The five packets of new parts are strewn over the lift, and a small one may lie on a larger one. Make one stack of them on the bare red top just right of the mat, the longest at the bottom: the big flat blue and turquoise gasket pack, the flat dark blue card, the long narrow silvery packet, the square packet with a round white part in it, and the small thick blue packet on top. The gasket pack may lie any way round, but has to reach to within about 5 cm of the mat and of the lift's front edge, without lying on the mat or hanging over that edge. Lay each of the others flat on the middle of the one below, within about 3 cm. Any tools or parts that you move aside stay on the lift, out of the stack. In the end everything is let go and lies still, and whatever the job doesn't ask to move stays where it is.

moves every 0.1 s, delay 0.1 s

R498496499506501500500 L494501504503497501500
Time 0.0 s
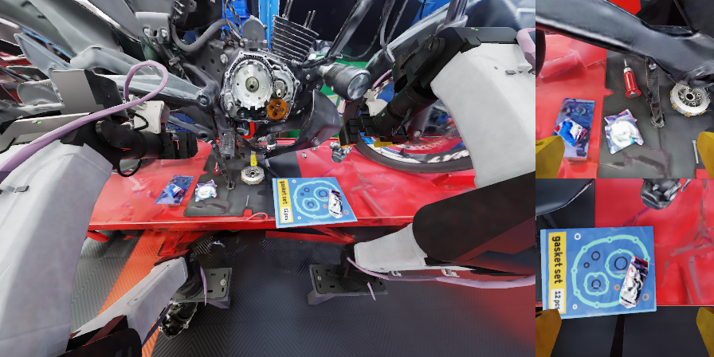C546 R570566346498589545600501504094 L434563342499556583600499501095

R496491498511503500500 L489502509506494502500
R491495492514505501500 L479514513506488502500
R487498488517507502500 L472522515506483501500
R480511489517507504500 L463530517506477501500
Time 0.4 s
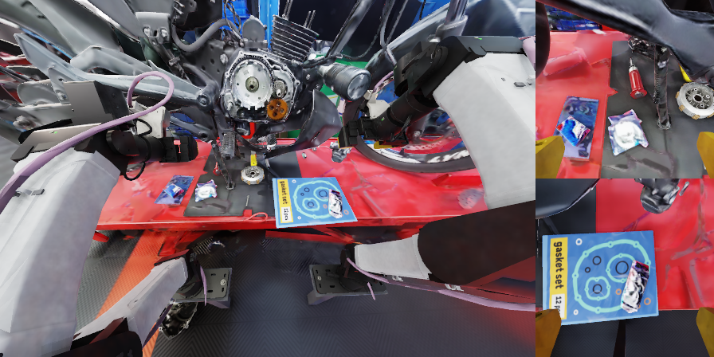C546 R567566342498585553600501502094 L430570344493556583600500509095

R476521492517508505500 L458534519507473501500
R469532502515506503500 L455534520508471502500
R463538510515505501500 L454533521509470502500
R458543517514505498500 L455530522510470502500
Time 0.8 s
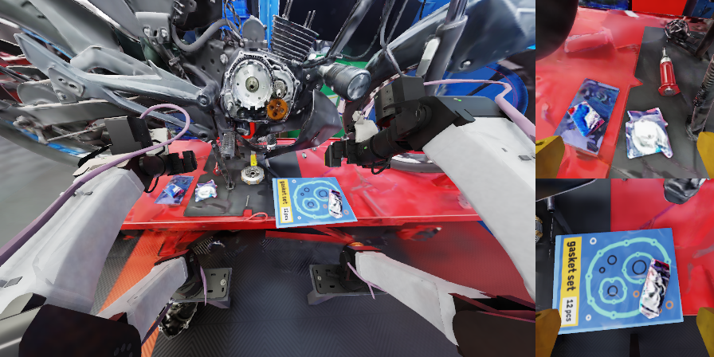C546 R555580337495579561600504504094 L419588347473558577594500533095

R457545520514506496500 L455527522510470502500
R457541518516507496500 L458526523510471503500
R458537516518509497500 L460525522510472503500
R459535511519509498500 L464524521510474503500
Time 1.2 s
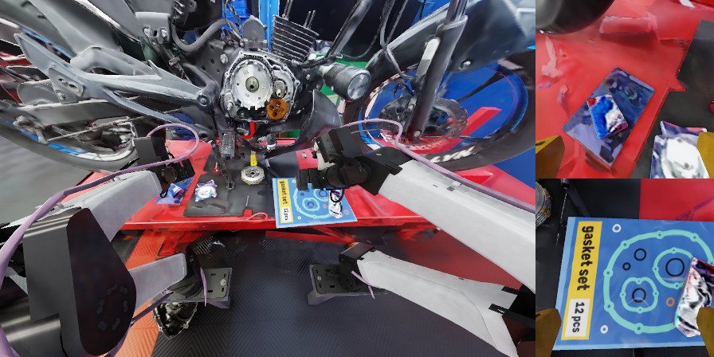C546 R537600337496577564599496510094 L407603353453558566582501557095

R459535508520509499500 L466522519510475503500
R463533503520509500500 L470520517510477504500
R466530500519508502500 L473520515509478504500
R474521500518508503500 L477517512509481504500
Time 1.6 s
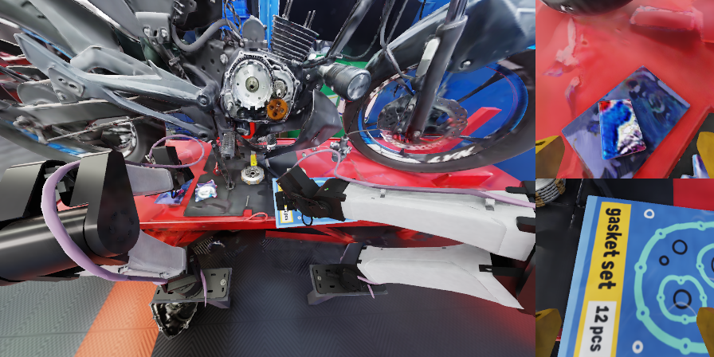C546 R523618333500570571599488512094 L399615357439557555568501573095

R480514500516508504500 L479513511508484503500
R490508500513507503500 L484507508506487503500
R497506499510506501500 L488505506504490502500
R503501500507506500500 L491498505504492502500
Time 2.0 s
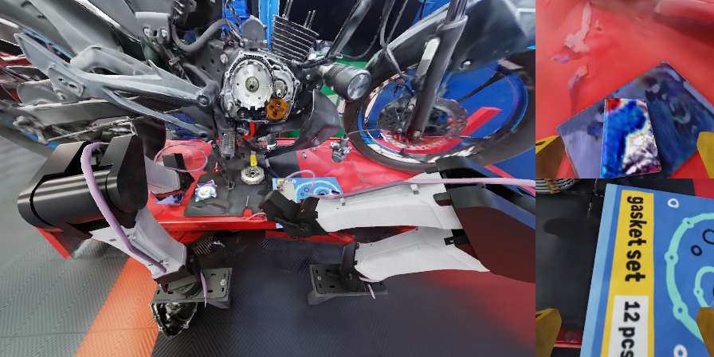C546 R518625331501564577599487509094 L395623358433557548559502581095

R504498502506505499500 L493495505504495502500
R504496502505504500500 L495492505504496502500
R504496502504503499500 L496493505503497502500
R504497502503503499500 L496493505503497502500
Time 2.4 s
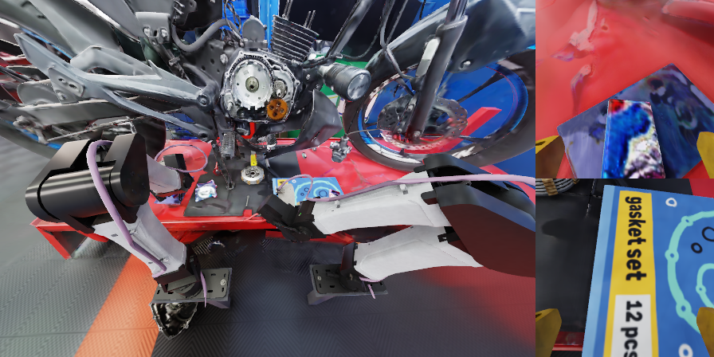C546 R517625331502562578599488507094 L394623358431556546556501583095

R504497501503503499500 L496494505503498502500
R504497501503502499500 L498495504502498502500
R503498500 L499497503
R502500500
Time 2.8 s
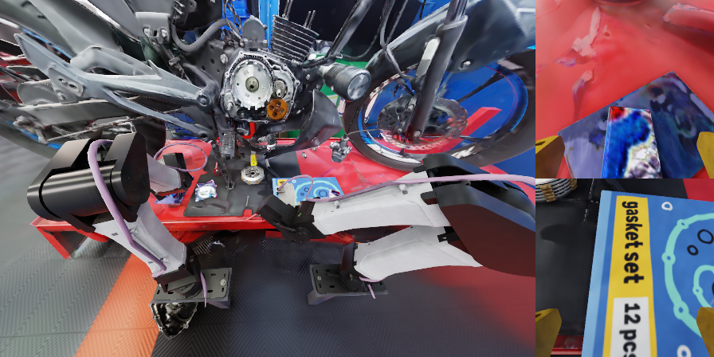C546 R518624332504560580599488505094 L393622359429554546555501584095

R502500500
hold
hold
hold
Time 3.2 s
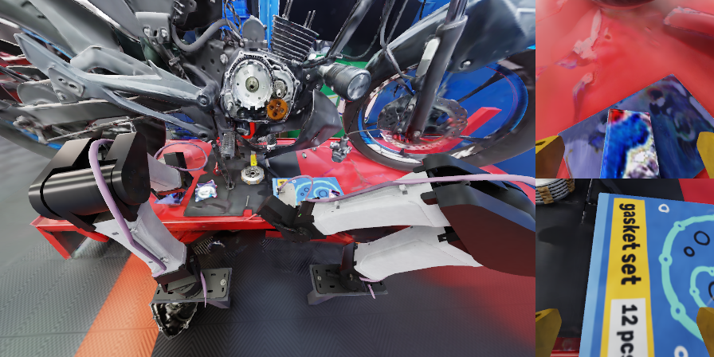C546 R518624332504559580599487504094 L393622359429553546554501584095

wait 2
R498503509499500498500 L494504506503500500495
R497507518500500497500 L488506512505500501495
R494512523500499497500 L484514514505500501492
R490513525 L483518514504500501494
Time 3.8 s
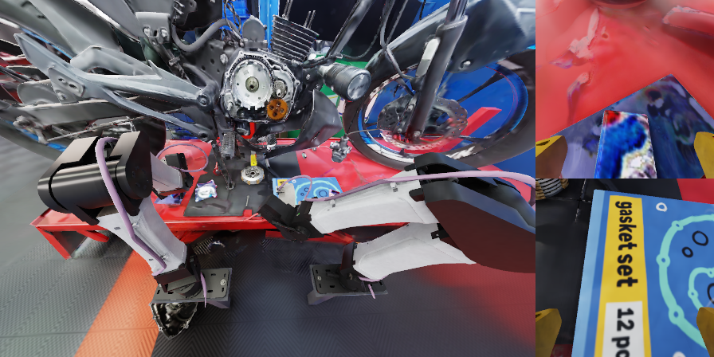C546 R520627335509560580598482502094 L391625361429553546554499584088

R487513518500497501500 L486518511503501501500
R487514512500497503500 L490517509502502501500
R488514506500497504500 L494516504500502500500
R491514504500497504500 L496516500498502499500
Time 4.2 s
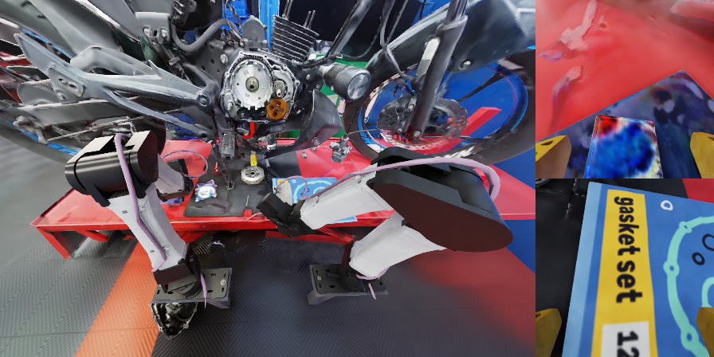C546 R520632339511559580598479502094 L388633363428552545553499585085

R495509503500497505500 L497510500
R500505504500497505500 L498505500
R509503507499497504500 L498502500
R519503509498498503500 L498502500
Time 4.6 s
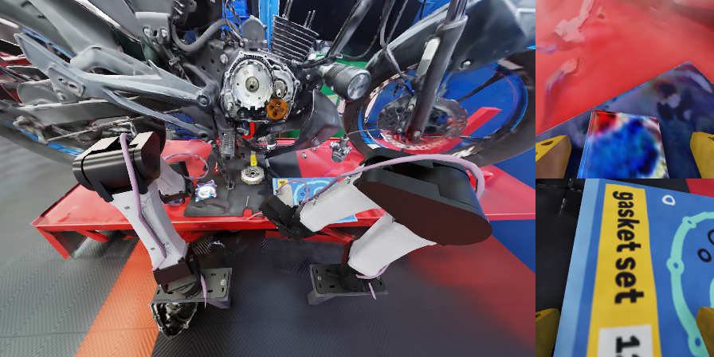C546 R522634340508558581599483502094 L388635363428553545553500585085

R527502512 L498502499
R529502513498498500500 L498502499
R528502514498497500500 L499502499
R527502514498496500500
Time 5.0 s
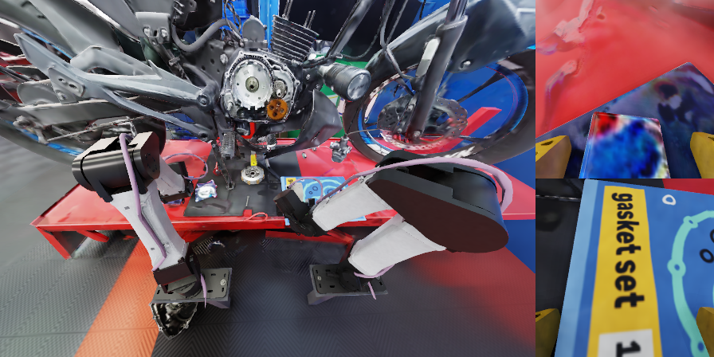C546 R532634344511558581599484497094 L388635363429553546554500584085

R527502514498496499500
R527502513498495499500
R526502513498495499500 L500502499
R526503513498495499500 L500502498
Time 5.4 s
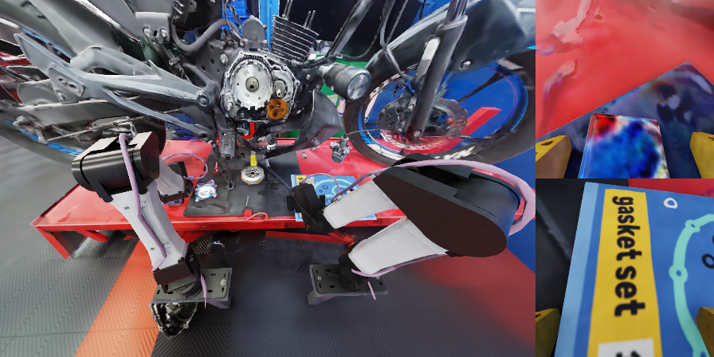C546 R544634349514558580599484494094 L388635363429553546555500584085

R526503514498494499500 L500501498
R527503514498494500500 L500501498
R526503515499494500500 L500501498
R525504514499494500500 L500501498
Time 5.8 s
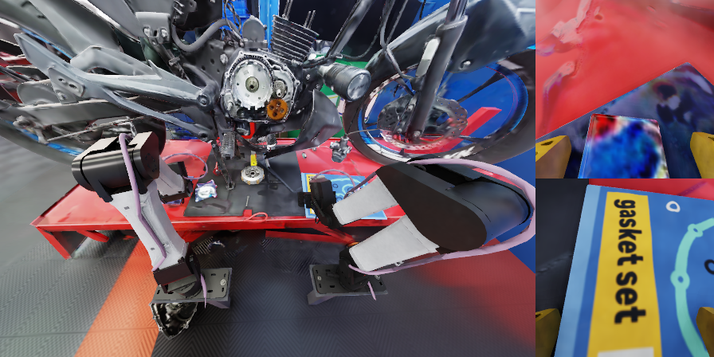C546 R556634354516559579598484491094 L388635363429553546555500584085

R520504514499493500500 L500501498
R518503513498494499500 L500501499
R511502512498493499500
R508501510499494499500
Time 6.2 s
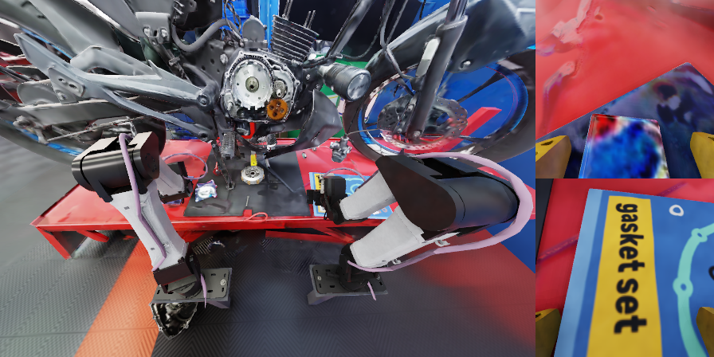C546 R565635357516559579598484491094 L388635363429553546555500584085

R498497508499494500500 L500501499
R491493507499495500500 L500501499
R488483506499496500500 L501501499
R487474506500497500500 L500501499
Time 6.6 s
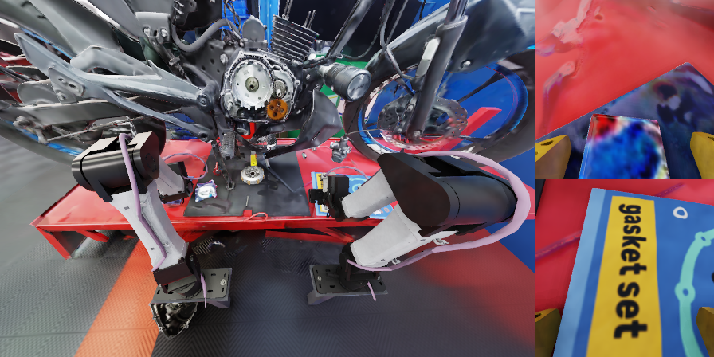C546 R565635357515561578598483494094 L388635363429553546555500584085

R489465507501497501500
R491464506
R494478503
R494491501
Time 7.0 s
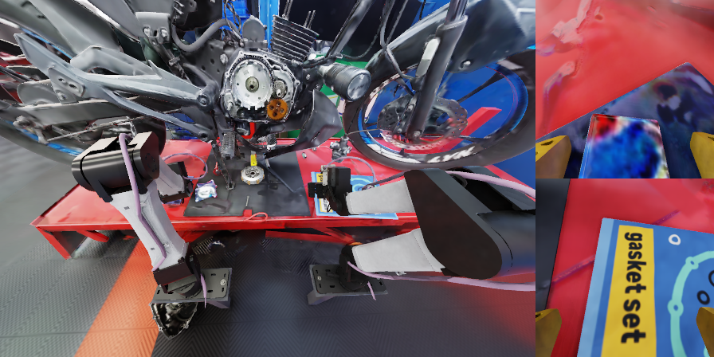C546 R563624359515558580598483495094 L388635363429553546555500584085

R495499501497499502500
R495497503
R495494506
R495491508503498502500
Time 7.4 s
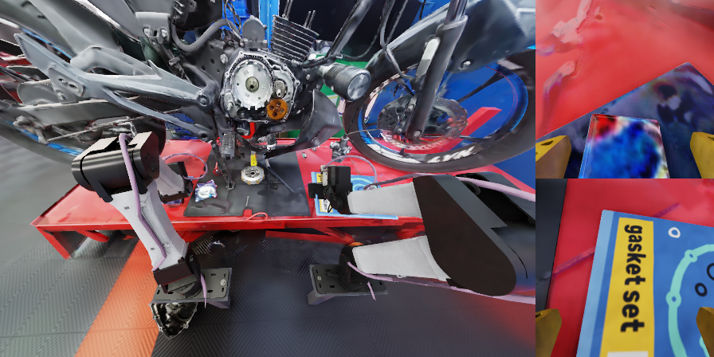C546 R563625357515561577598482495094 L388635363429553546555500584085

R495491508503498502500
R495494506503498502500
R496496504
R497498502
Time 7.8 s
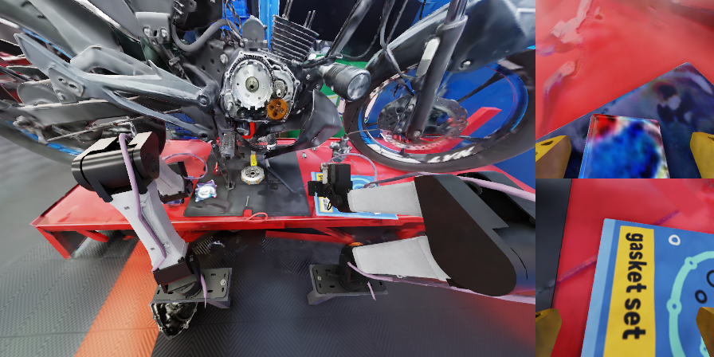C546 R562624359514560579599483496094 L388635363429553546555500584085

R498498502
R499498502
R500498502
R500499501
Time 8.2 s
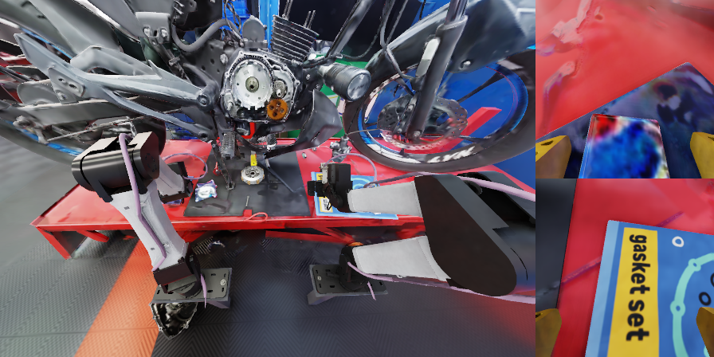C546 R562623359512560579599484496094 L388635363429553546555500584085

hold
hold
hold
R500502499
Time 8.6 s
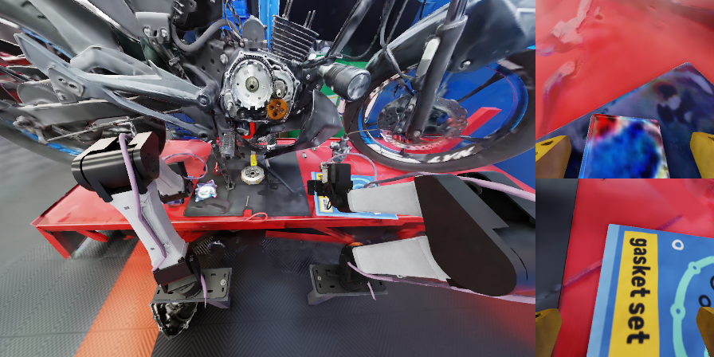C546 R562623359512559580599484496094 L388635363429553546555500584085

R500502499
R500502499
R501502499
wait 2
R508496496 L500501499500500500495
R516490493500499500500 L501500499500500500495
R529491484497497500500 L501500499500500500490
R539495476494495499500 L500500499500500500490
R545508463488492500500 L500500499500500500490
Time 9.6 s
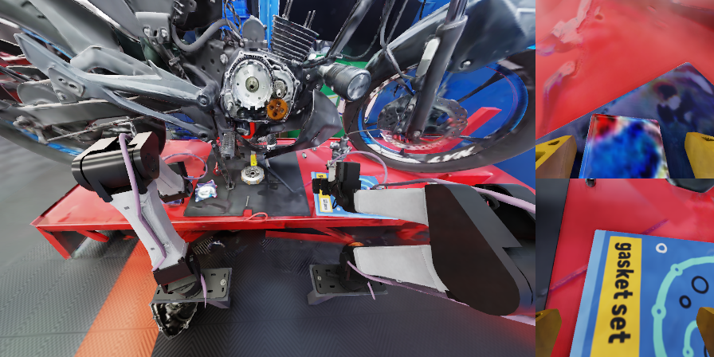C546 R572618358515557581599485492094 L388635363429553546554500584072

R544519454483489502500 L500500499500500500490
R539522448482489507500 L500499499500500500490
R532519448483489511500 L500499499500500500490
R525513449487490513500 L500492499500500500490
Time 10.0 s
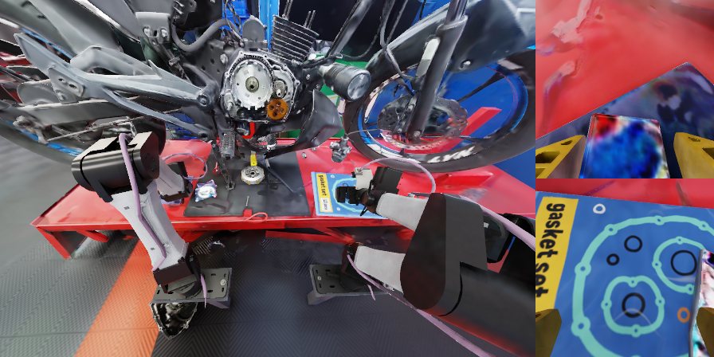C546 R593623343516569570599487490094 L388635363429554546554500584058

R522512450490491514500 L501484499500500500490
R512519452491489513500 L500472500500500500490
R504522456492487511500 L500460502502500501490
R495518468494486507500 L498462507504500502490
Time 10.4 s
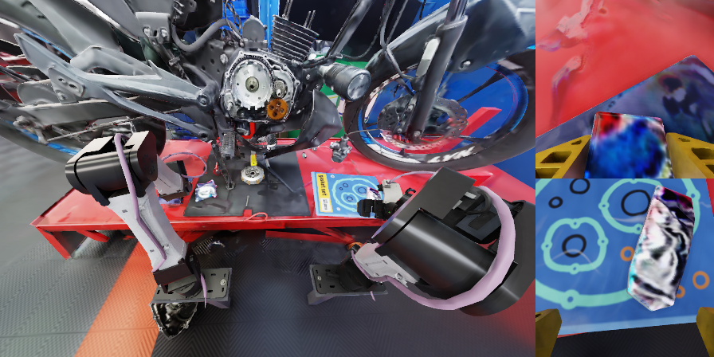C546 R606628327510578562599496489094 L389633360430558543554503584049

R493512477497486505500 L497468511506500503495
R491504488500488503500 L496476513506500503495
R490500494501491503500 L496479513507500503495
R489498499502494503500 L496477514508500503505
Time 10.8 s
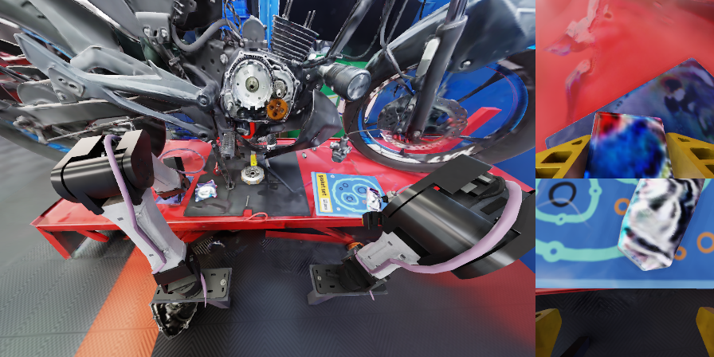C546 R607632321504580559600497498094 L389631359431559541554505584049

R489497500502496504500 L495476516509500504500
R490497500502497504500 L495477515509500503500
R491497499501497504500 L496481511508500503500
R492497499501498504500 L498486507506500502500
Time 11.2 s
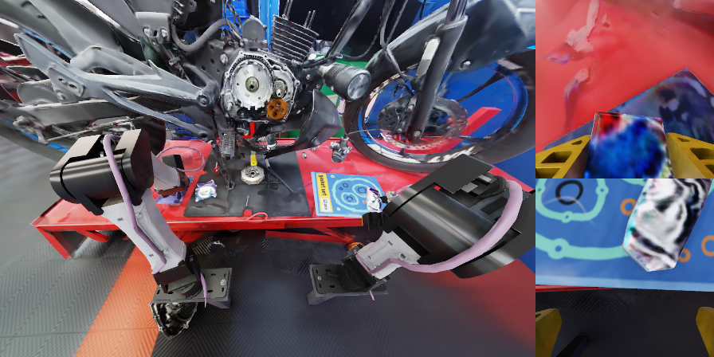C546 R606632321501580560600497501094 L388627362430556544554502584049

R495498499 L499493504503500501500
R497498500 L500498502
hold
hold
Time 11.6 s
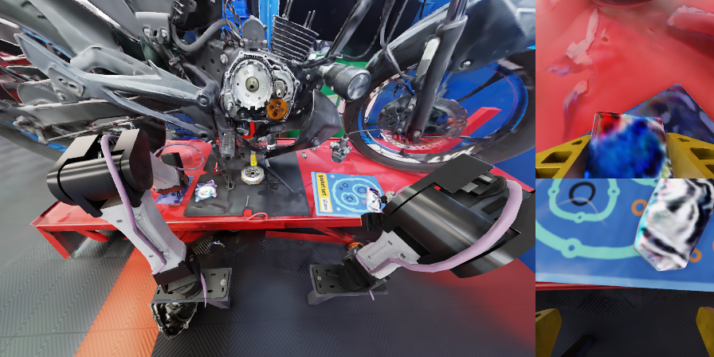C546 R604631321498580560600501502094 L387625363429554546554500584049

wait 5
R501508501 L491495497
R501516502 L481490494501501500500
R500519507 L462487488
R497522510 L450487483499504499500
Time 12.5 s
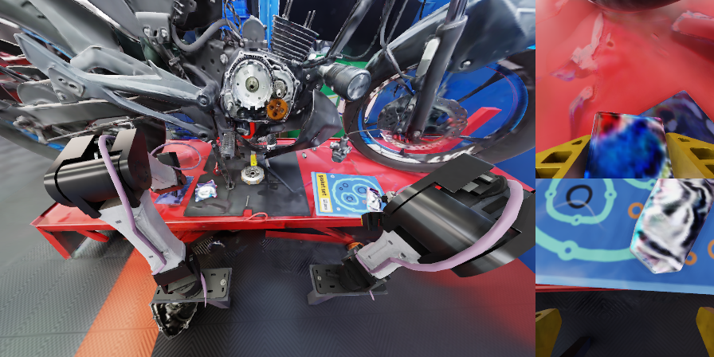C546 R605632322500579561600499502094 L381623360428553544552500585049

R495517513 L440485482500507500500
R497512514 L437484483501511501500
R498510513 L449493488502513502500
R499510512498503501500 L461502494502514502500
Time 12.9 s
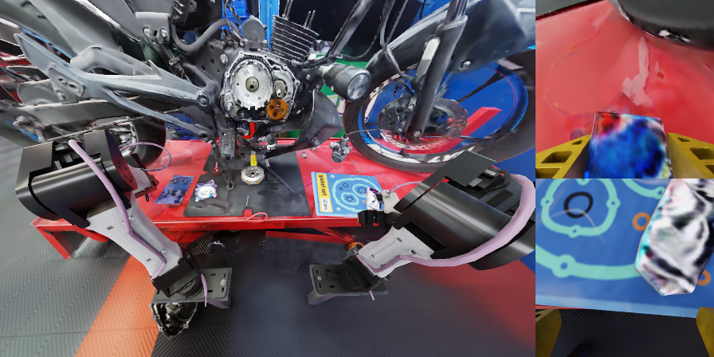C546 R604634328498578562600500504094 L357617349426551543550499587049

R500509512497503501500 L481519503500514501500
R501509513497503500500 L496531509499513500500
R502507512497503500500 L503535511500510500500
R504506511498503499500 L505535508500507500500
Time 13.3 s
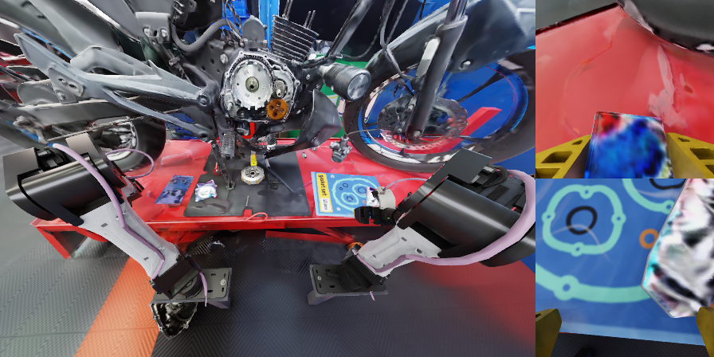C546 R603635332497578562600500504094 L351622349428550548556500583049

R504501503498503500500 L506534505500505499500
R504497497498503500500 L508533501500504498500
R506484496501507499500 L509533499498504497500
R506473498504511498500 L511533497497504495500
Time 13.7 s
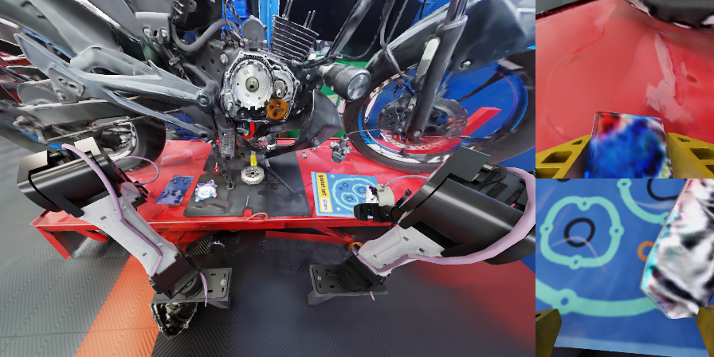C546 R603633333498578562600501503094 L351629350429550549557500582049

R512471507507515498500 L511528498497504495500
R515477514508518499500 L511522498498504496500
R520490523508519501500 L510518498498504497500
R525494530509520499500 L510517498498503497500
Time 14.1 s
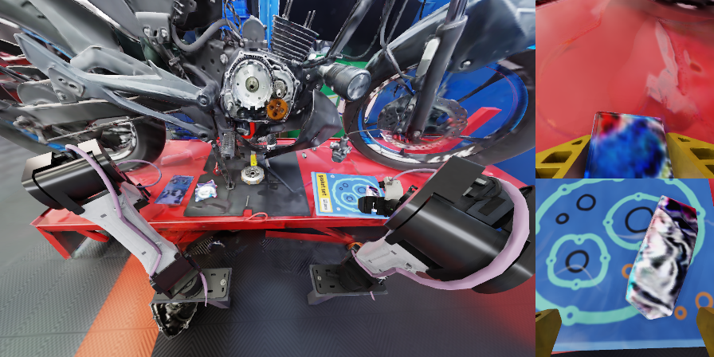C546 R606624337508572569599499490094 L351632350429551549557500582049

R530495535511521498500 L510518498498503496500
R533496536512522497500 L510518498498503496500
R532494532511520496500 L509516498498503497500
R530491528511518495500 L506510499499502498500
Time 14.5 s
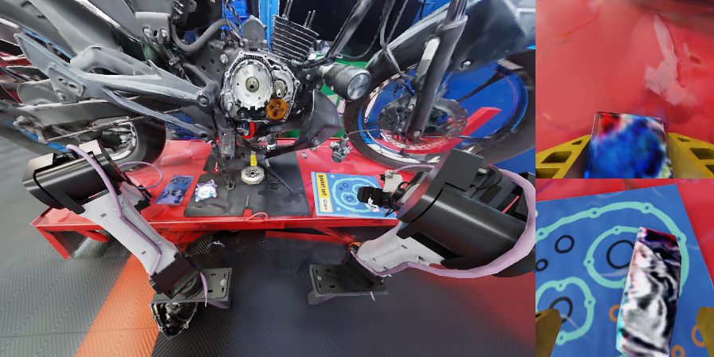C546 R611625347518567572597502474094 L353636349432553550559500581049

R525490518508514495500 L502502501
R520490512506510495500
R515492507504507495500
R511495505503505496500
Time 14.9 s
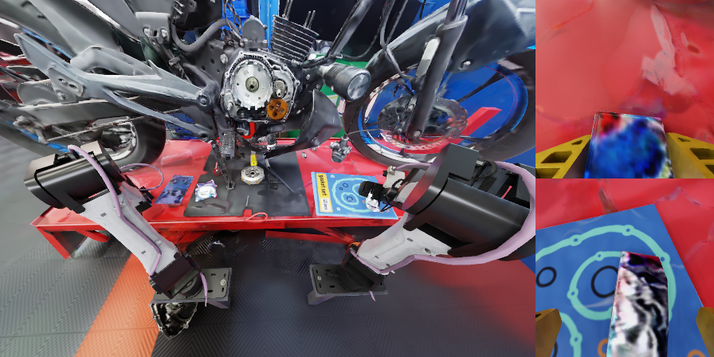C546 R615623350525563574594502466094 L354636349432554551560499580049

R508497504502504496500
R507498504502503497500
R505499503501502497500
R504501501
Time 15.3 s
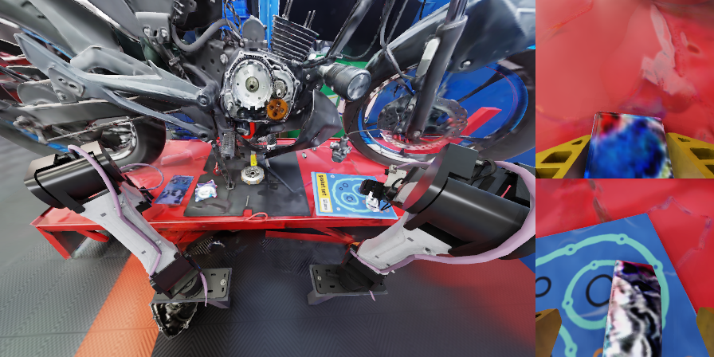C546 R617622351528561574593501464094 L354636349432554551560499580049

hold
hold
R499502499
R498502499
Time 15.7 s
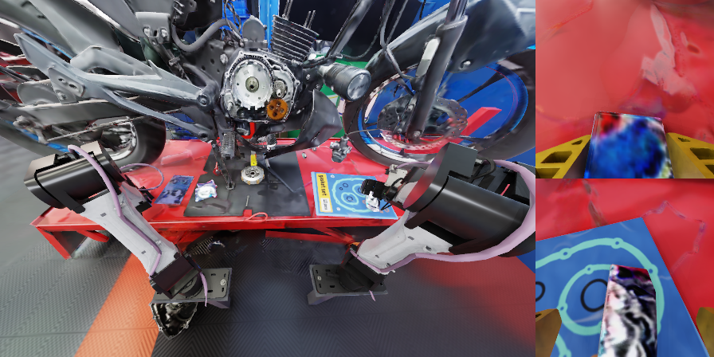C546 R618622352530560574593499463094 L354636349432554551560499580049

R498502499
R498503499
R498502499
R498502499
R498502499
R497498495499498500500 L499495500500500501522
R496494492498496498500 L498489501501500502522
R493493484496492498500 L500478500502500502514
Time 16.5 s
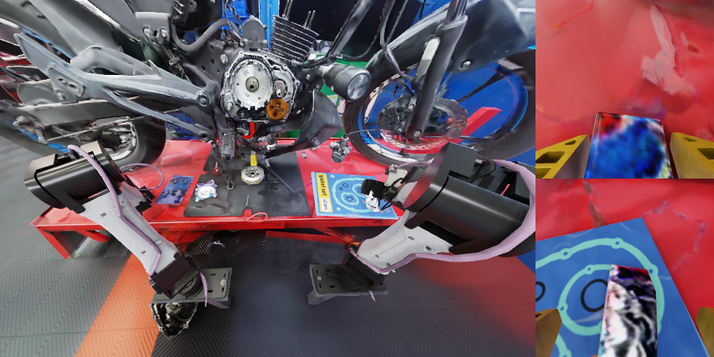C546 R617622351529560574593499464094 L354636349432554551560499580070

R490491479494489497500 L502467499503500503500
R488494471492486498500 L510456493503500503500
R483499468490483500500 L517451488503500503500
R480503466489482502500 L525461481
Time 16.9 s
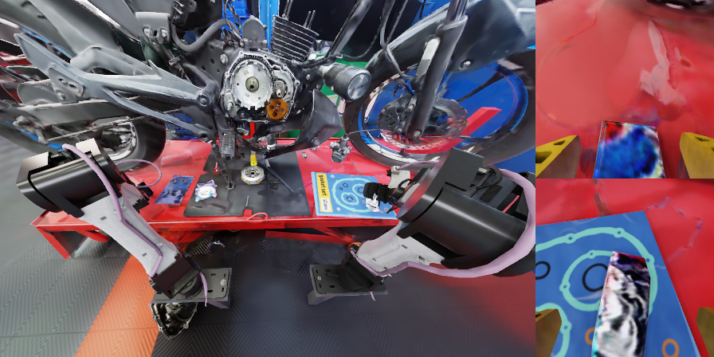C546 R616620344525564573596494472094 L355626348431550552560499580070

R477503466489481503500 L530473479
R476502466489482504500 L534488485497502498500
R475502466490482504500 L535496492496504497500
R474505466491484506500 L538502510494508497500
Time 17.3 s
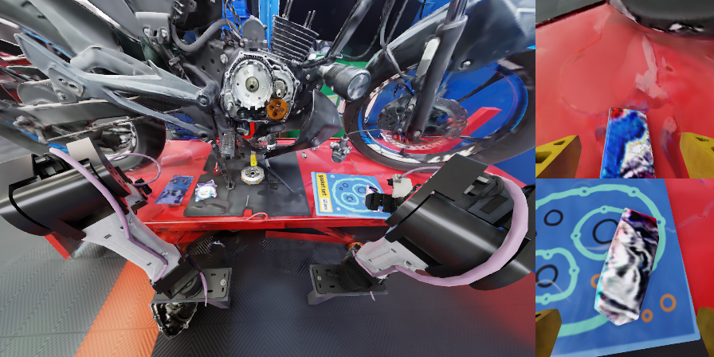C546 R612622333514573567599494486094 L364619344432550553561499579070

R474508467492485507500 L542506522492511497500
R481513474494487504500 L547508542491516498500
R488515481497489501500 L548506555492519500500
R488523487499491502500 L543509565494519500500
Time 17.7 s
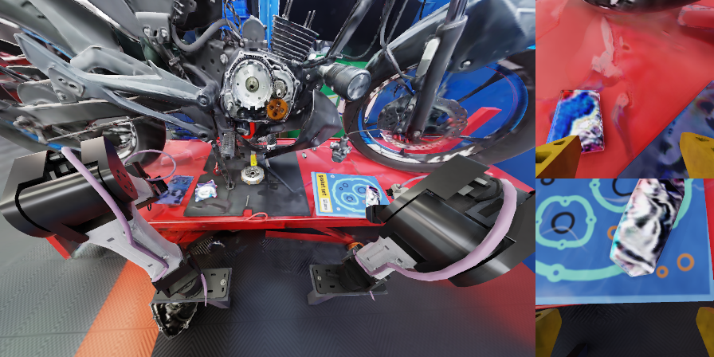C546 R609626324506579561600495496094 L379622356444557560574502567070

R483532489499494506500 L540514568495517499500
R484532495500495506500 L529518556496512497500
R491525502502497503500 L521518546497508496500
R497512511503498500500 L510512532499503496500
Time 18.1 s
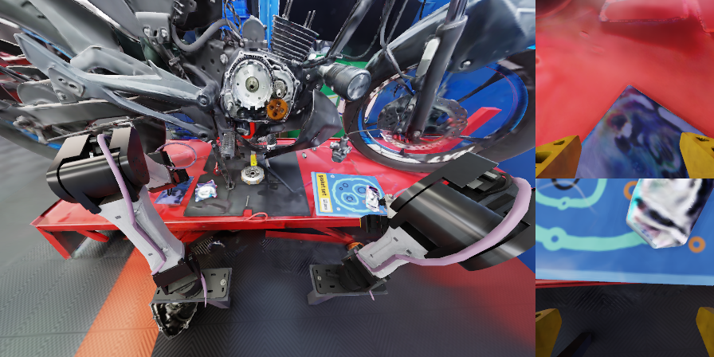C546 R605637320499582558600501500094 L390629377456561566585503553070

R499503518504498500500 L506508524500501495500
R499498521503499500500 L505503515501501496500
R499498520 L504499508501500497500
R500497519 L503498504
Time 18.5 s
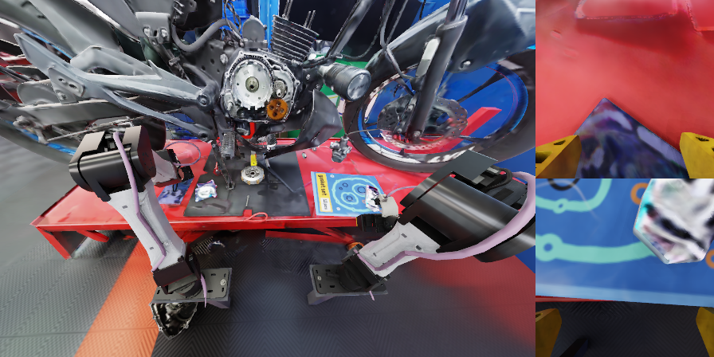C546 R604639326499581559600499503094 L390632382458562566585501552070

R501496518501502502500 L503497503
R502496521 L503497504
R503496527503500500500 L503497504
R503495531505500499500 L503497504
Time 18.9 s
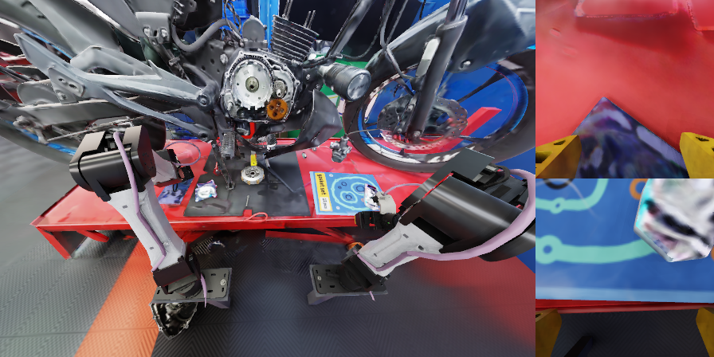C546 R604639326499584554600501500094 L391632382459563566585500553070

R503495535507499499500 L502497503
R503490532509499499500 L501499501
R503485529511498498500
R505472530515502497500
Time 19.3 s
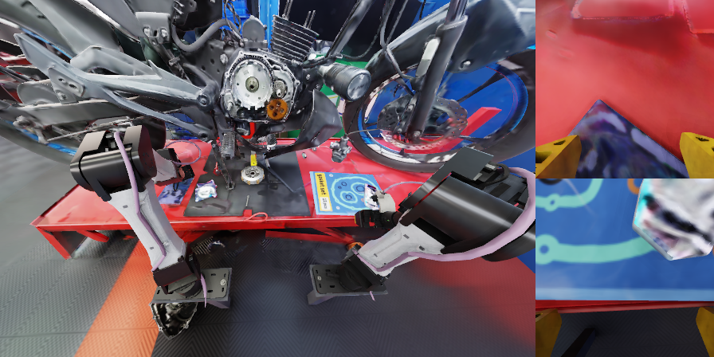C546 R604639326499586551600502499094 L391632383459563566585500552070

R507460531518506496500
R500500500500500500500 L500500500
R500500500500500500500
R496510491496499503500
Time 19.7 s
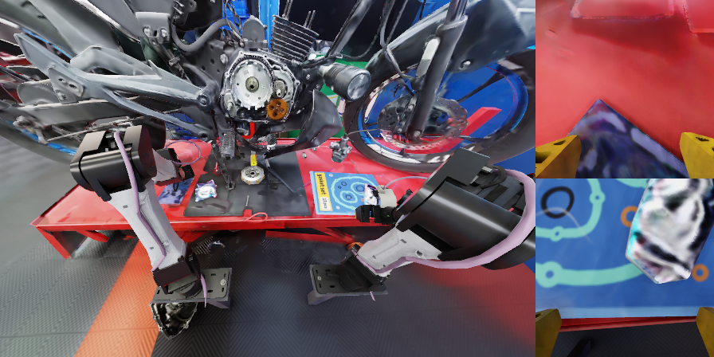C546 R605637329502584555600499498094 L391632383459563566585500552070

R496505493497500503500
R497504494497500502500
R497504494497500502500
R497504494502499503500 L500500500500500500495
R497504494507499503500 L500500500500500500495
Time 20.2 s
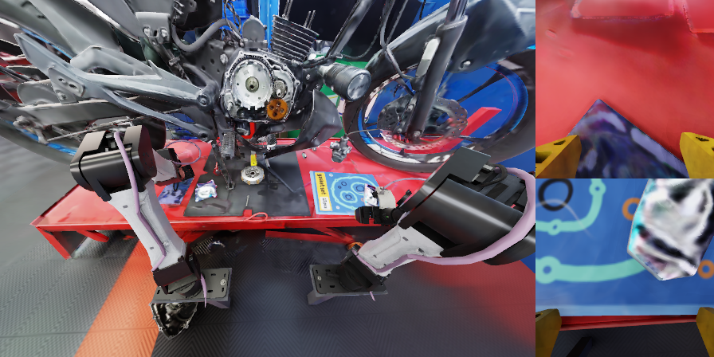C546 R605637329502584555600499498094 L391632383459563566585500552069

R496503497514498503500 L500500500500500500490
R494500501520497502500 L500500500500500500490
R494500505522496500500 L500500500500500500490
R493500506522495500500 L500500500500500500490
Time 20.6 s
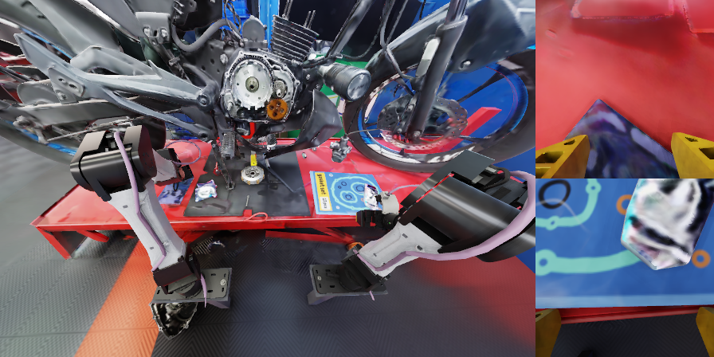C546 R606638328501574567600502496094 L391632383459563566585500552055

R494501509518495499500 L500500500500500500490
R494501511513495499500 L500500500500500500490
R495502513508495498500 L500500500500500500490
R494504512504496499500 L500500500500500500490
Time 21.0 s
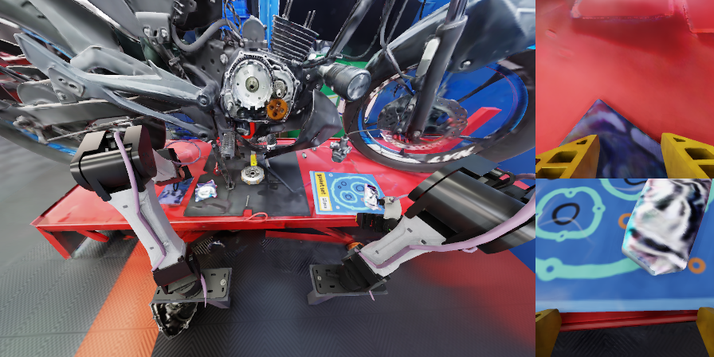C546 R606638329501563577600503496094 L391632383459563566585500552040

R494504515502495499500 L500500500500500500490
R495504517502495498500 L500500500500500500490
R495503519502494498500 L500500500500500500493
R495503521502494498500
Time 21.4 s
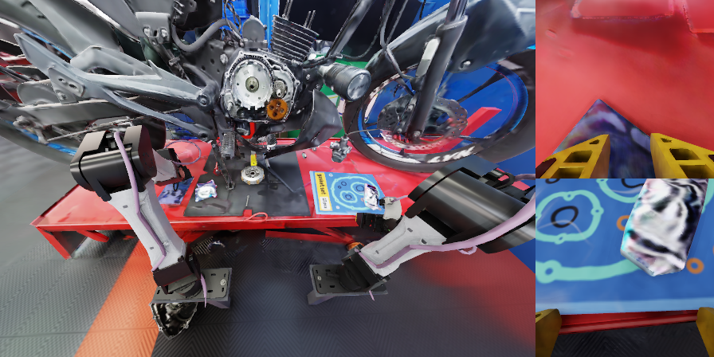C546 R606638329502563578600503495094 L391632383459563566585500552026

R494501518501494498500
R494498516502494499500
R495491515502493498500
R495484513503493498500
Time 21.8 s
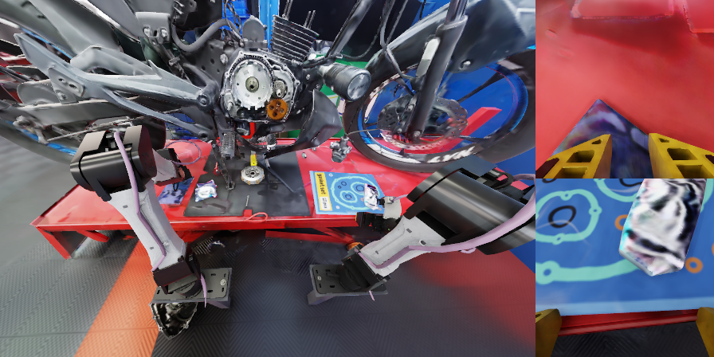C546 R606637329503565576600503494094 L391632383459563566585500552026

R496478512503493499500
R496471512505492499500
R497475509505494499500
R496483504503496501500
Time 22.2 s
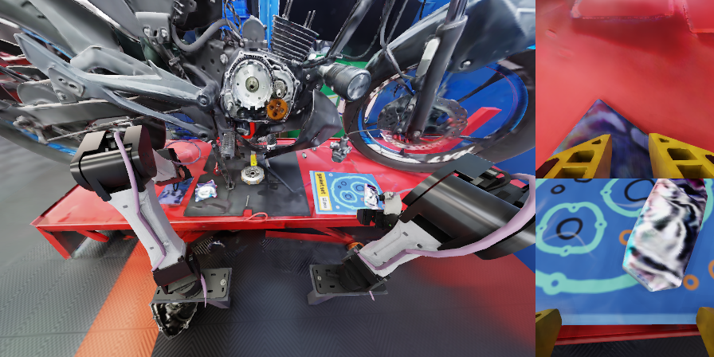C546 R607632332502563577600500498094 L391632383459563566585500552026

R494491502502497502500
R495493503502497502500
R497492504503497501500
R497491504503497501500
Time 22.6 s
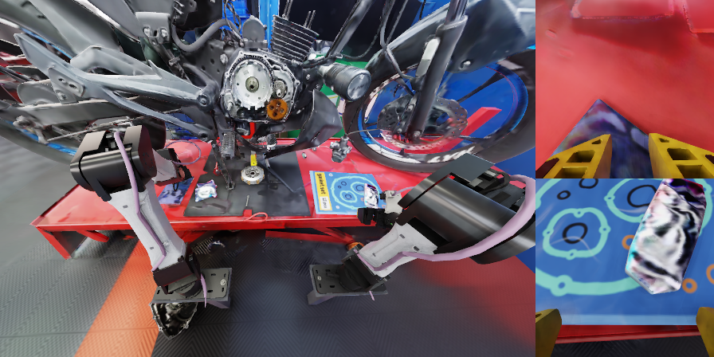C546 R606632331500564577600502499094 L391632383459563566585500552026

R498492504503498500500
R498494503
R499496502
hold
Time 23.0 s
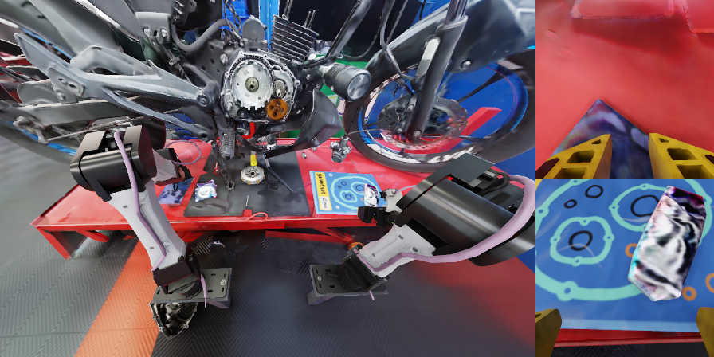C546 R605630332498562578600501501094 L391632383459563566585500552026

hold
hold
hold
L500500510
L501501520
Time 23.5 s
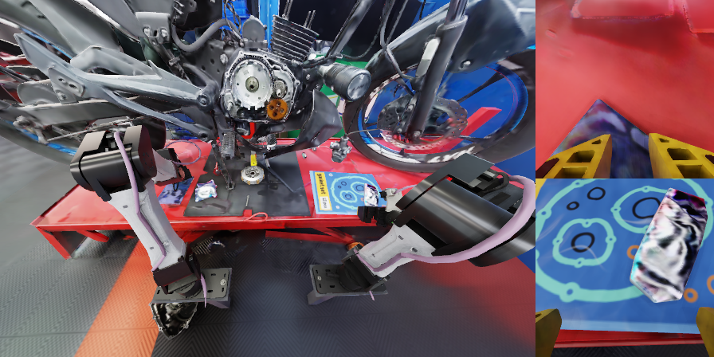C546 R605630332498562578600502501094 L391631384460562567585499552026

L502502533
L503505539
L501511529
L499516517497498500500
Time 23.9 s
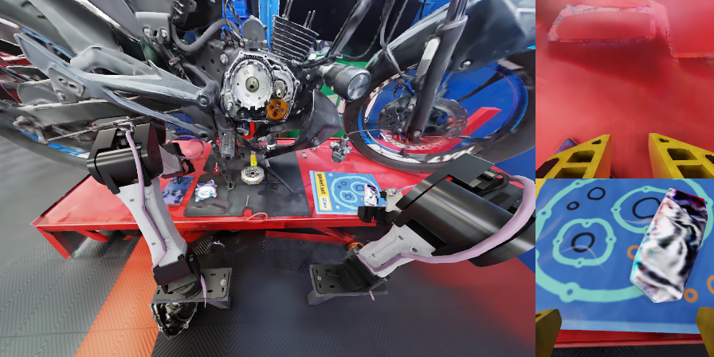C546 R605630332498562578600502501094 L392631397461560570587498550026

L498521503497498500500
L496523497497497500500
L496518494498498501500
L496512492
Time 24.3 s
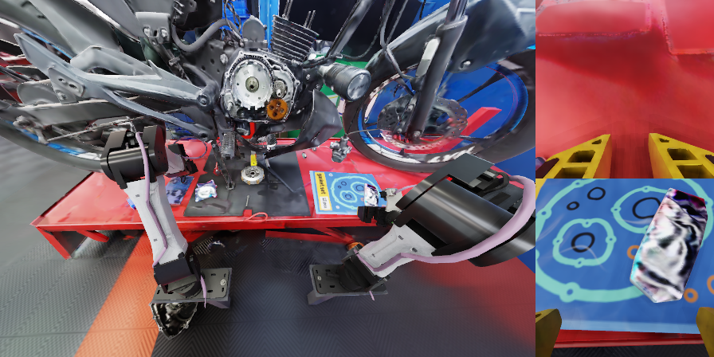C546 R605630332498562578600502501094 L393637397461563568586499551026

L496508485
L496509478
L497508470
L498509462496499499500
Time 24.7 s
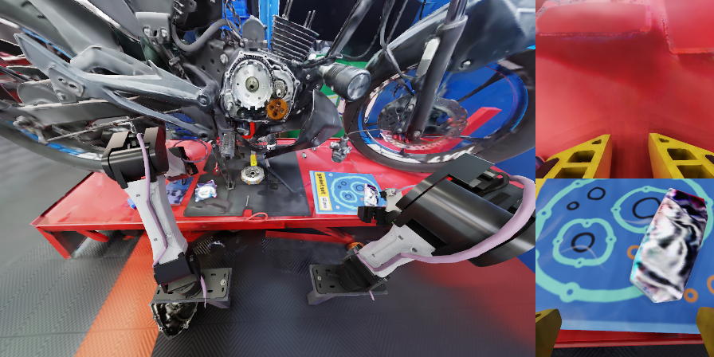C546 R605630332498562578600502501094 L393637396460559570586498550026

L498510453495498499500
L498510449495498499500
L500510447495499499500
L501511447495500498500
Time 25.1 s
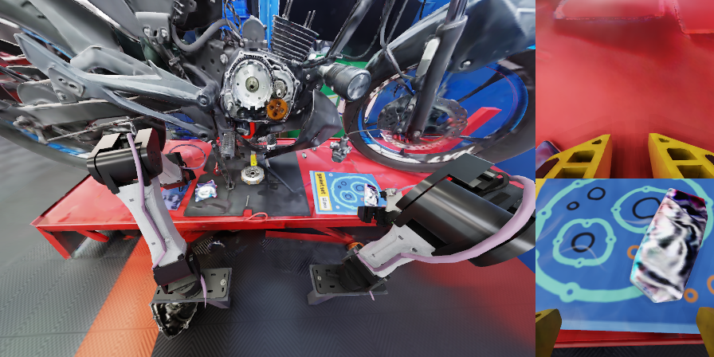C546 R605630332498562578600502501094 L393636384459558570586499552026

L501511447495500498500
L502512447495500498500
R491502497501499500500 L503512447494500498500
R481503495 L504512447494500498500
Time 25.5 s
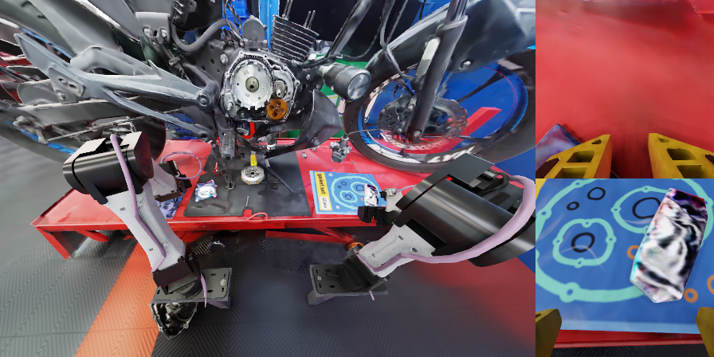C546 R605630332498562579600502501094 L393635370458558570585498552026

R470505492502499499500 L504513451494501499500
R461508490 L505513455494501499500
R468513491501499501500 L505513464494501498500
R478516493 L505513469493501498500
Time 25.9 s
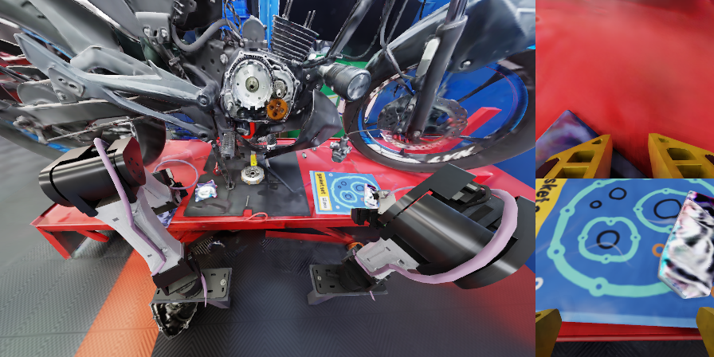C546 R595631330498559580600499504094 L393635359458557570585498552026

R489519495 L505510478493501498500
R493519496 L505506484493501498500
R496517497 L505496488494501498500
R497515497 L504486490495500498500
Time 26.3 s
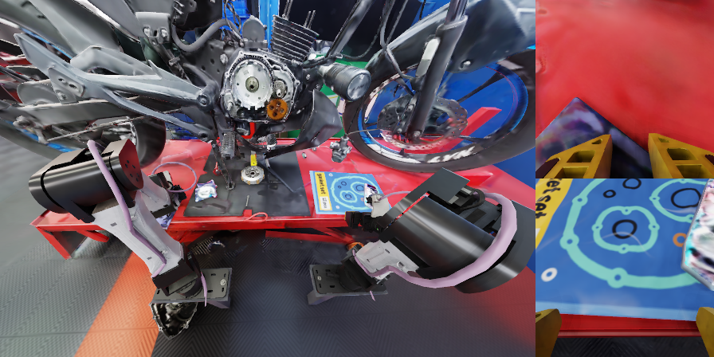C546 R593634330497559580600500503094 L394635356459559569585498552026

R497511497 L502477492496500499500
R496509497 L501472495
R496507496 L499481496
R494508496 L499493495497500499500
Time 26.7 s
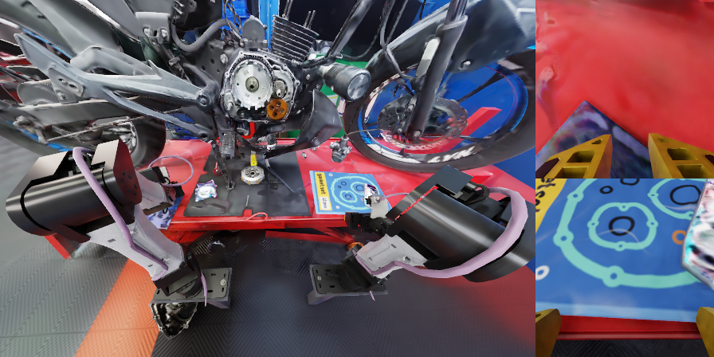C546 R594635330498559581600498503094 L394626356459559569585498552026

R493509495 L500502494496500499500
R493509495498500503500 L500503495497500499500
R494508495498500502500 L500500497
R497504497 L498498498
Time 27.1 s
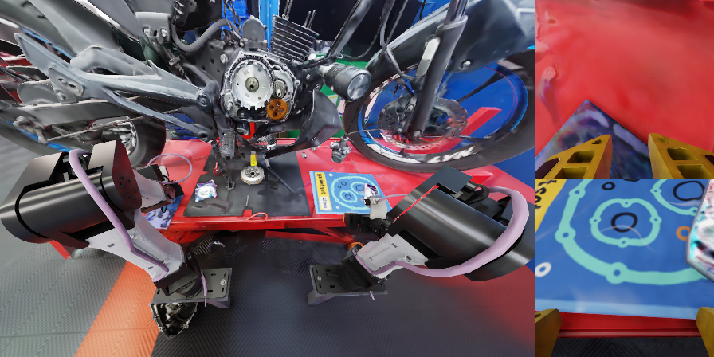C546 R593637329497559580600500503094 L395628355460562567585498552026

R499502498 L499497499
L499496499
L498495500
L498496501
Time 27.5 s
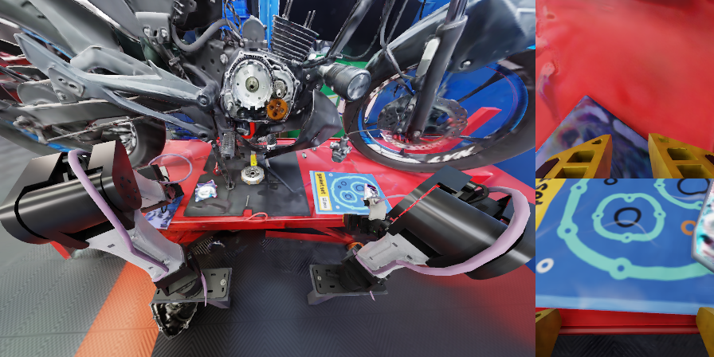C546 R593637329497560580600500503094 L395628354460563567585499552026

L499498501
hold
hold
R500501503 L496503510498500500500
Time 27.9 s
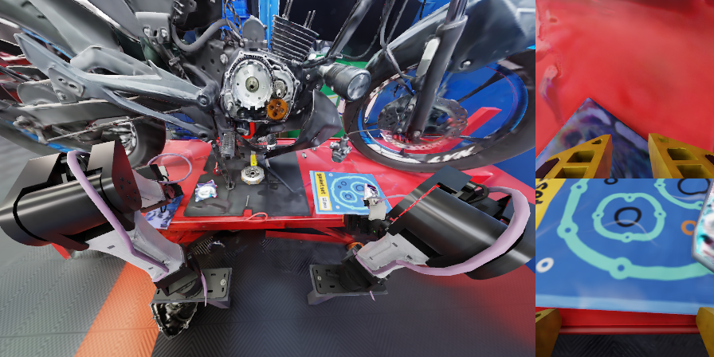C546 R593637329497560580600500504094 L395627354460562567585499552026

R499502506 L492507519497500498500
R500502510 L487515530494500497500
R500502512 L485525532491500495500
R500502513 L491532524490500494500
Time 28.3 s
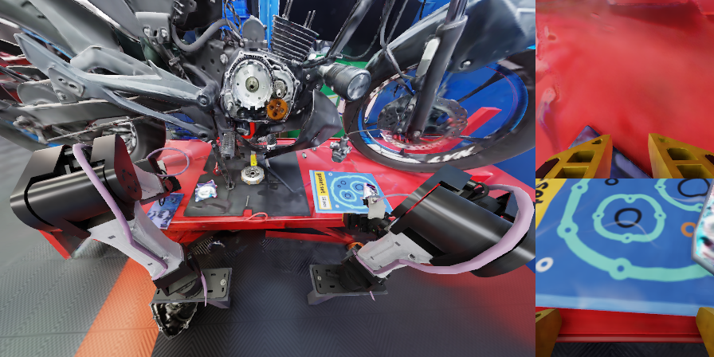C546 R592637332497559581600499505094 L389627364460563566585499552026

R501502513499502502500 L496534516491500495500
R502502512498503502500 L503533505493500496500
R503502511498503502500 L506532500494500497500
R506499505498503501500 L506527494496499498500
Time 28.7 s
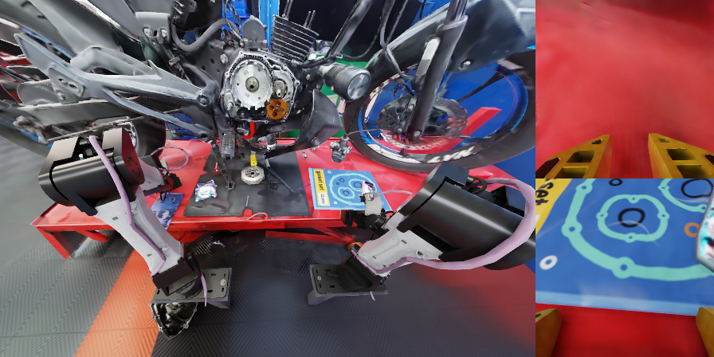C546 R591637335496558581600499505094 L387634368463568563585499552026

R509495500498503501500 L504522492
R509488497498502501500 L503518485
R509481497 L504517478
R508476498 L505516472497500499500
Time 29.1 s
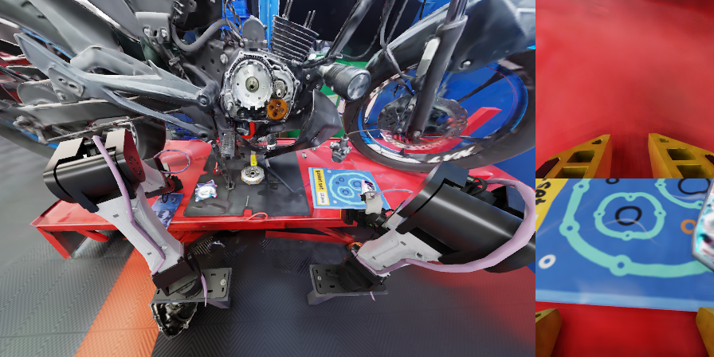C546 R593634335498560580600499503094 L387637366463568563586499552026

R505475499 L504511470
R501483499 L506512469497500498500
R499490499 L507512473497500498500
R499495500 L508509482496500497500
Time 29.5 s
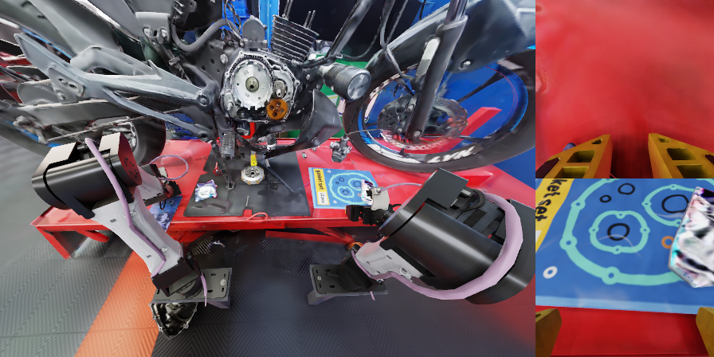C546 R594630334498561580600499503094 L387636360462567564585499552026

R500495502 L508505488496500497500
R502492503 L507496492496500497500
R503492504 L506487493497500498500
R503492504 L505479496
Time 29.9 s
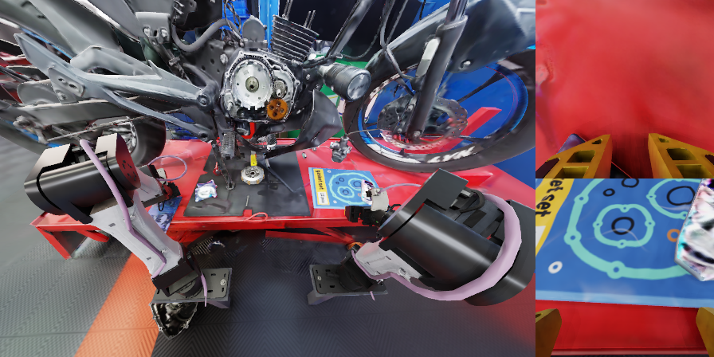C546 R594630333497562579600501503094 L388634358463569562585499552026

R502493503 L504475498
R501495502 L503485498
R500498501 L504498496497500498500
L505508494496500497500
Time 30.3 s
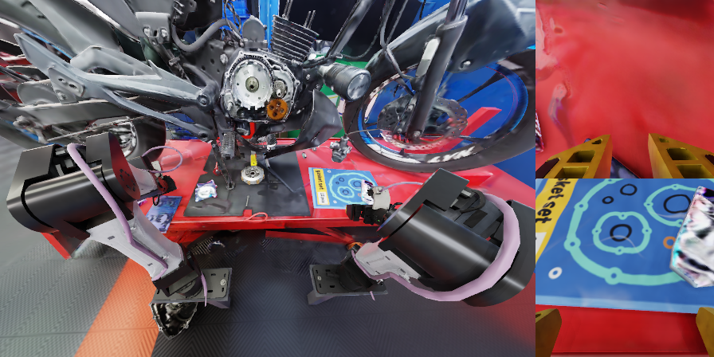C546 R594629334497560580600501503094 L387625359462567564585499552026

L505510495496500497500
L504508496497500498500
L503506497
L502505498
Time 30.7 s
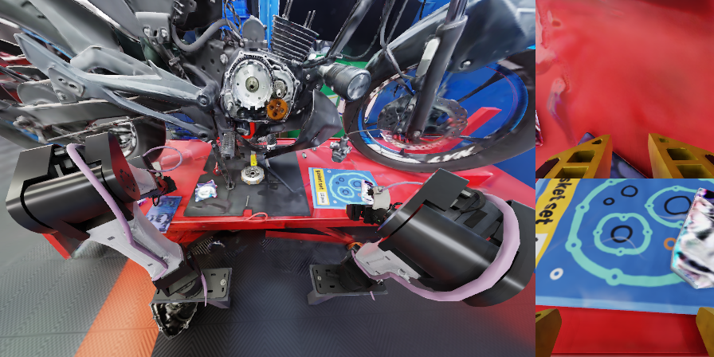C546 R594629334496560580600501504094 L388627358463569562585499552026

L501504498
L501504499
L501503499
L500503499
L501503499
L501503499
L500503499
L500503499
L500502499
L500502499
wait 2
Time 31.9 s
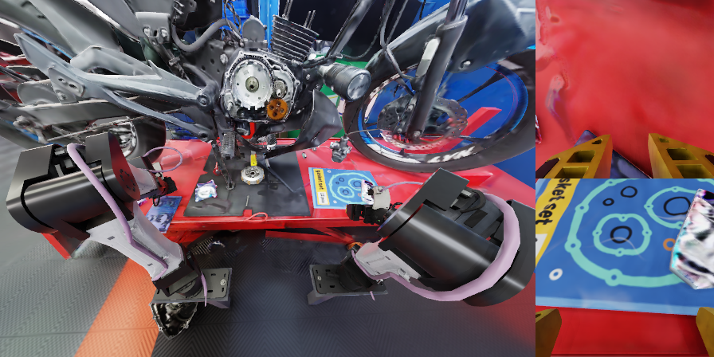C546 R594629334497560580600501504094 L388627357463570562585499552026

R510492509502505499500 L499493496502501498527
R520484517503509498500 L497485492505503497527
R536478531503519497500 L496480483507507493514
R546476541502526498500 L495474476510510490500
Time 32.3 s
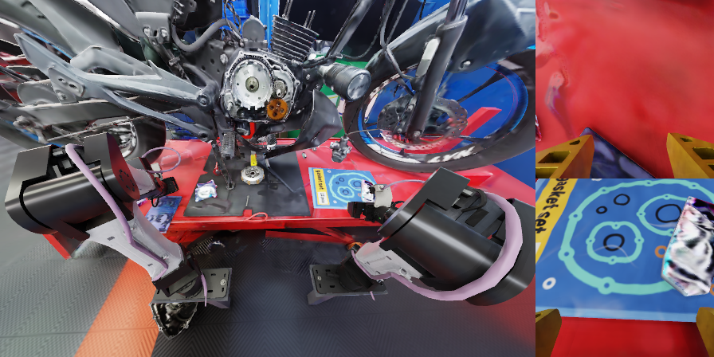C546 R598625339502558581600499499094 L387626355466570563586495552052

R550481543502532500500 L499476467512513484500
R552486539501535500500 L506482461512516478500
R543495526500533502500 L513488457513515474500
R534501515498528502500 L518488458514514472500
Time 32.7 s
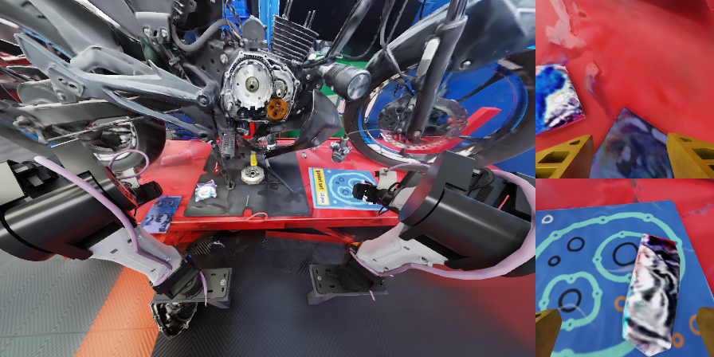C546 R609622353521559578597499475094 L381623340480568571584475547052

R523502504499521502500 L520483464515511472500
R514500500499514501500 L518479467516508473500
R509498500500509500500 L518481469516504474500
R506497501501506499500 L519486469515500472500
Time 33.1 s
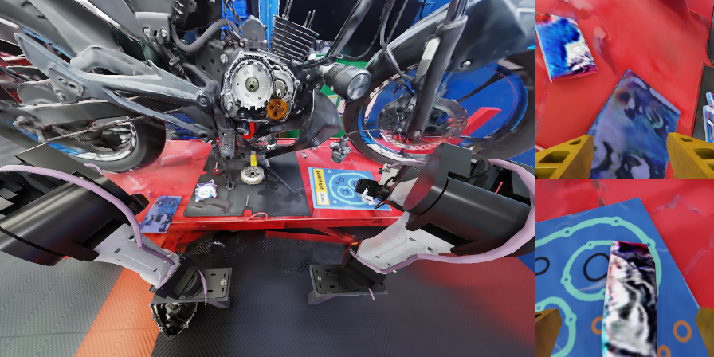C546 R614623353530561573592501461094 L382620324499560580573446542052

R504497501501504499500 L520490470514497470500
R503497501501503499500 L517489471514495470500
R502498501 L515488472514492470500
R502498501 L515488472514490470500
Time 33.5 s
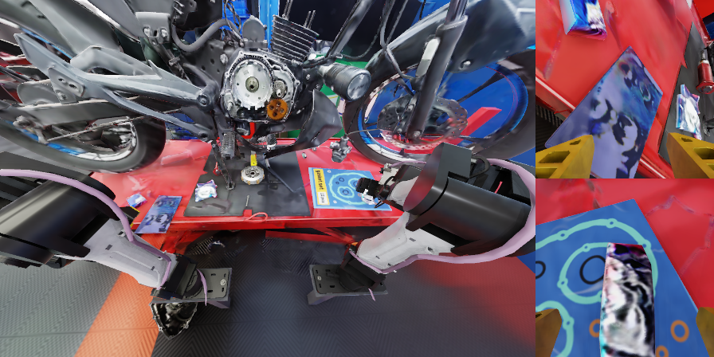C546 R614623354532561573591501459094 L384621314506553584553427543052

R501498501 L515489474513489469500
L514490476513489468500
L513491480512490471500
L511491484511491474500
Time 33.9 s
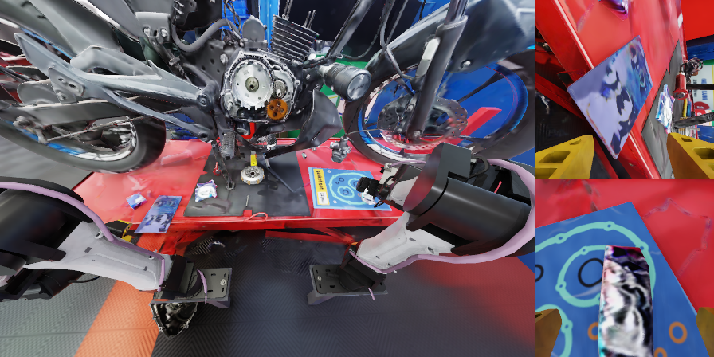C546 R615622354533560573591500458094 L386624304508544589524412541052

L510489489510493479500
L507488493509495483500
L505487498508496489500
L504486501507497492500
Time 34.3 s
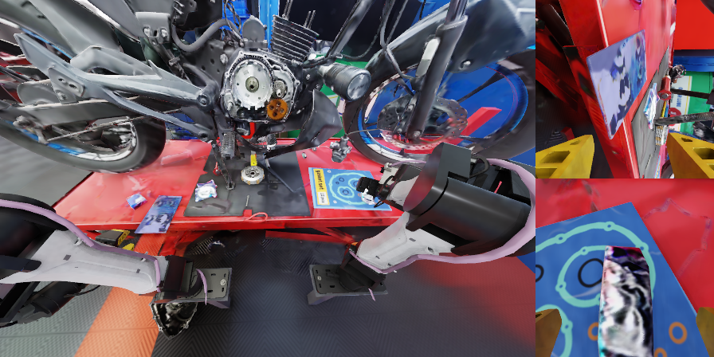C546 R615622354533560573591500458094 L389625300510539592507408538052

L503486503506498495500
L502486503505498495500
L501487502505498495500
L501487502505497495500
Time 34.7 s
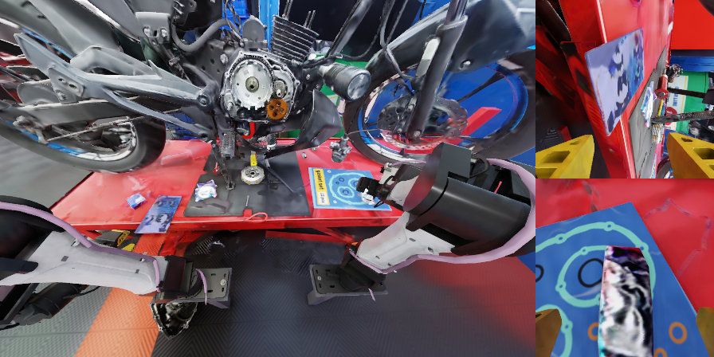C546 R615622354533560573591500458094 L389624300511538592507407537052

L501489502504498496500
L502493502503498496500
L501495501502499498500
L500497500
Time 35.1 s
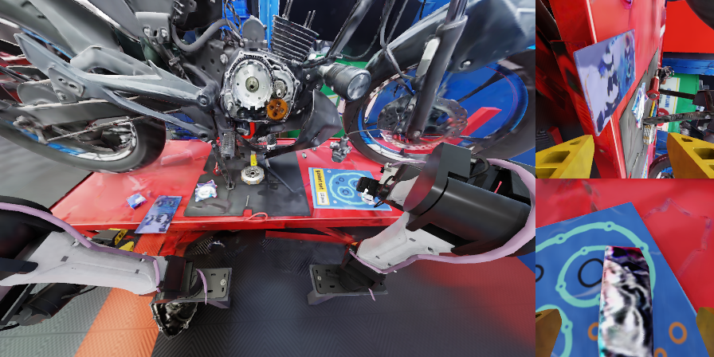C546 R615622354533560573591500458094 L389621301510533594503406533052

hold
hold
hold
hold
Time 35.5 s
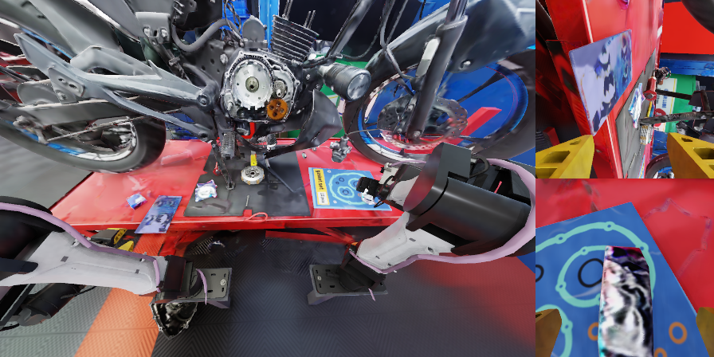C546 R615622354533560573591500458094 L389621300510533594502406533052

R505502509502501498495 L501511501
R510503518504501496495 L502522502
R512512524504501497492 L503534505499499500500
R513518524503502498494 L506541508
R511520517503503499500 L504537513
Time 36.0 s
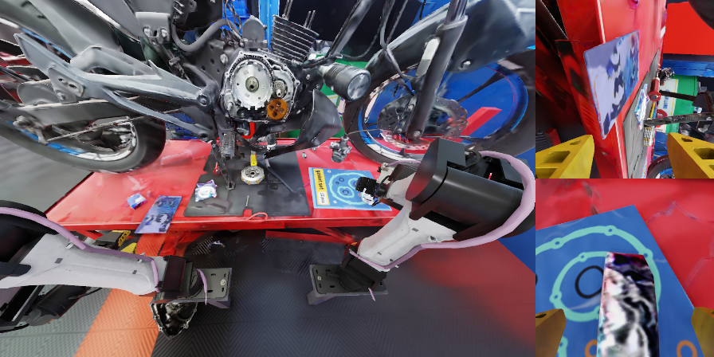C546 R616627359533559573591499459085 L390628301509533594501406533052

R508519512503503499500 L502530518
R505518505501502500500 L500521522
R501519501499502501500 L499516524
R500513499 L498512524
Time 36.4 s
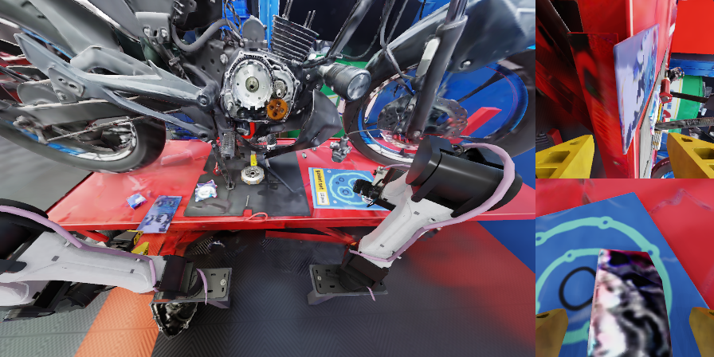C546 R618634362534560573591499458084 L392636307511534594501406534052

R500508499 L496508524500497502500
R500505498 L493504522501497504500
R500505498 L492502520501497504500
R500506498 L491501517501497504500
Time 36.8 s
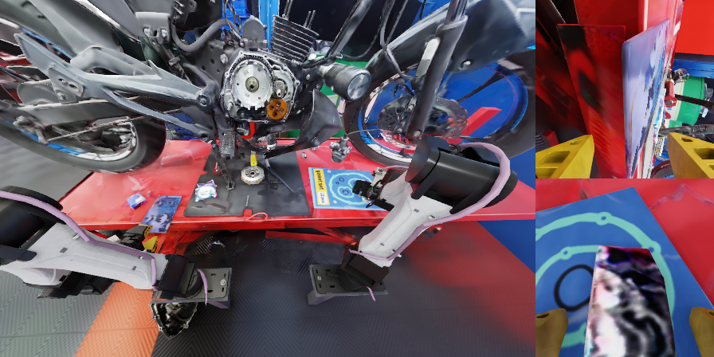C546 R618634362535559573591499458084 L394639314511534593499406534052

R499507497 L492500514501498504500
R499506497 L492498509501498504500
R499505498 L493496506501499504500
R499503498 L496496504501499504500
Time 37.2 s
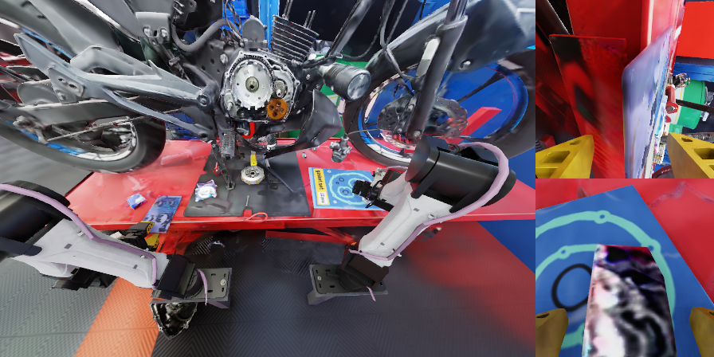C546 R618635362535560572590500457084 L392640316509534594498406535052

R499503498 L498496504501500504500
R499503498 L499496503501500504500
R498503498 L499496503501501504500
R498503498 L499496503501500503500
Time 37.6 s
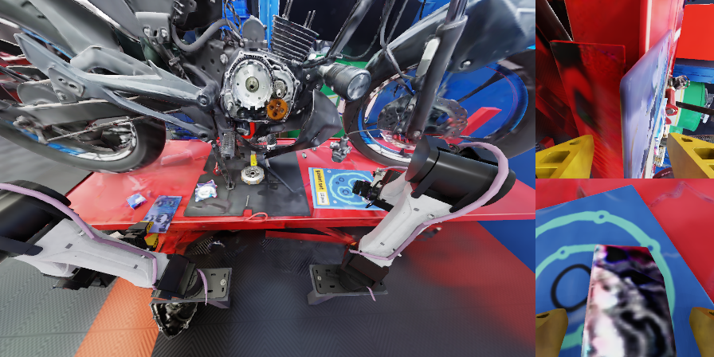C546 R618635362535560572590500457084 L392639317508534594499406534052

R499503498 L499498502
R499503498
R499503498
R499503498
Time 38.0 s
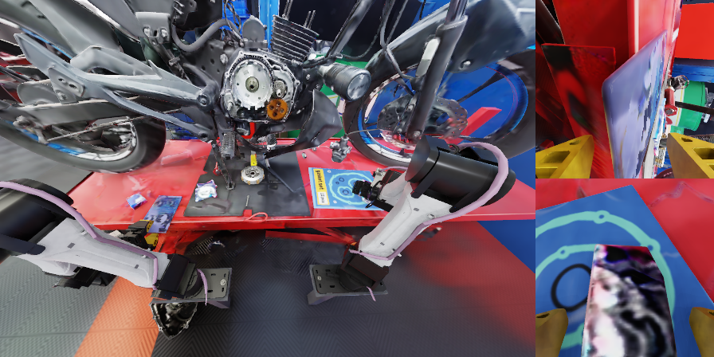C546 R618635362535559572590500457084 L392639317507534594501406534052

R499503498
R499502498
R499502498
R499502498499499501495 L501500500500500500495
R499502499499499501495 L501499500500500500495
R499501499499500501490 L501498500500500500490
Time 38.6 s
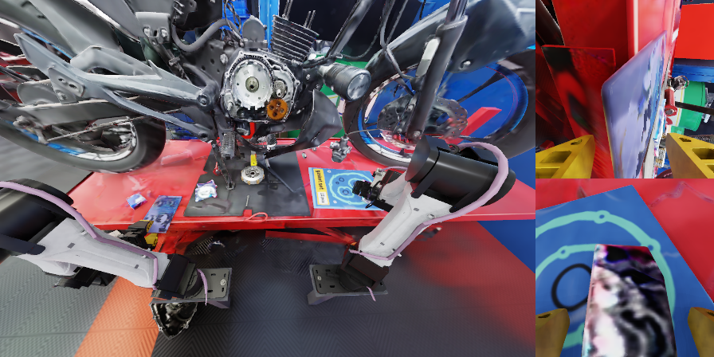C546 R618635362535559573590500457080 L392639317507534594501406534048

R499501499499500501490 L500498500500500500490
R499501498499500501490 L500498500500501500490
R499500498499500501490 L500498500500501500490
R499500499499500501490 L499497500500500500490
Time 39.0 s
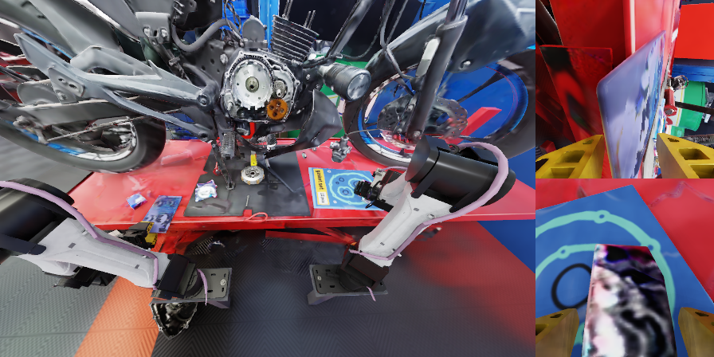C546 R618635362535559572590500457065 L392638317508534594501406534033

R499500499499500501490 L497496500500500502490
R499492499499500501490 L497488501502500502490
R499485499499500501490 L497481502503500502490
R500473500500500500490 L499472504505500501490
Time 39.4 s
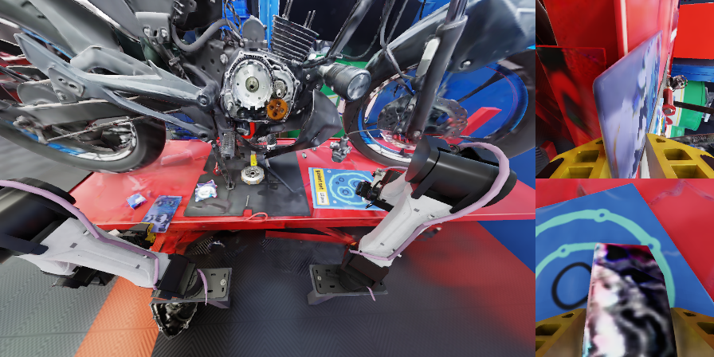C546 R617635361534561571590500457055 L391636317507533594503406533018

R502462503501500499495 L500467505507500499492
R505464507503500498495 L502468505508501497493
R509466511506500496495 L503471505508501494495
R510473512507500495505 L501481504505500494495
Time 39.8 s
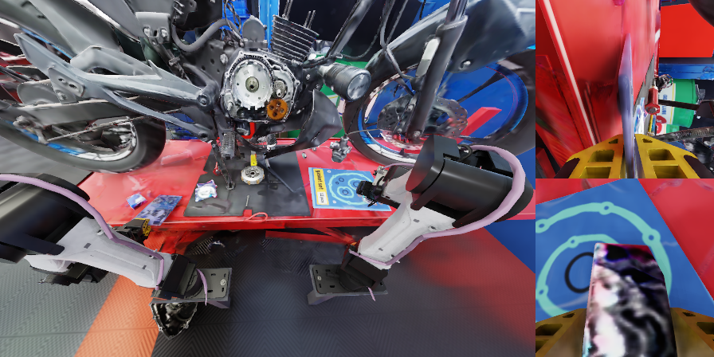C546 R615631358532566568590501457055 L392626319507527596504404526004

R509477512507500495500 L500488503503500496500
R510474515508500494500 L498493502
R511473516509500493500 L498496501
R511473515509500493500 L498497501501500499505
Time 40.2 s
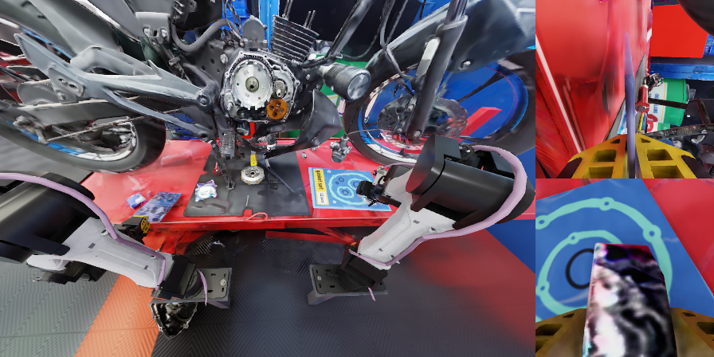C546 R615631358531567567590502457055 L392624319508525597501403525004

R510477512508500494500 L498497501
R507484508506500495500 L498497501
R504491505504500497500 L498498500
R501497502 L498498500
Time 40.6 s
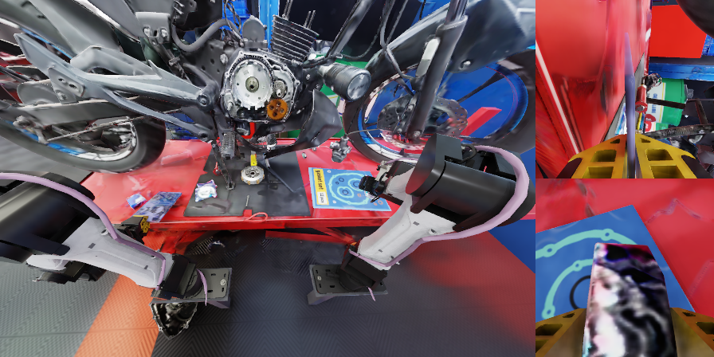C546 R618626361534561572590500457055 L392624319508524597500403524004

hold
hold
R499502499
R499503499
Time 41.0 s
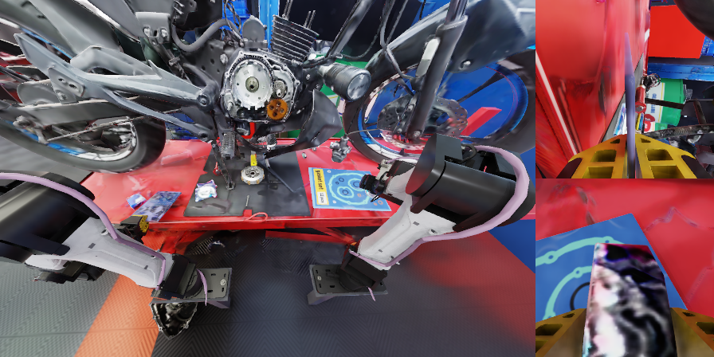C546 R618625362535560572590500457055 L392623319508524597500403524004

R499503499
R499502499
R499503499
R499502499
R499502499
R499502499
R508500497 L504493501500500502500
R518497494499501500500 L508486502500501503500
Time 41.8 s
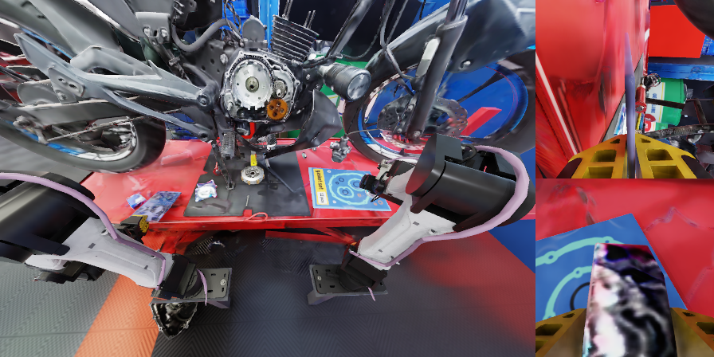C546 R618625362535560572590500457055 L391623319508524597501403524004

R537494489500503500500 L518480503499501503500
R551492486500504500500 L528481504498502499500
R555496485499504501500 L538484504497503495500
R550503484497503503500 L542486504496503493500
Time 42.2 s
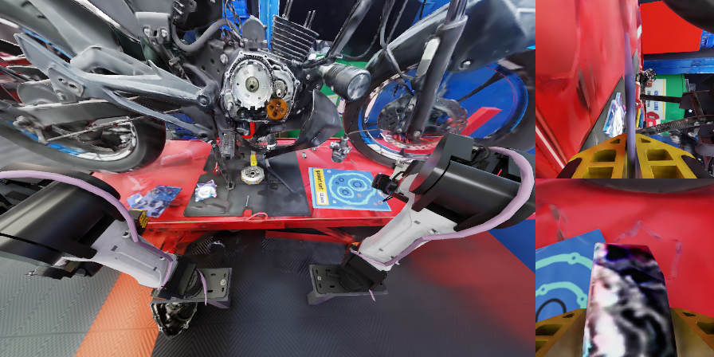C546 R635620357542556571586499449055 L397614321509523597510403523004

R534508487496500504500 L544489503495503491500
R523510490496499504500 L545492503494502490500
R509511495497497504500 L544496502492502489500
R501511499497497504500 L544498501491502487500
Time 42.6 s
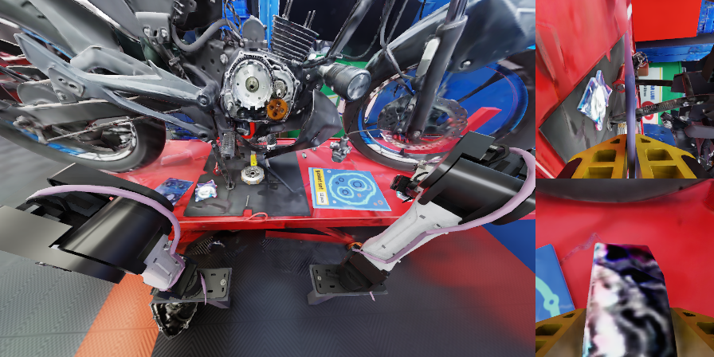C546 R646619353545558569584499446055 L411607323515524596510403522004

R497511501497497504500 L543500501491502486500
R497509501498497503500 L543503500490502484500
R498508501498498503500 L545505499489503483500
R498508501498498503500 L544506499488503483500
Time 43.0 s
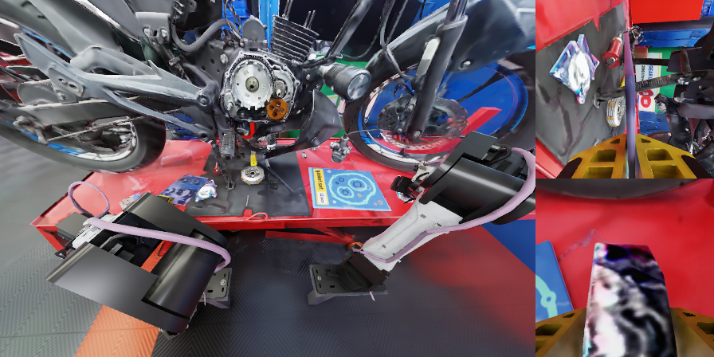C546 R645620353543559569585499447055 L426602324523525594505403525004

R499507501498499502500 L547506499487506485500
R499505500 L548506500487507487500
R500502500 L552504501489512491500
L554503502490515495500
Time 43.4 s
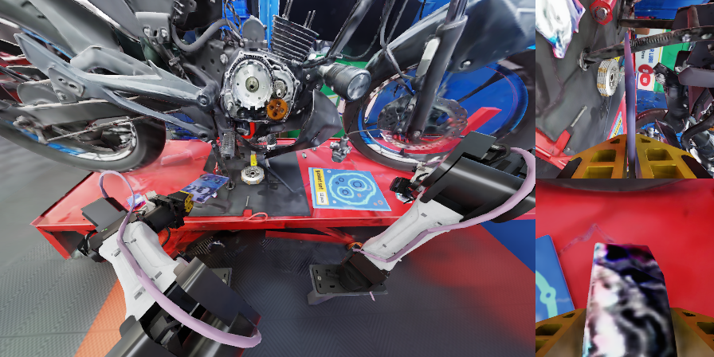C546 R645622353541561568586500448055 L448599324544528585505404529004

L553502504492517499500
L548499507495516502500
L544496511499514505500
L542492514503512507500
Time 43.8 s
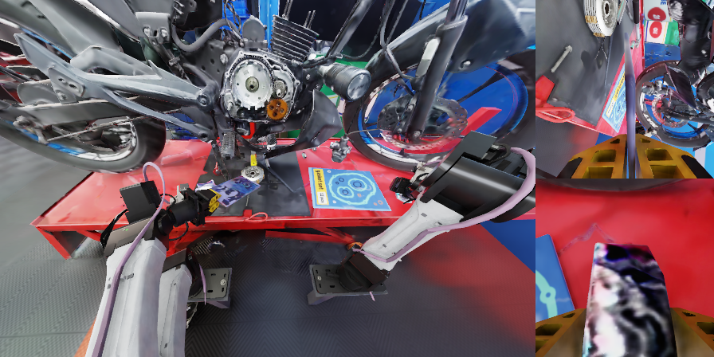C546 R645622354541561568586500448055 L468598323567532567514406531004

L545488518507510507500
L547485522509507506500
L551481526510504505500
L555475529512501503500
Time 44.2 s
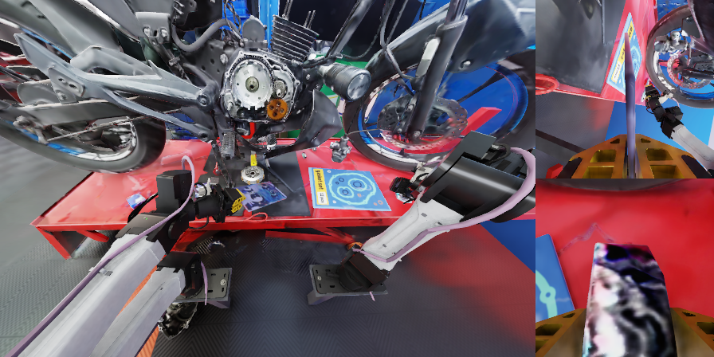C546 R645622354541561568586500448055 L488599321580537547528408526004

L555470532513497500500
L554468533513494497500
L552470534512491495500
L553471533510490494500
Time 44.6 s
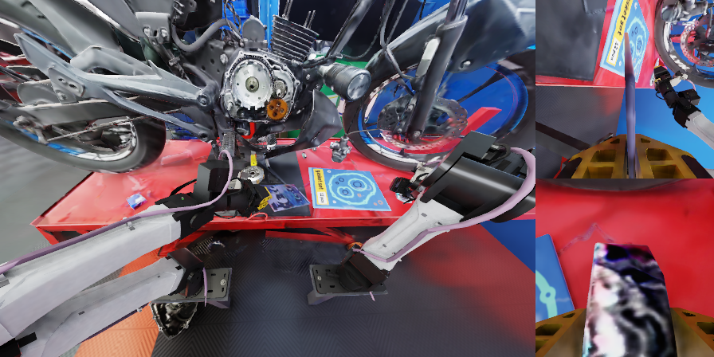C546 R645622354541561568586500448055 L508598323582542538536409522004

L553472532509490493500
L555473532508489492500
L555477531507489491500
L556481529505489490500
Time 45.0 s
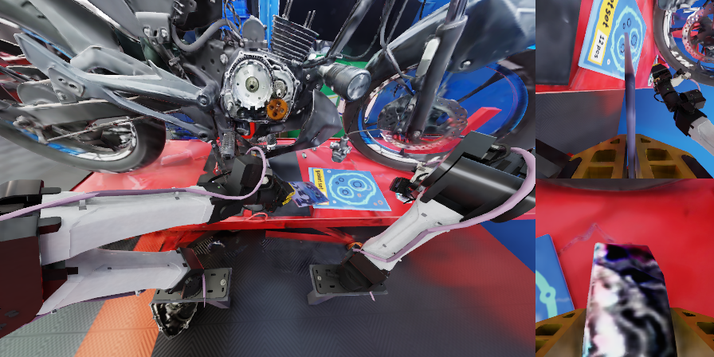C546 R645622354541561568586500448055 L526598327583542537537409520004

L557484529504488490500
L558485528503488490500
L559488528502488489500
L559491528502488489500
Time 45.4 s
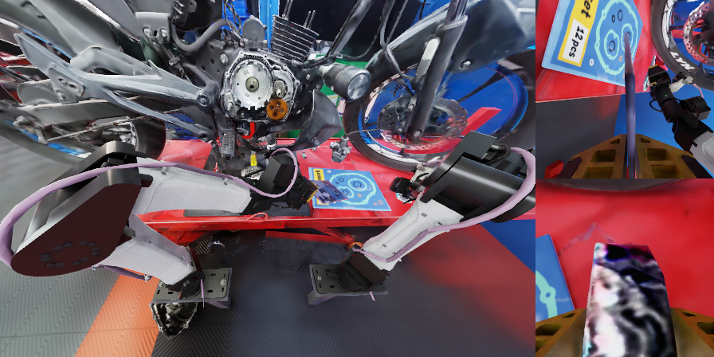C546 R645622354541561568586500448055 L548600331582541538535409523004

L558497529501487490500
L557502529501487492500
L555505532502487493500
L554507534504487494500
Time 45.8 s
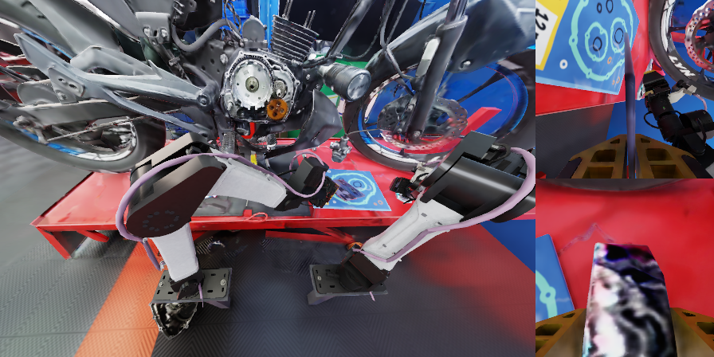C546 R645622354541561568586500448055 L567605337581541541532409526004

L550508540506487495500
L547509543508487496500
L535512543508488498500
L525516541508489500500
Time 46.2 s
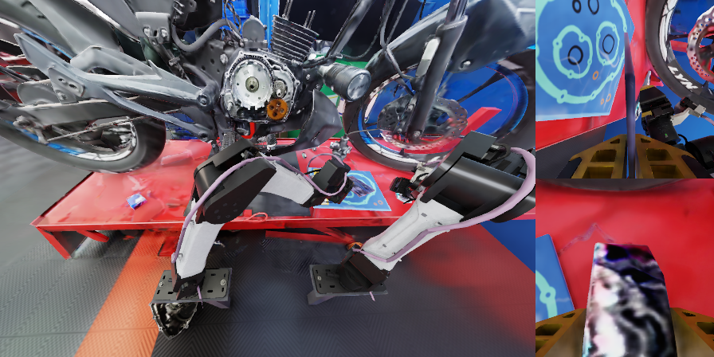C546 R645622354541561568586500448055 L581610346580538547530408525004

L511520533506491502500
L503523529504492502500
L498522525502492502500
L496520526502492502500
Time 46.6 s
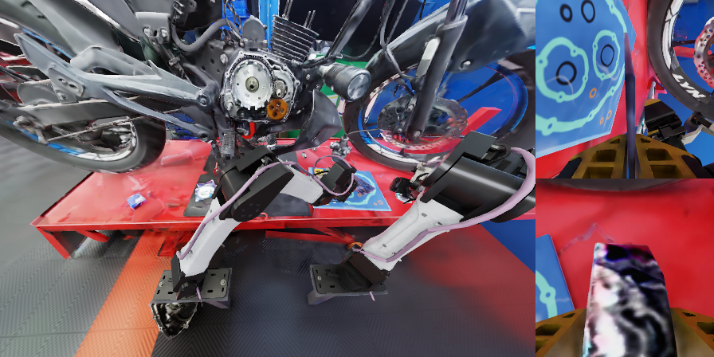C546 R645622354541561568586500448055 L585616350578540548533408524004

L497516523502493501500
L497513520502494500500
L498509517503494500500
L498505515503494499500
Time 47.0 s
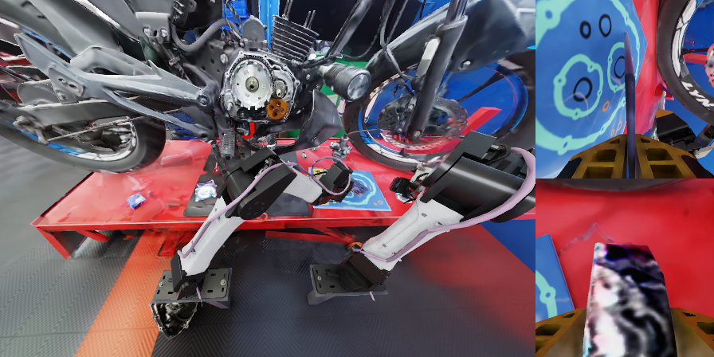C546 R645622354541561568586500448055 L585620353576542549534409525004

L498504514503494499500
L498504513503495499500
L498504513503495499500
L498504513503495499500
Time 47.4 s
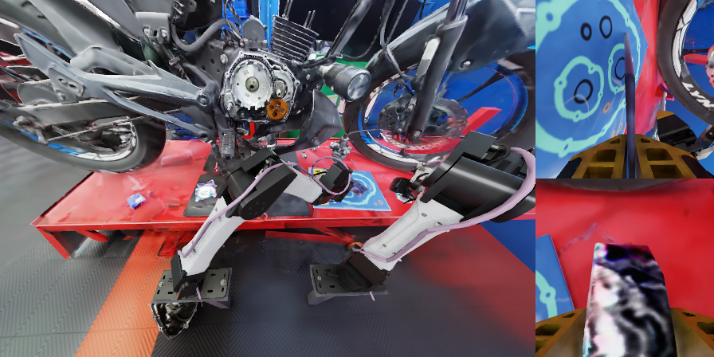C546 R645622354541561568586500448055 L585620354576542549534409525004

L498503512502495499500
L497502509502495499500
L497501506501496499500
L498501504
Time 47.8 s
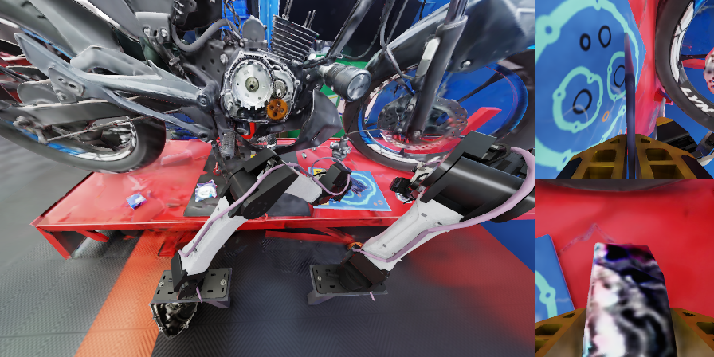C546 R645622354541561568586500448055 L584621356575541553533409524004

hold
hold
hold
hold
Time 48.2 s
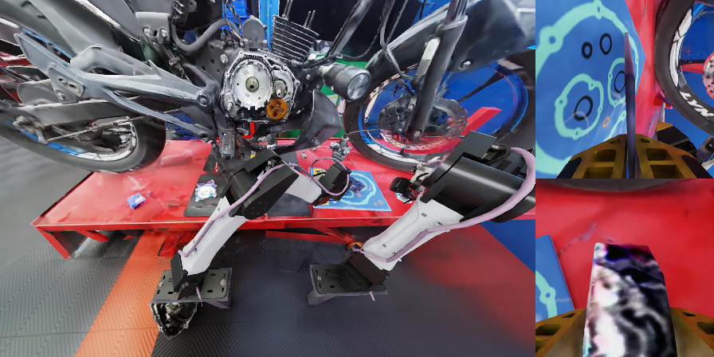C546 R645622354541561568586500448055 L584621357574540554532408524004

hold
hold
hold
hold
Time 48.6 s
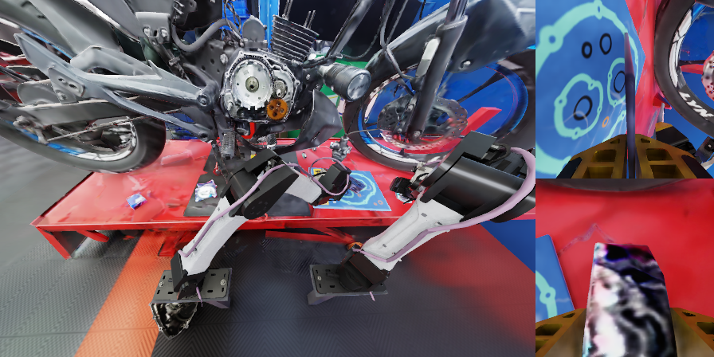C546 R645622354541561568586500448055 L584621357574540554532408524004

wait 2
L501503499497501505540
L501505499494501509540
L501507499491501514540
L501509499489501516540
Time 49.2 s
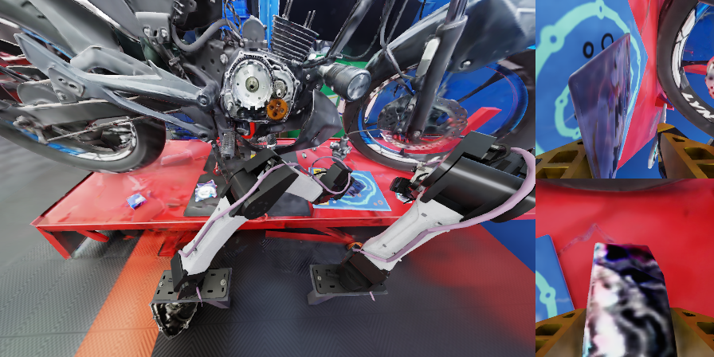C546 R645622354541561568586500448055 L585620358572544553535410527051

L498515498487501518540
L495522496486501519524
L492527495485500521509
L490527494485500521500
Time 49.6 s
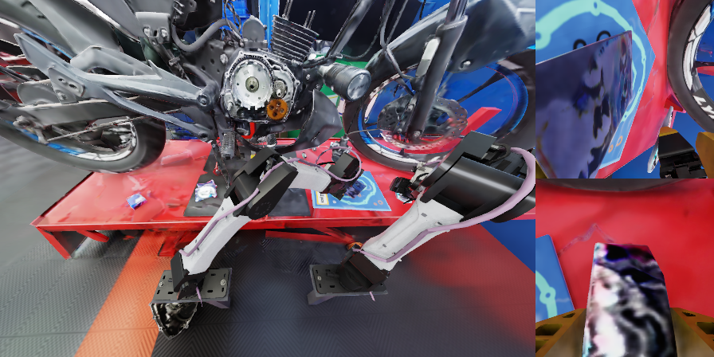C546 R645622354541561568586500448055 L587620359567556548545417534094

L487517492487500518500
L483508489489501516500
L481498487493500509500
L481489487497500503500
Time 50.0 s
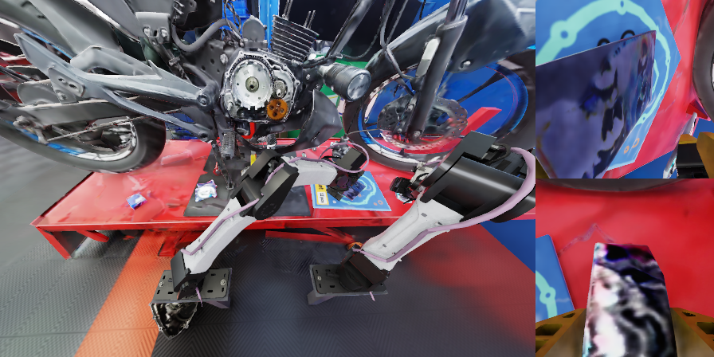C546 R645622354541561568586500448055 L586622358560568543554427541094

L477483483
L475470481
L475453480502501496500
L473445479503501495500
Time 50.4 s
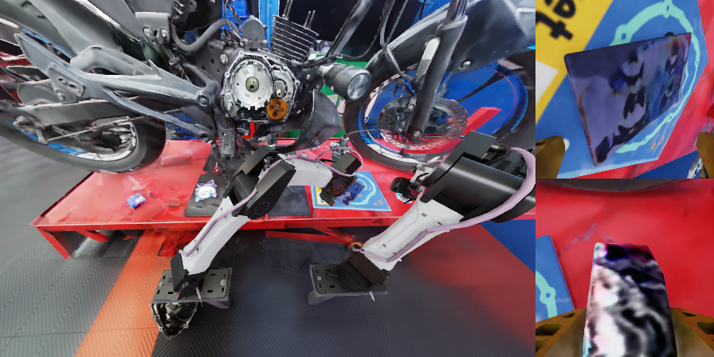C546 R645622354541561568586500448055 L577624352556572541558431544094

L467448480505501496500
L462455483507501498500
L447467487513502504500
L434475492519502510500
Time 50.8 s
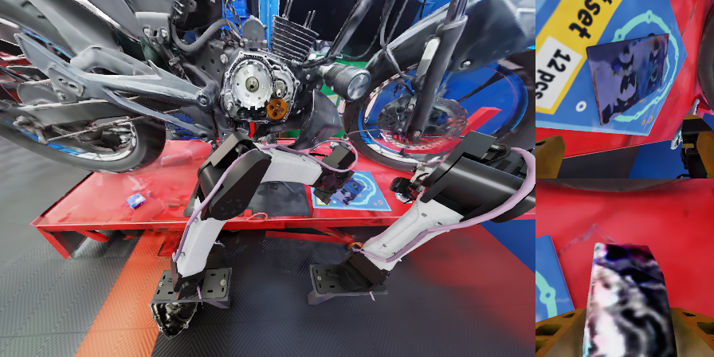C546 R645622354541561568586500448055 L566613346558569543556428540094

L421484496524502516500
L413487503527502519500
L409492508528502523500
L408496509528502525500
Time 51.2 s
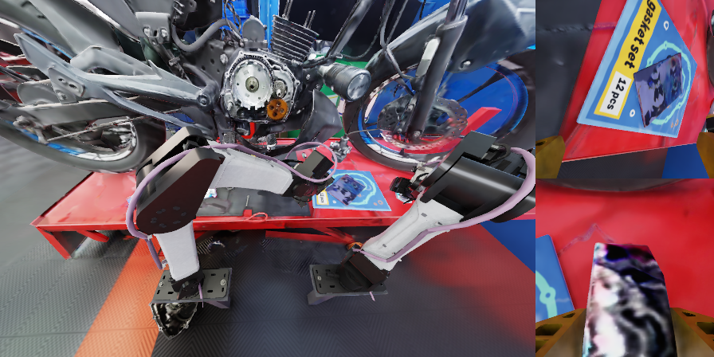C546 R645622354541561568586500448055 L535613343545568558571434523094

L408499508526502527500
L408502507524501528500
L407503508522499529500
L408504508520498529500
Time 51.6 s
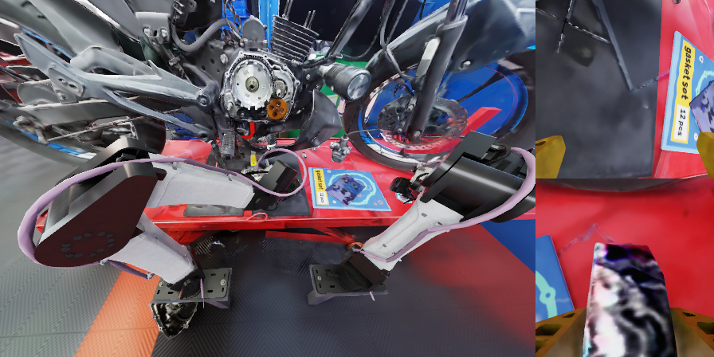C546 R645622354541561568586500448055 L505617344527565571586451512094

L407505509516496529500
L407505509514493528500
L407504509510490527500
L407504508508488525500
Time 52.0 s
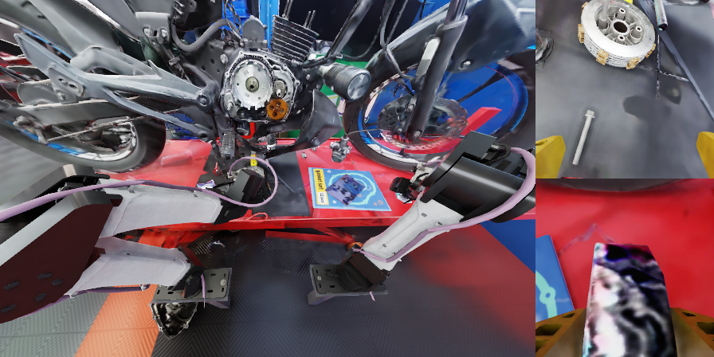C546 R645622354541561568586500448055 L478621346506561579594470517094

L407503508504486523500
L408503508501484520500
L410498508500483517500
L413494508500483513500
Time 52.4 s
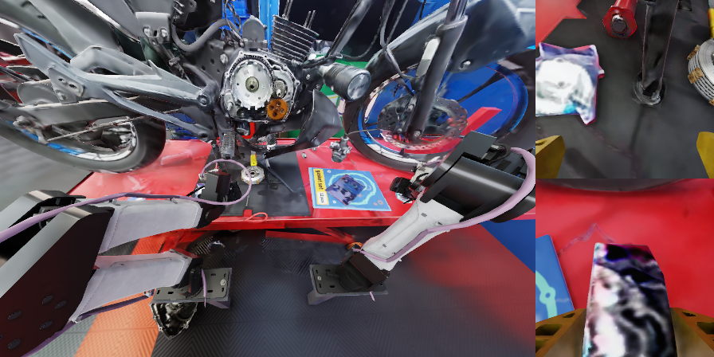C546 R645622354541561568586500448055 L445623349475558577591487539094

L416493506499484511500
L417492506499486510500
L418488507499488509500
L418481511501489509500
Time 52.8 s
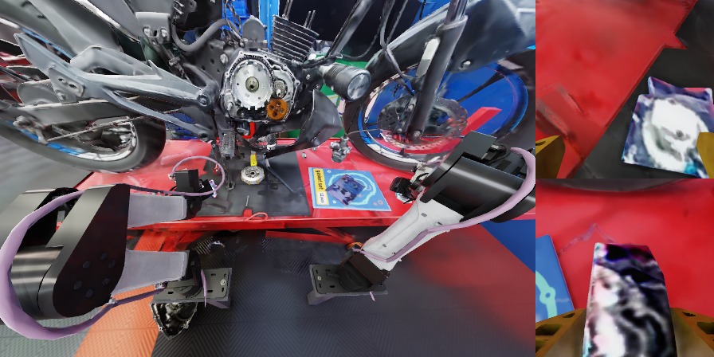C546 R645622354541561568586500448055 L414624348451558565578496562094

L418480511502491508500
L417482509502492508500
L418488505502493507500
L420490503502494506500
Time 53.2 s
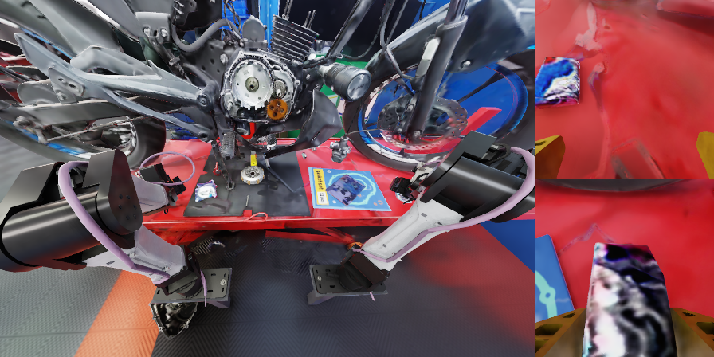C546 R645622354541561568586500448055 L384622347437555555566500575094

L431493503503496504500
L441494503504497503500
L459498504503499501500
L472502503501500500500
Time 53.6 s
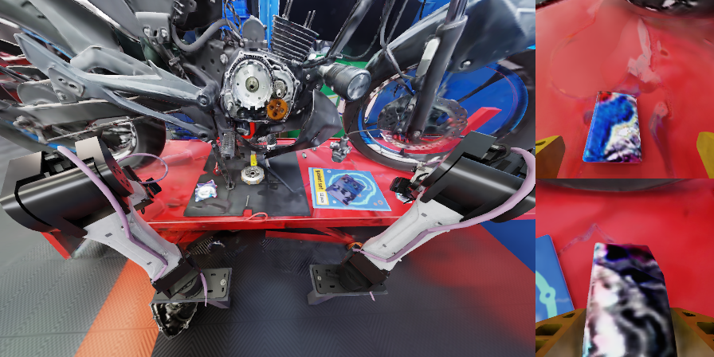C546 R645622354541561568586500448055 L362624345431554549558500582094

L486500504
L494496505
L498493505501503501500
L498492505501503501500
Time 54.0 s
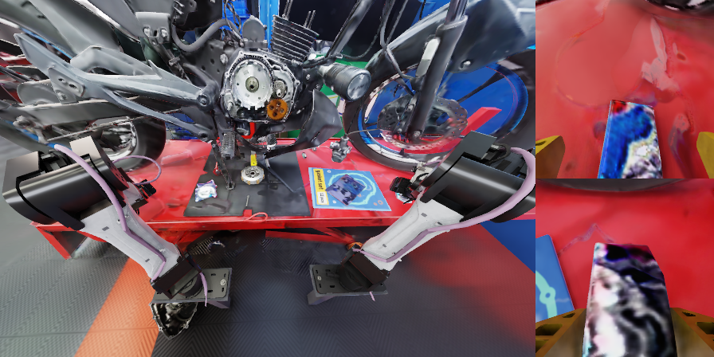C546 R645622354541561568586500448055 L359626344432555549558499582094

L498492505
L498493505
L499494504
L500496501
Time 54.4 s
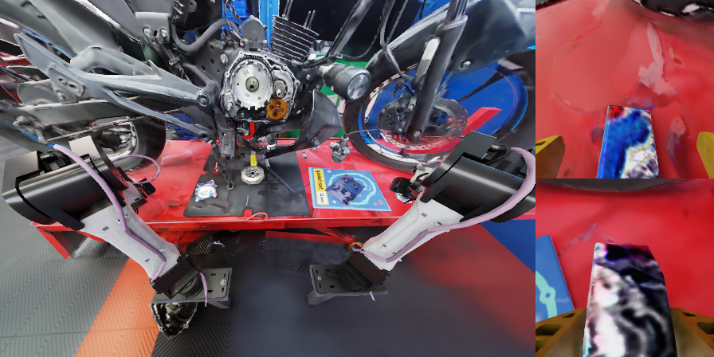C546 R645622354541561568586500448055 L359624346432554550559499581094

hold
hold
hold
R492490503502501499500 L493501505501500502495
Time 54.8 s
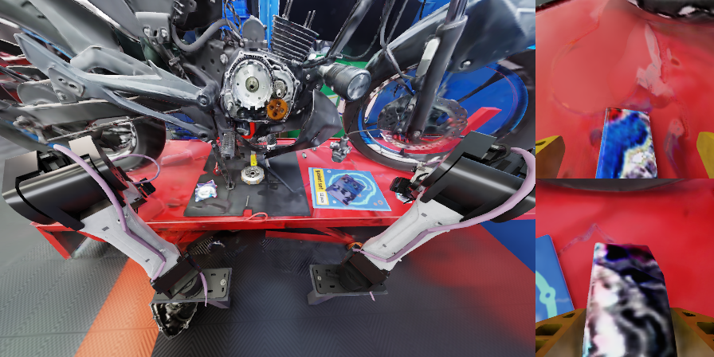C546 R645622354541561568586500448055 L359624346433554550559499580094

R484481506503503498500 L485503510503501504495
R468475509503506498500 L482512512503501504492
R452471513503508498500 L483523511502501502495
R436475513503512500500 L489527508
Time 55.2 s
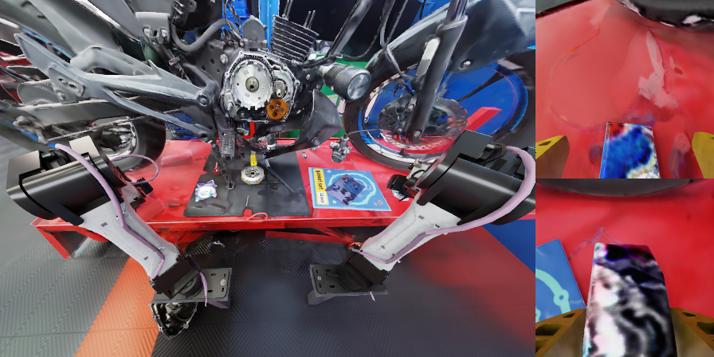C546 R637617357544558568584499446055 L354627348432552551560499580085

R429484509502515502500 L492524507
R424500501499518505500 L496521504500501501500
R426511495497520506500 L499521502499501499500
R437519491497520504500 L500514501
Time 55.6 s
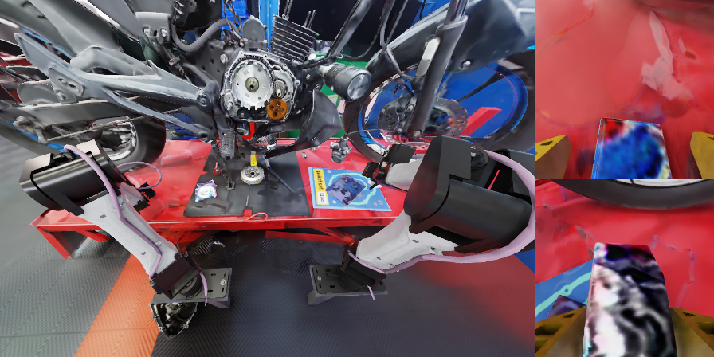C546 R606612366547557567581502442055 L353636349433554551561500579085

R447522490497519502500 L500509501
R468522490499517500500 L499505501
R482522493501515499500 L499505500
R498526494501513499500 L499505500
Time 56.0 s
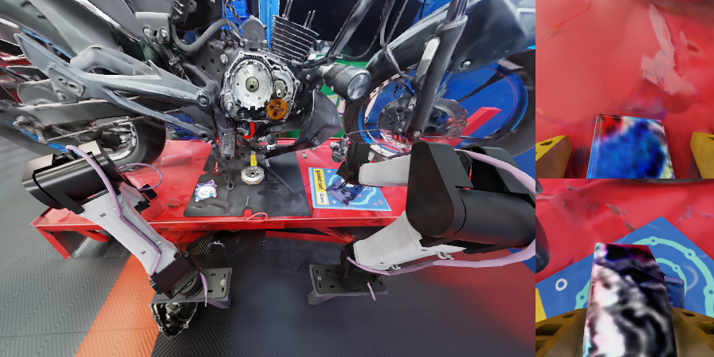C546 R592616368551559563577503436055 L353636349433554551561500579085

R506526496501510499500 L500505500
R509524499502507498500 L501504500
R510522501502505498500 L501503500
R509520499502504498500 L501503499
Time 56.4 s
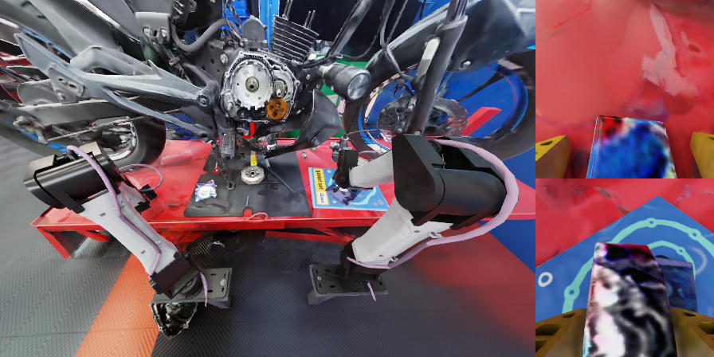C546 R593626368554559560573502432055 L353637349433553552561500579085

R507518497501503498500 L502503499
R506517491499503499500 L502503499
R505518488496503499500 L502503499
R504514487496503499500 L502503499
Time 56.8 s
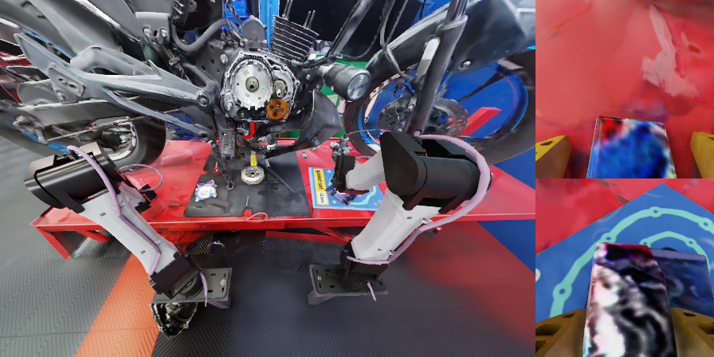C546 R593631369555560559573502431055 L353637349433553552561500579085

R503510488497502499500 L502503499
R503506489498502499500 L502503499
R503505490498502499500 L502503499
R504505491498502499500 L501503498
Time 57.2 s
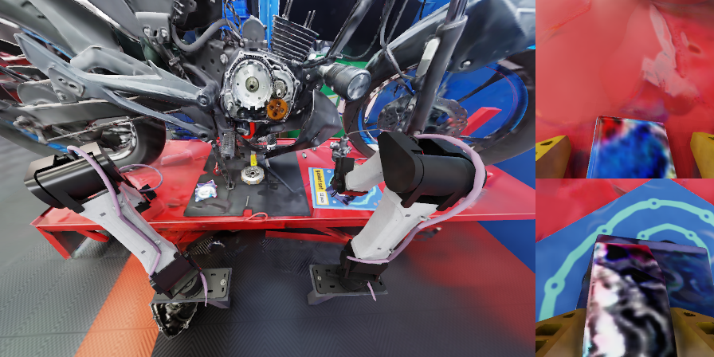C546 R593632368554560559573501431055 L353637349433553552561500579085

R504505491498502499500 L501502498
R503504492498502499500 L501502499
R502502494 L502503499
R502500497 L501503499
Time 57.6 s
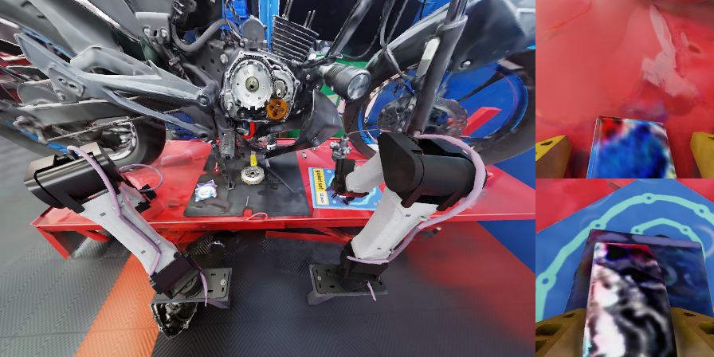C546 R594633367555561557572500430055 L353637349433553552561500579085

R501500498 L501502499
L501502499
L501502499
L501502499
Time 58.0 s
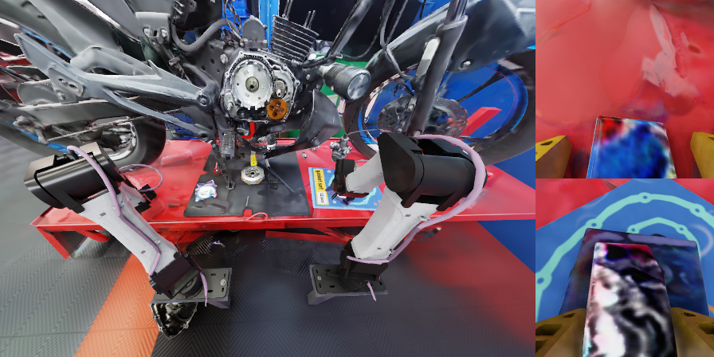C546 R594633366556560557571499430055 L353637349433553552561500579085

L501502499
R500495501501500500540 L501502499500500500495
R500490502502500500540 L501502499500500500495
R498480501503500500523 L501501499500500500490
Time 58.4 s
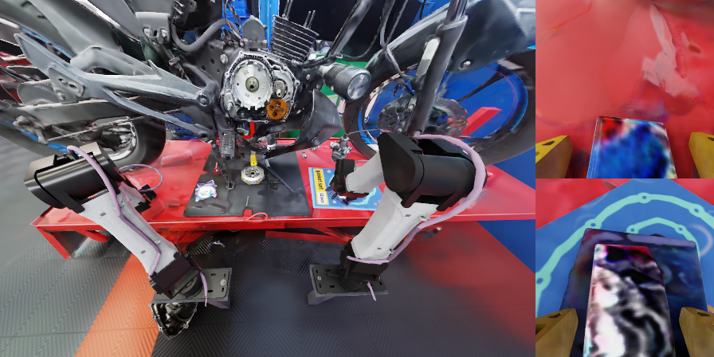C546 R594633366556560557571499430093 L353637349433553552561500579081

R496472499504500500500 L501501499500500499490
R490466493 L501500499500500499490
R484467486 L501500500500500499490
R476475478 L502500500500500499490
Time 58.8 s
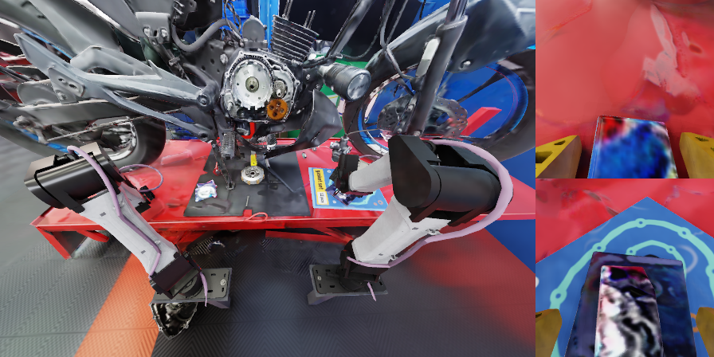C546 R593622365558555560570504429093 L353637349433553551561500579066

R471483473495499501500 L502499500500500499490
R464496472491497501500 L501492500500500499490
R459507471488495500500 L501485499500500499490
R444515475485490497500 L501472499500500499490
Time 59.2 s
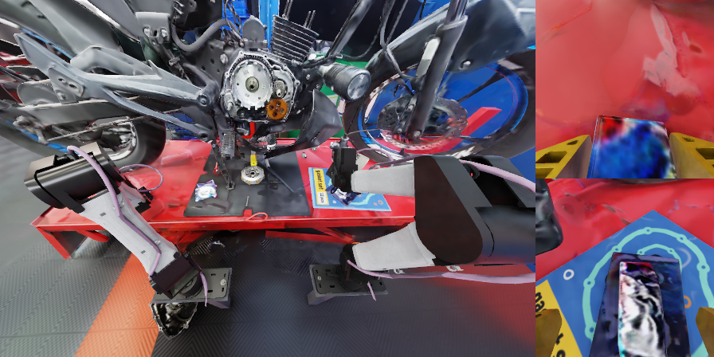C546 R582614361555555563574504433093 L353637349433554551561500579051

R433519478484485494500 L500460501500500500490
R424517482485481491500 L498461503502500502490
R423514485487480490500 L494465506504500504490
R423511488490481490500 L492472507505500505495
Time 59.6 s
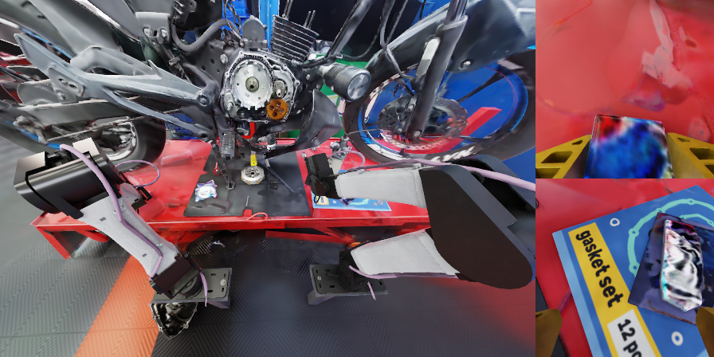C546 R556619355543560568588491453093 L355633347436559549561500579049

R422507492493481490500 L491474508505500505495
R421505492495482491500 L490471510506500506495
R421506492496483492500 L489470510506500507505
R421505492497484494500 L490471510506500507500
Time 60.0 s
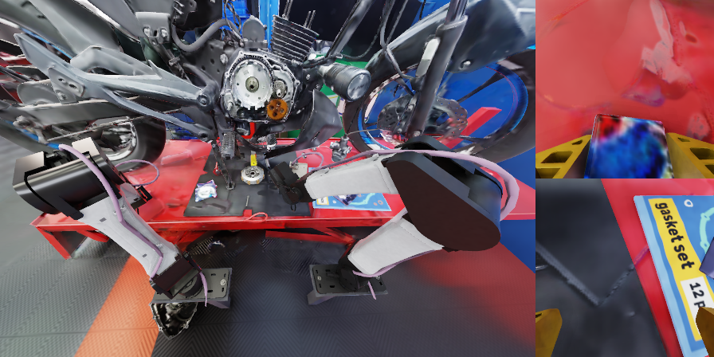C546 R528622353530561574596482477093 L355633347436560549561500579049

R421505491498485495500 L492476507505500506500
R421504492498486497500 L495486504503500504500
R419504493499487498500 L497494502
R419502496499488500500 L498499501
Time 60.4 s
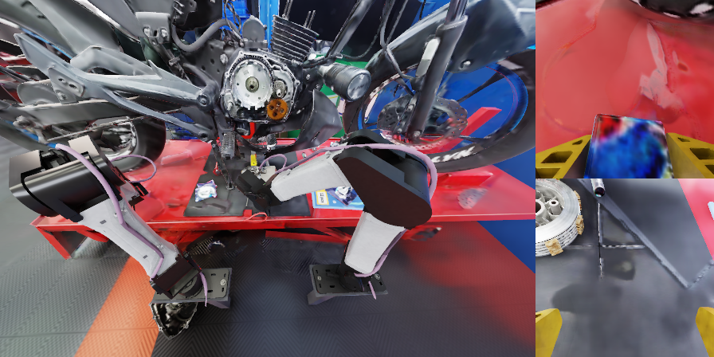C546 R499623351516561578598481495093 L353627349434555551561500579049

R419501497498489501500
R419501499498489503500
R418501500497489504500
R417505501495488505500
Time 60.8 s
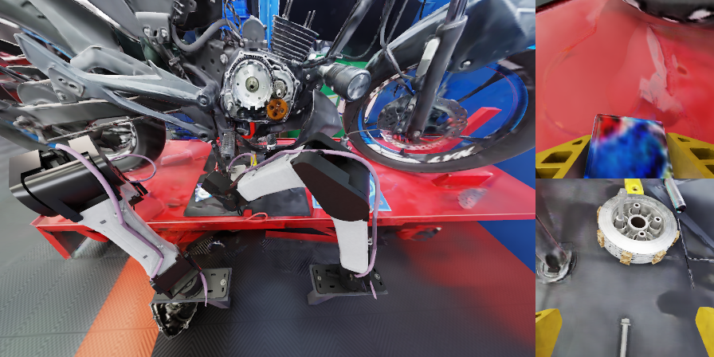C546 R471621352502559581599488506093 L353626349433554552561500579049

R415507503494487504500
R419511507493485503500 L500502500
R424515510492484502500 L501502500
R440519512492484499500 L501502500
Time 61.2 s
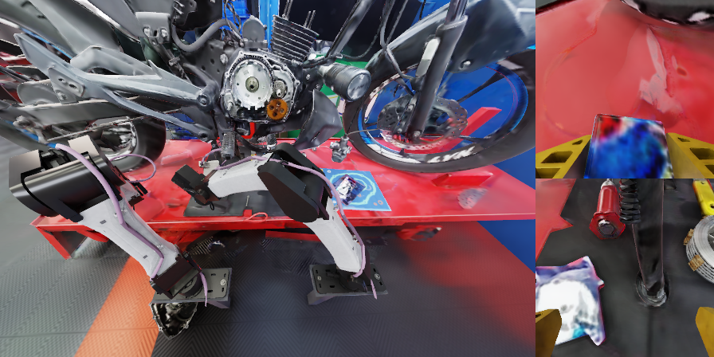C546 R443620357487559580599499517093 L353626349433553552561500579049

R453521513493485497500 L500503499
R470521510493487496500 L500503499
R481520510494489495500 L501502499
R491517505495492495500 L501502500
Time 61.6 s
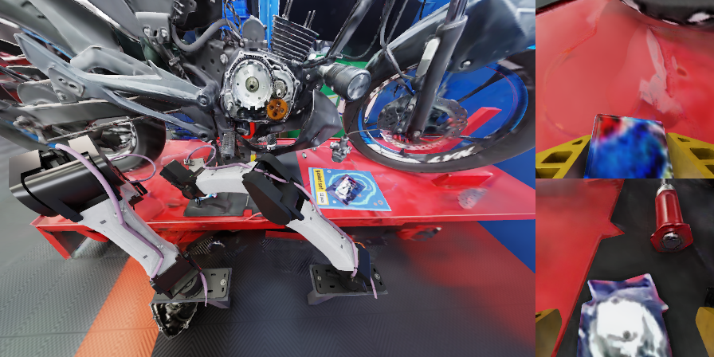C546 R431623362477561576596502527093 L353626349433553552561500579049

R494514500495494495500 L501502499
R495513495496495496500 L500502499
R495512494496496497500 L501502499
R496513494496496497500 L501502500
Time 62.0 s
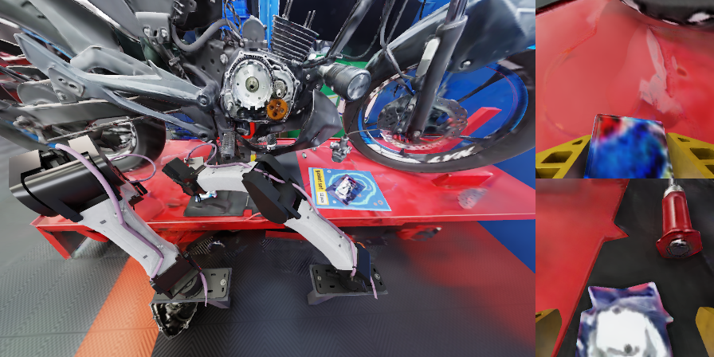C546 R430623363476562575596501529093 L353626349433553552561500579049

R497513494496496497500 L501502500
R498512495497497497500 L500502499
R499508497498498497500 L500502499
R499504498 L501502499
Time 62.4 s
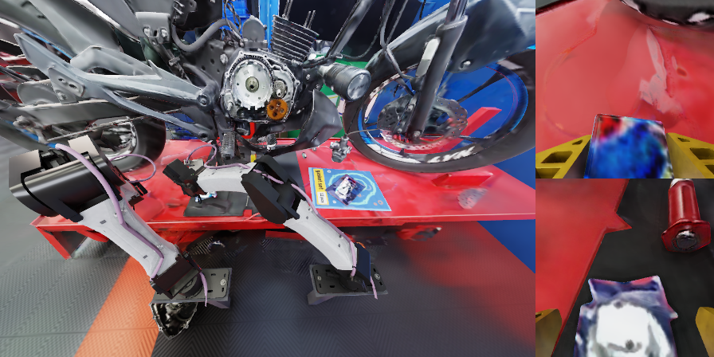C546 R430626362476564573595499532093 L353626349433553552561500579049

L501502500
R500498500 L501502500
R500498501 L501502499
R500498501 L500502499
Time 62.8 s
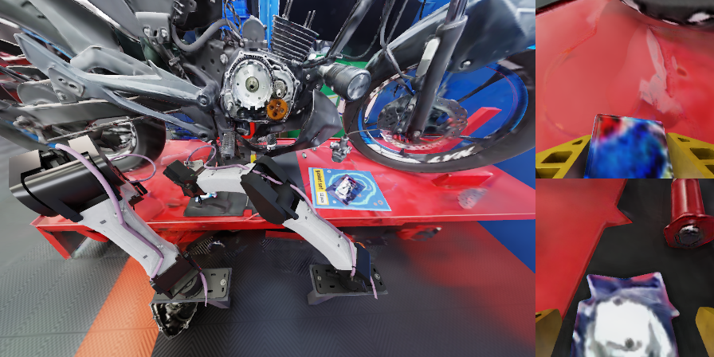C546 R430627362476565572595499532093 L353626349433554552561500579049

R500498501 L500502499
R500498500 L501502500
hold
R500498501
L500502499
R500498501
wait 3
R498502508
R495506515500502501500
R492512522
R495521526499503498500
R500528523498502497500
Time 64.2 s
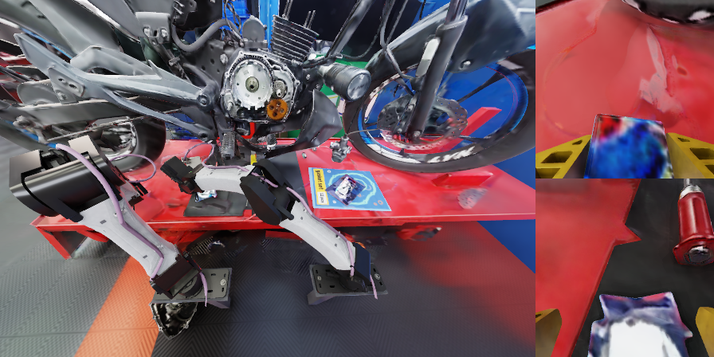C546 R425625368475562574595502531093 L353626349433554552561500579049

R501529516498501497500
R502527508498500497500
R498522503499499499500
R500520500499499499500
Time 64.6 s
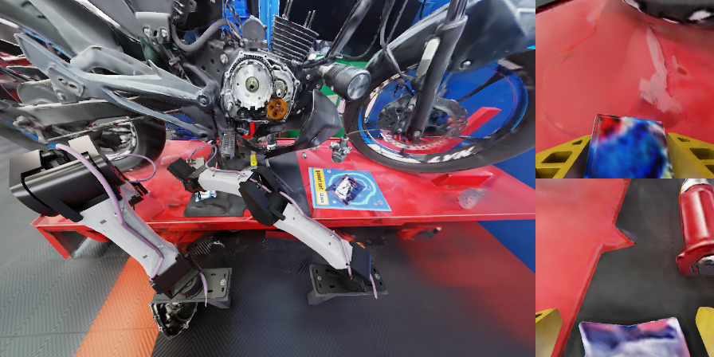C546 R426632373478563574596500529093 L353626349433554552561500579049

R501520498498499498500
R502518498
R502518498498499498500
R502517498
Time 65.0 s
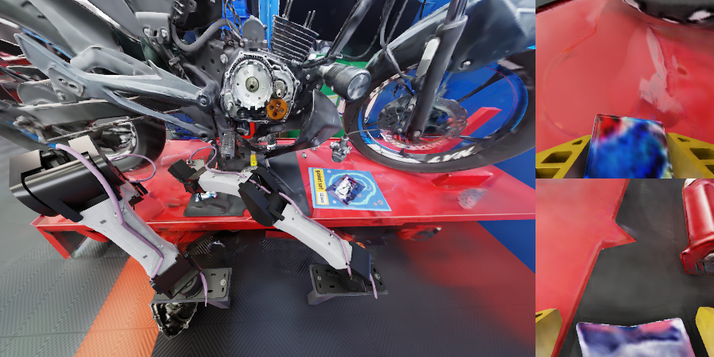C546 R425633373478563574596500529093 L353627349433554552561500579049

R502517498498499498500
R502517498
R502517498
R502515498
R501511499
R501505500
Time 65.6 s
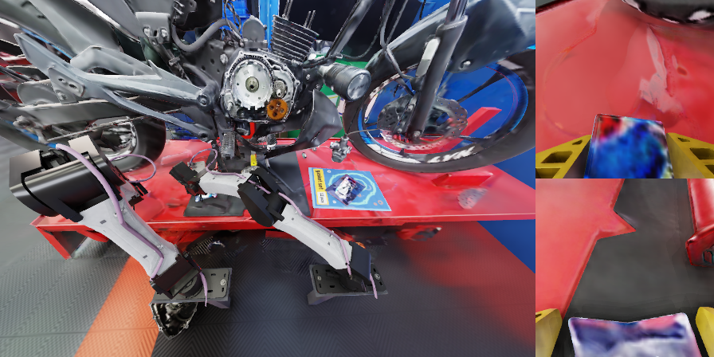C546 R426637372478564573595498530093 L353627349433554552561500579049

R500502500
R501503500
R501503499
R501502499
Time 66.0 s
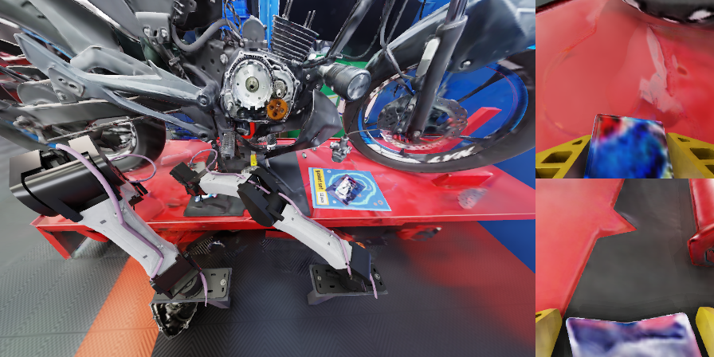C546 R426637372478564574595499530093 L353627349433554551561500579049

R501502499
R501502499
R501502499
R501502499
R501502499
R501502499
R501502499499500499495
R501501499499500499495
R501501499499500499490
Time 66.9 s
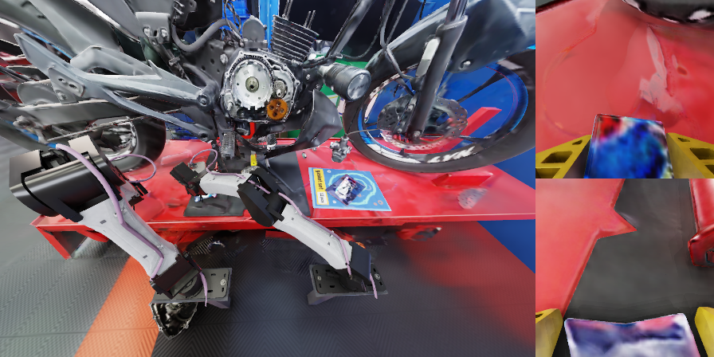C546 R426637372478564574595499530090 L353627349433554551561500579049

R501500499499500499490
R501499498499500499490
R500499498499500500490
R500491498500500500490
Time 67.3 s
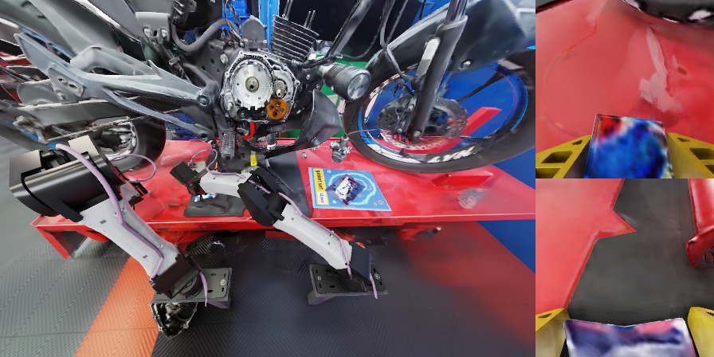C546 R426636373478564573595499530081 L353627349433554551561500579049

R500484497500500501490
R501475493500500501490
R502466489500500501505
R504464486
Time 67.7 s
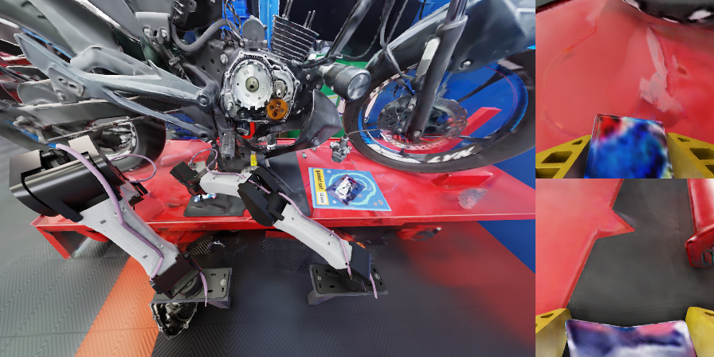C546 R427636372479565573595498530079 L353627349433554551561500579049

R504461484501501501500
R500460487502500502500
R496461491503500503500
R494461496504500505500
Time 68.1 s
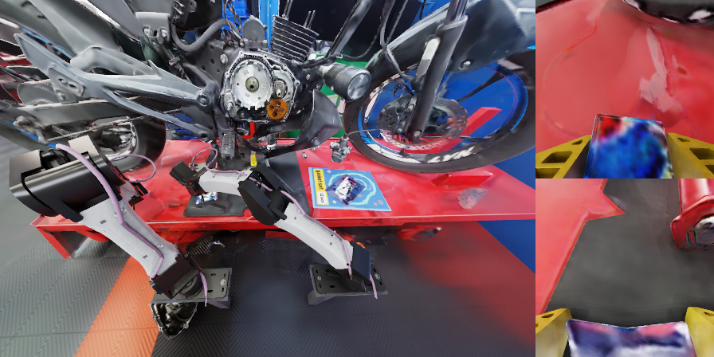C546 R429636369482569570596495529079 L353627349433554551561500579049

R494461498505500505500
R494461498505500505500
R494461499505500505500
R494462499505500505500
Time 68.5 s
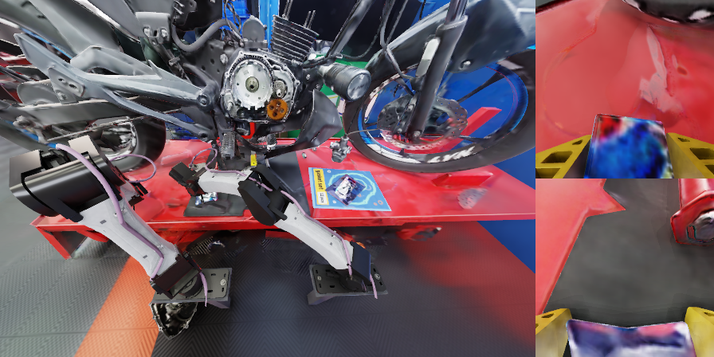C546 R430636368482569570595495529079 L353627349433554551561500579049

R494464502505500506500
R496474504505501505500
R499487505504501502500
R500501504
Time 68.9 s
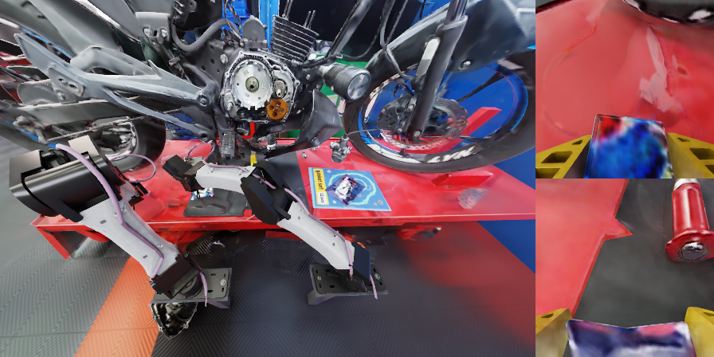C546 R428624368478565573596500529079 L353627349433554551561500579049

R501508502
R500509502
R500508501
R500508501
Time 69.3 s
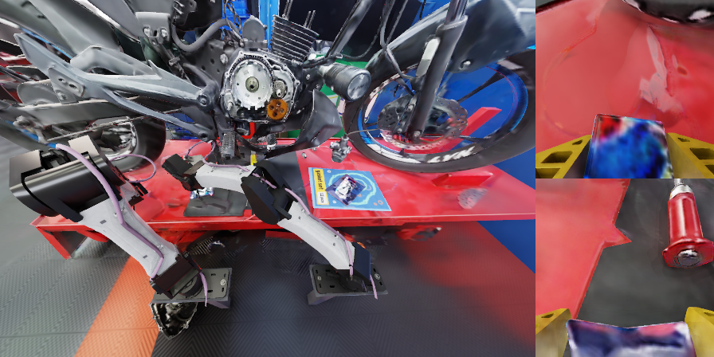C546 R428624368478564574596499529079 L353627349433554551561500579049

R500508500
R500508500
R501508500
R501508500
R501508500
R501507500
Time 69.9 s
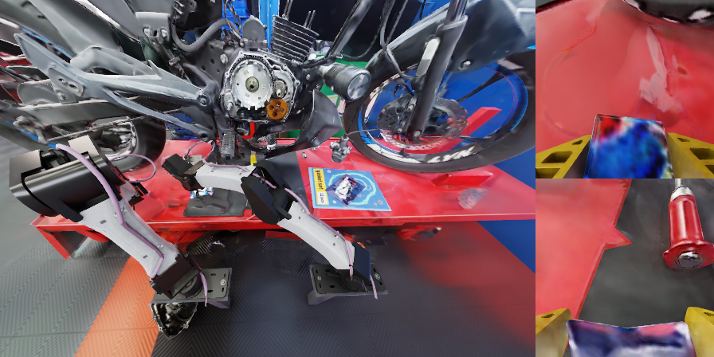C546 R428625368478564574596499529079 L353627349433554551561500579049

R501505500
R500502500
hold
hold
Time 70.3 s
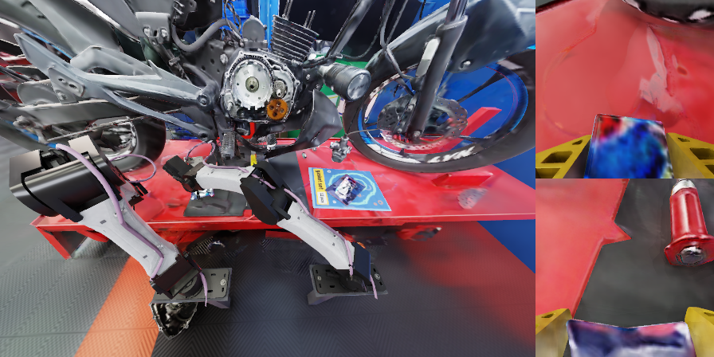C546 R428628368480565573596498528078 L353627349433554551561500579049

hold
R502487495501503504500
R503474491502505507500
R512470481502508509500
R518456473503511513500
R530446469504514515500
R538443470506517517500
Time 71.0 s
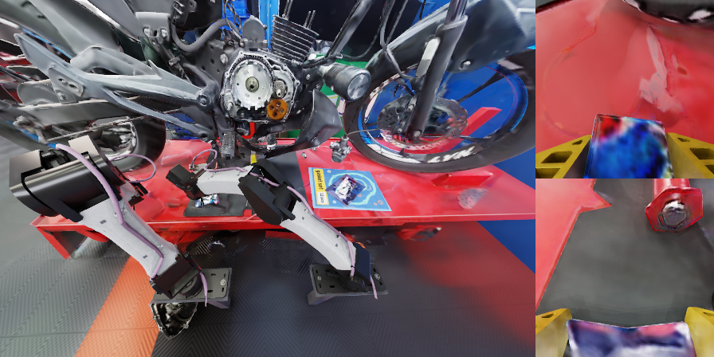C546 R436630360486567573597497522079 L353627349433554551561500579049

R554453476506518515500
R566467481505518512500
R576478486504518508500
R580481491504517507500
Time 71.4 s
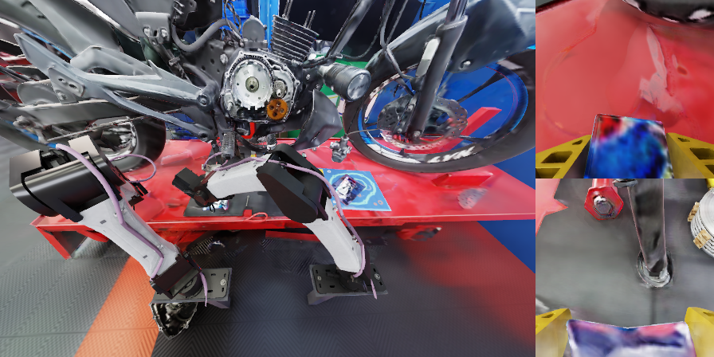C546 R460624350495565576600500506079 L353627349433554551561500579049

R582481496505517507500 L509489502502501501500
R585481501505517507500 L517478503504503502500
R586481505506516507500 L535471504505506502500
R585483506505515507500 L549461509506509504500
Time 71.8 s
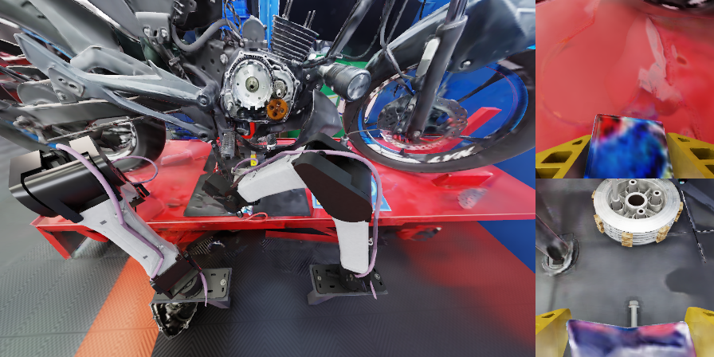C546 R485624349506564576600500492078 L358627348435556552562500578049

R585483509505515507500 L566462512506514504500
R583483511505515506500 L577471511505516502500
R583484513505514505500 L583483507503518501500
R582486514504513504500 L585490505502518500500
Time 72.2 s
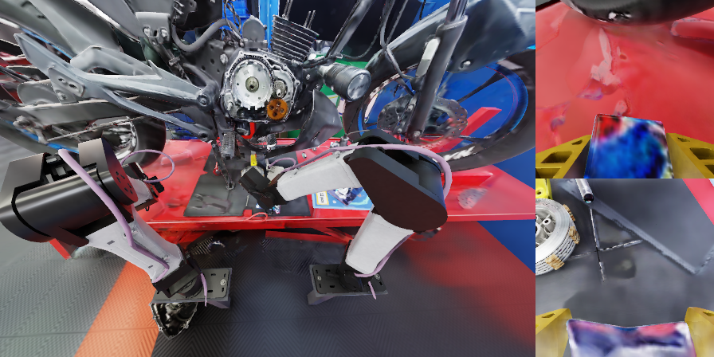C546 R515622352519562576596503474078 L382619352444552565576500565049

R582488514503511503500 L585495503501519499500
R580488514502510503500 L584497502501519499500
R578489514501507502500 L583499500501519499500
R576490515501506501500 L582501499501519499500
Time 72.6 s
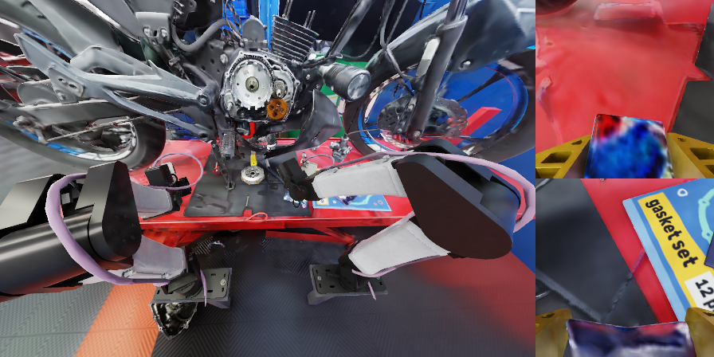C546 R550620358535562571588504453078 L417620353467553578592500539049

R575492516500503500500 L582503496500519499500
R574494517499500499500 L581504495500518499500
R572493519500497499500 L580503493500518499500
R569491521502494499500 L578502492500518500500
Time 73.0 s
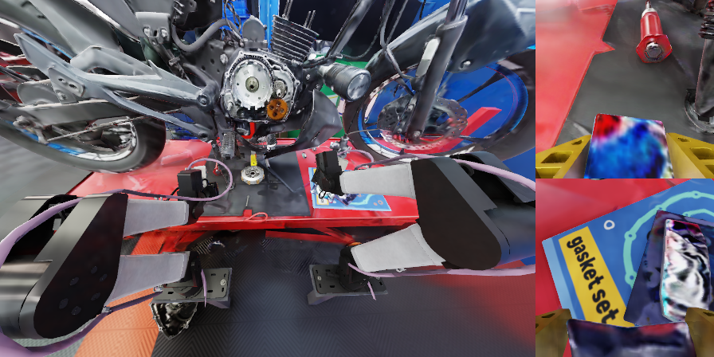C546 R576619361544563564582501443078 L443623353487555583599501515049

R556495525502490499500 L577497492501518499500
R545495530504488499500 L577493493502517499500
R527493535506488499500 L577491495502517499500
R516493536508489499500 L579486499503516498500
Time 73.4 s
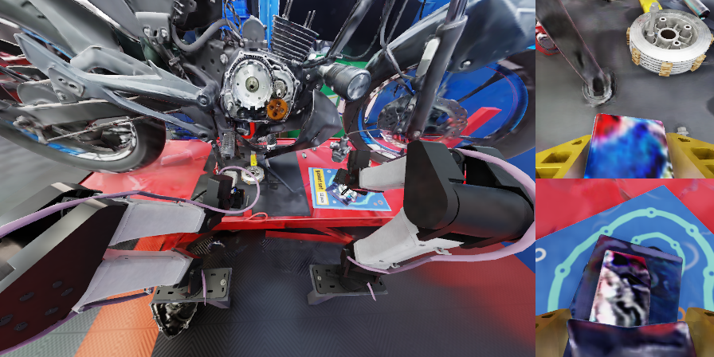C546 R596624365544566561582497443078 L471625348510558581599502487049

R509495535508491500500 L580480502505515497500
R508498533508493500500 L581478502505514496500
R507498527508495500500 L571479502504511495500
R505498523508496500500 L561480503504509495500
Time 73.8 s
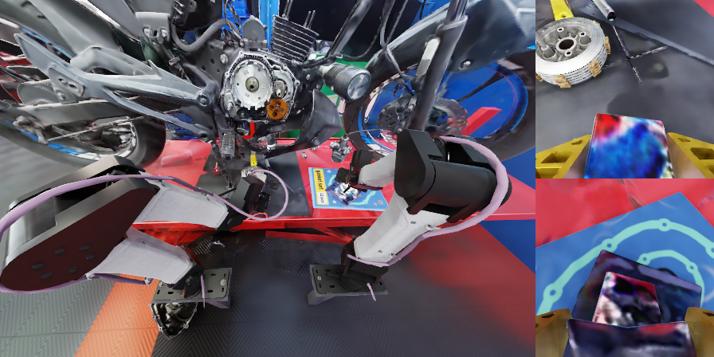C546 R599629372541566563585497448078 L498624347527557577594503465049

R501499515506496501500 L545482504504505495500
R500502510503497502500 L535485503503503496500
R498502506502497502500 L521486504503500496500
R497501504501497502500 L512486505503499496500
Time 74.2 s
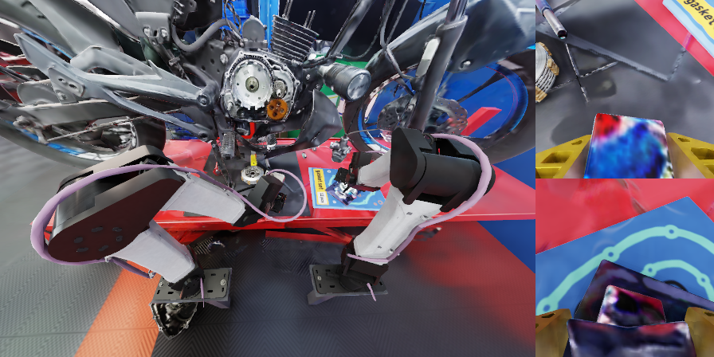C546 R600630374541564565586498448078 L510623346534557575591502458049

R496501502500497502500 L506487506503498496500
R496501501500497502500 L505487506502498496500
R496501501500497502500 L505487505502498496500
R496501501500497502500 L505487505503498496500
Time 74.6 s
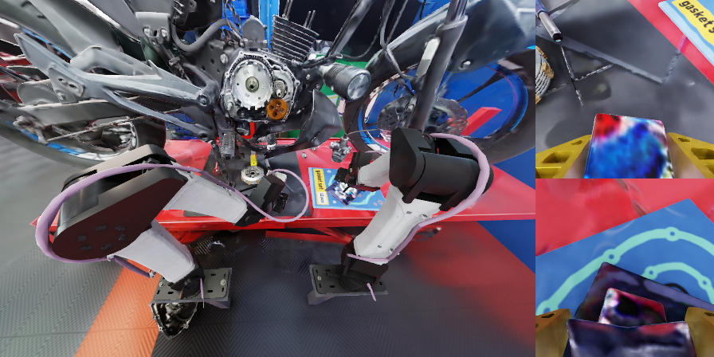C546 R600630375541564566586498449078 L510622346534556575591502458049

R497501501500498502500 L504489505502498497500
R497501501 L503491503502498497500
R498501501 L503493502
R498501500 L502496500
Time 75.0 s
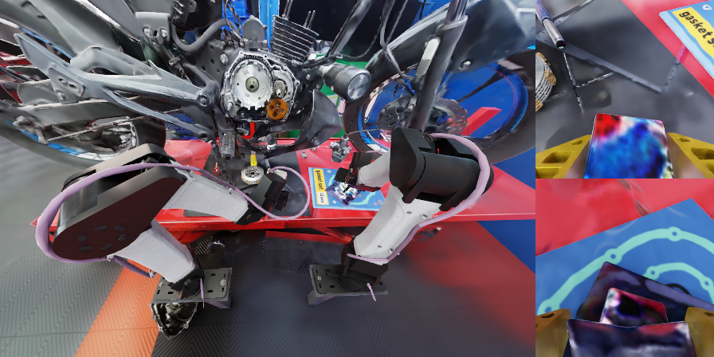C546 R600630375540564566586499450078 L511620347534554577592500460049

L501497500
L501497500
L501497500
L501497500
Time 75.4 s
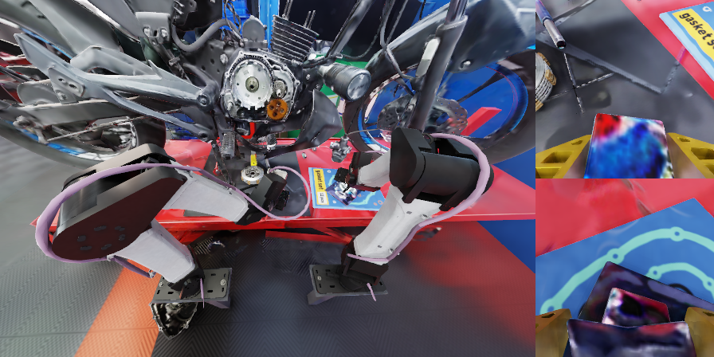C546 R600630375539564566587499450078 L511620347534554577592500460049

L501497501
L500498501
L500498501
hold
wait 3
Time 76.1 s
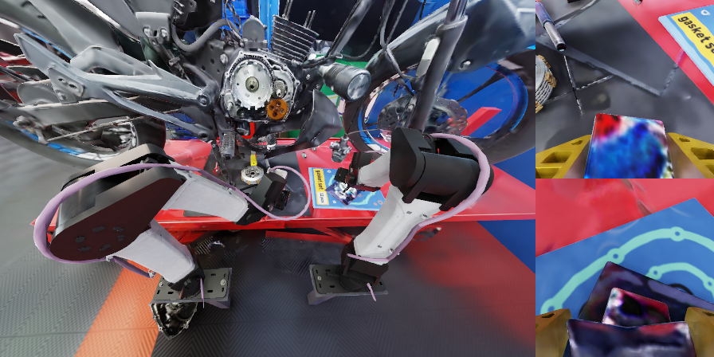C546 R600630375539564566587499450078 L511619348534553577592500460049

hold
R500496500500500500516
R501492501501500500516
R500481500503500499510
R501467503506500498500
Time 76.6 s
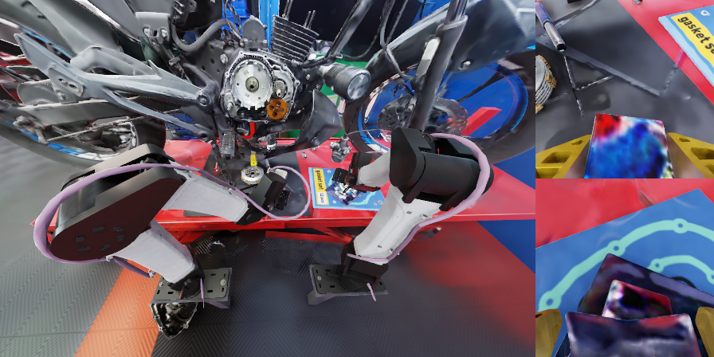C546 R599632374537567564587499451093 L512619348534553577592500460049

R498453498508500498500
R495444493509501497500
R490447485508501497500
R487458476505501498500
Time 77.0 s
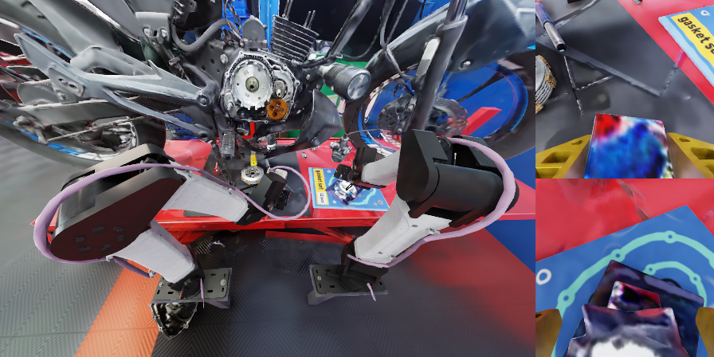C546 R598619372538563568587501451093 L512619348534553577592500460049

R489474470501499499500
R495485468498498500500
R512492470496493500500
R525496471495488500500
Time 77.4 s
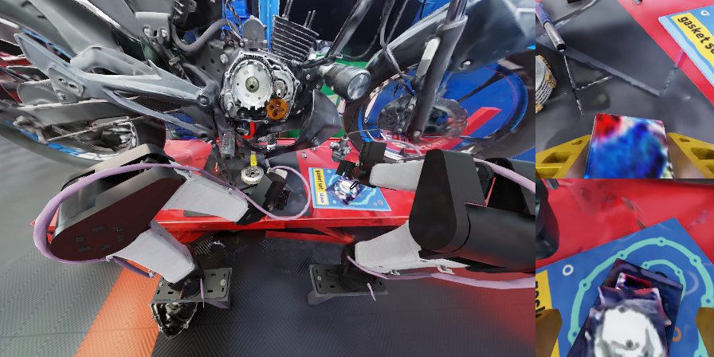C546 R595612363535563569588502453093 L512619347534553577592500460049

R540496473496481500500
R544492477499473499500
R548489482504467498500
R549489486507464497500
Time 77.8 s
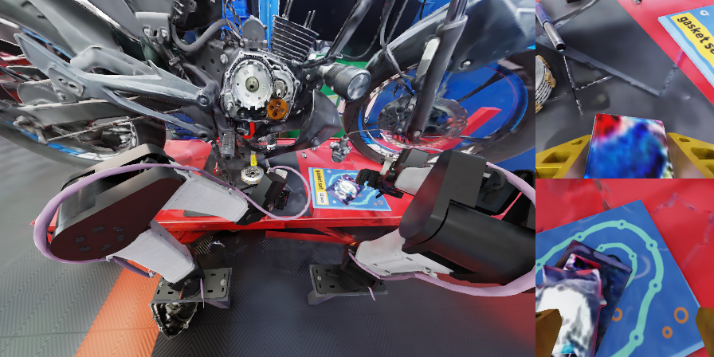C546 R615613351526569568592503461093 L512619347534553577592500460049

R543495486509464496500
R537498486511465495500
R528498488511470494500
R522497490511475493500
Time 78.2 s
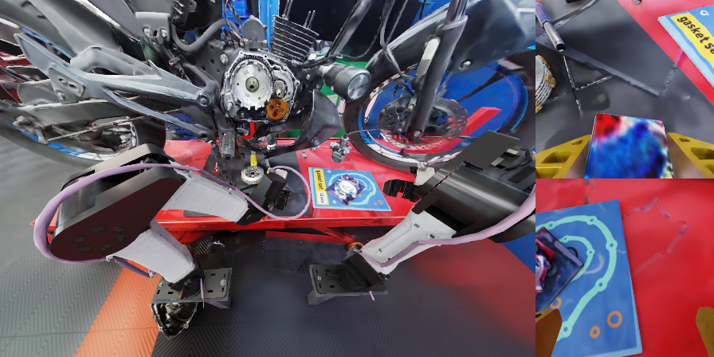C546 R635617343506565575599506487093 L512619347534553577592500460049

R513496494510480493500
R509495496509485493500
R503493500507489495500
R501492502506492496500
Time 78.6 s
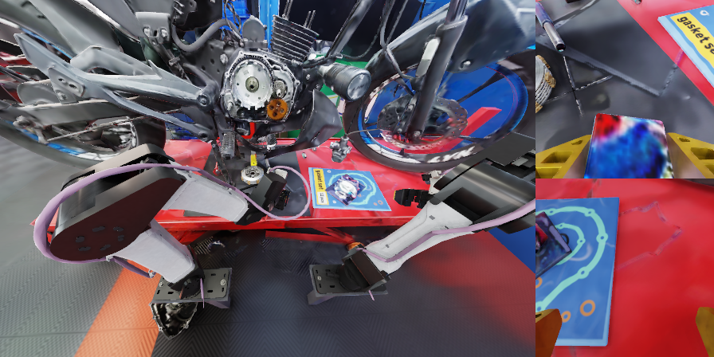C546 R639618340499562579600504498093 L512619347534553577592500460049

R500491504505495496500
R500491503504496497500
R501493503503497497500
R501493503503497497500
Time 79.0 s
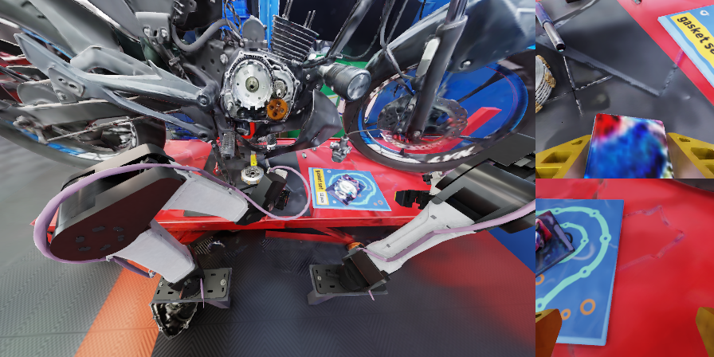C546 R638618341497560580600503502093 L512619347534553577592500460049

R501494502503498498500
R501495501
R501497501
R502498500
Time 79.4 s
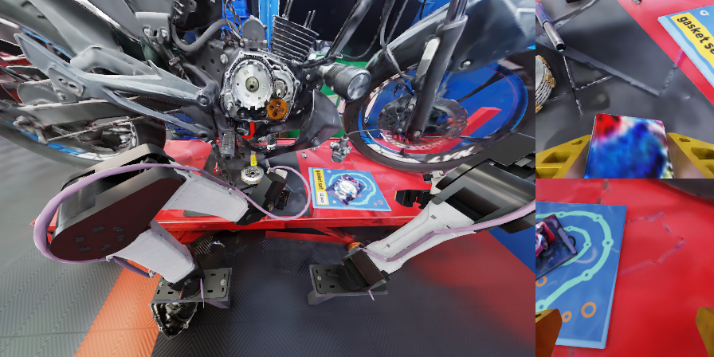C546 R638616341496559581600501504093 L512619347534553577592500460049

hold
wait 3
L510497501500502501500
L521494503500503502500
L541488507500505502500
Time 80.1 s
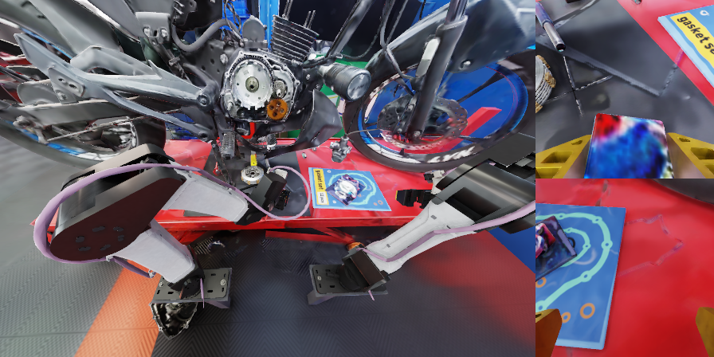C546 R639616341496558581600501504093 L514618348535553577591499459049

L559484509500508504500
L573483510500509505500
L579484511499509507500
L580487511499509507500
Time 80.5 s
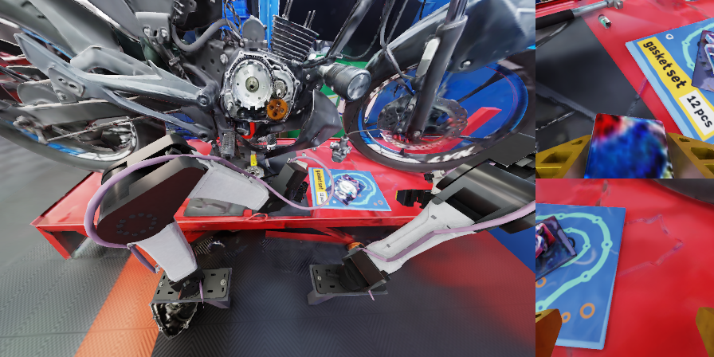C546 R639616341496558581600501504093 L536610352543551575587499450049

L578490511498509508500
L573495510497509508500
L570498509496509507500
L566503507496510507500
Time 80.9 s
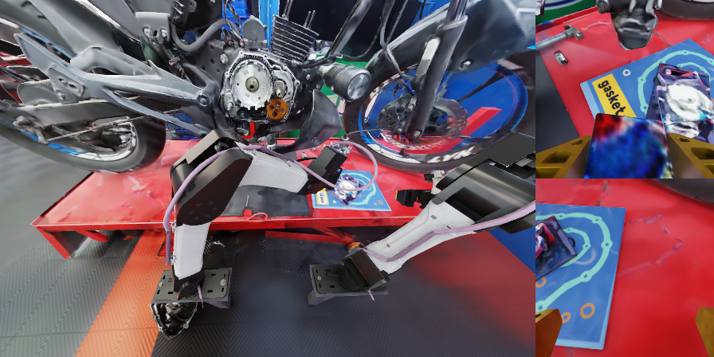C546 R639616341496558581600501504093 L563602359550550571582499443049

L562506506496510507500
L558511504496511507500
L555515502497512507500
L548522501497512507500
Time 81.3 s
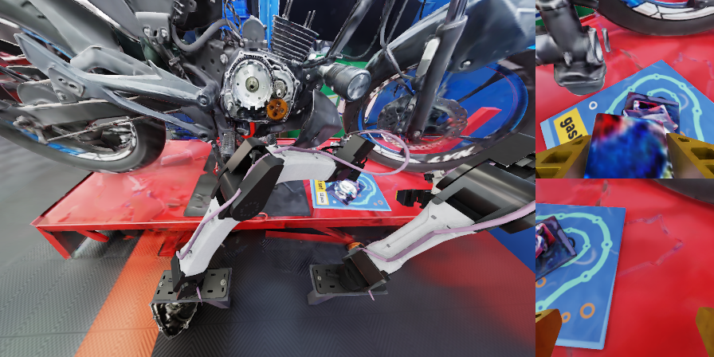C546 R639616341496558581600501504093 L584598364556549566577499436049

L543527502497511506500
L533531506498509504500
L525533511499508502500
L514539509499506502500
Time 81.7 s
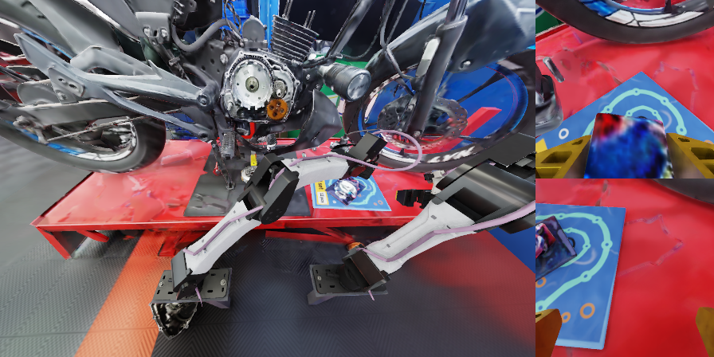C546 R639616341496558581600501504093 L596602366562549561571498429049

L509543507499504502500
L504543506
L503544505
L502544503
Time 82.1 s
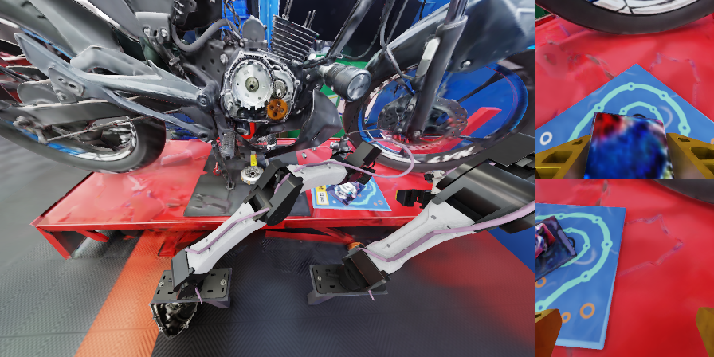C546 R639616341496558581600501504093 L598611367563550559569498428049

L502541502
L499538502499501503500
L498536500498501505500
L498529501498501504500
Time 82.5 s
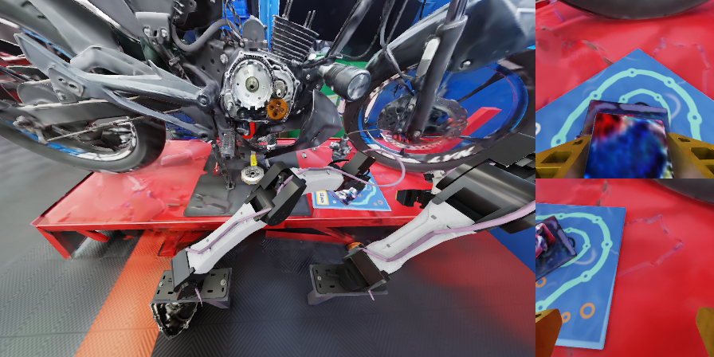C546 R639616341496558581600501504093 L598619367563551558569498427049

L498525501499501504500
L498522501499500503500
L498522502499500503500
L498521502499500503500
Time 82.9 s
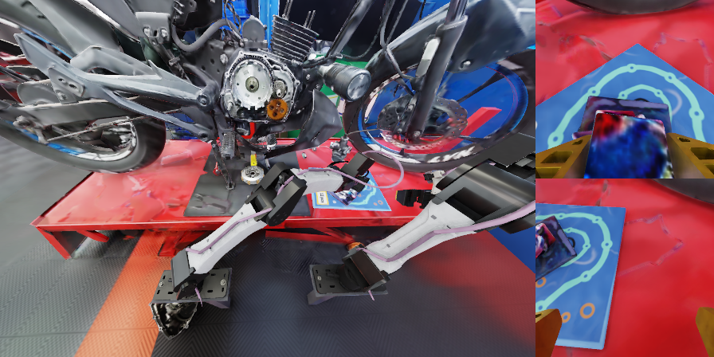C546 R639616341496558581600501504093 L598621367563552558569499427049

L498520501499500503500
L498518501
L499513501
L499505501
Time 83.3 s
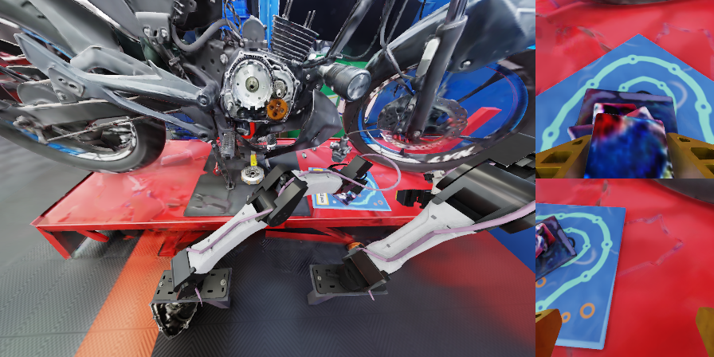C546 R639616341496558581600501504093 L597626367561554557569500427049

hold
L500496500
L501496500
L501496500
L501496500
L501497500
L501496500
L501497500
L501497500
L501497500
L501491500501501499532
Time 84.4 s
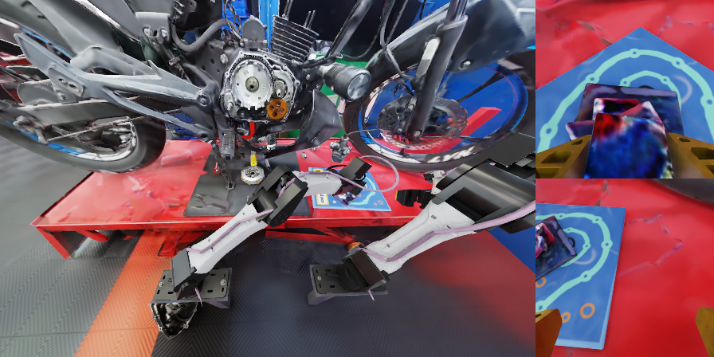C546 R639616341496558581600501504093 L597626367561555557569500427049

L502485500501501498532
L500470499502500496519
L498454497503500495500
L492439492504500493500
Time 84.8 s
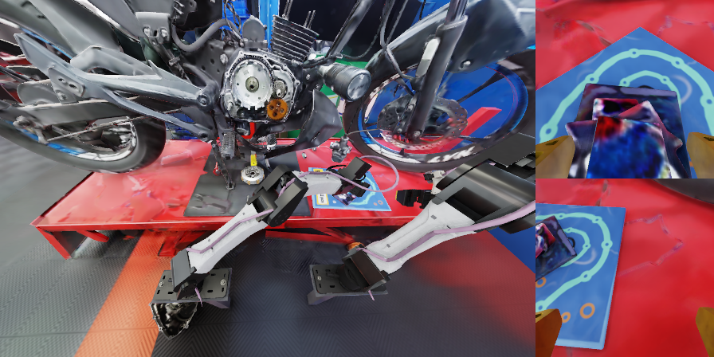C546 R639616341496558581600501504093 L597626367561555557568500427080

L487426486504500491500
L480427480504500491500
L477435478504500492500
L470451474503500494500
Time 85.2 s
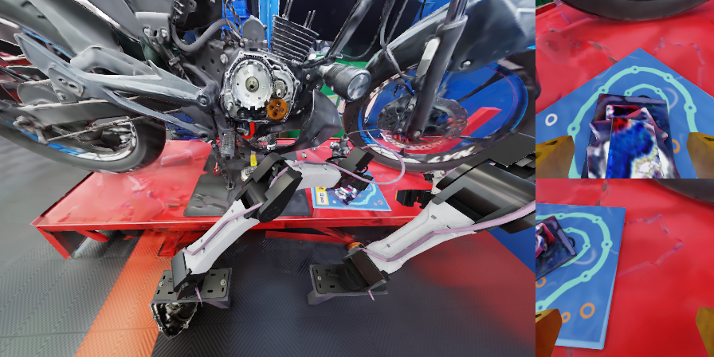C546 R639616341496558581600501504093 L589607363564550559568499427080

L465463472502500496500
L454475473501499497500
L446479476501498497500
L437484479501498497500
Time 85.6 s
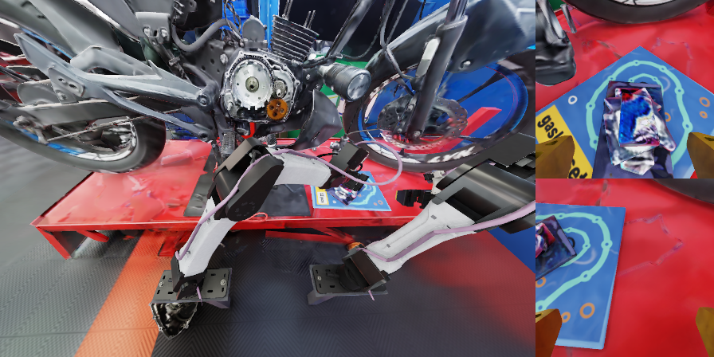C546 R639616341496558581600501504093 L573604353563552558568499427080

L432489483501497497500
L428496485501497497500
L425504487500497498500
L434509487500498499500
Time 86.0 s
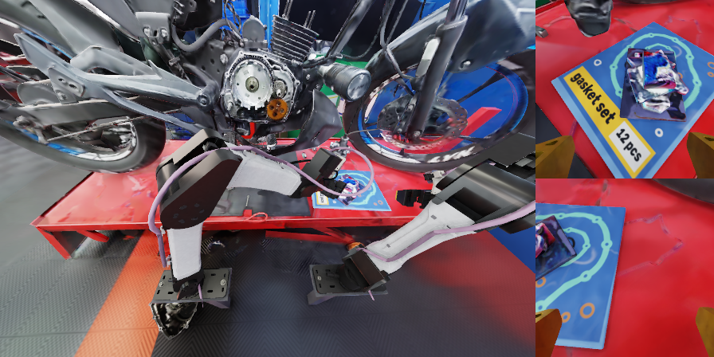C546 R639616341496558581600501504093 L548608347559555559571500430080

L444511487500499499500
L459515488498499501500
L466522488496500504500
L480514492497500503500
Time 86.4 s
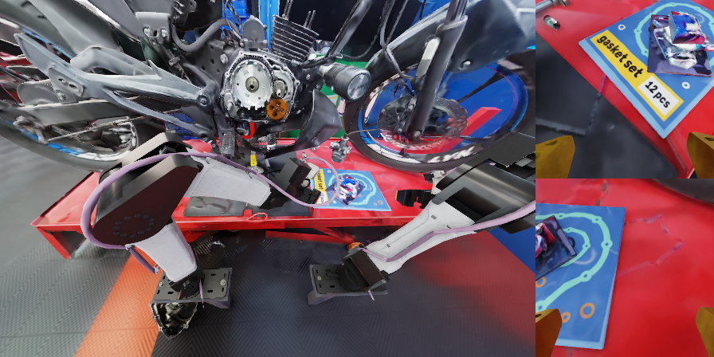C546 R639616341496558581600501504093 L535613344556558559573500431080

L489506494
L495498496
L496497496
L496497496
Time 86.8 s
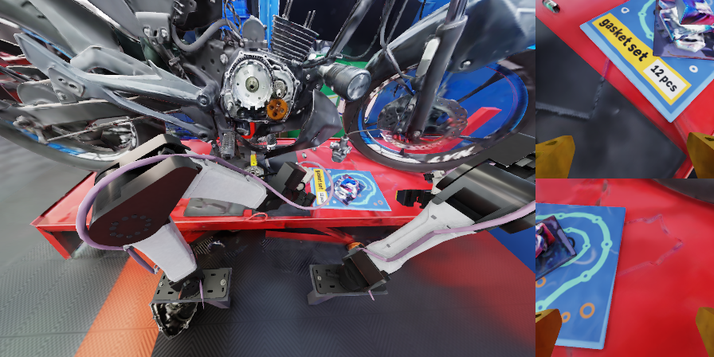C546 R639616341496558581600501504093 L533616343555560558573500431080

L496497496
L497497497
L498499498
hold
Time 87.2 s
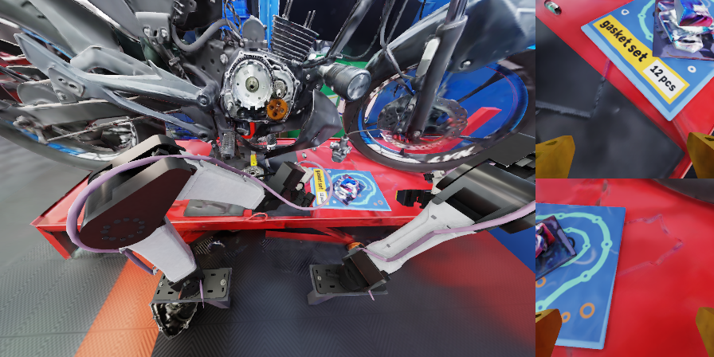C546 R639616341496558581600501504093 L533615343555560558573500431080

hold
hold
hold
hold
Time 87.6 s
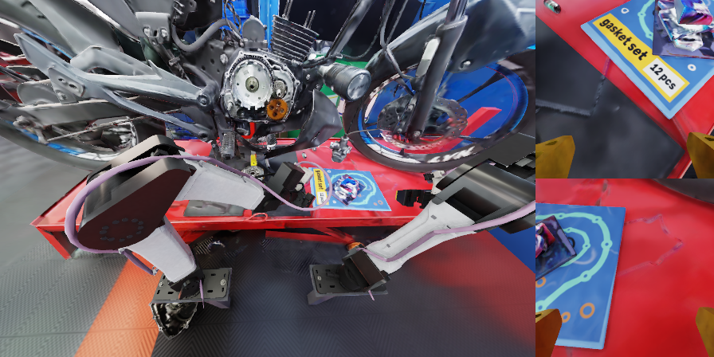C546 R639616341496558581600501504093 L532615342555560558572500431080

hold
hold
hold
hold
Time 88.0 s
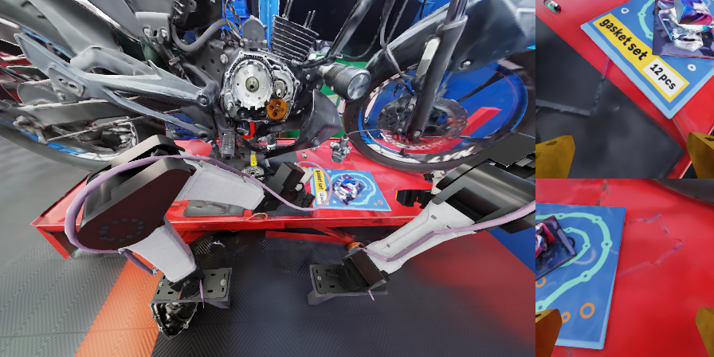C546 R639616341496558581600501504093 L532615342555560558572500431080

hold
hold
hold
hold
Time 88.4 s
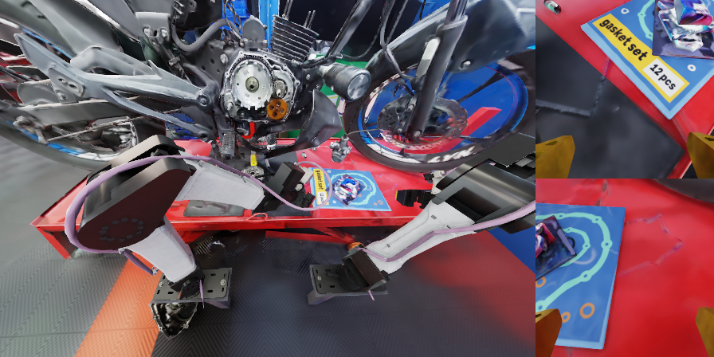C546 R639616341496558581600501504093 L532615342555560558572500431080

hold
hold
hold
hold
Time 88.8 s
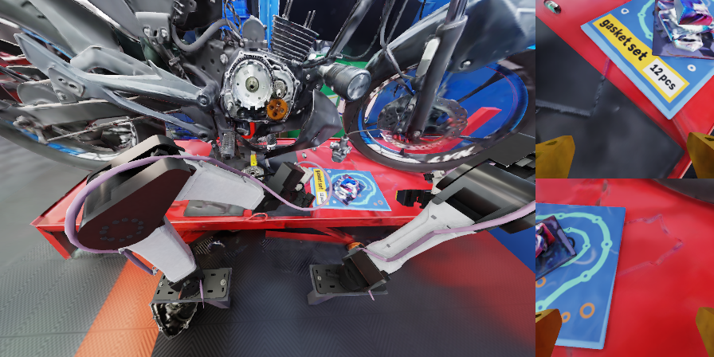C546 R639616341496558581600501504093 L532615342555560558572500431080

done
